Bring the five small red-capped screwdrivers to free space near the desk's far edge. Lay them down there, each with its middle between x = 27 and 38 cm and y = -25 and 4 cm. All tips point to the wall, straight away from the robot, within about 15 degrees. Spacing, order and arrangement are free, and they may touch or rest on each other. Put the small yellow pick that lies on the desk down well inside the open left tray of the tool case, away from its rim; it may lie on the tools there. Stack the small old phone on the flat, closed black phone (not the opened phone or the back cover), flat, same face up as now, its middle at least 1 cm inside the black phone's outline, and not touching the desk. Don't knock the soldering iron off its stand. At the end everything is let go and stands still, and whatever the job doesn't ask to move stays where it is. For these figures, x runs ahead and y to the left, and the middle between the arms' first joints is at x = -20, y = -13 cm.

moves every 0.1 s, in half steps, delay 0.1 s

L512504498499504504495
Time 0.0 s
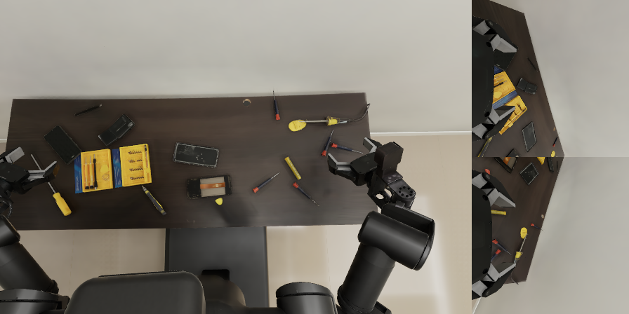C581 R574678291467556576592500540107e562667176 L361681284528558576594500465107e387672175

L521508494500508510495
L527510493498508513500
L529512490498508513500
L531512492498510513500
L519510494499506506500e489488478
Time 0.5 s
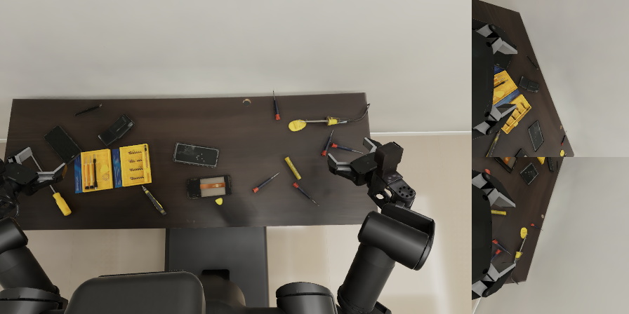C581 R574678291467556576592500540107e562667176 L367683283527561574591509459102e387671171

L519508494499506506495e487486476
L523510491498508511500
L529512492498510513500
L529512492498510513500
L529510490498510513500
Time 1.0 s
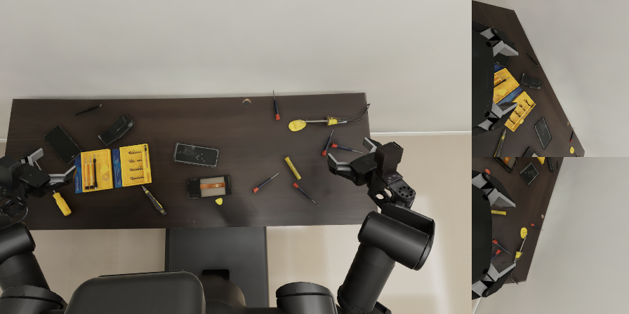C581 R574678291467556576592500540107e562667176 L372685281526564572587516454098e386668166

L519506494500508508500
L519508494499508506495e485486485
L523510493498508511495e482482483
L531512490496510511500
L531510492498510511500
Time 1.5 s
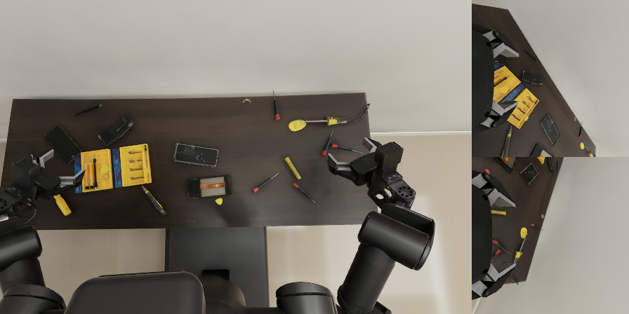C581 R574678291467556576592500540107e562667176 L377687280526567570582523448094e384665162

L529510492498510513500
L519508494500508508500
L521508494499508506495
L523510493498508509495
L529510492498512511500
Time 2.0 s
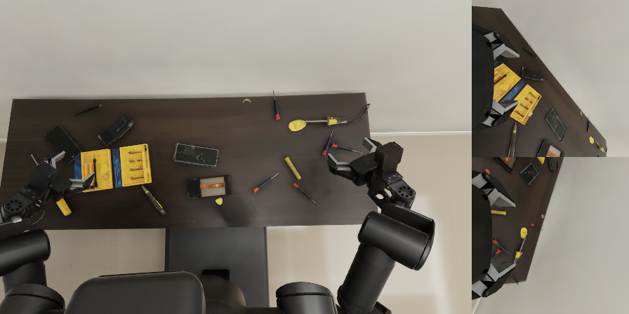C581 R574678291467556576592500540107e562667176 L383689278525569568576529442092e382663159

L529512490498512511500
L529512490498510511500
L521506494499508506500
L521508494499508506495
L523510493498510511495
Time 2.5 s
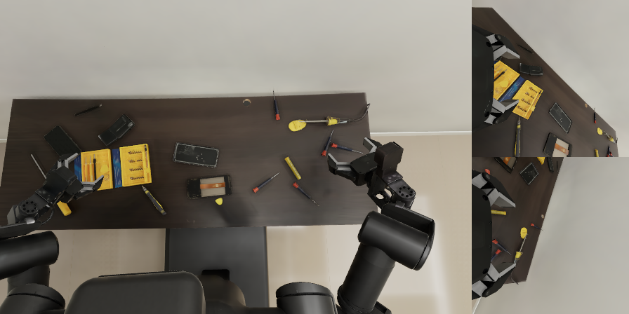C581 R574678291467556576592500540107e562667176 L390691277524572565568535435088e379660158

L531510492498512511500
L529510492498510511500
L529512490498510511500
L521508494497508507500
L521508492497508505495
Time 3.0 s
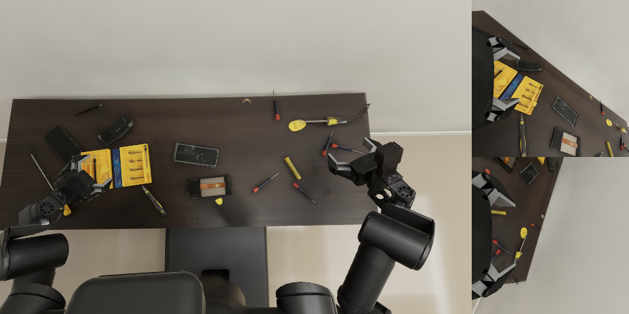C581 R574678291467556576592500540107e562667176 L396693275522575562558540429084e375658158

L523508493500510508495
L527510493498512511500
L531512490498512509500
L531510492498512509500e490498510
L519506494497508507500
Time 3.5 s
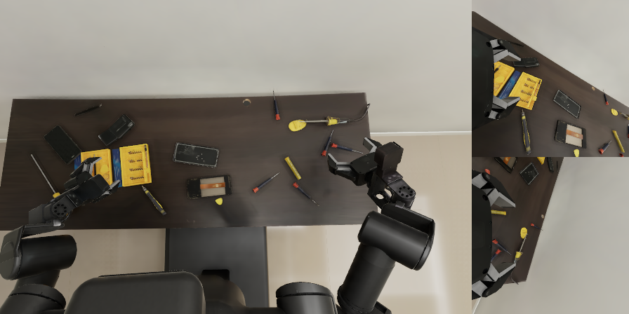C581 R574678291467556576592500540107e562667176 L402696273522578559548543424080e371656160

L522506496499508506495
L523508493500510508495
L529510492498512509500
L529510492498512509500
L531510492498512509500
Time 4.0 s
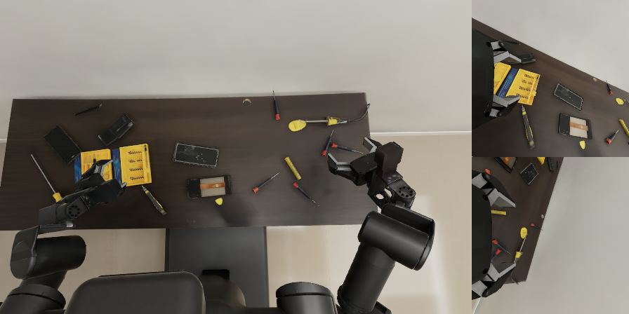C581 R574678291467556576592500540107e562667176 L407698272520580556538546420075e368655163

L521506494497508505500
L522506496499508504494
L524508495500510508494e500508512
L529510490498512509500e501508516
L529510492498512509500
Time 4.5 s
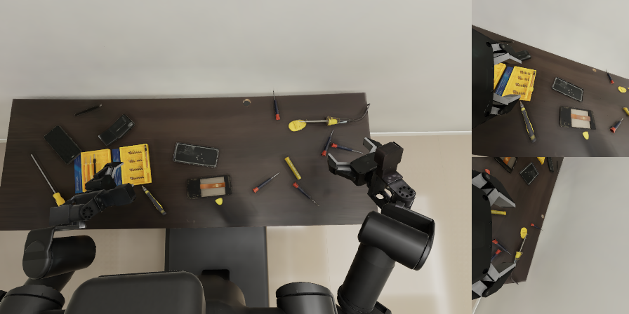C581 R574678291467556576592500540107e562667176 L413700270519583553528547416070e366656167

L527510493498512509500
L519508494497508505500
L519508494497508505495
L522510496498512509495
L527512493498514509500
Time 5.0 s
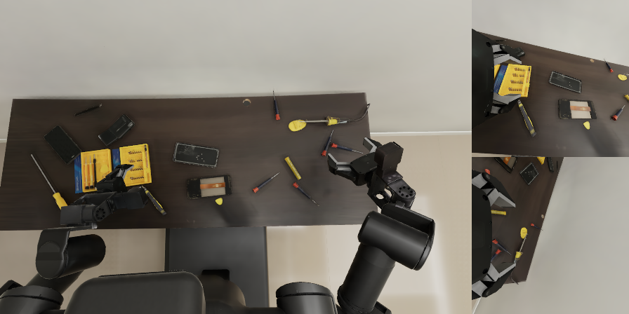C581 R574678291467556576592500540107e562667176 L419701269519585550519547414068e366657171

L527510493498512509500e509514513
L529510492498512509500e513516512
L522508496499508504500
L520508496499508504495
L523510493497512507495
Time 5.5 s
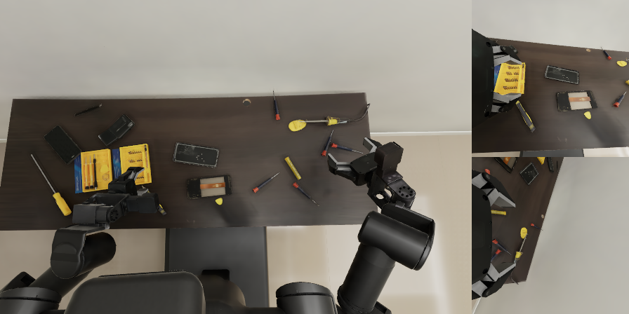C581 R574678291467556576592500540107e562667176 L425704267517587546506546411064e367660176

L529510492497514507500
L529510494497512507500
L529510492497512507500
L520506496499508504500
L520506496499508504495
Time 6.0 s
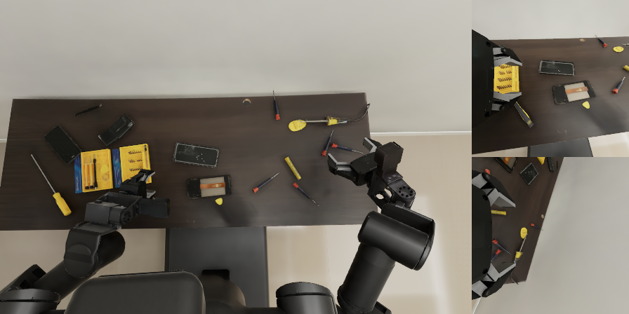C581 R574678291467556576592500540107e562667176 L431706265516589543493544410061e369663179

L525508493497512507495
L529510492497514507500
L529510494497512507500
L527510493497512507500
L520506496499508504500
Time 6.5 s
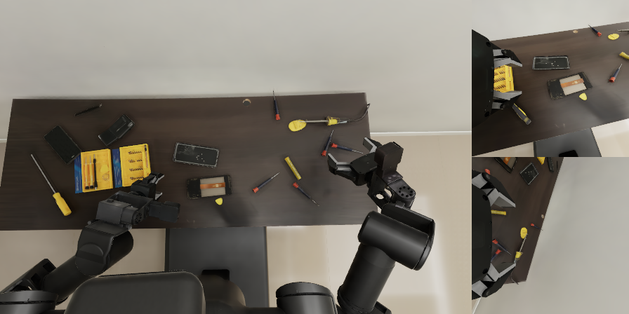C581 R574678291467556576592500540107e562667176 L437708263515591539482541411056e372666182

L520508496499508504495
L526510495497512507495
L527510493497514507500
L527508495497514507500
L527510493497512507500
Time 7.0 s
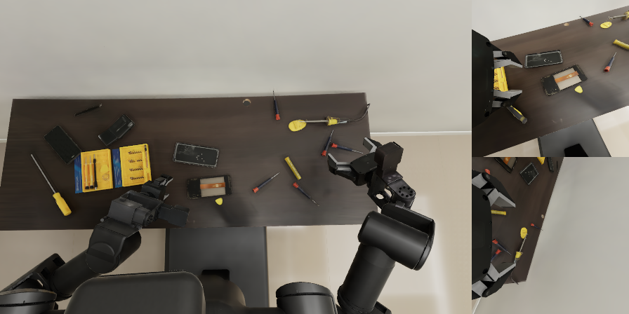C581 R574678291467556576592500540107e562667176 L443710262514592536470538412052e375668185

L520506496499508504500
L519506494498508502494
L524508495497512505494
L527510493497514507500
L527508495499514506500
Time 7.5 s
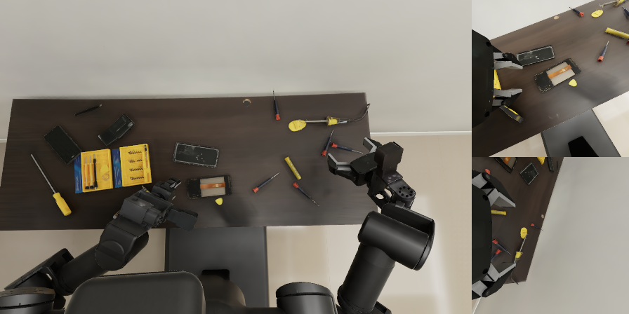C581 R574678291467556576592500540107e562667176 L449712260513594532460535415047e378670189

L529510492497514507500
L520506496497508505500
L520506496498508502495
L524508495499512504495
L527510495497514507500
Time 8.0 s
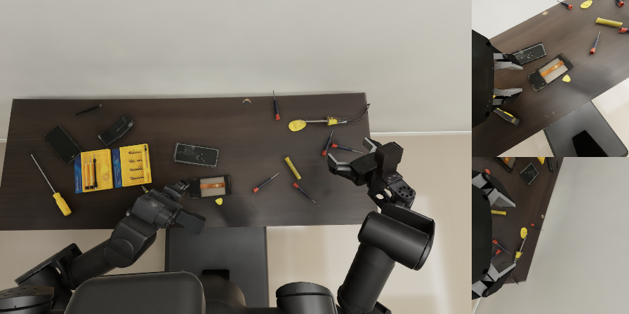C581 R574678291467556576592500540107e562667176 L454714259511595529450531419044e382672192

L527510495497514505500
L527508495497514505500
L517506495497508505500
L520506496498508502500
L526508495497512505500
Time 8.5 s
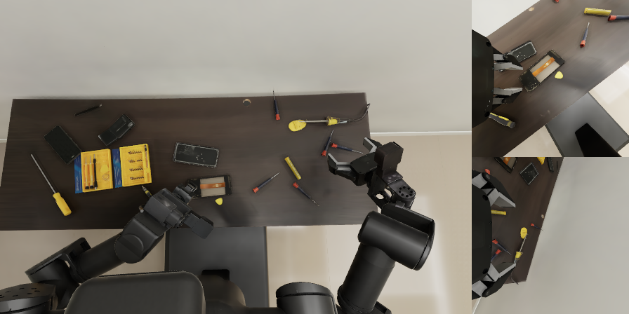C581 R574678291467556576592500540107e562667176 L460716257510596526441526424042e386674196

L529510492495514505500
L527510493497514505500
L527510493497514505500
L520506496498508502500
L518504497498510502500
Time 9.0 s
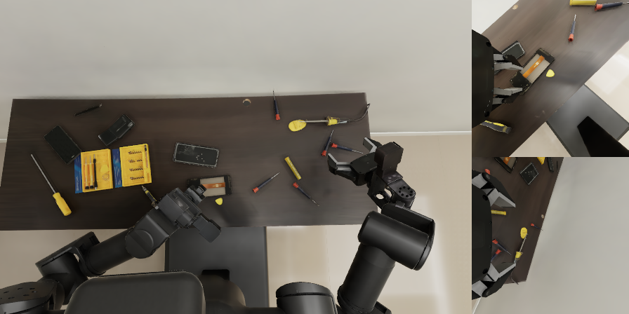C581 R574678291467556576592500540107e562667176 L467719255509597522432522430042e390676200

L523508493497514505500
L527510493495516507500
L529510492495516505500
L522506496496512503500
L518506497497514505500
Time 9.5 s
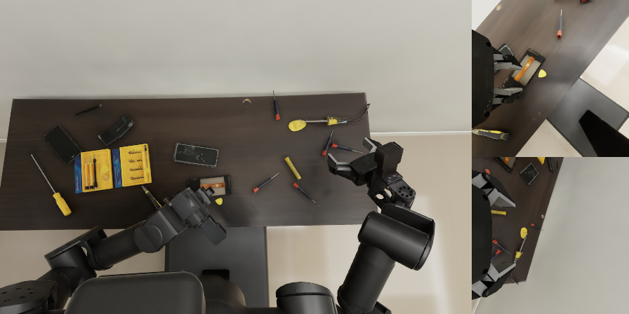C581 R574678291467556576592500540107e562667176 L472721254507598518423517438042e393676203

L522506496495518505500
L522506496495518505500
L520506496497514505500
L514504497498510502500e503494528
L512504498496512503500e500492533
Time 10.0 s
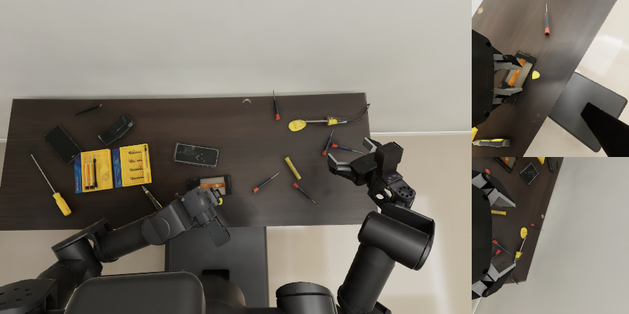C581 R574678291467556576592500540107e562667176 L477722252505599513415511449042e397676209

L510506500497514505500
L512506498497514505500
L513504495496514503500
L510502498496512503500e502490532
L508502498498508502500e500490533
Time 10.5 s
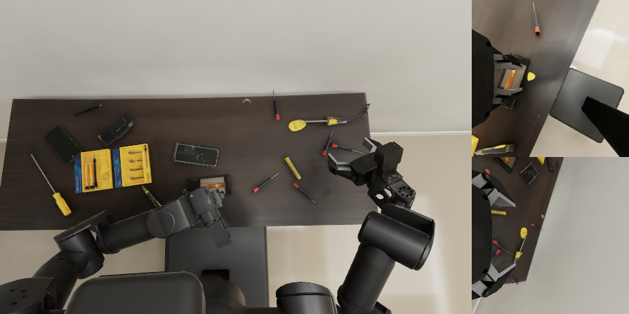C581 R574678291467556576592500540107e562667176 L480724251504600509409507459042e398675215

L504502501498510502500
L506506499496512503500
L506504501496512503500
L510502498496514503500
L510502500496514503500e504484540
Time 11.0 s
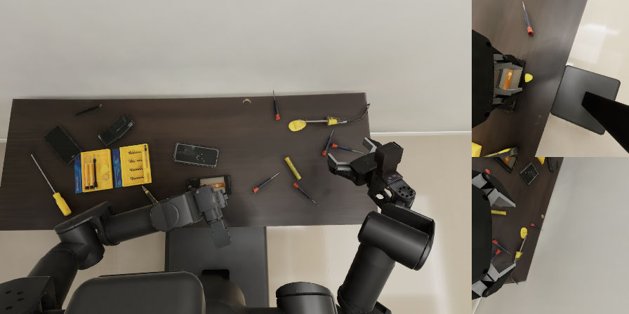C581 R574678291467556576592500540107e562667176 L482724251503600506405504468042e399673221

L508502498496510503500e500482541
L505502503499512504500
L506504499496516503500
L510504500494518501500
L508504500494518503500e508478541
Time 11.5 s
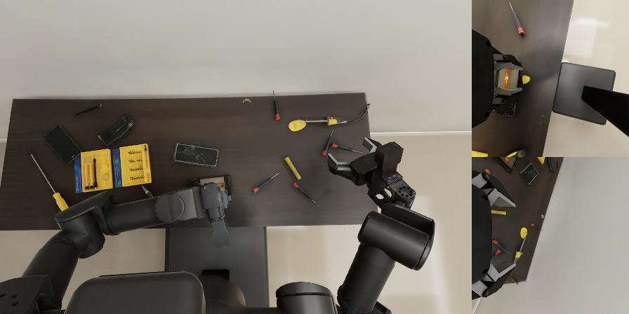C581 R574678291467556576592500540107e562667176 L484725250501600502402502479042e400671228

L506502501498510502500e503478538
L501500504
hold
hold
hold
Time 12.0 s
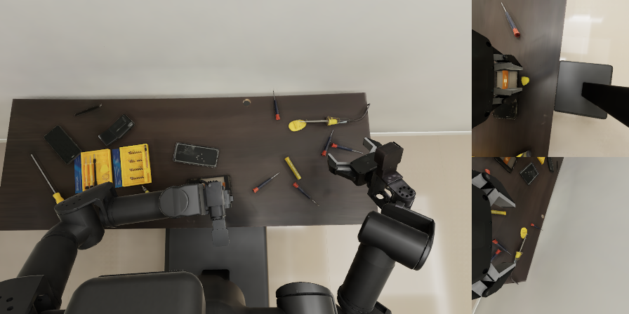C581 R574678291467556576592500540107e562667176 L485725250500600500401500487042e401667234

L500504500
L500506500
L496510499
L496510499e495488517
L496512499e494484522
L494510503
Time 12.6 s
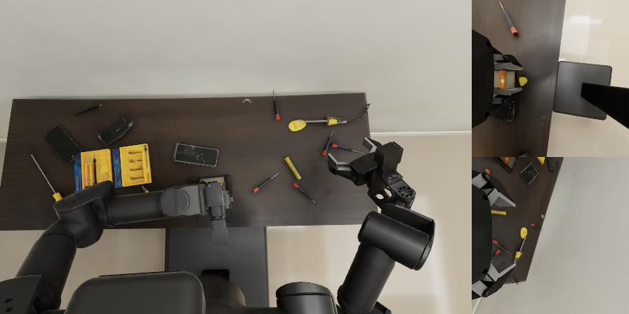C581 R574678291467556576592500540107e562667176 L485727250501600499401501487042e401667235

L494510501
L494512501
L494512501
L494512499e496490513
L494512499e495488515
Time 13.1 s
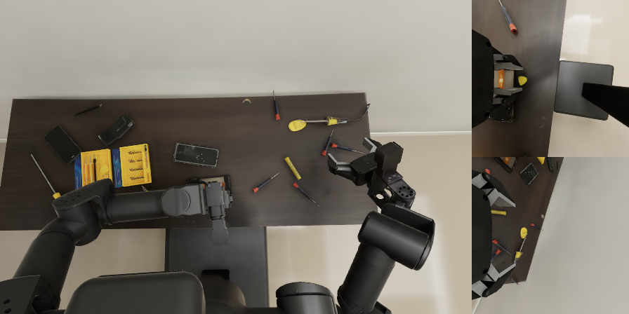C581 R574678291467556576592500540107e562667176 L485729250501600500401501487042e400665237

L492510502
L494510501
L496512501
L496512501
L496512499
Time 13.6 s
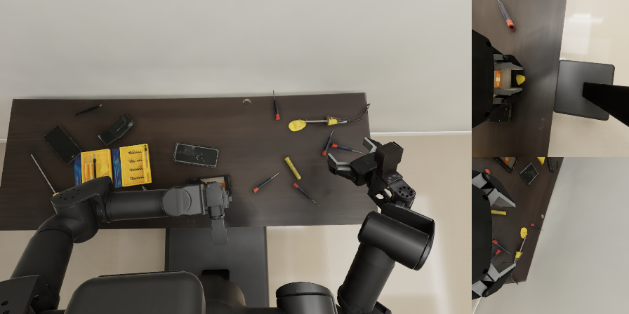C581 R574678291467556576592500540107e562667176 L484731250500600500401500487042e400664238

L498512498e500492510
L498512498e500492512
L496510503
L498508500
L500506500
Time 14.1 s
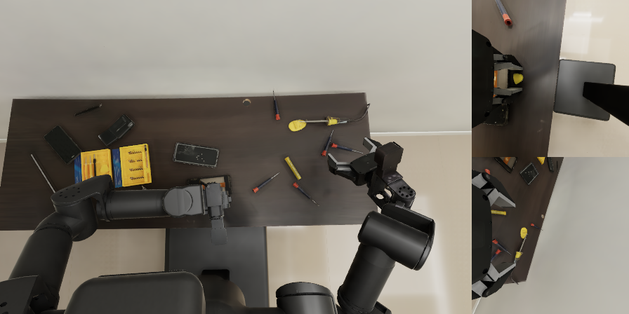C581 R574678291467556576592500540107e562667176 L483734250500600500401500487042e400663239

L500508500
L500500500
L500500500
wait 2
L500500500500500500470
L500500500500500500470
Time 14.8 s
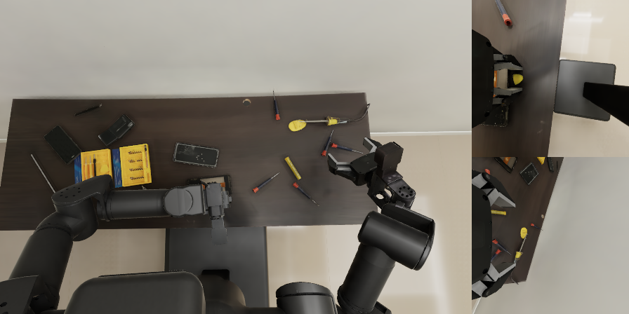C581 R574678291467556576592500540107e562667176 L484734250500600500401500487037e400663239

L498502500500500500481
L498502500500500500490
L496500501500500500490
L496500501500500500490
L498492500
L498482500
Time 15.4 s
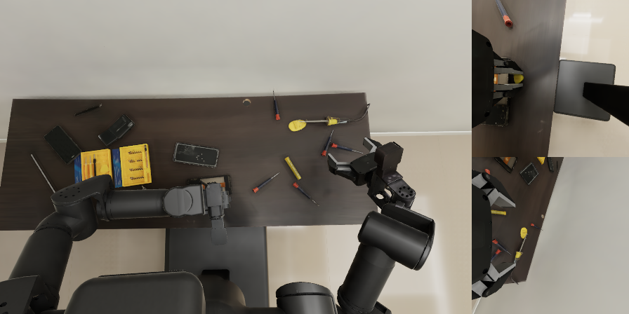C581 R574678291467556576592500540107e562667176 L484734250501600500401501487023e400663239

L498450502
L499424504
L503448506
L503484504
hold
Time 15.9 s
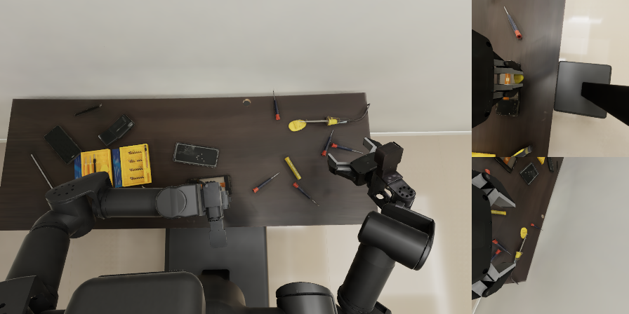C581 R574678291467556576592500540107e562667176 L484723250501600500401501487023e398661241

Le499494506
L487498505500494500490
L475494507500492500490
L471494508500490500490
L473494507500490498490
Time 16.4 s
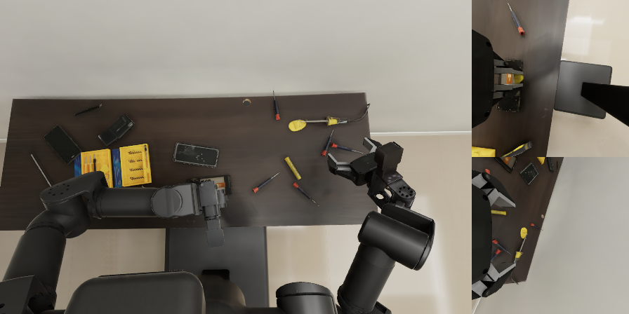C581 R574678291467556576592500540107e562667176 L481722250501600500401501483023e395660241

L473494507500490498490
L473494507500490498490
L473494507500490498490e471482506
L473494507500490498490e471478508
L481496506
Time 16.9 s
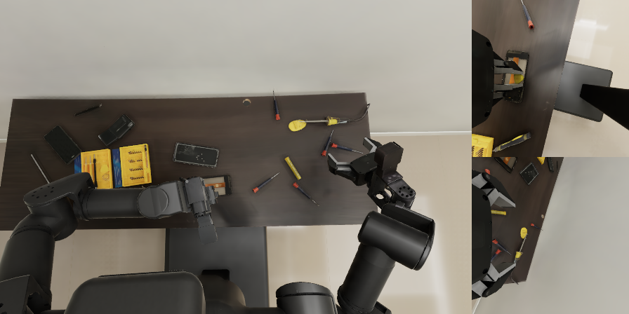C581 R574678291467556576592500540107e562667176 L475721252502600499403502475023e389659240

L482498503500494500490
L476500505500492500490
L471500506500490498490
L473498507500490498490e471482500
L473498507500490498490e474482501
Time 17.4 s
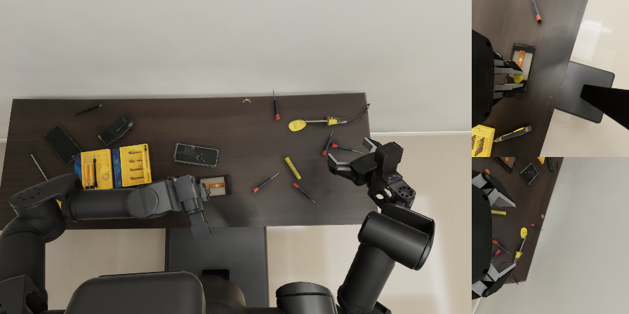C581 R574678291467556576592500540107e562667176 L468720254503600500405503469023e383656239

L471498508500490500490
L469500506498490500490
L473500507500490498490
L483500505500494498490
L482500503500494500490
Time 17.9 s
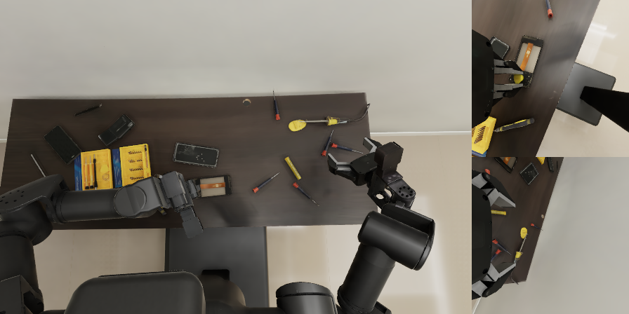C581 R574678291467556576592500540107e562667176 L461720255504600500408503461023e376653237

L477498507500492498490
L473500507500490498490
L471500508500490500490
L473500505500490498490
L473500505500488498490
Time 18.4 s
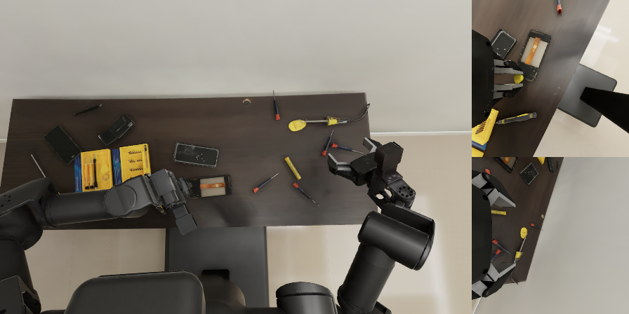C581 R574678291467556576592500540107e562667176 L455720257504600500411504455023e371651235

L471500506498488498490
L473500507498490498490
L483498505
L482498503500494500490
L476500505500492498490
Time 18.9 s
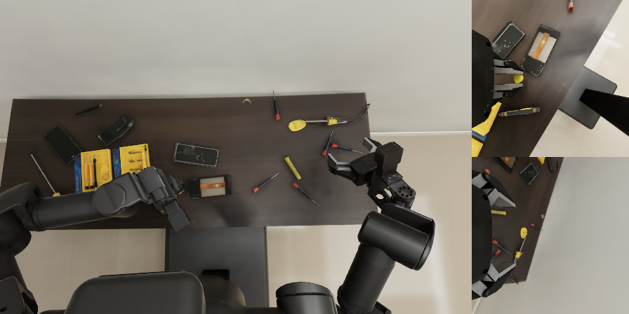C581 R574678291467556576592500540107e562667176 L449720258505600499415504447023e366649231

L471500508500490498490
L471500508500490498490
L473500507500490498490
L471500508498490500490
L471500508498490500490
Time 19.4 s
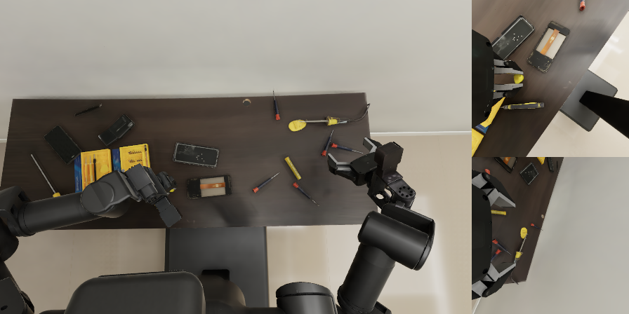C581 R574678291467556576592500540107e562667176 L442720260507600499419505441023e362646228

L471500510500488498490
L482500503500492498490
L482498503500494500490
L477498507500492498490
L471500508500490498490
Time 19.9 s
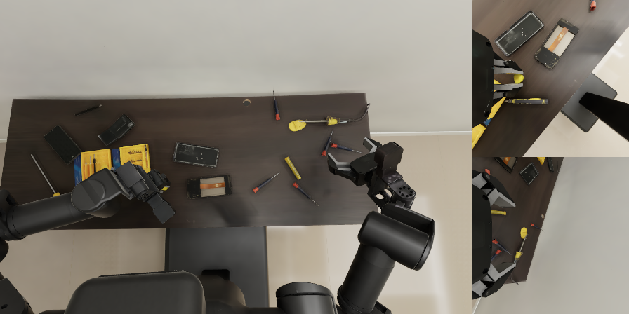C581 R574678291467556576592500540107e562667176 L436720262508600499424505435023e358643225

L471500508500490500490
L473500505500490500490
L471500508500490498490
L471500508498490498490
L469500508498490500490
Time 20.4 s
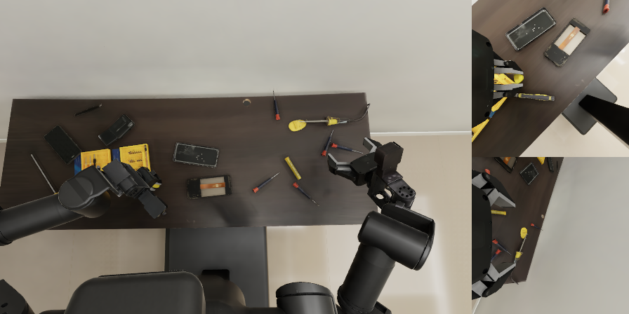C581 R574678291467556576592500540107e562667176 L429720263509600499429506429023e354640222

L483500505500494500490
L481500506500492500490
L475500507500490498490
L469500508500490498490
L469500508500490500490
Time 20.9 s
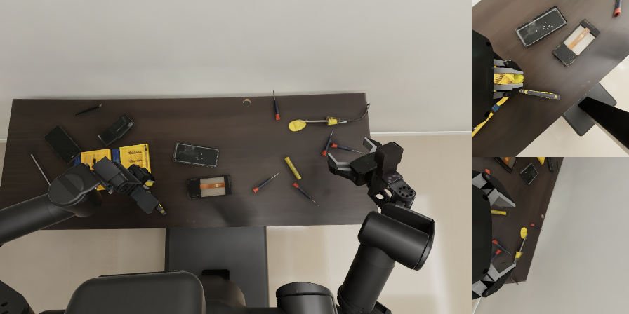C581 R574678291467556576592500540107e562667176 L423720265510600499436506424023e351637219

L471500508500490500490
L471500508498490498490
L469500508498490498490
L469500510500490500490
L481500506500494500490
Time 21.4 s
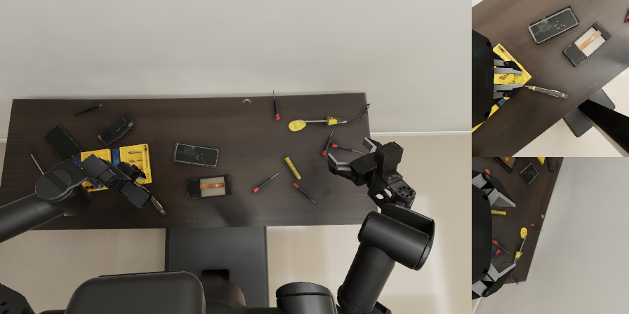C581 R574678291467556576592500540107e562667176 L416720266511599499442505419023e349633216

L480500504500492500490
L474500505500490498490
L469500508498490500490
L469500508498490500490
L471500508500490498490
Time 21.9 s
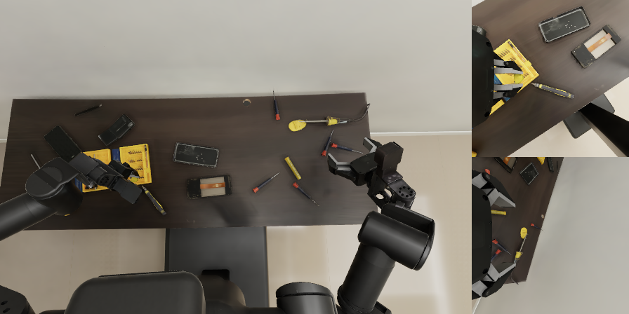C581 R574678291467556576592500540107e562667176 L410720268512599499448505415023e347630214

L469500510500490500490
L469500508498490500490
L471500508500490498490
L481500506500494500490
L480500504500494500490
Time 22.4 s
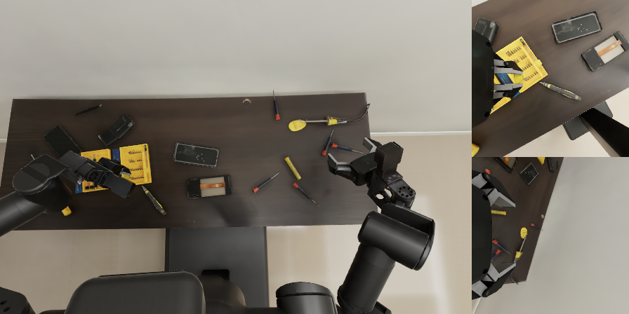C581 R574678291467556576592500540107e562667176 L403720270513599499455505411023e345627212

L475500507500492498490
L467500509498490500490
L469500510498488500490
L471500510500490498490
L469498510500490500490
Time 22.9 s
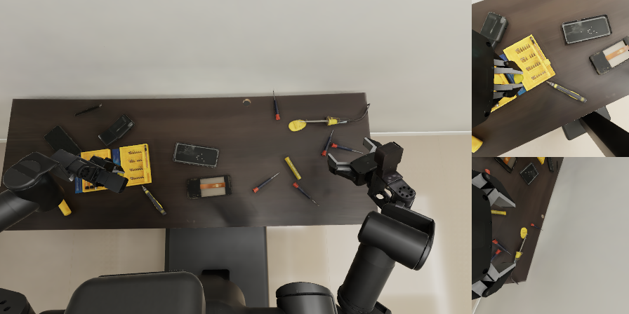C581 R574678291467556576592500540107e562667176 L398720271513599498461504408023e344626211

L469498508498490500490
L469500508500490498490
L479500508500492500490
L479500506500492500490
L477500507500492498490
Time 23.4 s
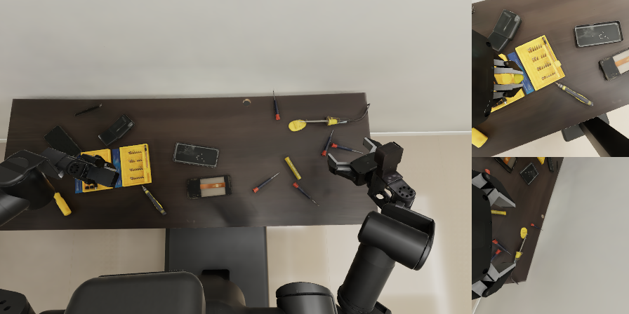C581 R574678291467556576592500540107e562667176 L390720273514599499469503405023e343623209

L469502508498490500490
L469502508498490500490
L469502508500490498490
L469502510500490500490
L469502508498490500490e500504492
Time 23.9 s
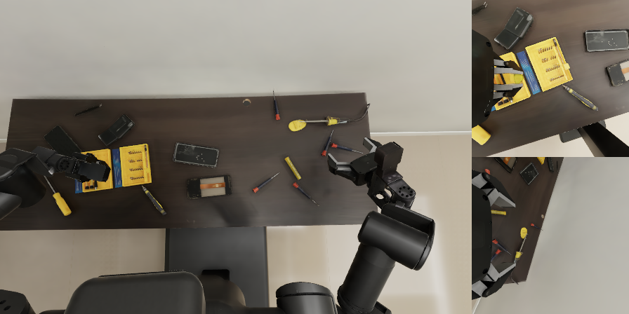C581 R574678291467556576592500540107e562667176 L384720274516599499476503403023e343622208

L475500507498490498490
L481510506500490498490
L483518505500490498490
L482522503498488498490
L482522503498488498490
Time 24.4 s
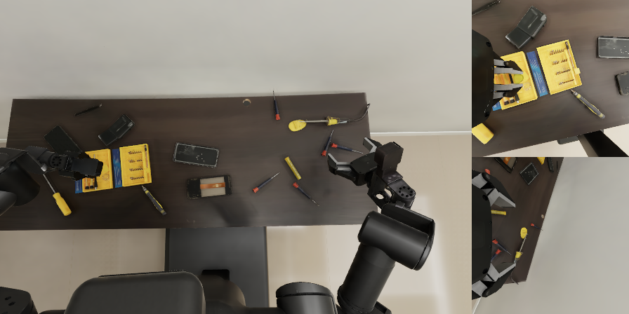C581 R574678291467556576592500540107e562667176 L377722276516599499486501401023e343623208

L481522506498488498490
L485520505498488498490
L494522501498494500490
L498524500
L502518498
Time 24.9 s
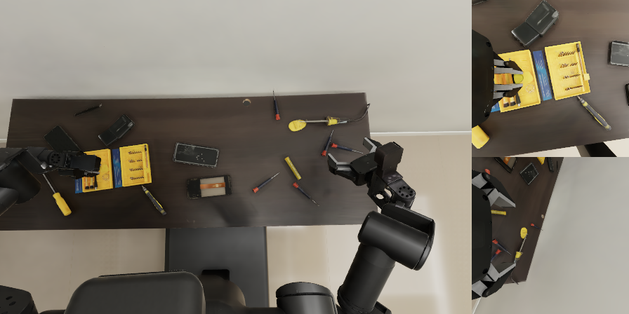C581 R574678291467556576592500540107e562667176 L374727277517599499494500400023e344626209

L502508498500500498514
L502502500500500498512
L500502500500498500509
hold
hold
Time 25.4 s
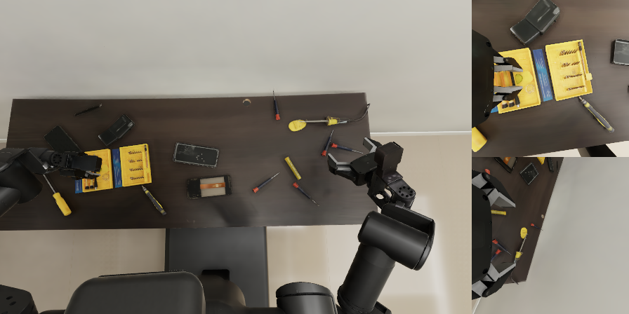C581 R574678291467556576592500540107e562667176 L373729277517599499494500400034e344627209

hold
hold
L500490500
L500480500
L496452503
L497428505
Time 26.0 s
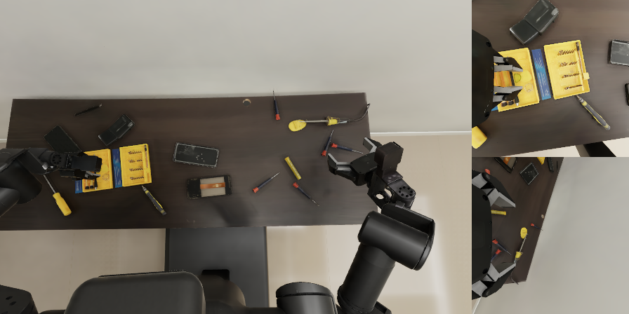C581 R574678291467556576592500540107e562667176 L374726276518598498494499400034e344625209

L495450507
L497482505
L498496500
L496496501
L496498501
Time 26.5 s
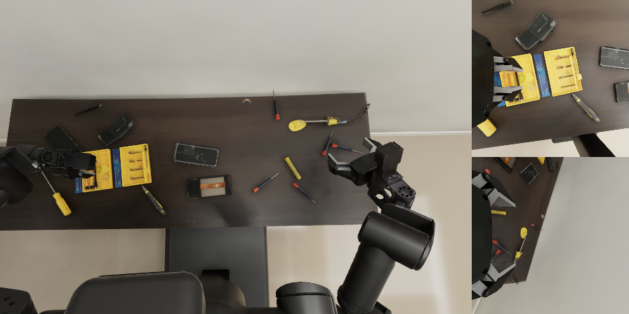C581 R574678291467556576592500540107e562667176 L374719277518598498494499400034e342621207

L496498501
L496498501
hold
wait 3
L505500513502496500511
L507500525504490497511
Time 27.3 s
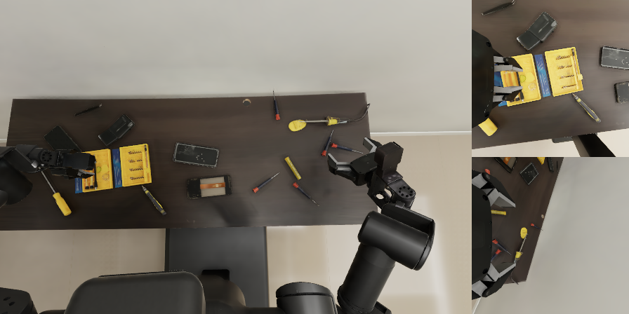C581 R574678291467556576592500540107e562667176 L374719277517598499494499400034e342621207

L512502530503488495507
L510502531504488497500
L512502530504488497500
L511500522504492497500
L509500523504492497511
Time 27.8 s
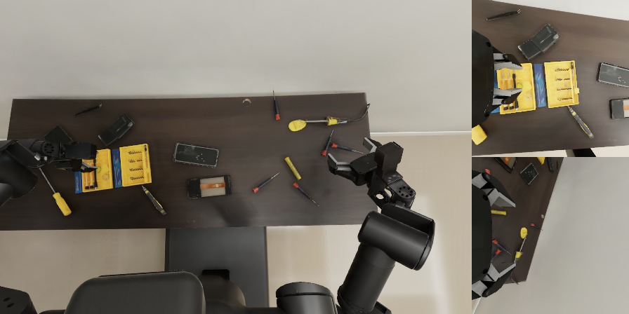C581 R574678291467556576592500540107e562667176 L376719284520598503505502400044e344624210

L510502529504488497511
L512502530504488497507
L512502530503488495500
L510502531503488495500
L509502523502492498500
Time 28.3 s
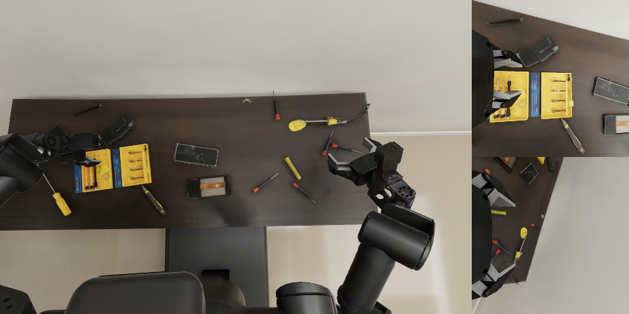C581 R574678291467556576592500540107e562667176 L378719291522597508516504401055e345627212

L511500524502490498511
L512500528503486495511
L512502530505486495507
L510502529503486495500
L509502525501490496500
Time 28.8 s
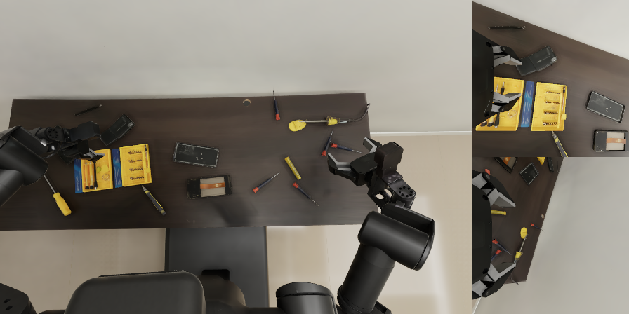C581 R574678291467556576592500540107e562667176 L380719297524596512527506404065e347630215

L509500525503488495511
L509502525503484495511
L509502523503486493507
L510504518503488493500
L505504513502490498500
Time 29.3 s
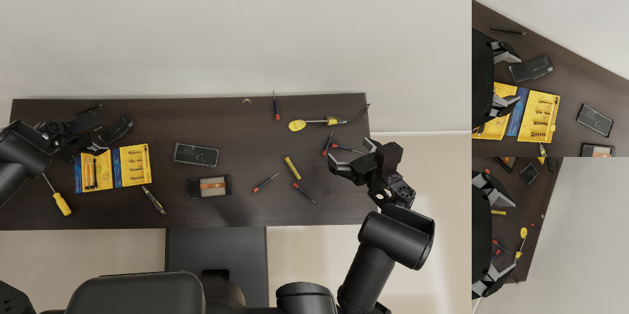C581 R574678291467556576592500540107e562667176 L382719303527595518538507408075e349633218

L507504513501490496511
L507502515501488494511
L507502513501488494508
L506502511501488496500e508518498
L506504509501490496500e508518498
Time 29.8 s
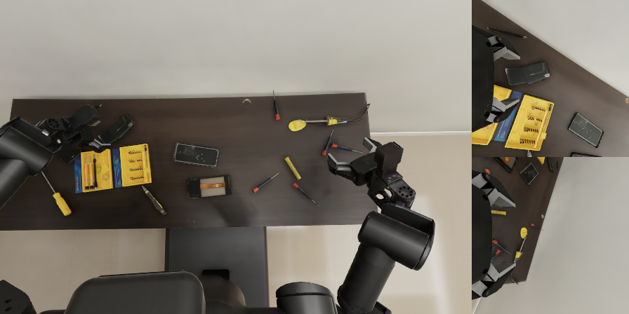C581 R574678291467556576592500540107e562667176 L383719307529593522548506412086e350635219

L507504507501492496500
L504504507501492496500
L506504509501490496500
L506504509501488496500
L505502507501488494500
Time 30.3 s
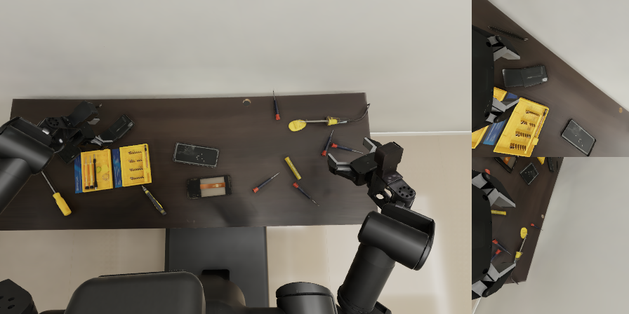C581 R574678291467556576592500540107e562667176 L383719310530592526556505417086e352638219

L504502507501490494500
L503504506501492496500
L505504507501490494500
L505504507500486492500
L506504509500484492500
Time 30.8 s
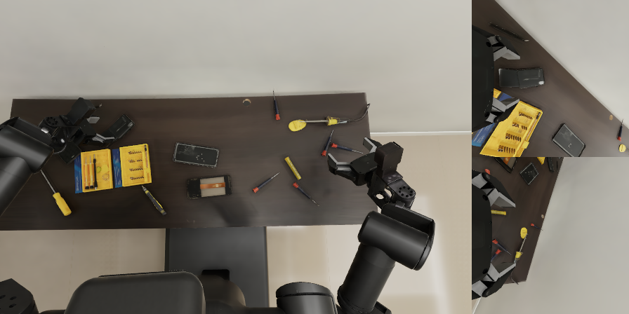C581 R574678291467556576592500540107e562667176 L384719311532590529563503422086e352639219

L505504507500486492500
L503504504501492496500
hold
L504504497
L504502499
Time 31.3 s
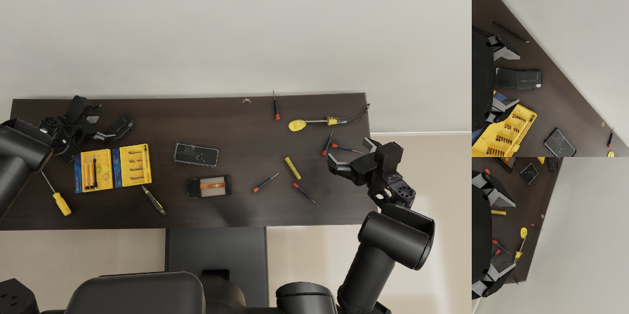C581 R574678291467556576592500540107e562667176 L384719313533588533570501428086e353641218

L504502499
hold
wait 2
L505510505
L510520508
L512526510
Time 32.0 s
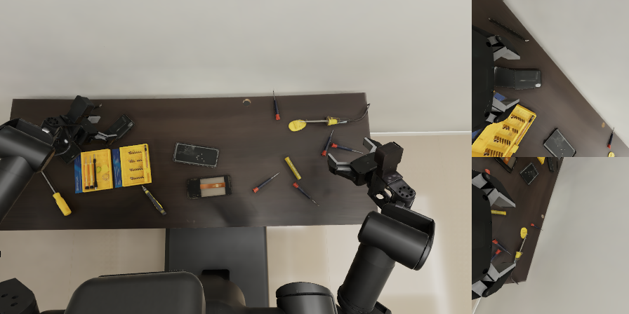C581 R574678291467556576592500540107e562667176 L385720313533588533570500429086e354641218

L511524512
L511524512
L508526509
L503528504
L500522502
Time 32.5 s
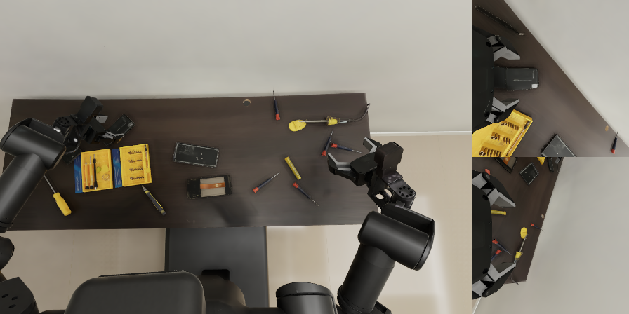C581 R574678291467556576592500540107e562667176 L388727316534588533570500428086e358646221

L500522500500500500494
L500524500500500500494
L498520498
L500508498500500500460
L500502500500500500460
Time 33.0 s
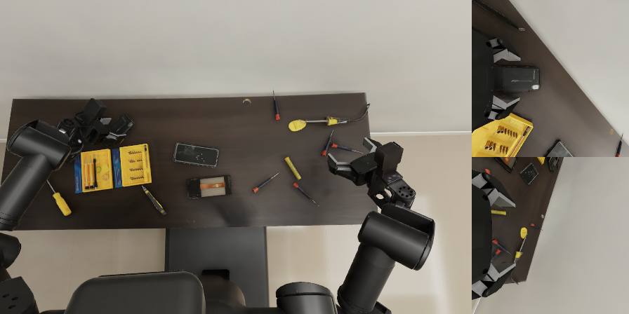C581 R574678291467556576592500540107e562667176 L388732316534588533570500429075e360648222

L500500500500500500471
L500500500500500500482
L500500500500500500482
L500500500500500500482
L500488500
L500476500
L496446503
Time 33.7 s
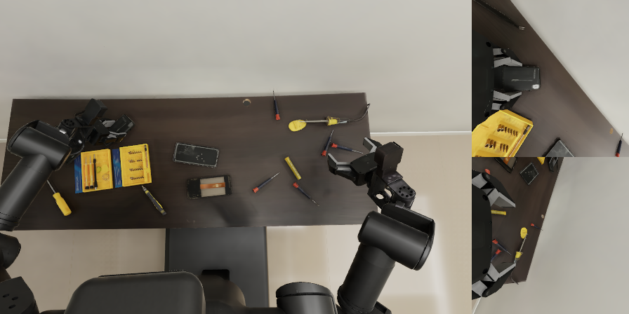C581 R574678291467556576592500540107e562667176 L389731316534588533570500429059e359647222

L495424505
L495446507
L499480504
hold
hold
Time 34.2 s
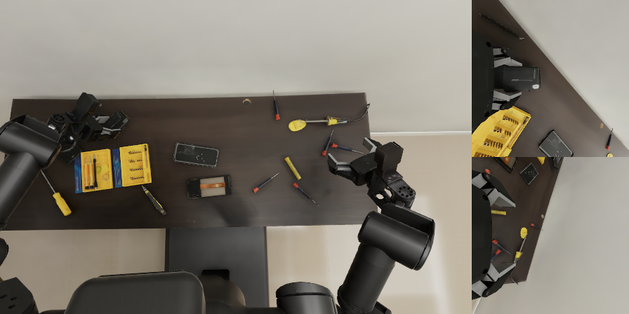C581 R574678291467556576592500540107e562667176 L388721316534588533570500429059e356643221

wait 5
L487498498496492501490
L475496495494482501490
L471494498494480503490
L477494496496484503490
L481496496496484501490
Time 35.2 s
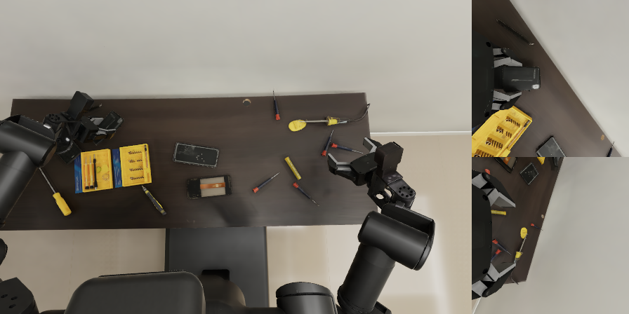C581 R574678291467556576592500540107e562667176 L383721315528590533578499437059e356643221

L476496492494480501490
L473496495494478501490
L483496497496484501490
L483498495498484500490
L478500494498480500490
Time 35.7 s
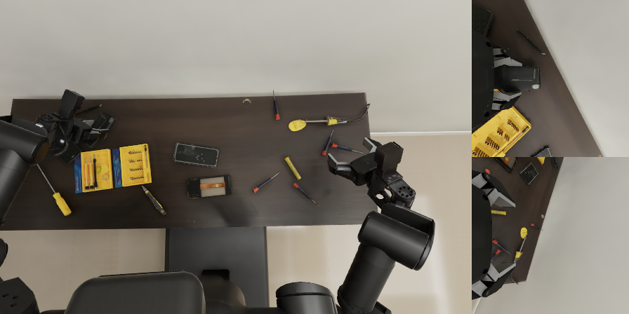C581 R574678291467556576592500540107e562667176 L377720313521592534588498452059e356644220

L475500495496478501490
L481500496496484501490
L481500496498484500490
L478500494498480500490
L474502493496478501490
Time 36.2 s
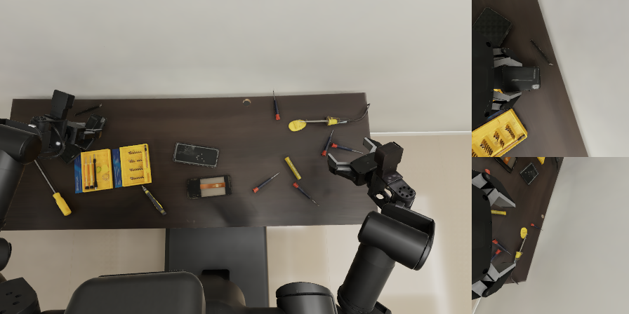C581 R574678291467556576592500540107e562667176 L370720312513593534595498468059e356646219

L481500496498482500490
L481500496500482500490
L478502494500480500490
L476502492498478500490
L481502496498482498490
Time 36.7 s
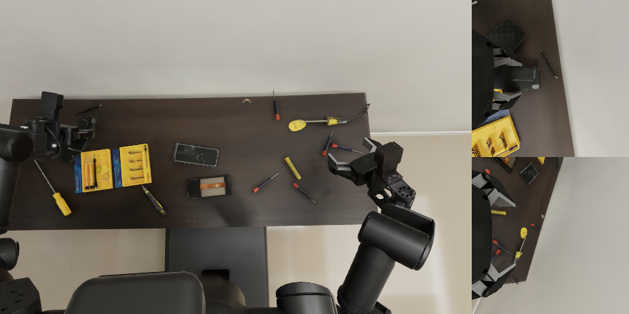C581 R574678291467556576592500540107e562667176 L363720310505594534599500486059e359649218

L481500498500482498490
L476502494500478502490
L476502492500478500490e501504494
L482502493500482498490e493494493
L470502494500482502490
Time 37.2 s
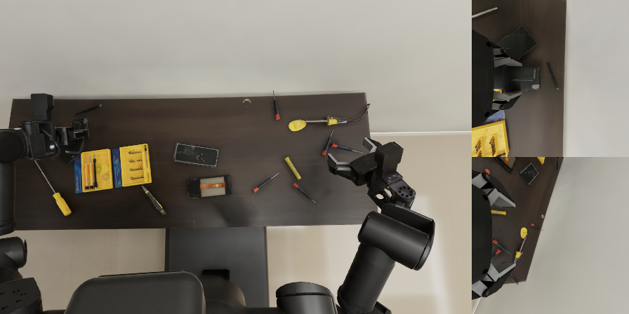C581 R574678291467556576592500540107e562667176 L358720308499594534600500504059e361652217

L475502495502480502490
L474502493502478502490
L482502493502482500490
L482502493502482500490e496498491
L478504492502478500490e492496489
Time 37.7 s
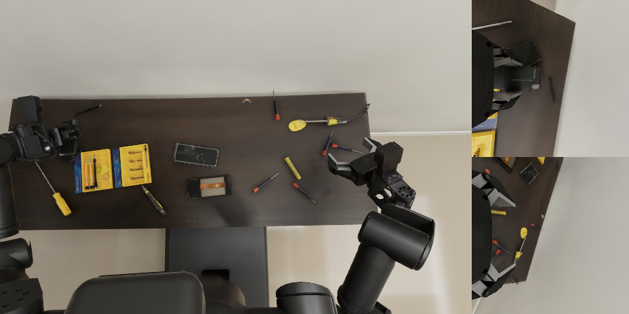C581 R574678291467556576592500540107e562667176 L351719307491593535598502521059e363655215

L465506489500478502490
L476504492502482500490
L481506496504482499490
L478508494504480501490
L476508492504478501490
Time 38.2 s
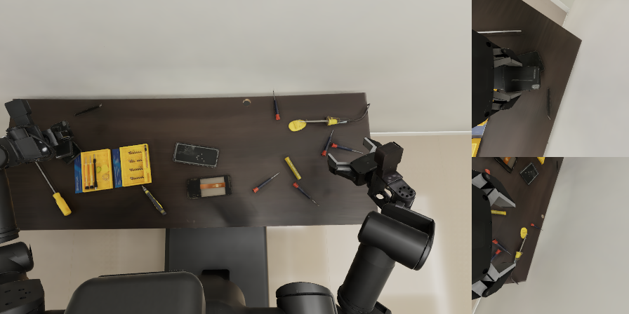C581 R574678291467556576592500540107e562667176 L344720305484592534593503537059e363656213

L483508495504482499490e500504488
L485510495504484499490e498502488
L480514492503484504490
L485514495502484502490
L489512496502486500490
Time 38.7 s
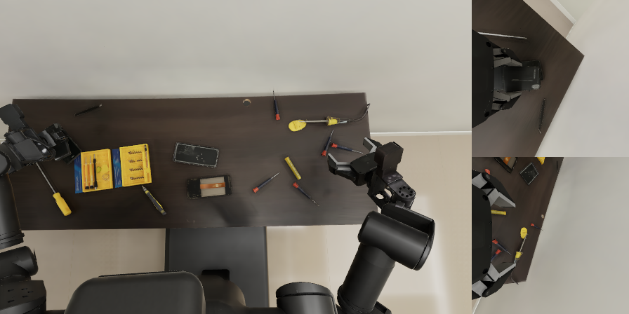C581 R574678291467556576592500540107e562667176 L339721304476591534585503552059e364658210

L489510496504486499490
L493508497504492499490
L498510498502492502490
L496510501504490501490
L500514500504490499490
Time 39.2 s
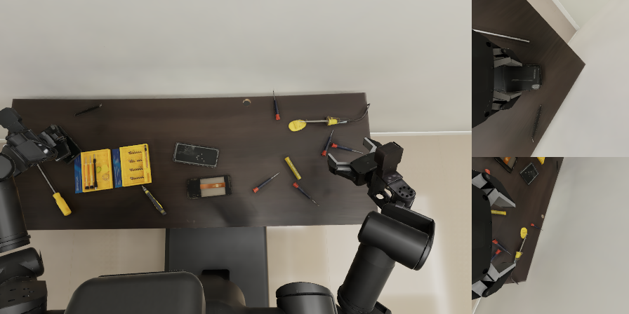C581 R574678291467556576592500540107e562667176 L336724303472590534579502561059e366661208

L498512498502490502490
L500512498502490502490
L500512500504490499490
L500510500504490499490
L498508498502492500490
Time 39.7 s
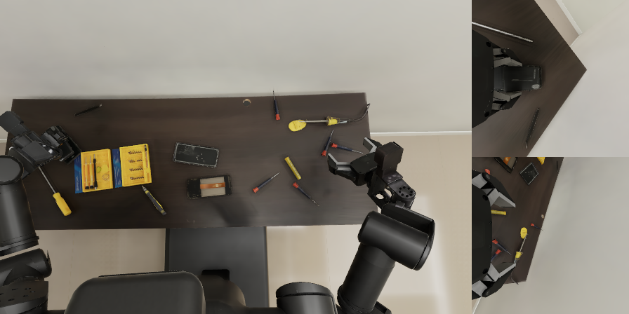C581 R574678291467556576592500540107e562667176 L335726303468588534573500568059e369663207

L500510500
L500510500
L504512501
L504512501
L504514501
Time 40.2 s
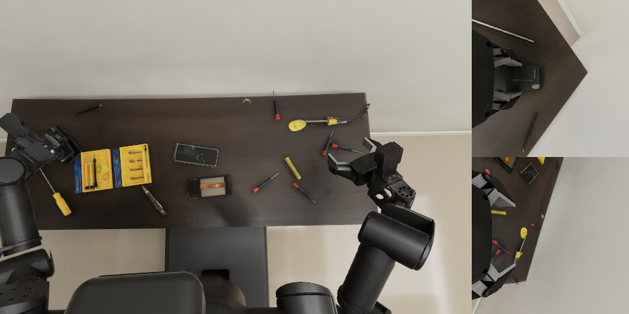C581 R574678291467556576592500540107e562667176 L334728302467588534572500570059e370664207

L502510502
L504506501
L503502504
L502502502
L504502501
L504502501
hold
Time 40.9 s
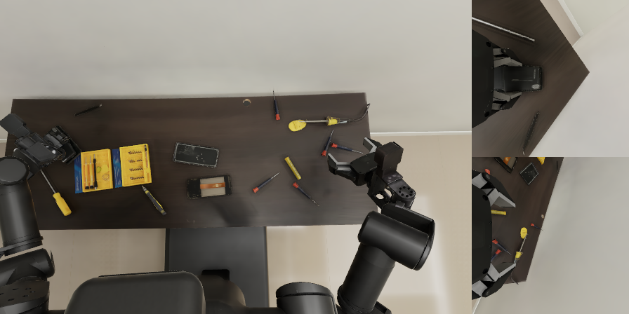C581 R574678291467556576592500540107e562667176 L335729302467588534571500570059e371664207

hold
hold
L500500500500500500518
L500500500500500500518
L500500500500500500514
hold
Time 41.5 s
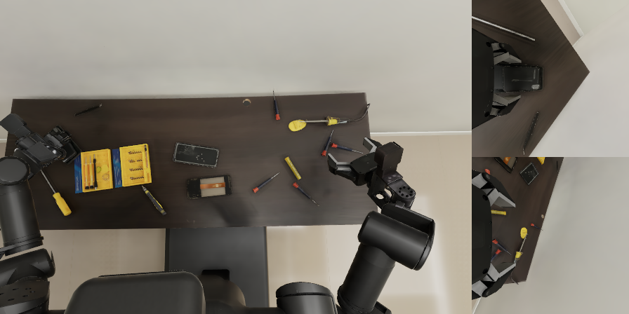C581 R574678291467556576592500540107e562667176 L335730303467588534572500570074e371664207

hold
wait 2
L500490500
L500480500
L494444501
L490412500
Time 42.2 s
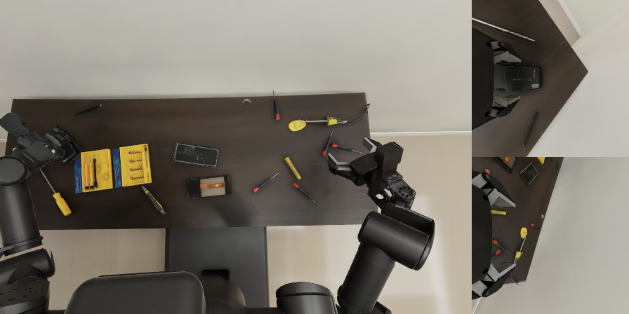C581 R574678291467556576592500540107e562667176 L335728303467588534572500570075e371664207

L472396503
L464398505
L462398503
L462398503
L474438503
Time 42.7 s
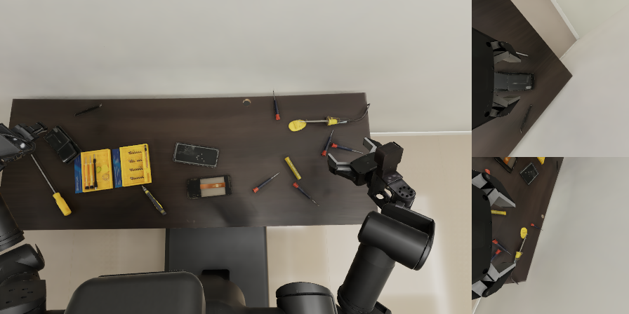C581 R574678291467556576592500540107e562667176 L330702302468589533572500570075e366660210

L488478502
hold
hold
hold
R515522505493496485490
R530544508486490472490
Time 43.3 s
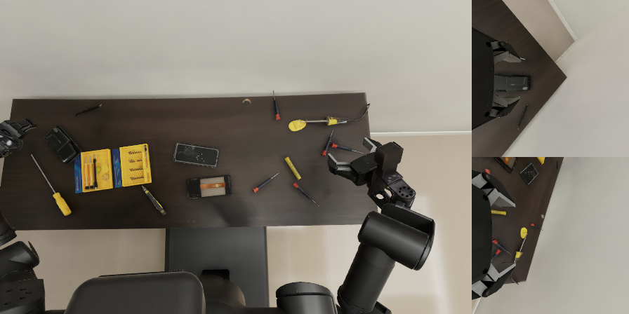C581 R574678291467556576592500540107e562667176 L328697302467588534571500570075e364658211

R532554508482488469483
R532558508480488469489
R533556510480486469484
R534556510480486469489
R534556508480484469484
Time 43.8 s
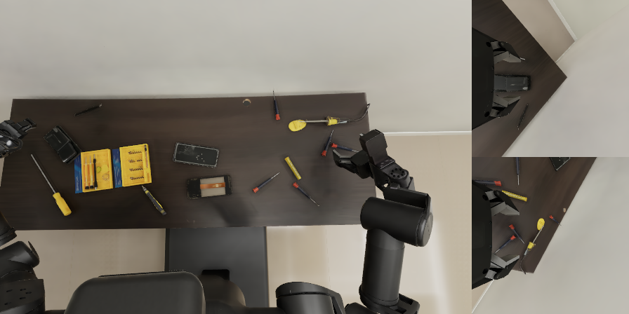C581 R584691294479576562583481552082e577657180 L328697302467588534572500570075e364658211

R532556508478484472489
R533552510478484472483
R535550511478482472488
R533548512479482474484
R531546510477484474489
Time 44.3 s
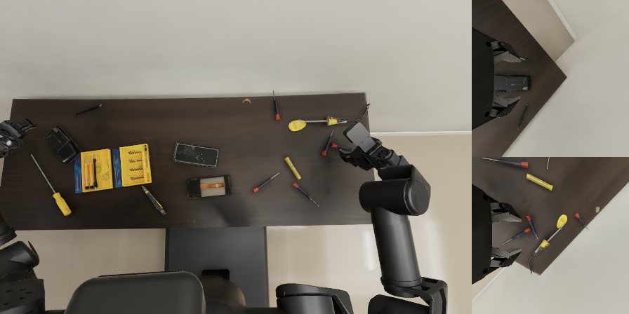C581 R592704296491589545570473566060e587648188 L327697302467588534572500570075e364658212

R526540507475482474484
R524532508475482476489
R522528508477480476485
R518524509477480478490
R509512506486490489494
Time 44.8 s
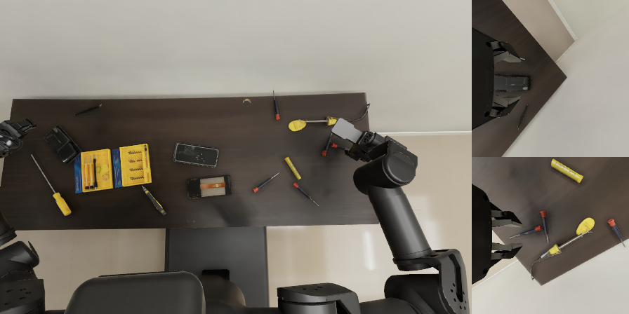C581 R599714298507597524551475582038e593640203 L327697302467588534572500570075e364658212

R510508508486490489500
R513512506480486483500
R509510506486488489500
R505508505486490491500
R507508503484490489500
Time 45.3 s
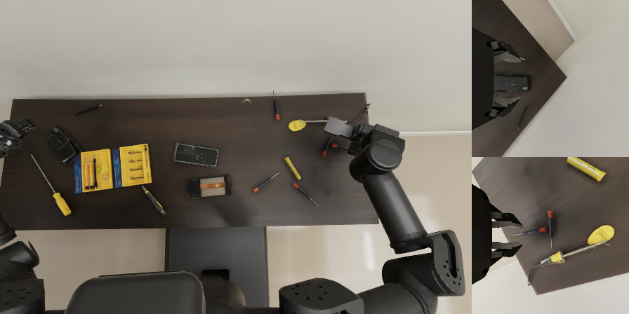C581 R602718298518598509538485591033e592639213 L327697302467588534572500570075e364658212

R503510506486488491500
R503506506491492494500
R503506504486492493500
R505506503482488489500
R503506506482488489500
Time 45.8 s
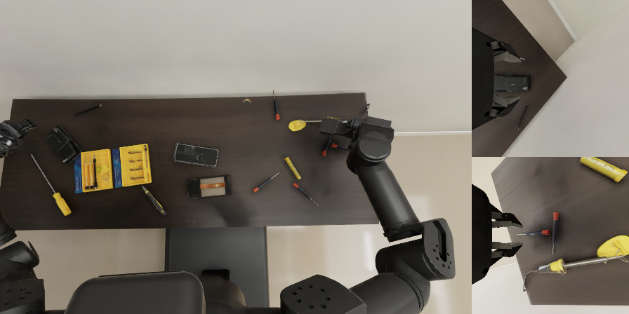C581 R603720298526596497528495596033e589641219 L327697302467588534572500570075e364658212

R503504504491494494500
hold
hold
hold
R500504502
R498506500
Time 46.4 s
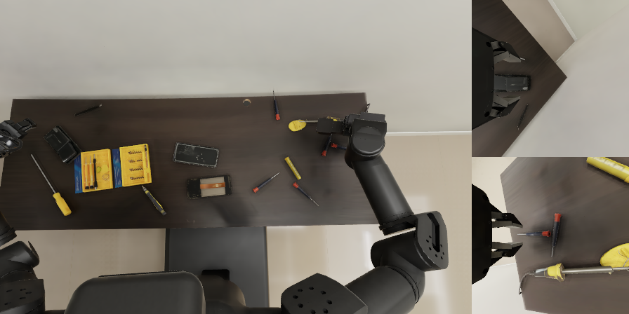C581 R604721299530595492524500597033e587642222 L327697302467588534572500570075e364658212

R494510499
R496510499
R496512499
R498510498
R496510499
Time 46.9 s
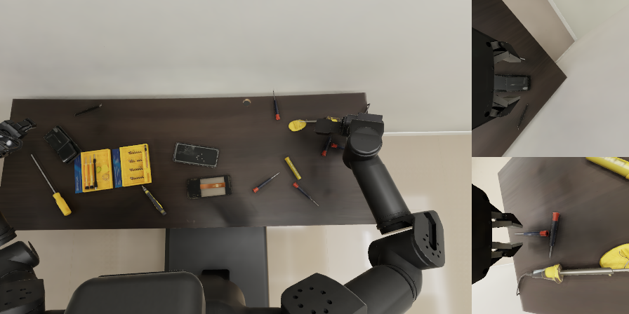C581 R603723299530595493524500597033e586643223 L327697302467588534572500570075e364658212

R496510499
R496510499
R498510498
R498512498
R496510499
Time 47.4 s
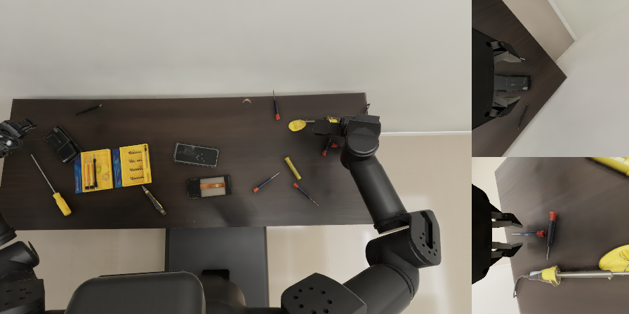C581 R602725299530595493524500597033e586644223 L327697302467588534572500570075e364658212

R496510499
R496510499
R496512499
R498510498
R498510498
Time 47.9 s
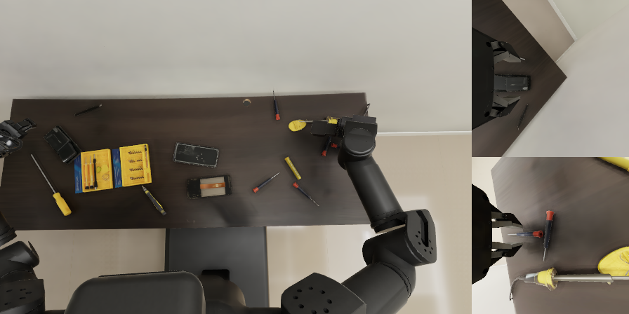C581 R601727299530595493524500597033e584645223 L327697302467588534572500570075e364658212

R498510498
R498512498
R500510498
R500510498
R500512498
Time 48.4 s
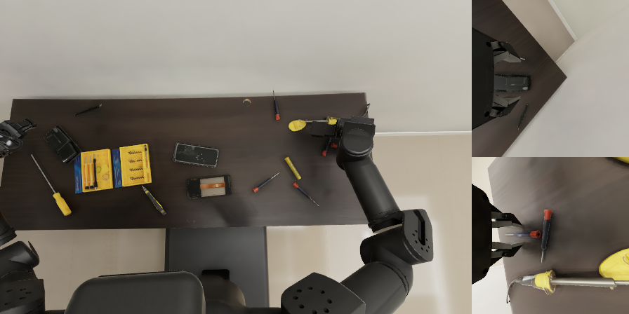C581 R601729299530595493525500597033e584646224 L327697302467588534572500570075e364658212

R498510498
R498510498
R500510500
R500510500
R498508500
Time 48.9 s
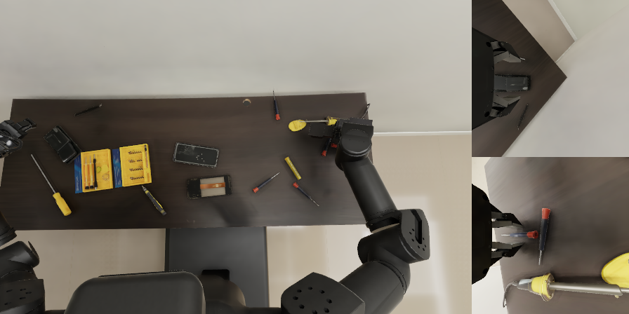C581 R601732299530595492524500597033e583647224 L327697302467588534572500570075e364658212

R498508500
R500500500
R500500500
hold
hold
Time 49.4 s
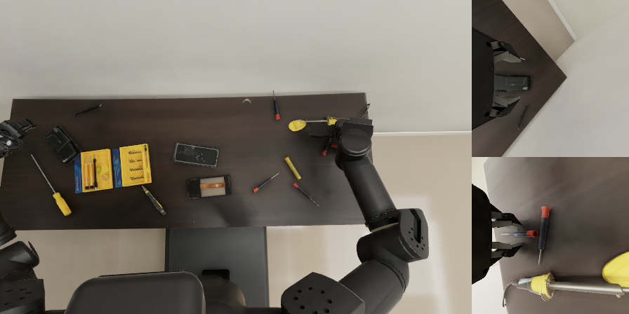C581 R602732299530595493524500597033e582647224 L327697302467588534572500570075e364658212

R500498500
R500496498
R500498500500500500467
R500500500500500500467
R500500498500502500481
R500500500500502500491
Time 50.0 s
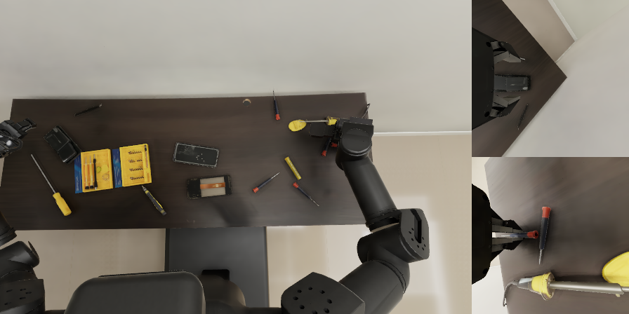C581 R602732299530595493524500597010e583647224 L327697302467588534572500570075e364658212

R498500500500500500491
R498500500500500500491
R500488500
R500476500
R504448501
R502428500
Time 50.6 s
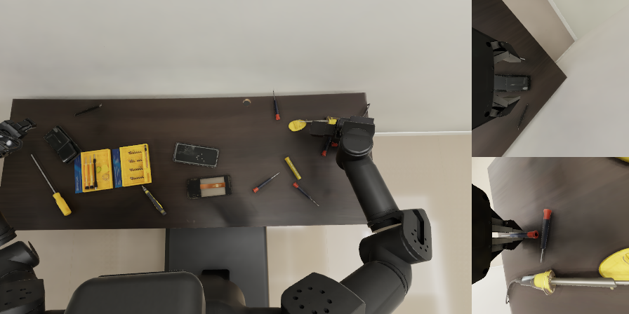C581 R601728299530595492525500597010e584646224 L327697302467588534572500570075e364658212

R504452501
R502486502
hold
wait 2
R470500504498488502491
R441500510499478504491
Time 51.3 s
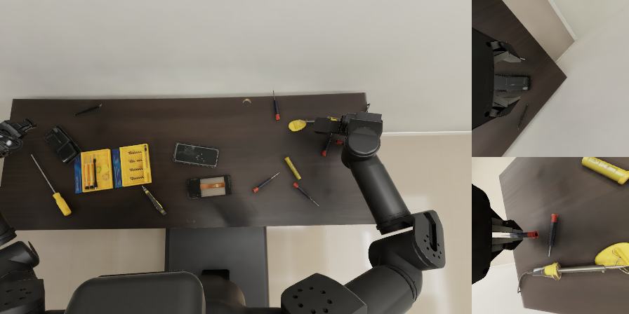C581 R602721299530595493525500597010e587642222 L327697302467588534572500570075e364658212

R433500511499474506491
R431502510499474506491
R429500510499474504491
R431502510499474504491
R431500513499474506491
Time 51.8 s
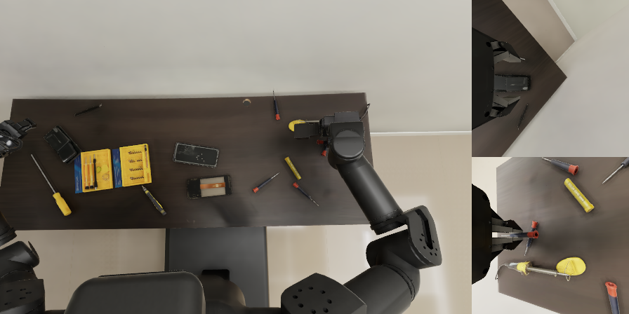C581 R583721302527596498501502600010e586644223 L327697302467588534572500570075e364658212

R430498516499474504491
R432496515501474504491
R429498514501474504491
R430498516501472504491
R429498514501474504491
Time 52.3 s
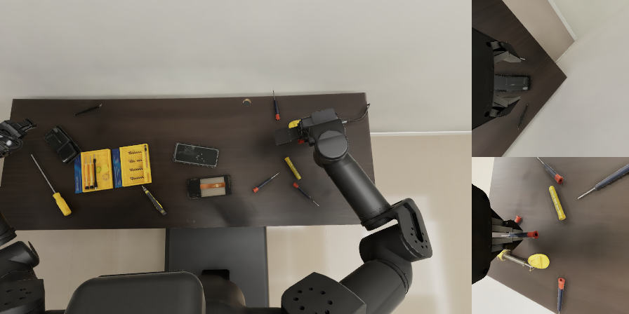C581 R566721305523597503477502597010e583646225 L327697302467588534572500570075e364658212

R434496515503474504491
R429498514501472504491
R432498515502474502491
R432496515502474502491
R427498514502474502491e481502526
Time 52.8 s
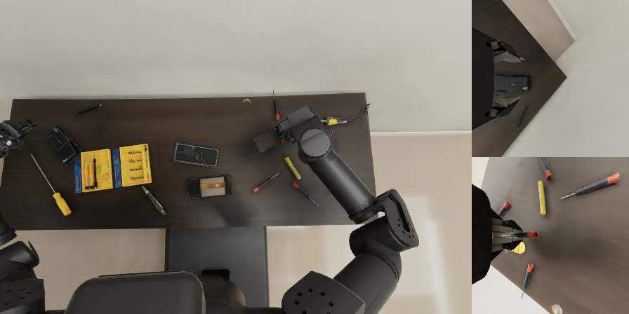C581 R548721308518598509454501589010e578649229 L327697302467588534572500570075e364658212

R431496513502476502491
R429496514502472502491
R430496516502472502491
R434498515502474502491
R434498517504474499491
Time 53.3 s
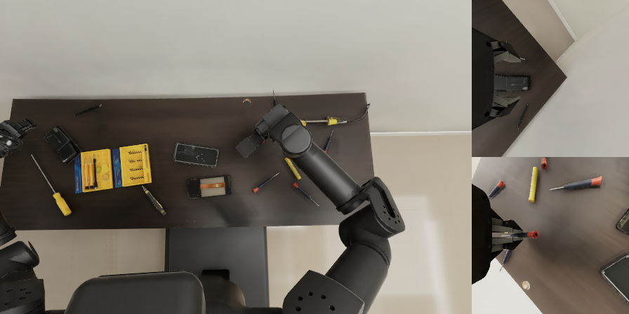C581 R530720311514598514434499575010e572650235 L327697302467588534572500570075e364658212

R430498516504474499491
R429498514504474501491
R434498515504474499491
R432498515504474499491
R432496515504476499491
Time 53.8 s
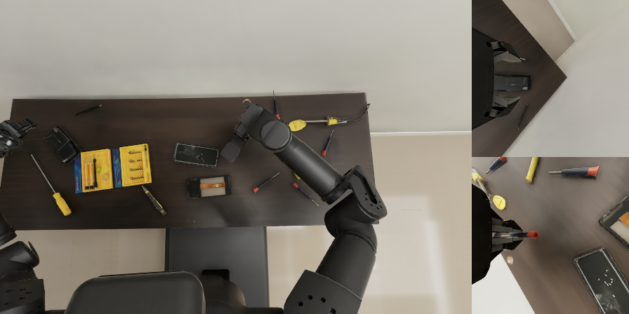C581 R512720314510598520418497558010e564651242 L327697302467588534572500570075e364658212

R434496515504476499491
R430498516506474499491
R434498515506474497491
R433498513504474497491
R432496515506474497491
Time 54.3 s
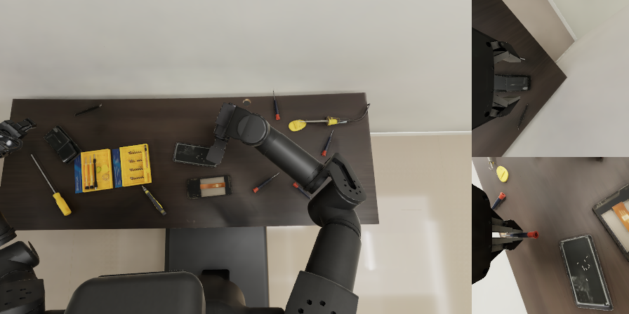C581 R496720316507597524408496539010e555651248 L327697302467588534572500570075e364658212

R434496515506476497491
R434502515506474497491
R432508517506474497491
R438510514506476497491
R451530512507474495491
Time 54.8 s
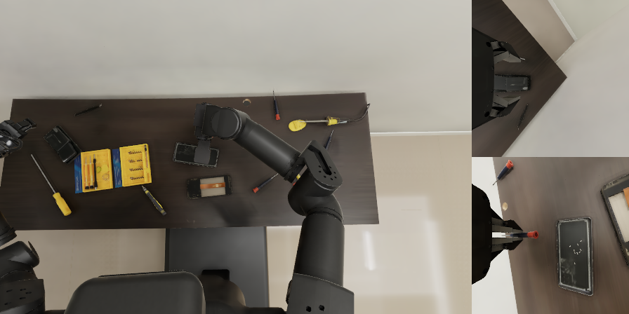C581 R477721320502595530401497514010e542649256 L327697302467588534572500570075e364658212

R463552509507470495491
R480542504505478495491
R496526503501494496491
R501522504
R500514502500500500514
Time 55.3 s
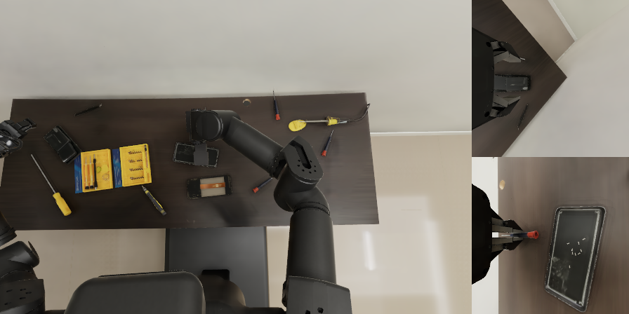C581 R470730322499594534400500498010e533648258 L327697302467588534572500570075e364658212

R502506500500500500511
R502502500502500500508
hold
hold
hold
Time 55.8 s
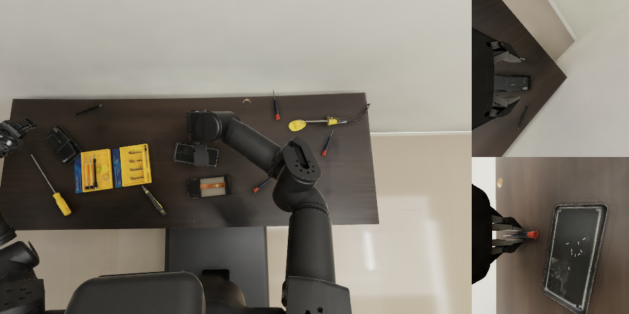C581 R470731322499594534400500498019e533648258 L327697302467588534572500570075e364658212

R500490502
R500480500
R498446500
R498416502
R495440507
R495478505
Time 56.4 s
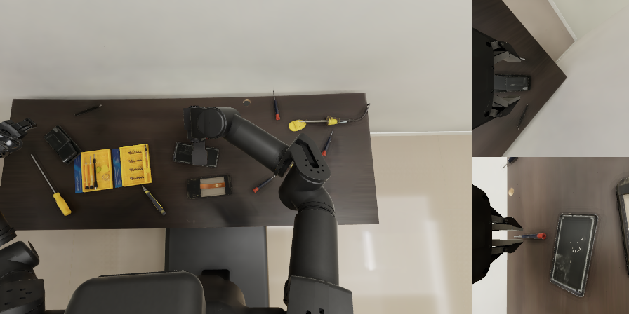C581 R470721321500594534400501498019e537646258 L327697302467588534572500570075e364658212

hold
hold
R522498496499514506500
R541498492500530510500
R553504490500536510500
R546504485500536512500
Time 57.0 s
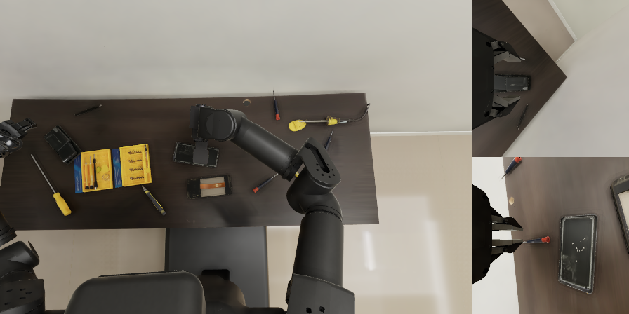C581 R475719322501594535400497509019e541648257 L327697302467588534572500570075e364658212

R548502486500536512500
R548502484500536512500
R548502486502536512500
R548502486502536512500
R550502486502536512500
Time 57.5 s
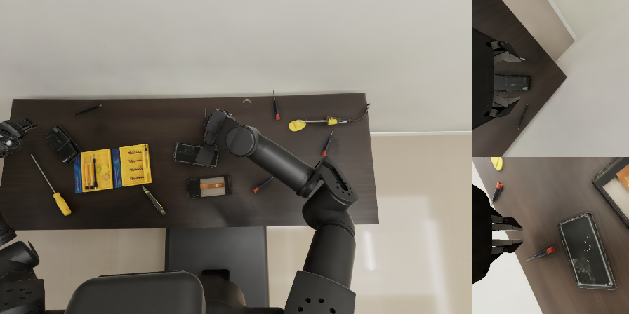C581 R489719318503593536412485544019e553655246 L327697302467588534572500570075e364658212

R548502486503536514500
R548504486503534514500
R550502486502534512500
R551502488502536512505
R549502488502536512505
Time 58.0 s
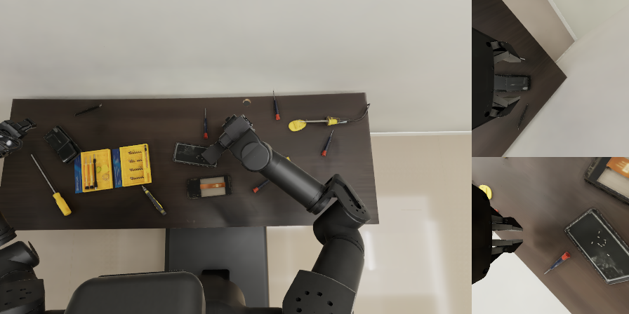C581 R501720316504593537430476568019e560659237 L327697302467588534572500570075e364658212

R551502488502536512500
R551500488502536512500
R551500488505536513500
R549502488505536513500
R551502488502534512500
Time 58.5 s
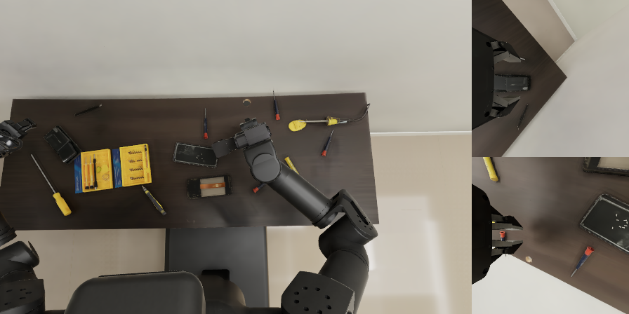C581 R515720313506592538463466587024e565662226 L327697302467588534572500570075e364658212

R549500488504534511500
R551500488505536513500e501516461
R551502488505536513500
R549502488505536513500
R547502489505536513500
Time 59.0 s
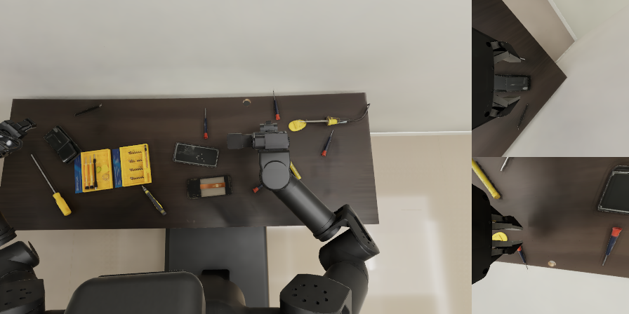C581 R529720311509591539497461592024e566665218 L327697302467588534572500570075e364658212

R547502489505536515505
R547500489505536515505
R549500488505536513500
R549500488505534513500
R549500488505534515500
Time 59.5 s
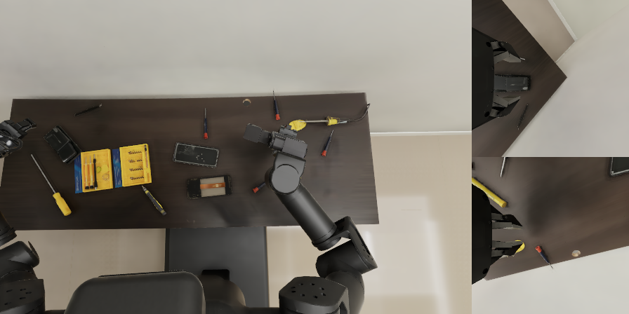C581 R541720308511591540531458585028e564668211 L327697302467588534572500570075e364658212

R549500490507536515500
R549502488507536513500
R549502488505536513500
R549500488505536515500
R551500490507536515500
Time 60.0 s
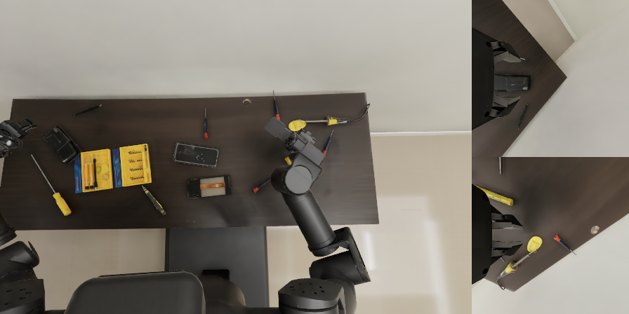C581 R554720305513590541562460568028e561670205 L327697302467588534572500570075e364658212

R551500490507536515500
R549500488507536515500
R547500491507536515500
R543502490507536515500
R539500492507536515500
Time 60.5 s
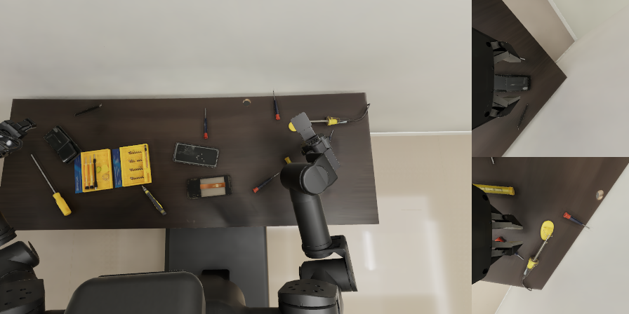C581 R567720303514589543584466542028e554673203 L327697302467588534572500570075e364658212

R535502491507536515500
R532498496509536515500
R530500496507536515500
R526500497507536517500
R522498498509534517500
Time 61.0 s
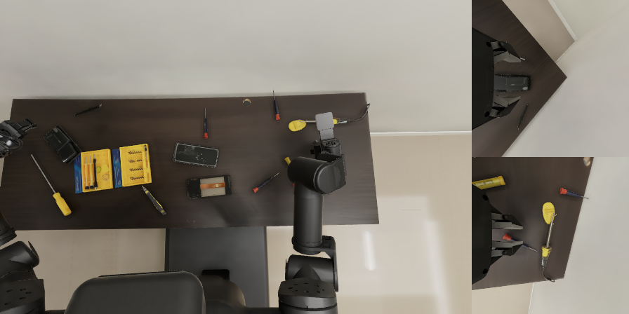C581 R575720301517588544597477510028e545676205 L327697302467588534572500570075e364658212

R520498498509534517500
R518498498509532515500
R510498500506522509500
R508500498504520509500
R508500498506522511500
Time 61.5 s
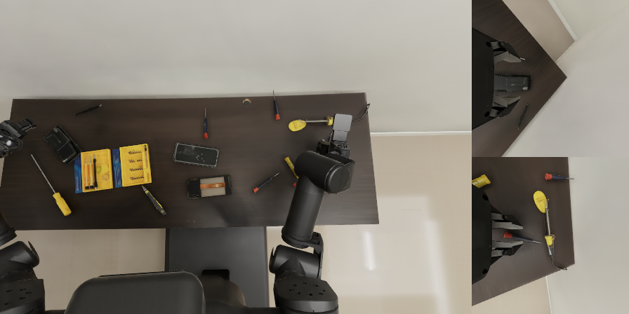C581 R580720300518587545598488484028e536677210 L327697302467588534572500570075e364658212

R508500500506522511500
R508500500506524511500
R508498500507528513500
R510494498506522509500
R508494500505510503500
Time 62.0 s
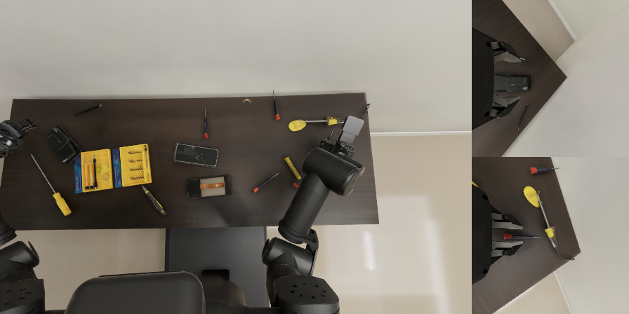C581 R582721300520587545593498463028e532677214 L327697302467588534572500570075e364658212

hold
hold
hold
hold
R505522505
R509544513
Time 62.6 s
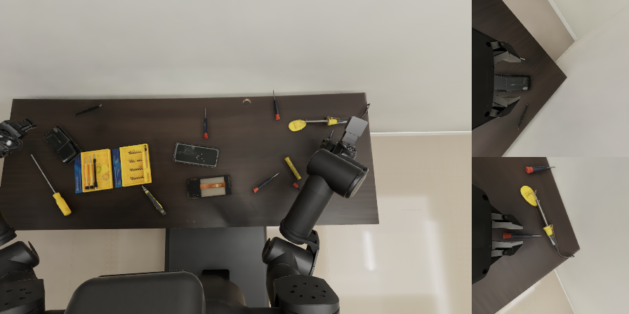C581 R583721301520586546592500460028e532677214 L327697302467588534572500570075e364658212

R509548506498502502500
R504538501
R500528502
R500526500
R500516498498502500472
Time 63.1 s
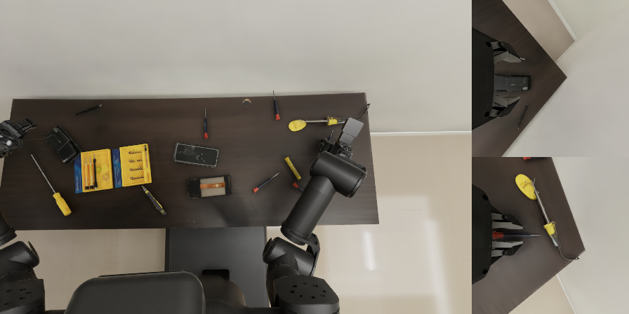C581 R584730303520586546592500460028e532677213 L327697302467588534572500570075e364658212

R500506498498502500472
R498502498500500500484
R498500500500500500490
R500500500500500500490
R498500500500500500490
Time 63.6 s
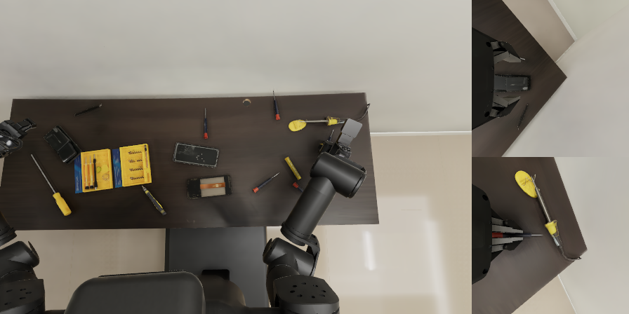C581 R584731302521587546591500459010e533677213 L327697302467588534572500570075e364658212

R498488500
R498476500
R502448502
R505424503e534494508
R505446507e527496505
R507480505
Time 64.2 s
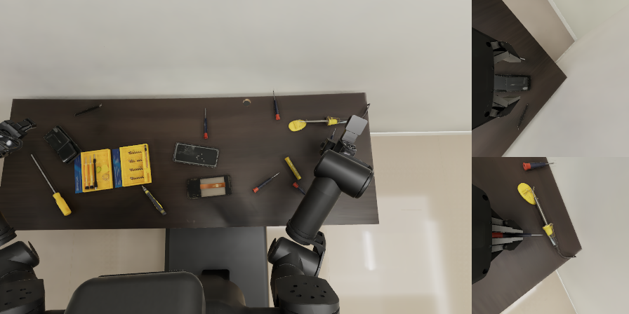C581 R584721302520587545591500459010e536677214 L327697302467588534572500570075e364658212

hold
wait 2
R471498506500496500490
R441498510500492500490
R425500513498492502490
R449502508
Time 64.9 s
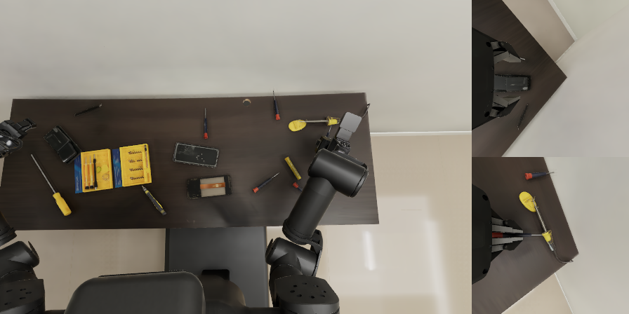C581 R577720303519586546593500462010e534677213 L327697302467588534572500570075e364658212

R453500507498494500490
R440500508502494498490
R458500504
R493502497
hold
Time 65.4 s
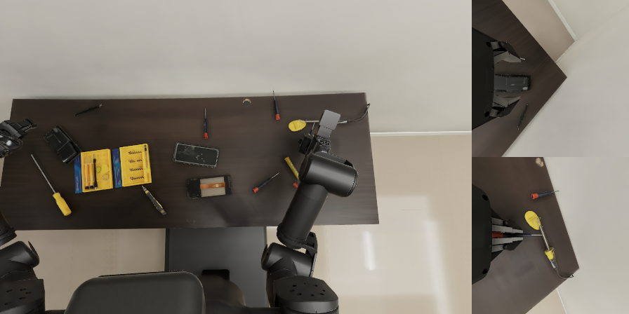C581 R564720306517586548594500466010e531678210 L327697302467588534572500570075e364658212

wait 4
R473498505504496499490
R443498511508494500490
R429500512509492502490
R433502509508492500490
R429500510508492500490
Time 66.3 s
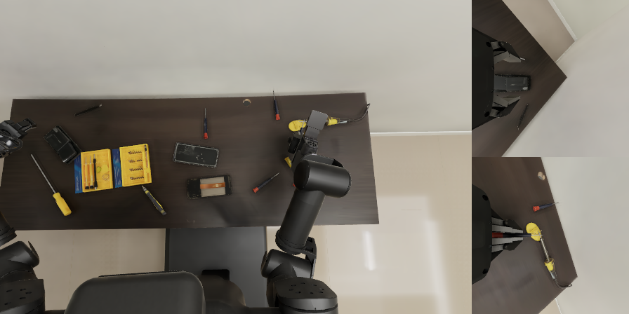C581 R554720308515583553595502470010e531678206 L327697302467588534572500570075e364658212

R426500508508492500490
R427500510508492498490
R425500511508490498490
R423500511508490500490
R425502511506490501490
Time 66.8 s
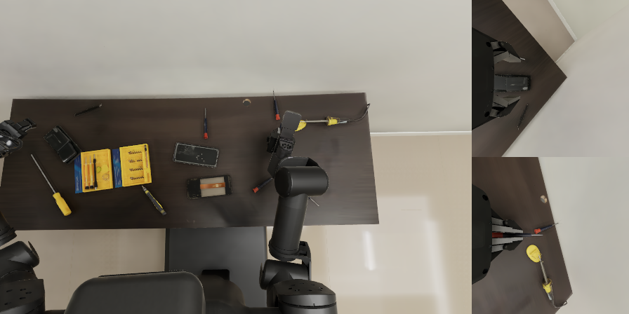C581 R536719311513578561597503476010e530679200 L327697302467588534572500570075e364658212

R422502509506490501490
R425500511506490499490e514500499
R424502509502488500490e514500511
R429502512500486498490
R423496515500488498490
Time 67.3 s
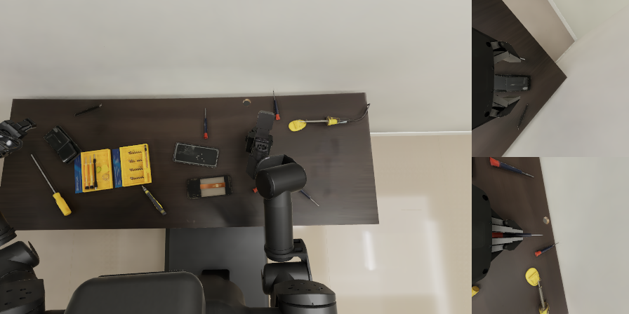C581 R519720313508576565599503483010e530679200 L327697302467588534572500570075e364658212

R423496515496490499490
R421496513494490499490e492496542
R425494515494490499490e497494545
R430496516494490499490
R426496517492492500490
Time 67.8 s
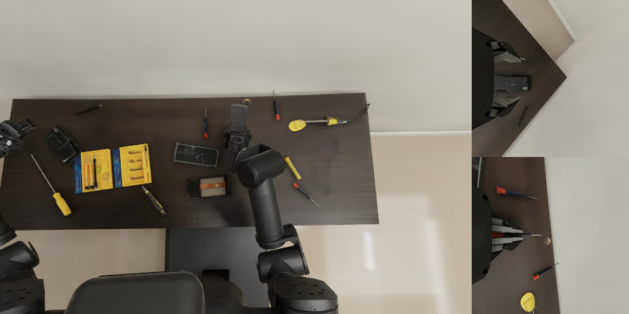C581 R501720316504579562600501492010e527678208 L327697302467588534572500570075e364658212

R423496515492492500490
R426504517492492500490
R427512514492492500490
R440510514492492500490
R455530511492492500490
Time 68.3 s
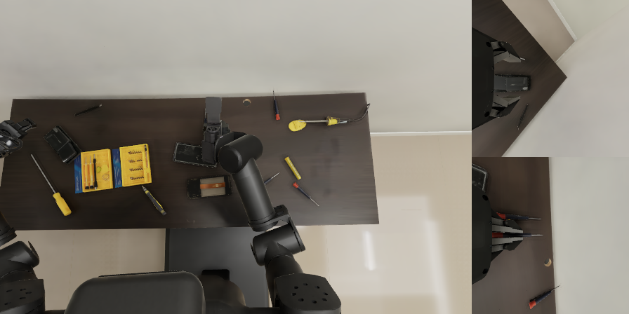C581 R481722319501584554600500499010e524675222 L327697302467588534572500570075e364658212

R467550510492494500490
R482538502494496499490e514488528
R492518502e522492520
R503514506
R498510502500498500514
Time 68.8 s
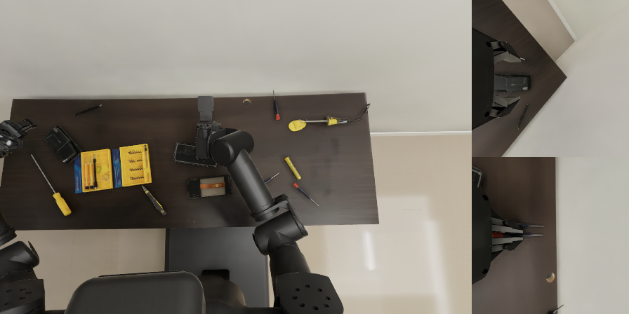C581 R476730320499587550600500502010e525672229 L327697302467588534572500570075e364658212

R498502502500498500510
R500498502500500500507
hold
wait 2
R498488500
R498478500
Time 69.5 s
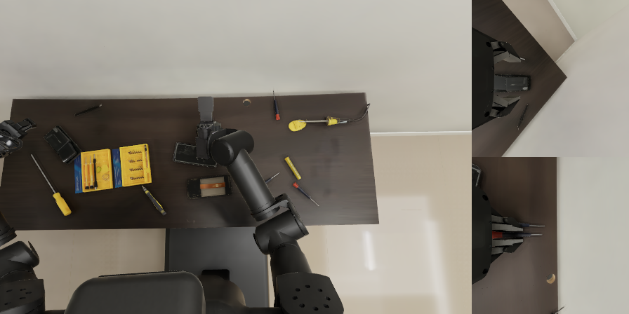C581 R476731320499587550600500502019e526672229 L327697302467588534572500570075e364658212

R498444502e522492516
R498416502e523490522
R504442509
R497482507
hold
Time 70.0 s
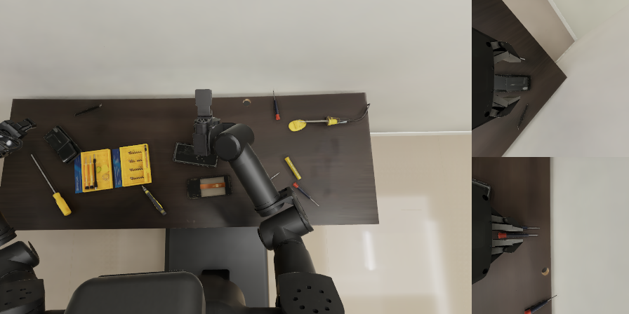C581 R476719320498587550600501502019e529670232 L327697302467588534572500570075e364658212

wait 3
R528500507504498499500
R558500515
R573502516504498499500
R566500516504498501505e568488503
R570502515506498501505e569486501
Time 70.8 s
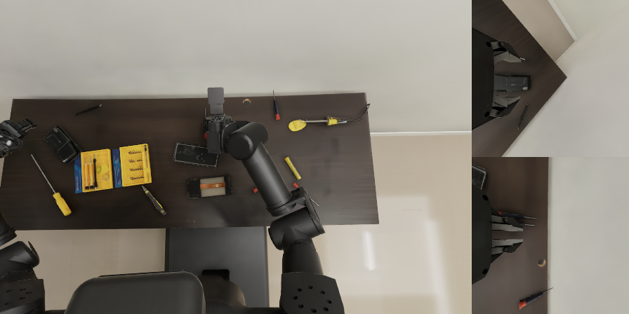C581 R484719323497585552600501504019e536670232 L327697302467588534572500570076e364658212

R569500519506498499500
R567500517506498499500
R569500517
R569500517504500499500
R567500517506498499505
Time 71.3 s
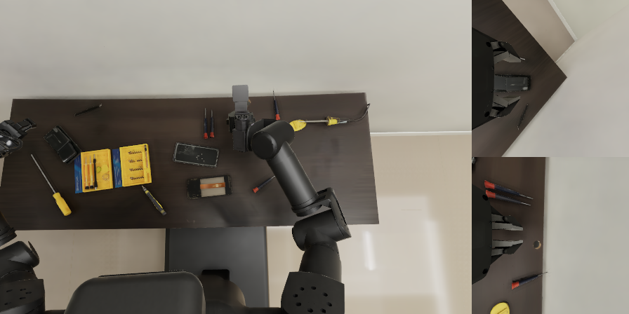C581 R502719327496583555600501507023e550667231 L327697302467588534572500570076e364658212

R571500517506498501505
R568500515
R569500517506500499500
R567500517508498498500
R564504514
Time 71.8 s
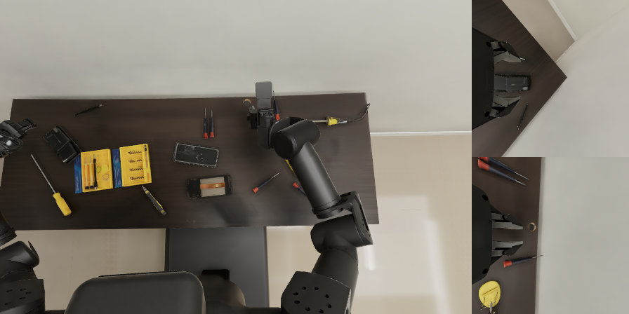C581 R520719332494580560600501509028e562662229 L327697302467588534572500570076e364658212

R540504506502500500500
R532500508506498501500
R532500508506496501500
R534502506506498499500e512500487
R525502505e506502489
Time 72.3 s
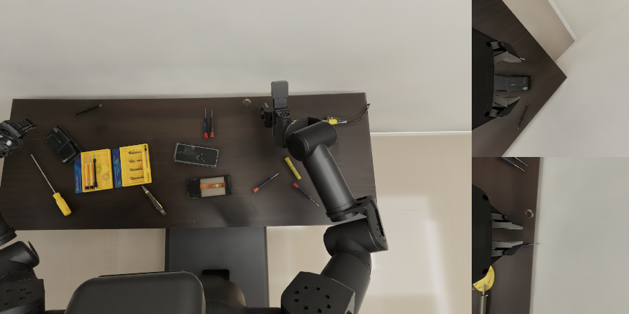C581 R529719335492577563599501511028e568659228 L327697302467588534572500570076e364658212

R516504501502500502500
R517502503
R516502501502500500500
R513500504
R513502502502498500500
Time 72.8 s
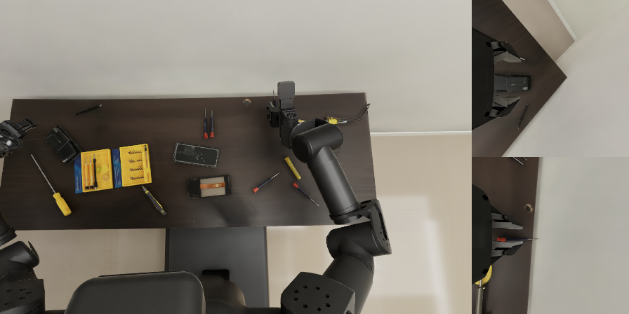C581 R534719336491575565599501512028e570659226 L327697302467588534572500570076e364658212

R513500502
R513502502502500500500
R508502500
R506504499
R502502500
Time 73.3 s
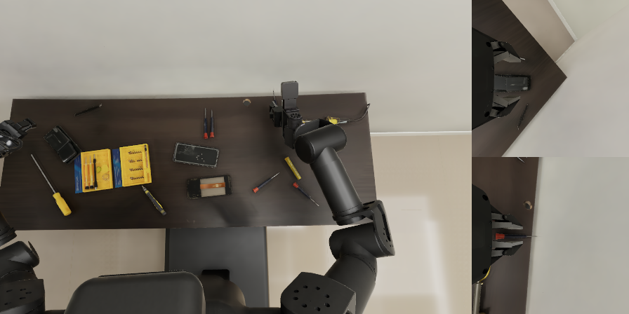C581 R536719337491574566599500513028e571658225 L327697302467588534572500570076e364658212

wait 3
R501522506
R503546514
R500546510500502500500
R499534506
R497526505
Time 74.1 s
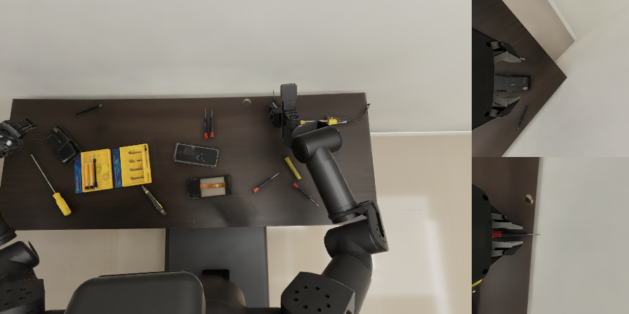C581 R537726338492574567599500512028e569659227 L327697302467588534572500570076e364658212

R496524503
R498512500500500500472
R498502500500500500472
R498498502500500500484
R498498500500500500490
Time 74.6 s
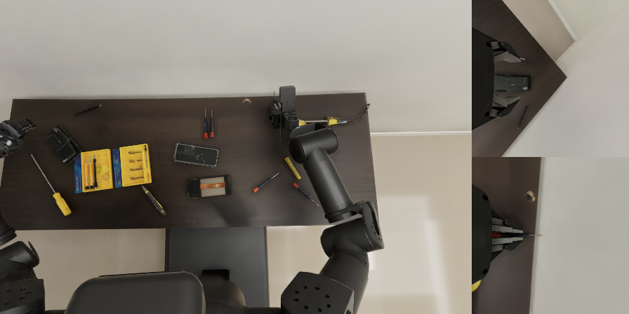C581 R537731339492574567599500512010e567660227 L327697302467588534572500570076e364658212

R498500500500500500490
R498500500500500500490
R498488500
R498476500
R500446502
R502426502
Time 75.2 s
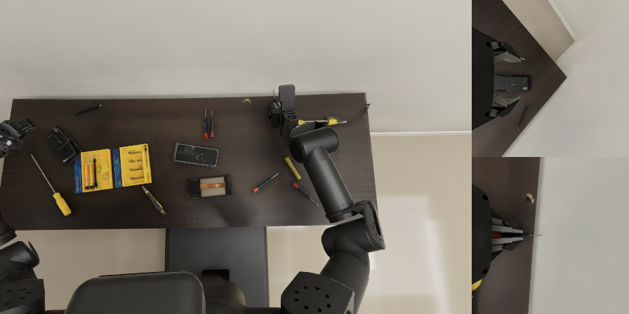C581 R537729339492574566599500512010e567660227 L327697302467588534572500570076e364658212

R503448506
R503482506e499504496
Re495506495
hold
hold
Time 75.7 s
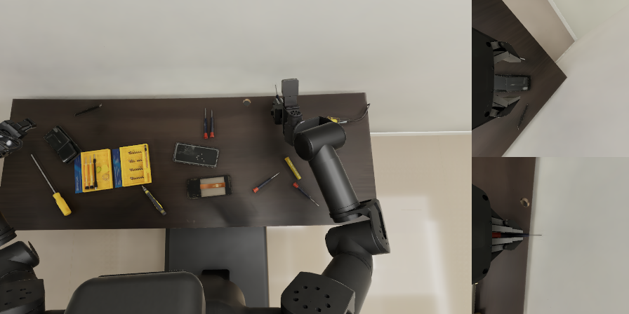C581 R537719339492574567599500512010e569659227 L327697302467588534572500570076e364658212

hold
R469500490
R441500481500502502490
R424500476
R456502484
R457500486500502500490
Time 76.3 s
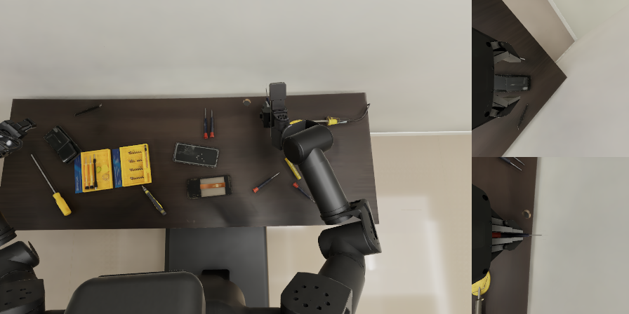C581 R527719336492574567599500511010e565662225 L327697302467588534572500570076e364658212

R446500482
R422500477498502502490
R456502484e468520492
R454502485e466520490
R446500482500504500490
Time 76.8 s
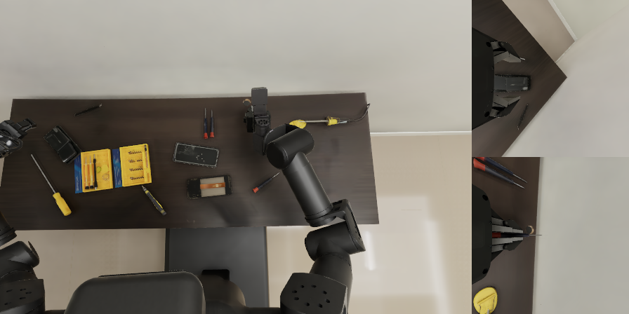C581 R514719332494574567600500509010e558667224 L327697302467588534572500570076e364658212

R426500478
R455502487
R458502486500502500490
R446500482
R424500476
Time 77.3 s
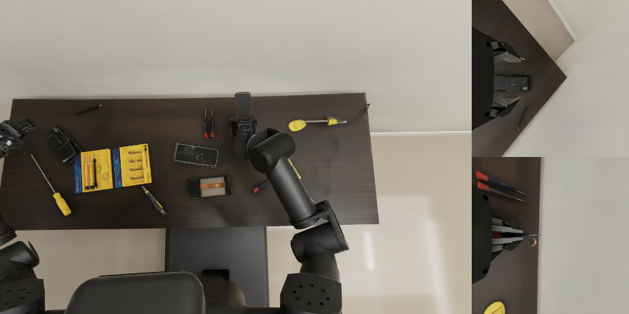C581 R501719328496574567600500506010e549671223 L327697302467588534572500570076e364658212

R457500486500502502490
R457506486
R446514484500504500490
R437516480
R454538483500502500490e480502504
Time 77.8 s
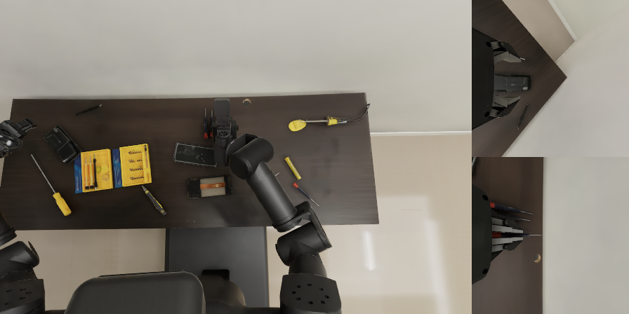C581 R487720323496574567600501504010e540674222 L327697302467588534572500570076e364658212

R467556488e487500505
R484544491499502496490
R493522497
R498518502
R500514502500500500514e511494512
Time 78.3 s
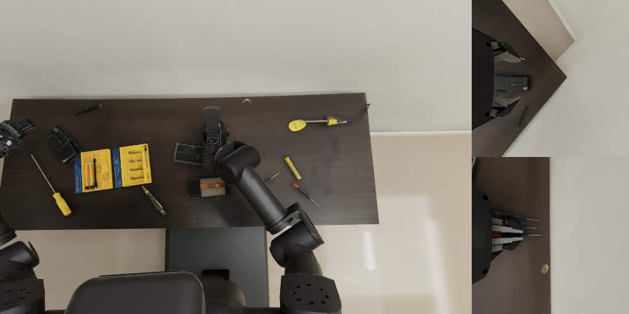C581 R481729321498574567600500502010e537674222 L327697302467588534572500570076e364658212

R500504500500500500510e513494512
R505498505500500498507
hold
hold
hold
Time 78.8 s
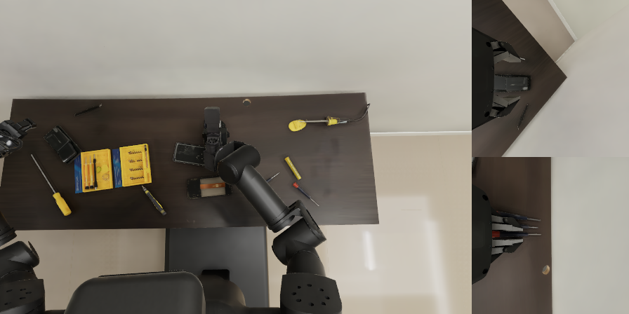C581 R481730321498574567600500503019e538673223 L327697302467588534572500570076e364658212

R500490502
R500480500
R498444502
R500418502
R501440506e516492511
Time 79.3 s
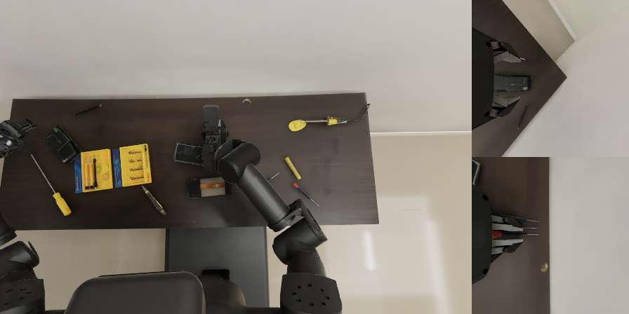C581 R481723320499575566600500502019e538673224 L327697302467588534572500570076e364658212

R501480504e514494507
hold
hold
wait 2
R520500476496508503500
R537502452493516505500
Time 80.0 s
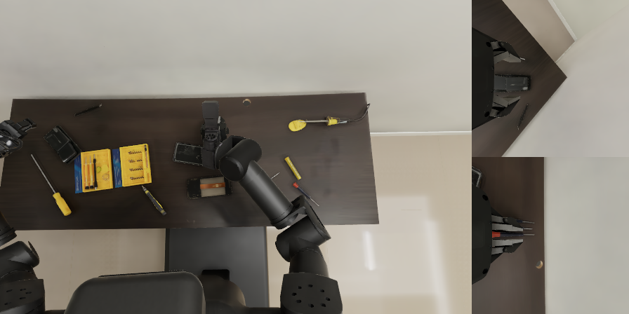C581 R481718320499575567600501501019e540673224 L327697302467588534572500570076e364658212

R542506443491518506500
R541506441491520504505
R541504439491520504505
R539506439491520506500e523506449
R541506441493520504500e522504447
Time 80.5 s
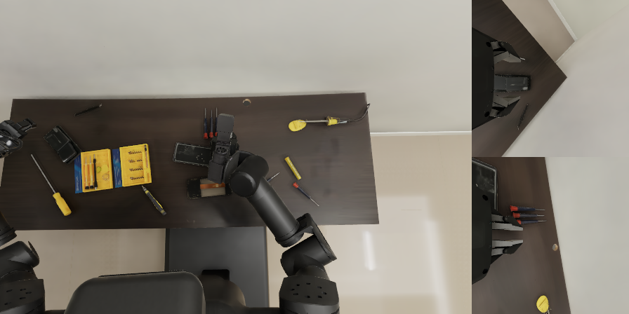C581 R492718306507580560599504484023e544675211 L327697302467588534572500570076e364658212

R543506441493520504500
R539506439493520504500
R543504441494520503500
R541504439494520503500
R543506439492520502500
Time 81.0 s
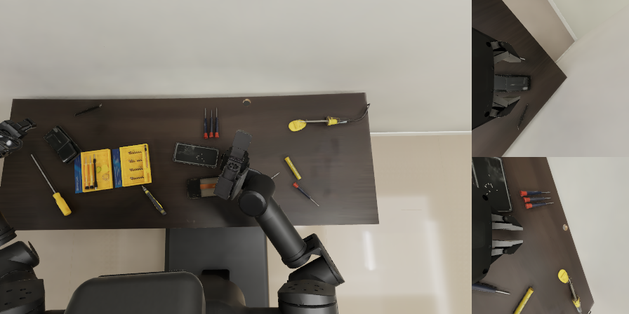C581 R503719292515583554594505465023e548676198 L327697302467588534572500570076e364658212

R541506439492522502506
R543504439494524501506e492494430
R539504441496522501500e488492431
R536504444494524503500
R533504451494524501500
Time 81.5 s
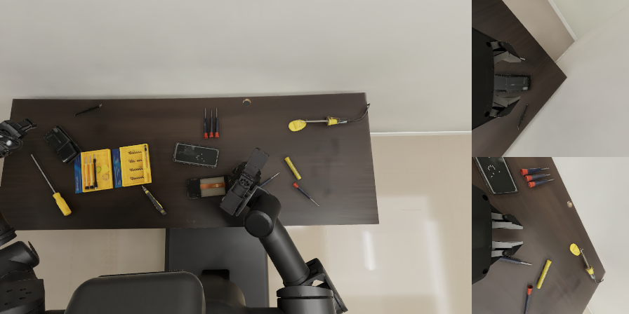C581 R513720277524586545584504447029e548674183 L327697302467588534572500570076e364658212

R527502460496522501500
R520502468498522500500
R517502474498520498500
R512502477498516498500
R511500484498514500500
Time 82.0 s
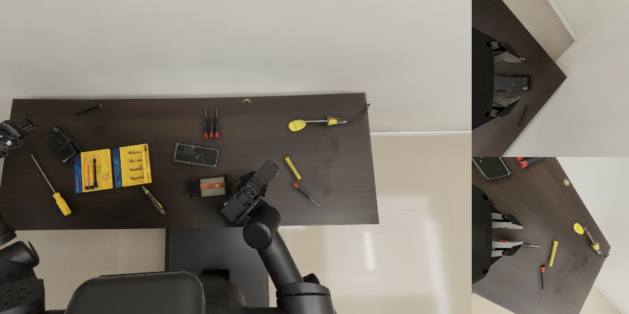C581 R520720269533587537573502431029e545673174 L327697302467588534572500570076e364658212

R506502489498510500500
R507500493500510500500
R506502491500512498500
R506502489500512498500
R506502489498512500500
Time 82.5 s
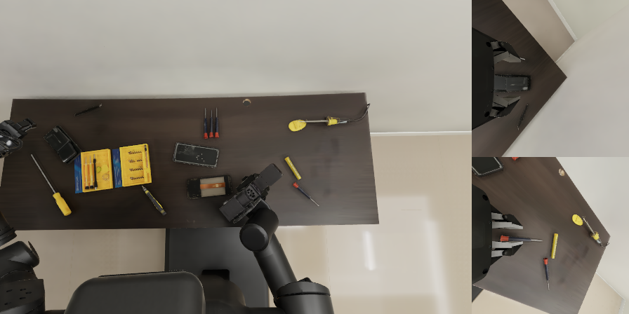C581 R521720267537587534565502424029e541673172 L327697302467588534572500570076e364658212

R508502488498512498500
R506502489500512498500
R503502493500506500500
R501502496
hold
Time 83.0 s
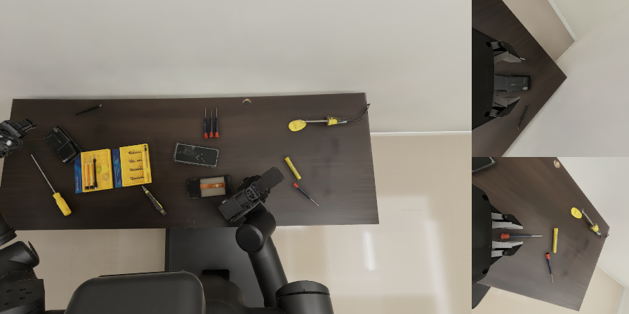C581 R523720265540586530559501419029e535673169 L327697302467588534572500570076e364658212

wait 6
R509522506
R516544511
R518544507
R511534504
R505526503e523502516
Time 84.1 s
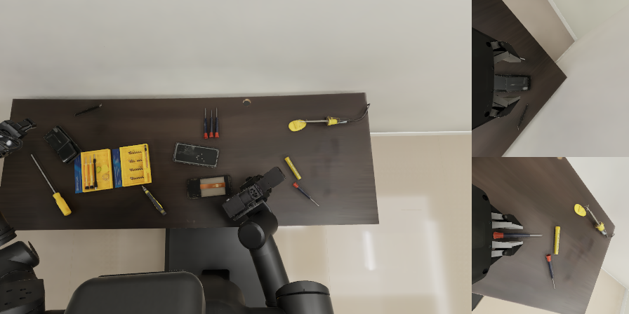C581 R525727266540587530559501419029e535673170 L327697302467588534572500570076e364658212

R503524504e526502517
R501514504500498498471
R500504502500500500471
R500500502500500500483
R500500500500500500490
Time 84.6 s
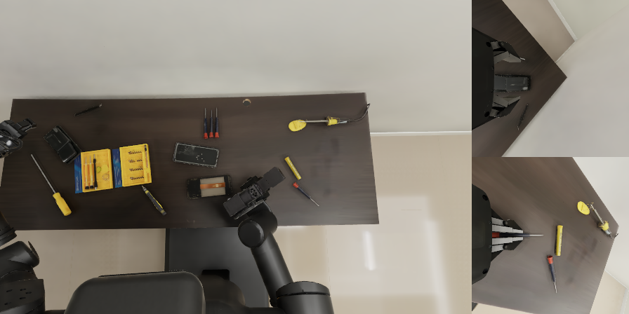C581 R525731266540587530559501419010e538674172 L327697302467588534572500570076e364658212

R500500502500500500490
R500500502500500500490
R500488500
R502476500
R500448500
R500428500
R500452502
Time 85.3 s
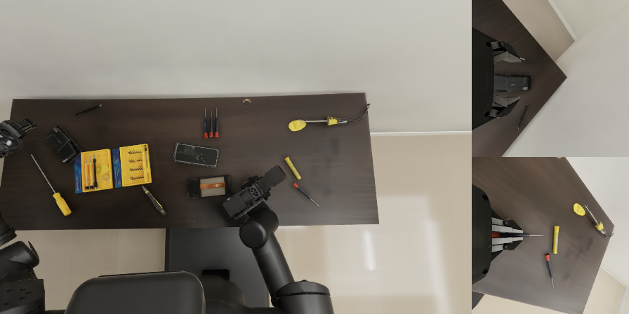C581 R525724266540587530559500419010e539673172 L327697302467588534572500570076e364658212

R502486500
hold
hold
hold
R482500524498488500490
R465500548496478503490
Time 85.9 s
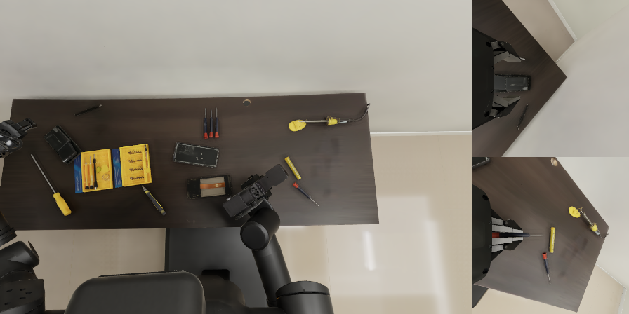C581 R525720266540587530559501419010e536673170 L327697302467588534572500570076e364658212

R463496560496478503490
R463496562498476502490
R459496563499476504490
R465496560498476502490
R463496562500476500490
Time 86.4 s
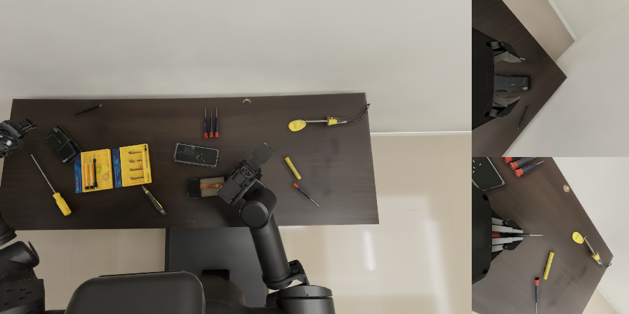C581 R514720281529589535576500436010e533677185 L327697302467588534572500570076e364658212

R462498565500474500490
R461496561500474502490e529500576
R465496560500476500490e533496577
R464496564502474498490
R461496561502474502490
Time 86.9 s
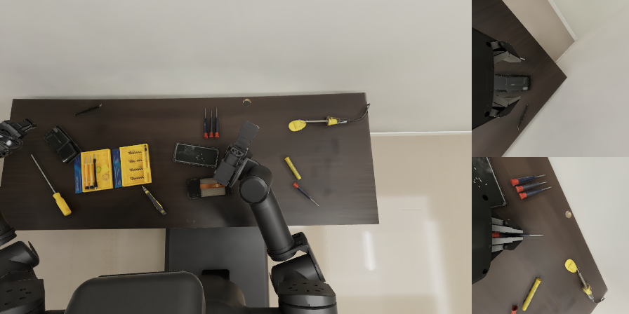C581 R505720295520590540589500455010e537678203 L327697302467588534572500570076e364658212

R463496560502474502490
R463496562504474499490e517482574
R463494560504476499490e519478574
R465502560504476497490
R461508561504472497490
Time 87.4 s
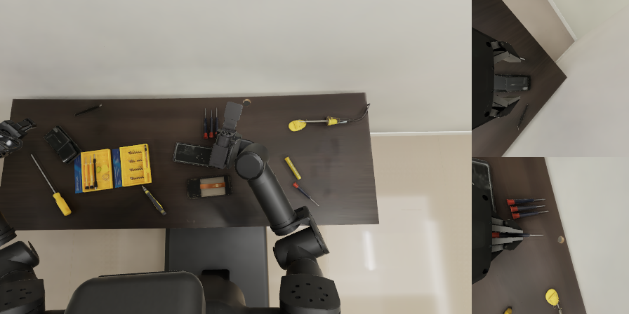C581 R494720310509589545597502477010e539674220 L327697302467588534572500570076e364658212

R468510555504476497490
R476528545506474497490
R478550535507470496490e520476541
R493542518503480495490e522480528
R504524507501494496490
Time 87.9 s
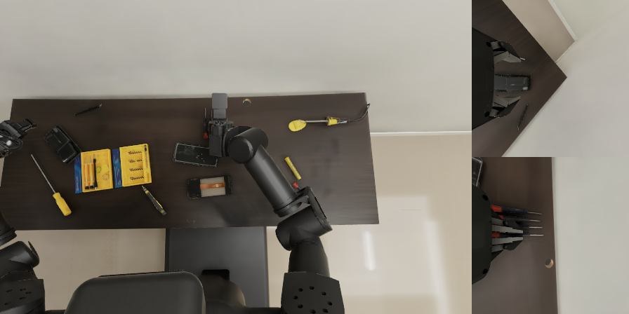C581 R486728321498587549600501501010e540669232 L327697302467588534572500570076e364658212

R501520506
R500514502500500500514
R500504500500500500511
R498498502502500500508
hold
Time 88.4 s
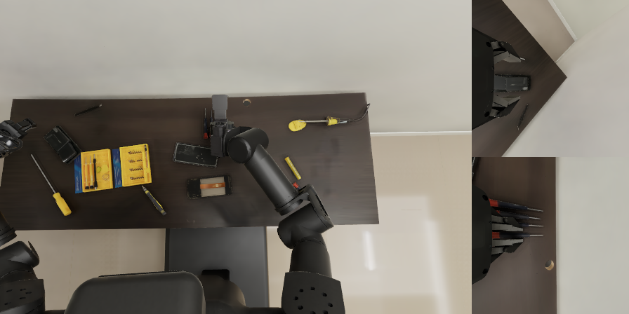C581 R487731322499587550600500503019e541668234 L327697302467588534572500570076e364658212

hold
hold
R498490500
R498480500
R500448500
R502418502e517488513
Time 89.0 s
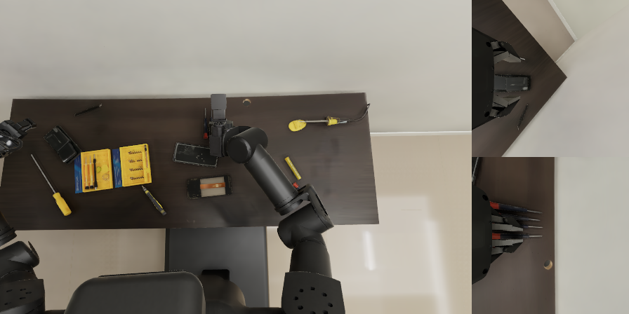C581 R486728321499587550600500503020e541668234 L327697302467588534572500570076e364658212

R503442506e514490511
R504480507
hold
hold
R524502479495496497500
R549502460490490492500
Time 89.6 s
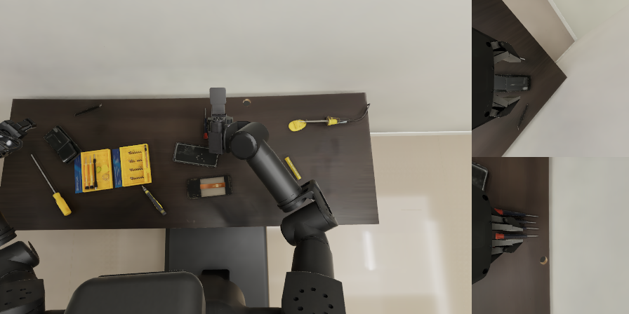C581 R486719322498586551600500503020e543667235 L327697302467588534572500570076e364658212

R561502455490490490500
R556500454490490492500
R556502452488488492500
R558502454490488492500
R559502456490490492505
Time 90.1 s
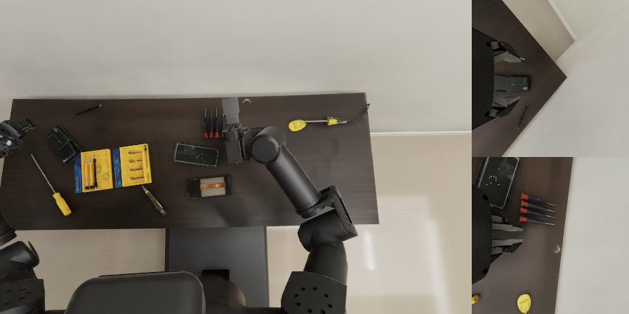C581 R500719309500591541599493514020e555665231 L327697302467588534572500570076e364658212

R558502452488490492505
R558502454490488492500
R558502454490488492500
R556502452489488494500
R556500454489488494500
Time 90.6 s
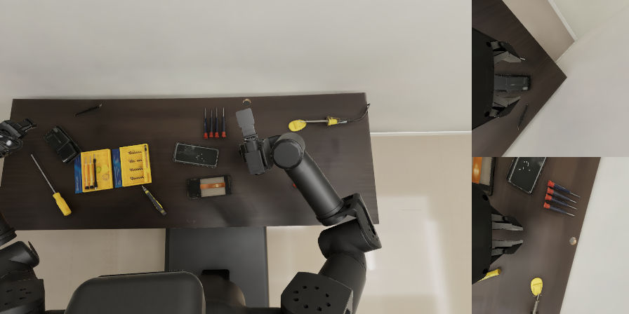C581 R515719297502595532596489526024e567661226 L327697302467588534572500570076e364658212

R558500454491488494500
R558502454491488494500e559456488
R556502452488488492500e558448493
R558500454488488492505
R554500453489488494505
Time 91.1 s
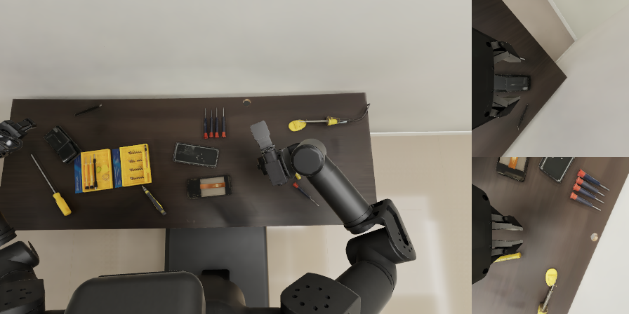C581 R528720286505597524592487536024e579653222 L327697302467588534572500570076e364658212

R558500452489488494500
R556500452489488494500e544448485
R558500454489488494500e544442487
R558500454489486494500
R558500454489486494500
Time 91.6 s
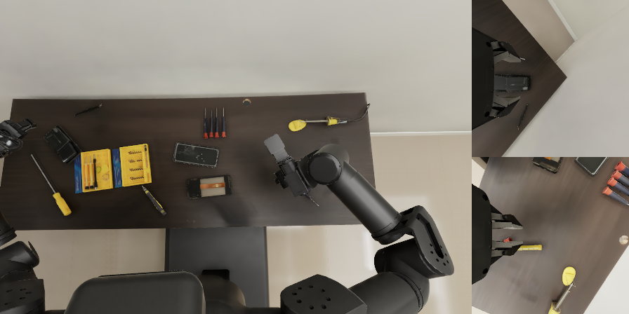C581 R543720272507599513586488549028e589640218 L327697302467588534572500570076e364658212

R558502452487486494500
R552500455487486494500
R531500473493492497500e520458496
R526502479491490498500e515462503
R532502477489486496500
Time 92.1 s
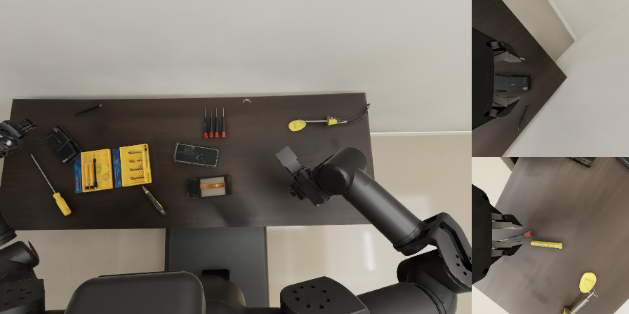C581 R554720263509600504580491559028e595631215 L327697302467588534572500570076e364658212

R526500479489488496500
R521500482491490498500
R516500489496494499500
R514500489493492497500
R512502489491490498500e501486514
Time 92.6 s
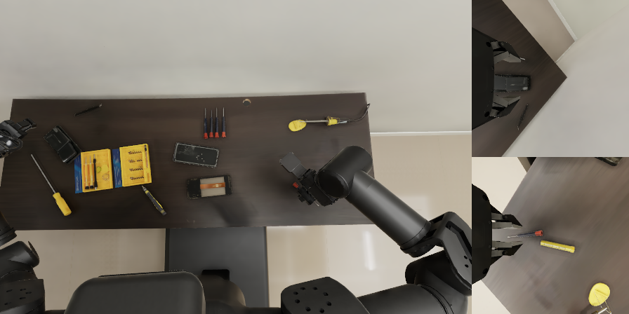C581 R561721257511599496574494568028e596627215 L327697302467588534572500570076e364658212

R505502495494492499500e501484514
R510498498496494499500
R509498496494494499500
R511500494494494499500
R507500495494494499500
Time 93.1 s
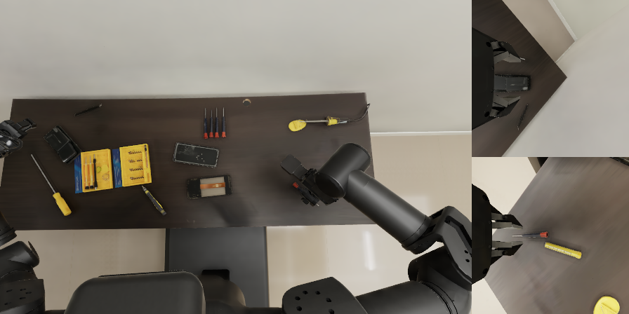C581 R563721255512599490569499572028e596625218 L327697302467588534572500570076e364658212

R505500495496496499500
Re502488508
Re501488506
R503498506
R503498504
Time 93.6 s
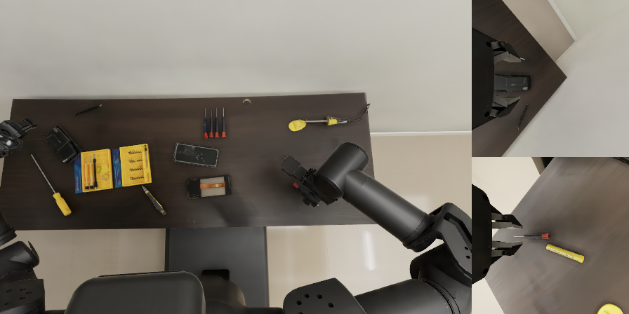C581 R563721254513598488567500574028e596624219 L327697302467588534572500570076e364658212

hold
hold
hold
hold
hold
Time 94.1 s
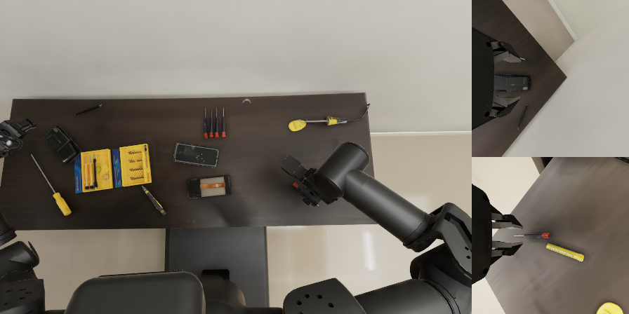C581 R564721254513598488567500574028e596624219 L327697302467588534572500570076e364658212

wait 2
R493522505
R486544511
R485546505
R492538500
R498530498
R499526496
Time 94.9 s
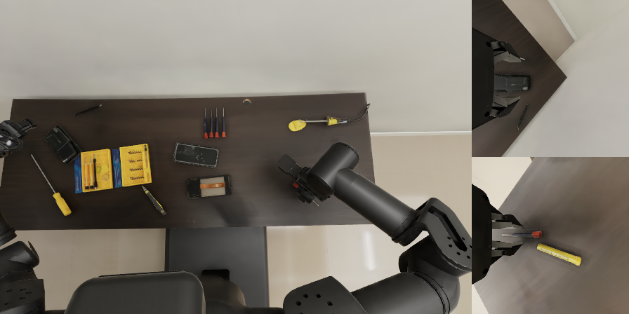C581 R562729257513599489567500574028e594629221 L327697302467588534572500570076e364658212

R500514498500500500472e500496508
R497506496500500500472e500492508
R503500504500498500484
R502500502500500500491
R502500502500500500491
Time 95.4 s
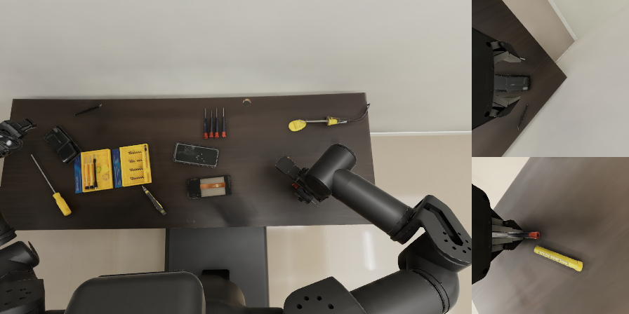C581 R562732256513599488567500574010e594629223 L327697302467588534572500570076e364658212

R500500500500500500491
R500488500
R500476500
R502448502
R501426504
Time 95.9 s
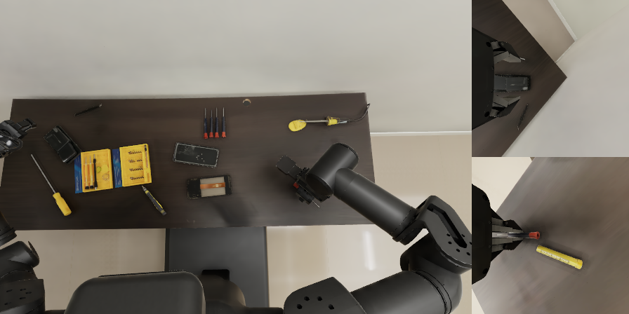C581 R562729256513598488567501574010e594628222 L327697302467588534572500570076e364658212

R502452508
R500486508
hold
hold
R481500516500482502491
R462498534501466506491
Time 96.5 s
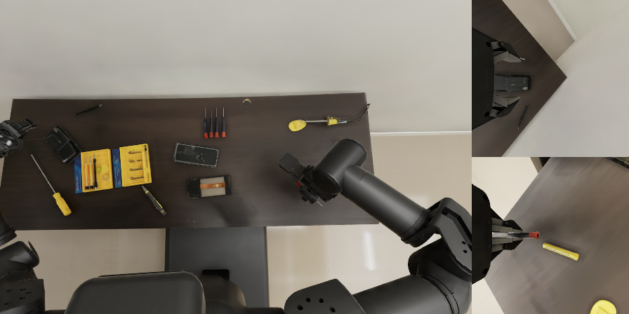C581 R562721257513599489565500576010e595624222 L327697302467588534572500570076e364658212

R447496541502460508491
R451498542501460506491
R449498541501460506491
R453498540503460506491
R453498542503460504491
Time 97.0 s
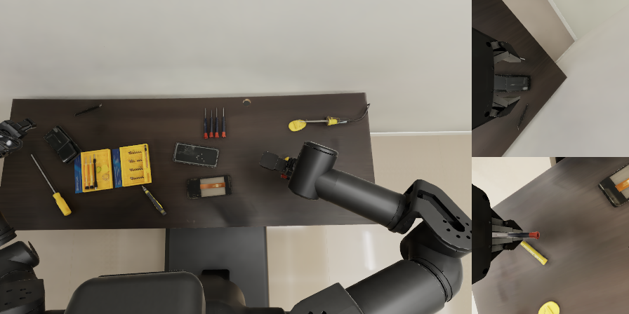C581 R550721268510599494535502594010e591624231 L327697302467588534572500570076e364658212

R455498539500460502491
R455498541503460504491
R459498543503462504491
R459498543502462502491
R458498545504460501491
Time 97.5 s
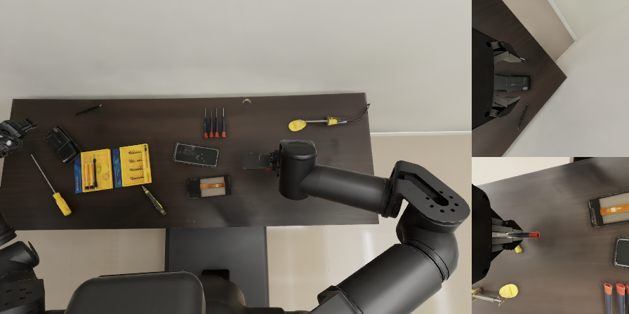C581 R538721278508600499500501600010e586620241 L327697302467588534572500570076e364658212

R457498543504460499491
R459498543504462499491
R457498543504462499491
R459500543504462499491
R457498543504460499491
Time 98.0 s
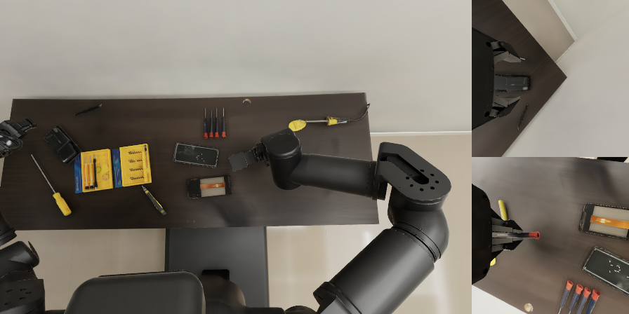C581 R526720289506600506464497593010e580617250 L327697302467588534572500570076e364658212

R460498545504460497491
R460498545504462497491
R460498545504462497491
R460498545506462497491
R458498545506462497491e466502523
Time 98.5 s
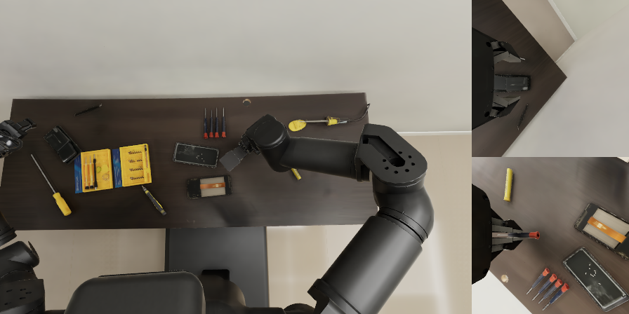C581 R516720299504599510436495576010e572615257 L327697302467588534572500570076e364658212

R458498545506462497491e463504521
R457500543506462497491
R457500543505462495491
R458498547507462495491
R458502547507462495491
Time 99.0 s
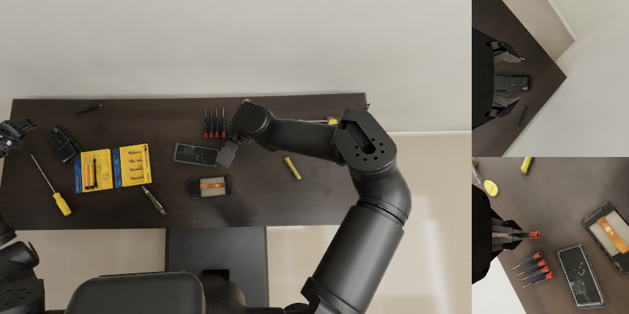C581 R504720310502599515413494548010e561614264 L327697302467588534572500570076e364658212

R460506545507462493491
R465516539507464493491
R472522534505468495491
R482520522503478495491e465520507
R492522512503480495491e476520503
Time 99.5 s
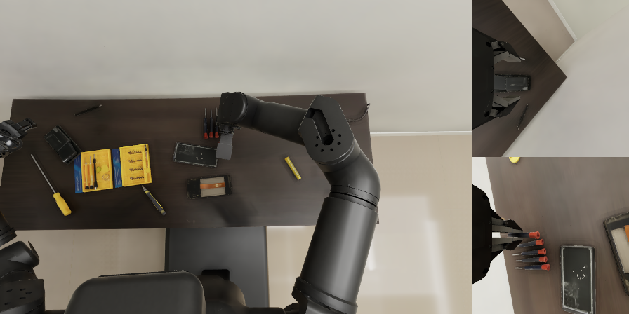C581 R494723321500598522401497514010e546615269 L327697302467588534572500570076e364658212

R493526504503480495491
R496524503503482495491
R498520500501486496491
R500516502501490496491
R500514500
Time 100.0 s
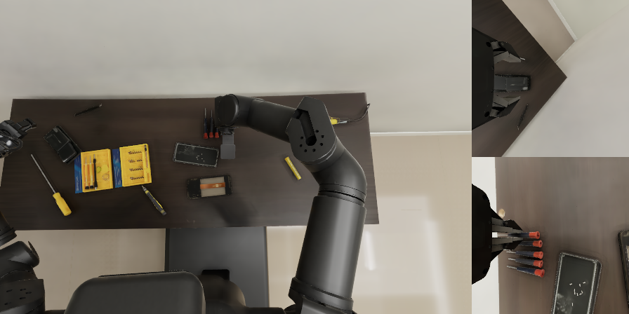C581 R492728323499597524400500499010e542618270 L327697302467588534572500570076e364658212

R502512498
R502512498e503518495
R500512498e503520495
R502512498
R502508500
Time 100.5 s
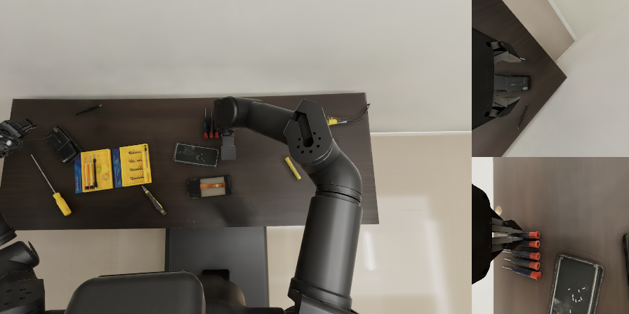C581 R492731322500597525400500497010e541621269 L327697302467588534572500570076e364658212

R500504500
hold
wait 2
R500502500500500500514
R500502500500500500511
R500500500500500500508
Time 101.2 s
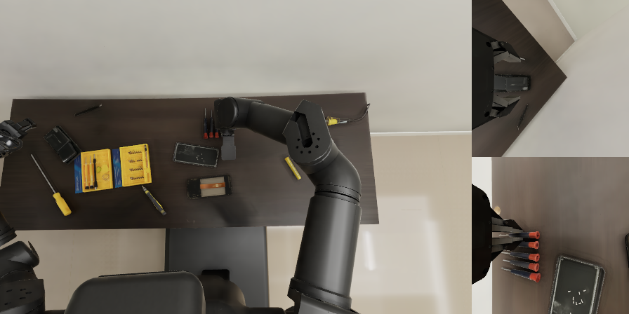C581 R492731323500597525400500498012e541622269 L327697302467588534572500570076e364658212

hold
hold
hold
R500490500
R500480500
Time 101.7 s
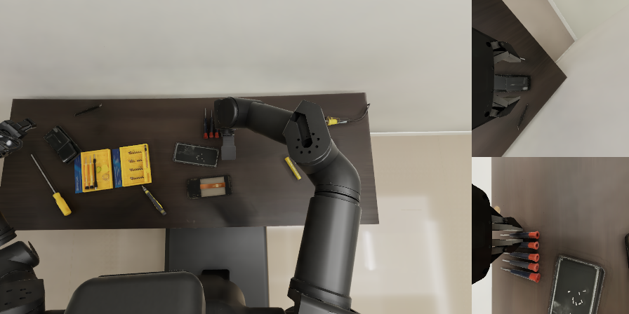C581 R492732322500597524400500497019e541622269 L327697302467588534572500570076e364658212

R509438494
R518402486
R532392477
R544400463e596450469
R552406453e598460458
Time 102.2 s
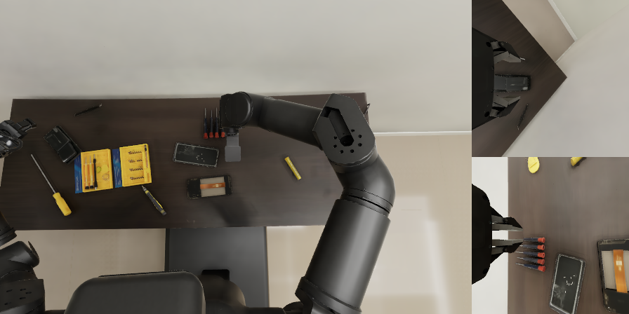C581 R497713317500597524400501497019e554610267 L327697302467588534572500570076e364658212

R548406454
R526444475
R505480495
hold
hold
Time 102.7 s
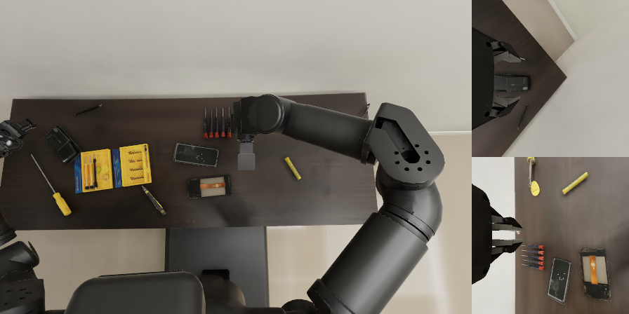C581 R505699310500597525400500497019e568604261 L327697302467588534572500570076e364658212

hold
hold
hold
hold
hold
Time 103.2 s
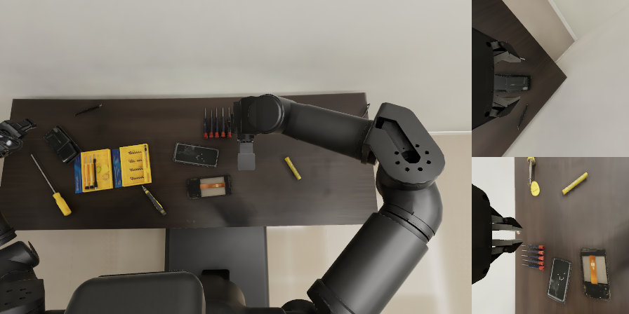C581 R505699310500597524400500497019e568604261 L327697302467588534572500570076e364658212

hold
hold
hold
hold
hold
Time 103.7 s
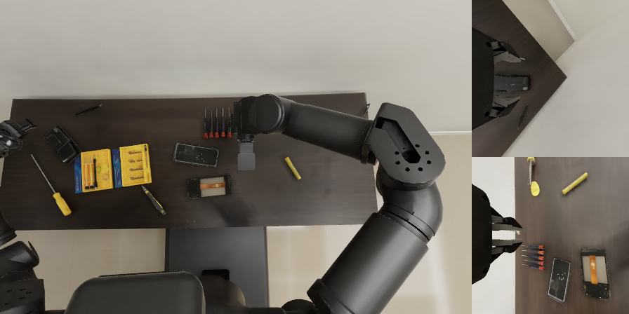C581 R505699310500597525400500497019e568604261 L327697302467588534572500570076e364658212

hold
hold
hold
hold
hold
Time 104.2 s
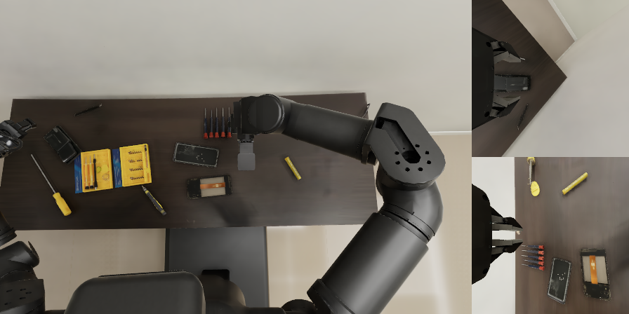C581 R505699310500597525400500497019e568604261 L327697302467588534572500570076e364658212

done
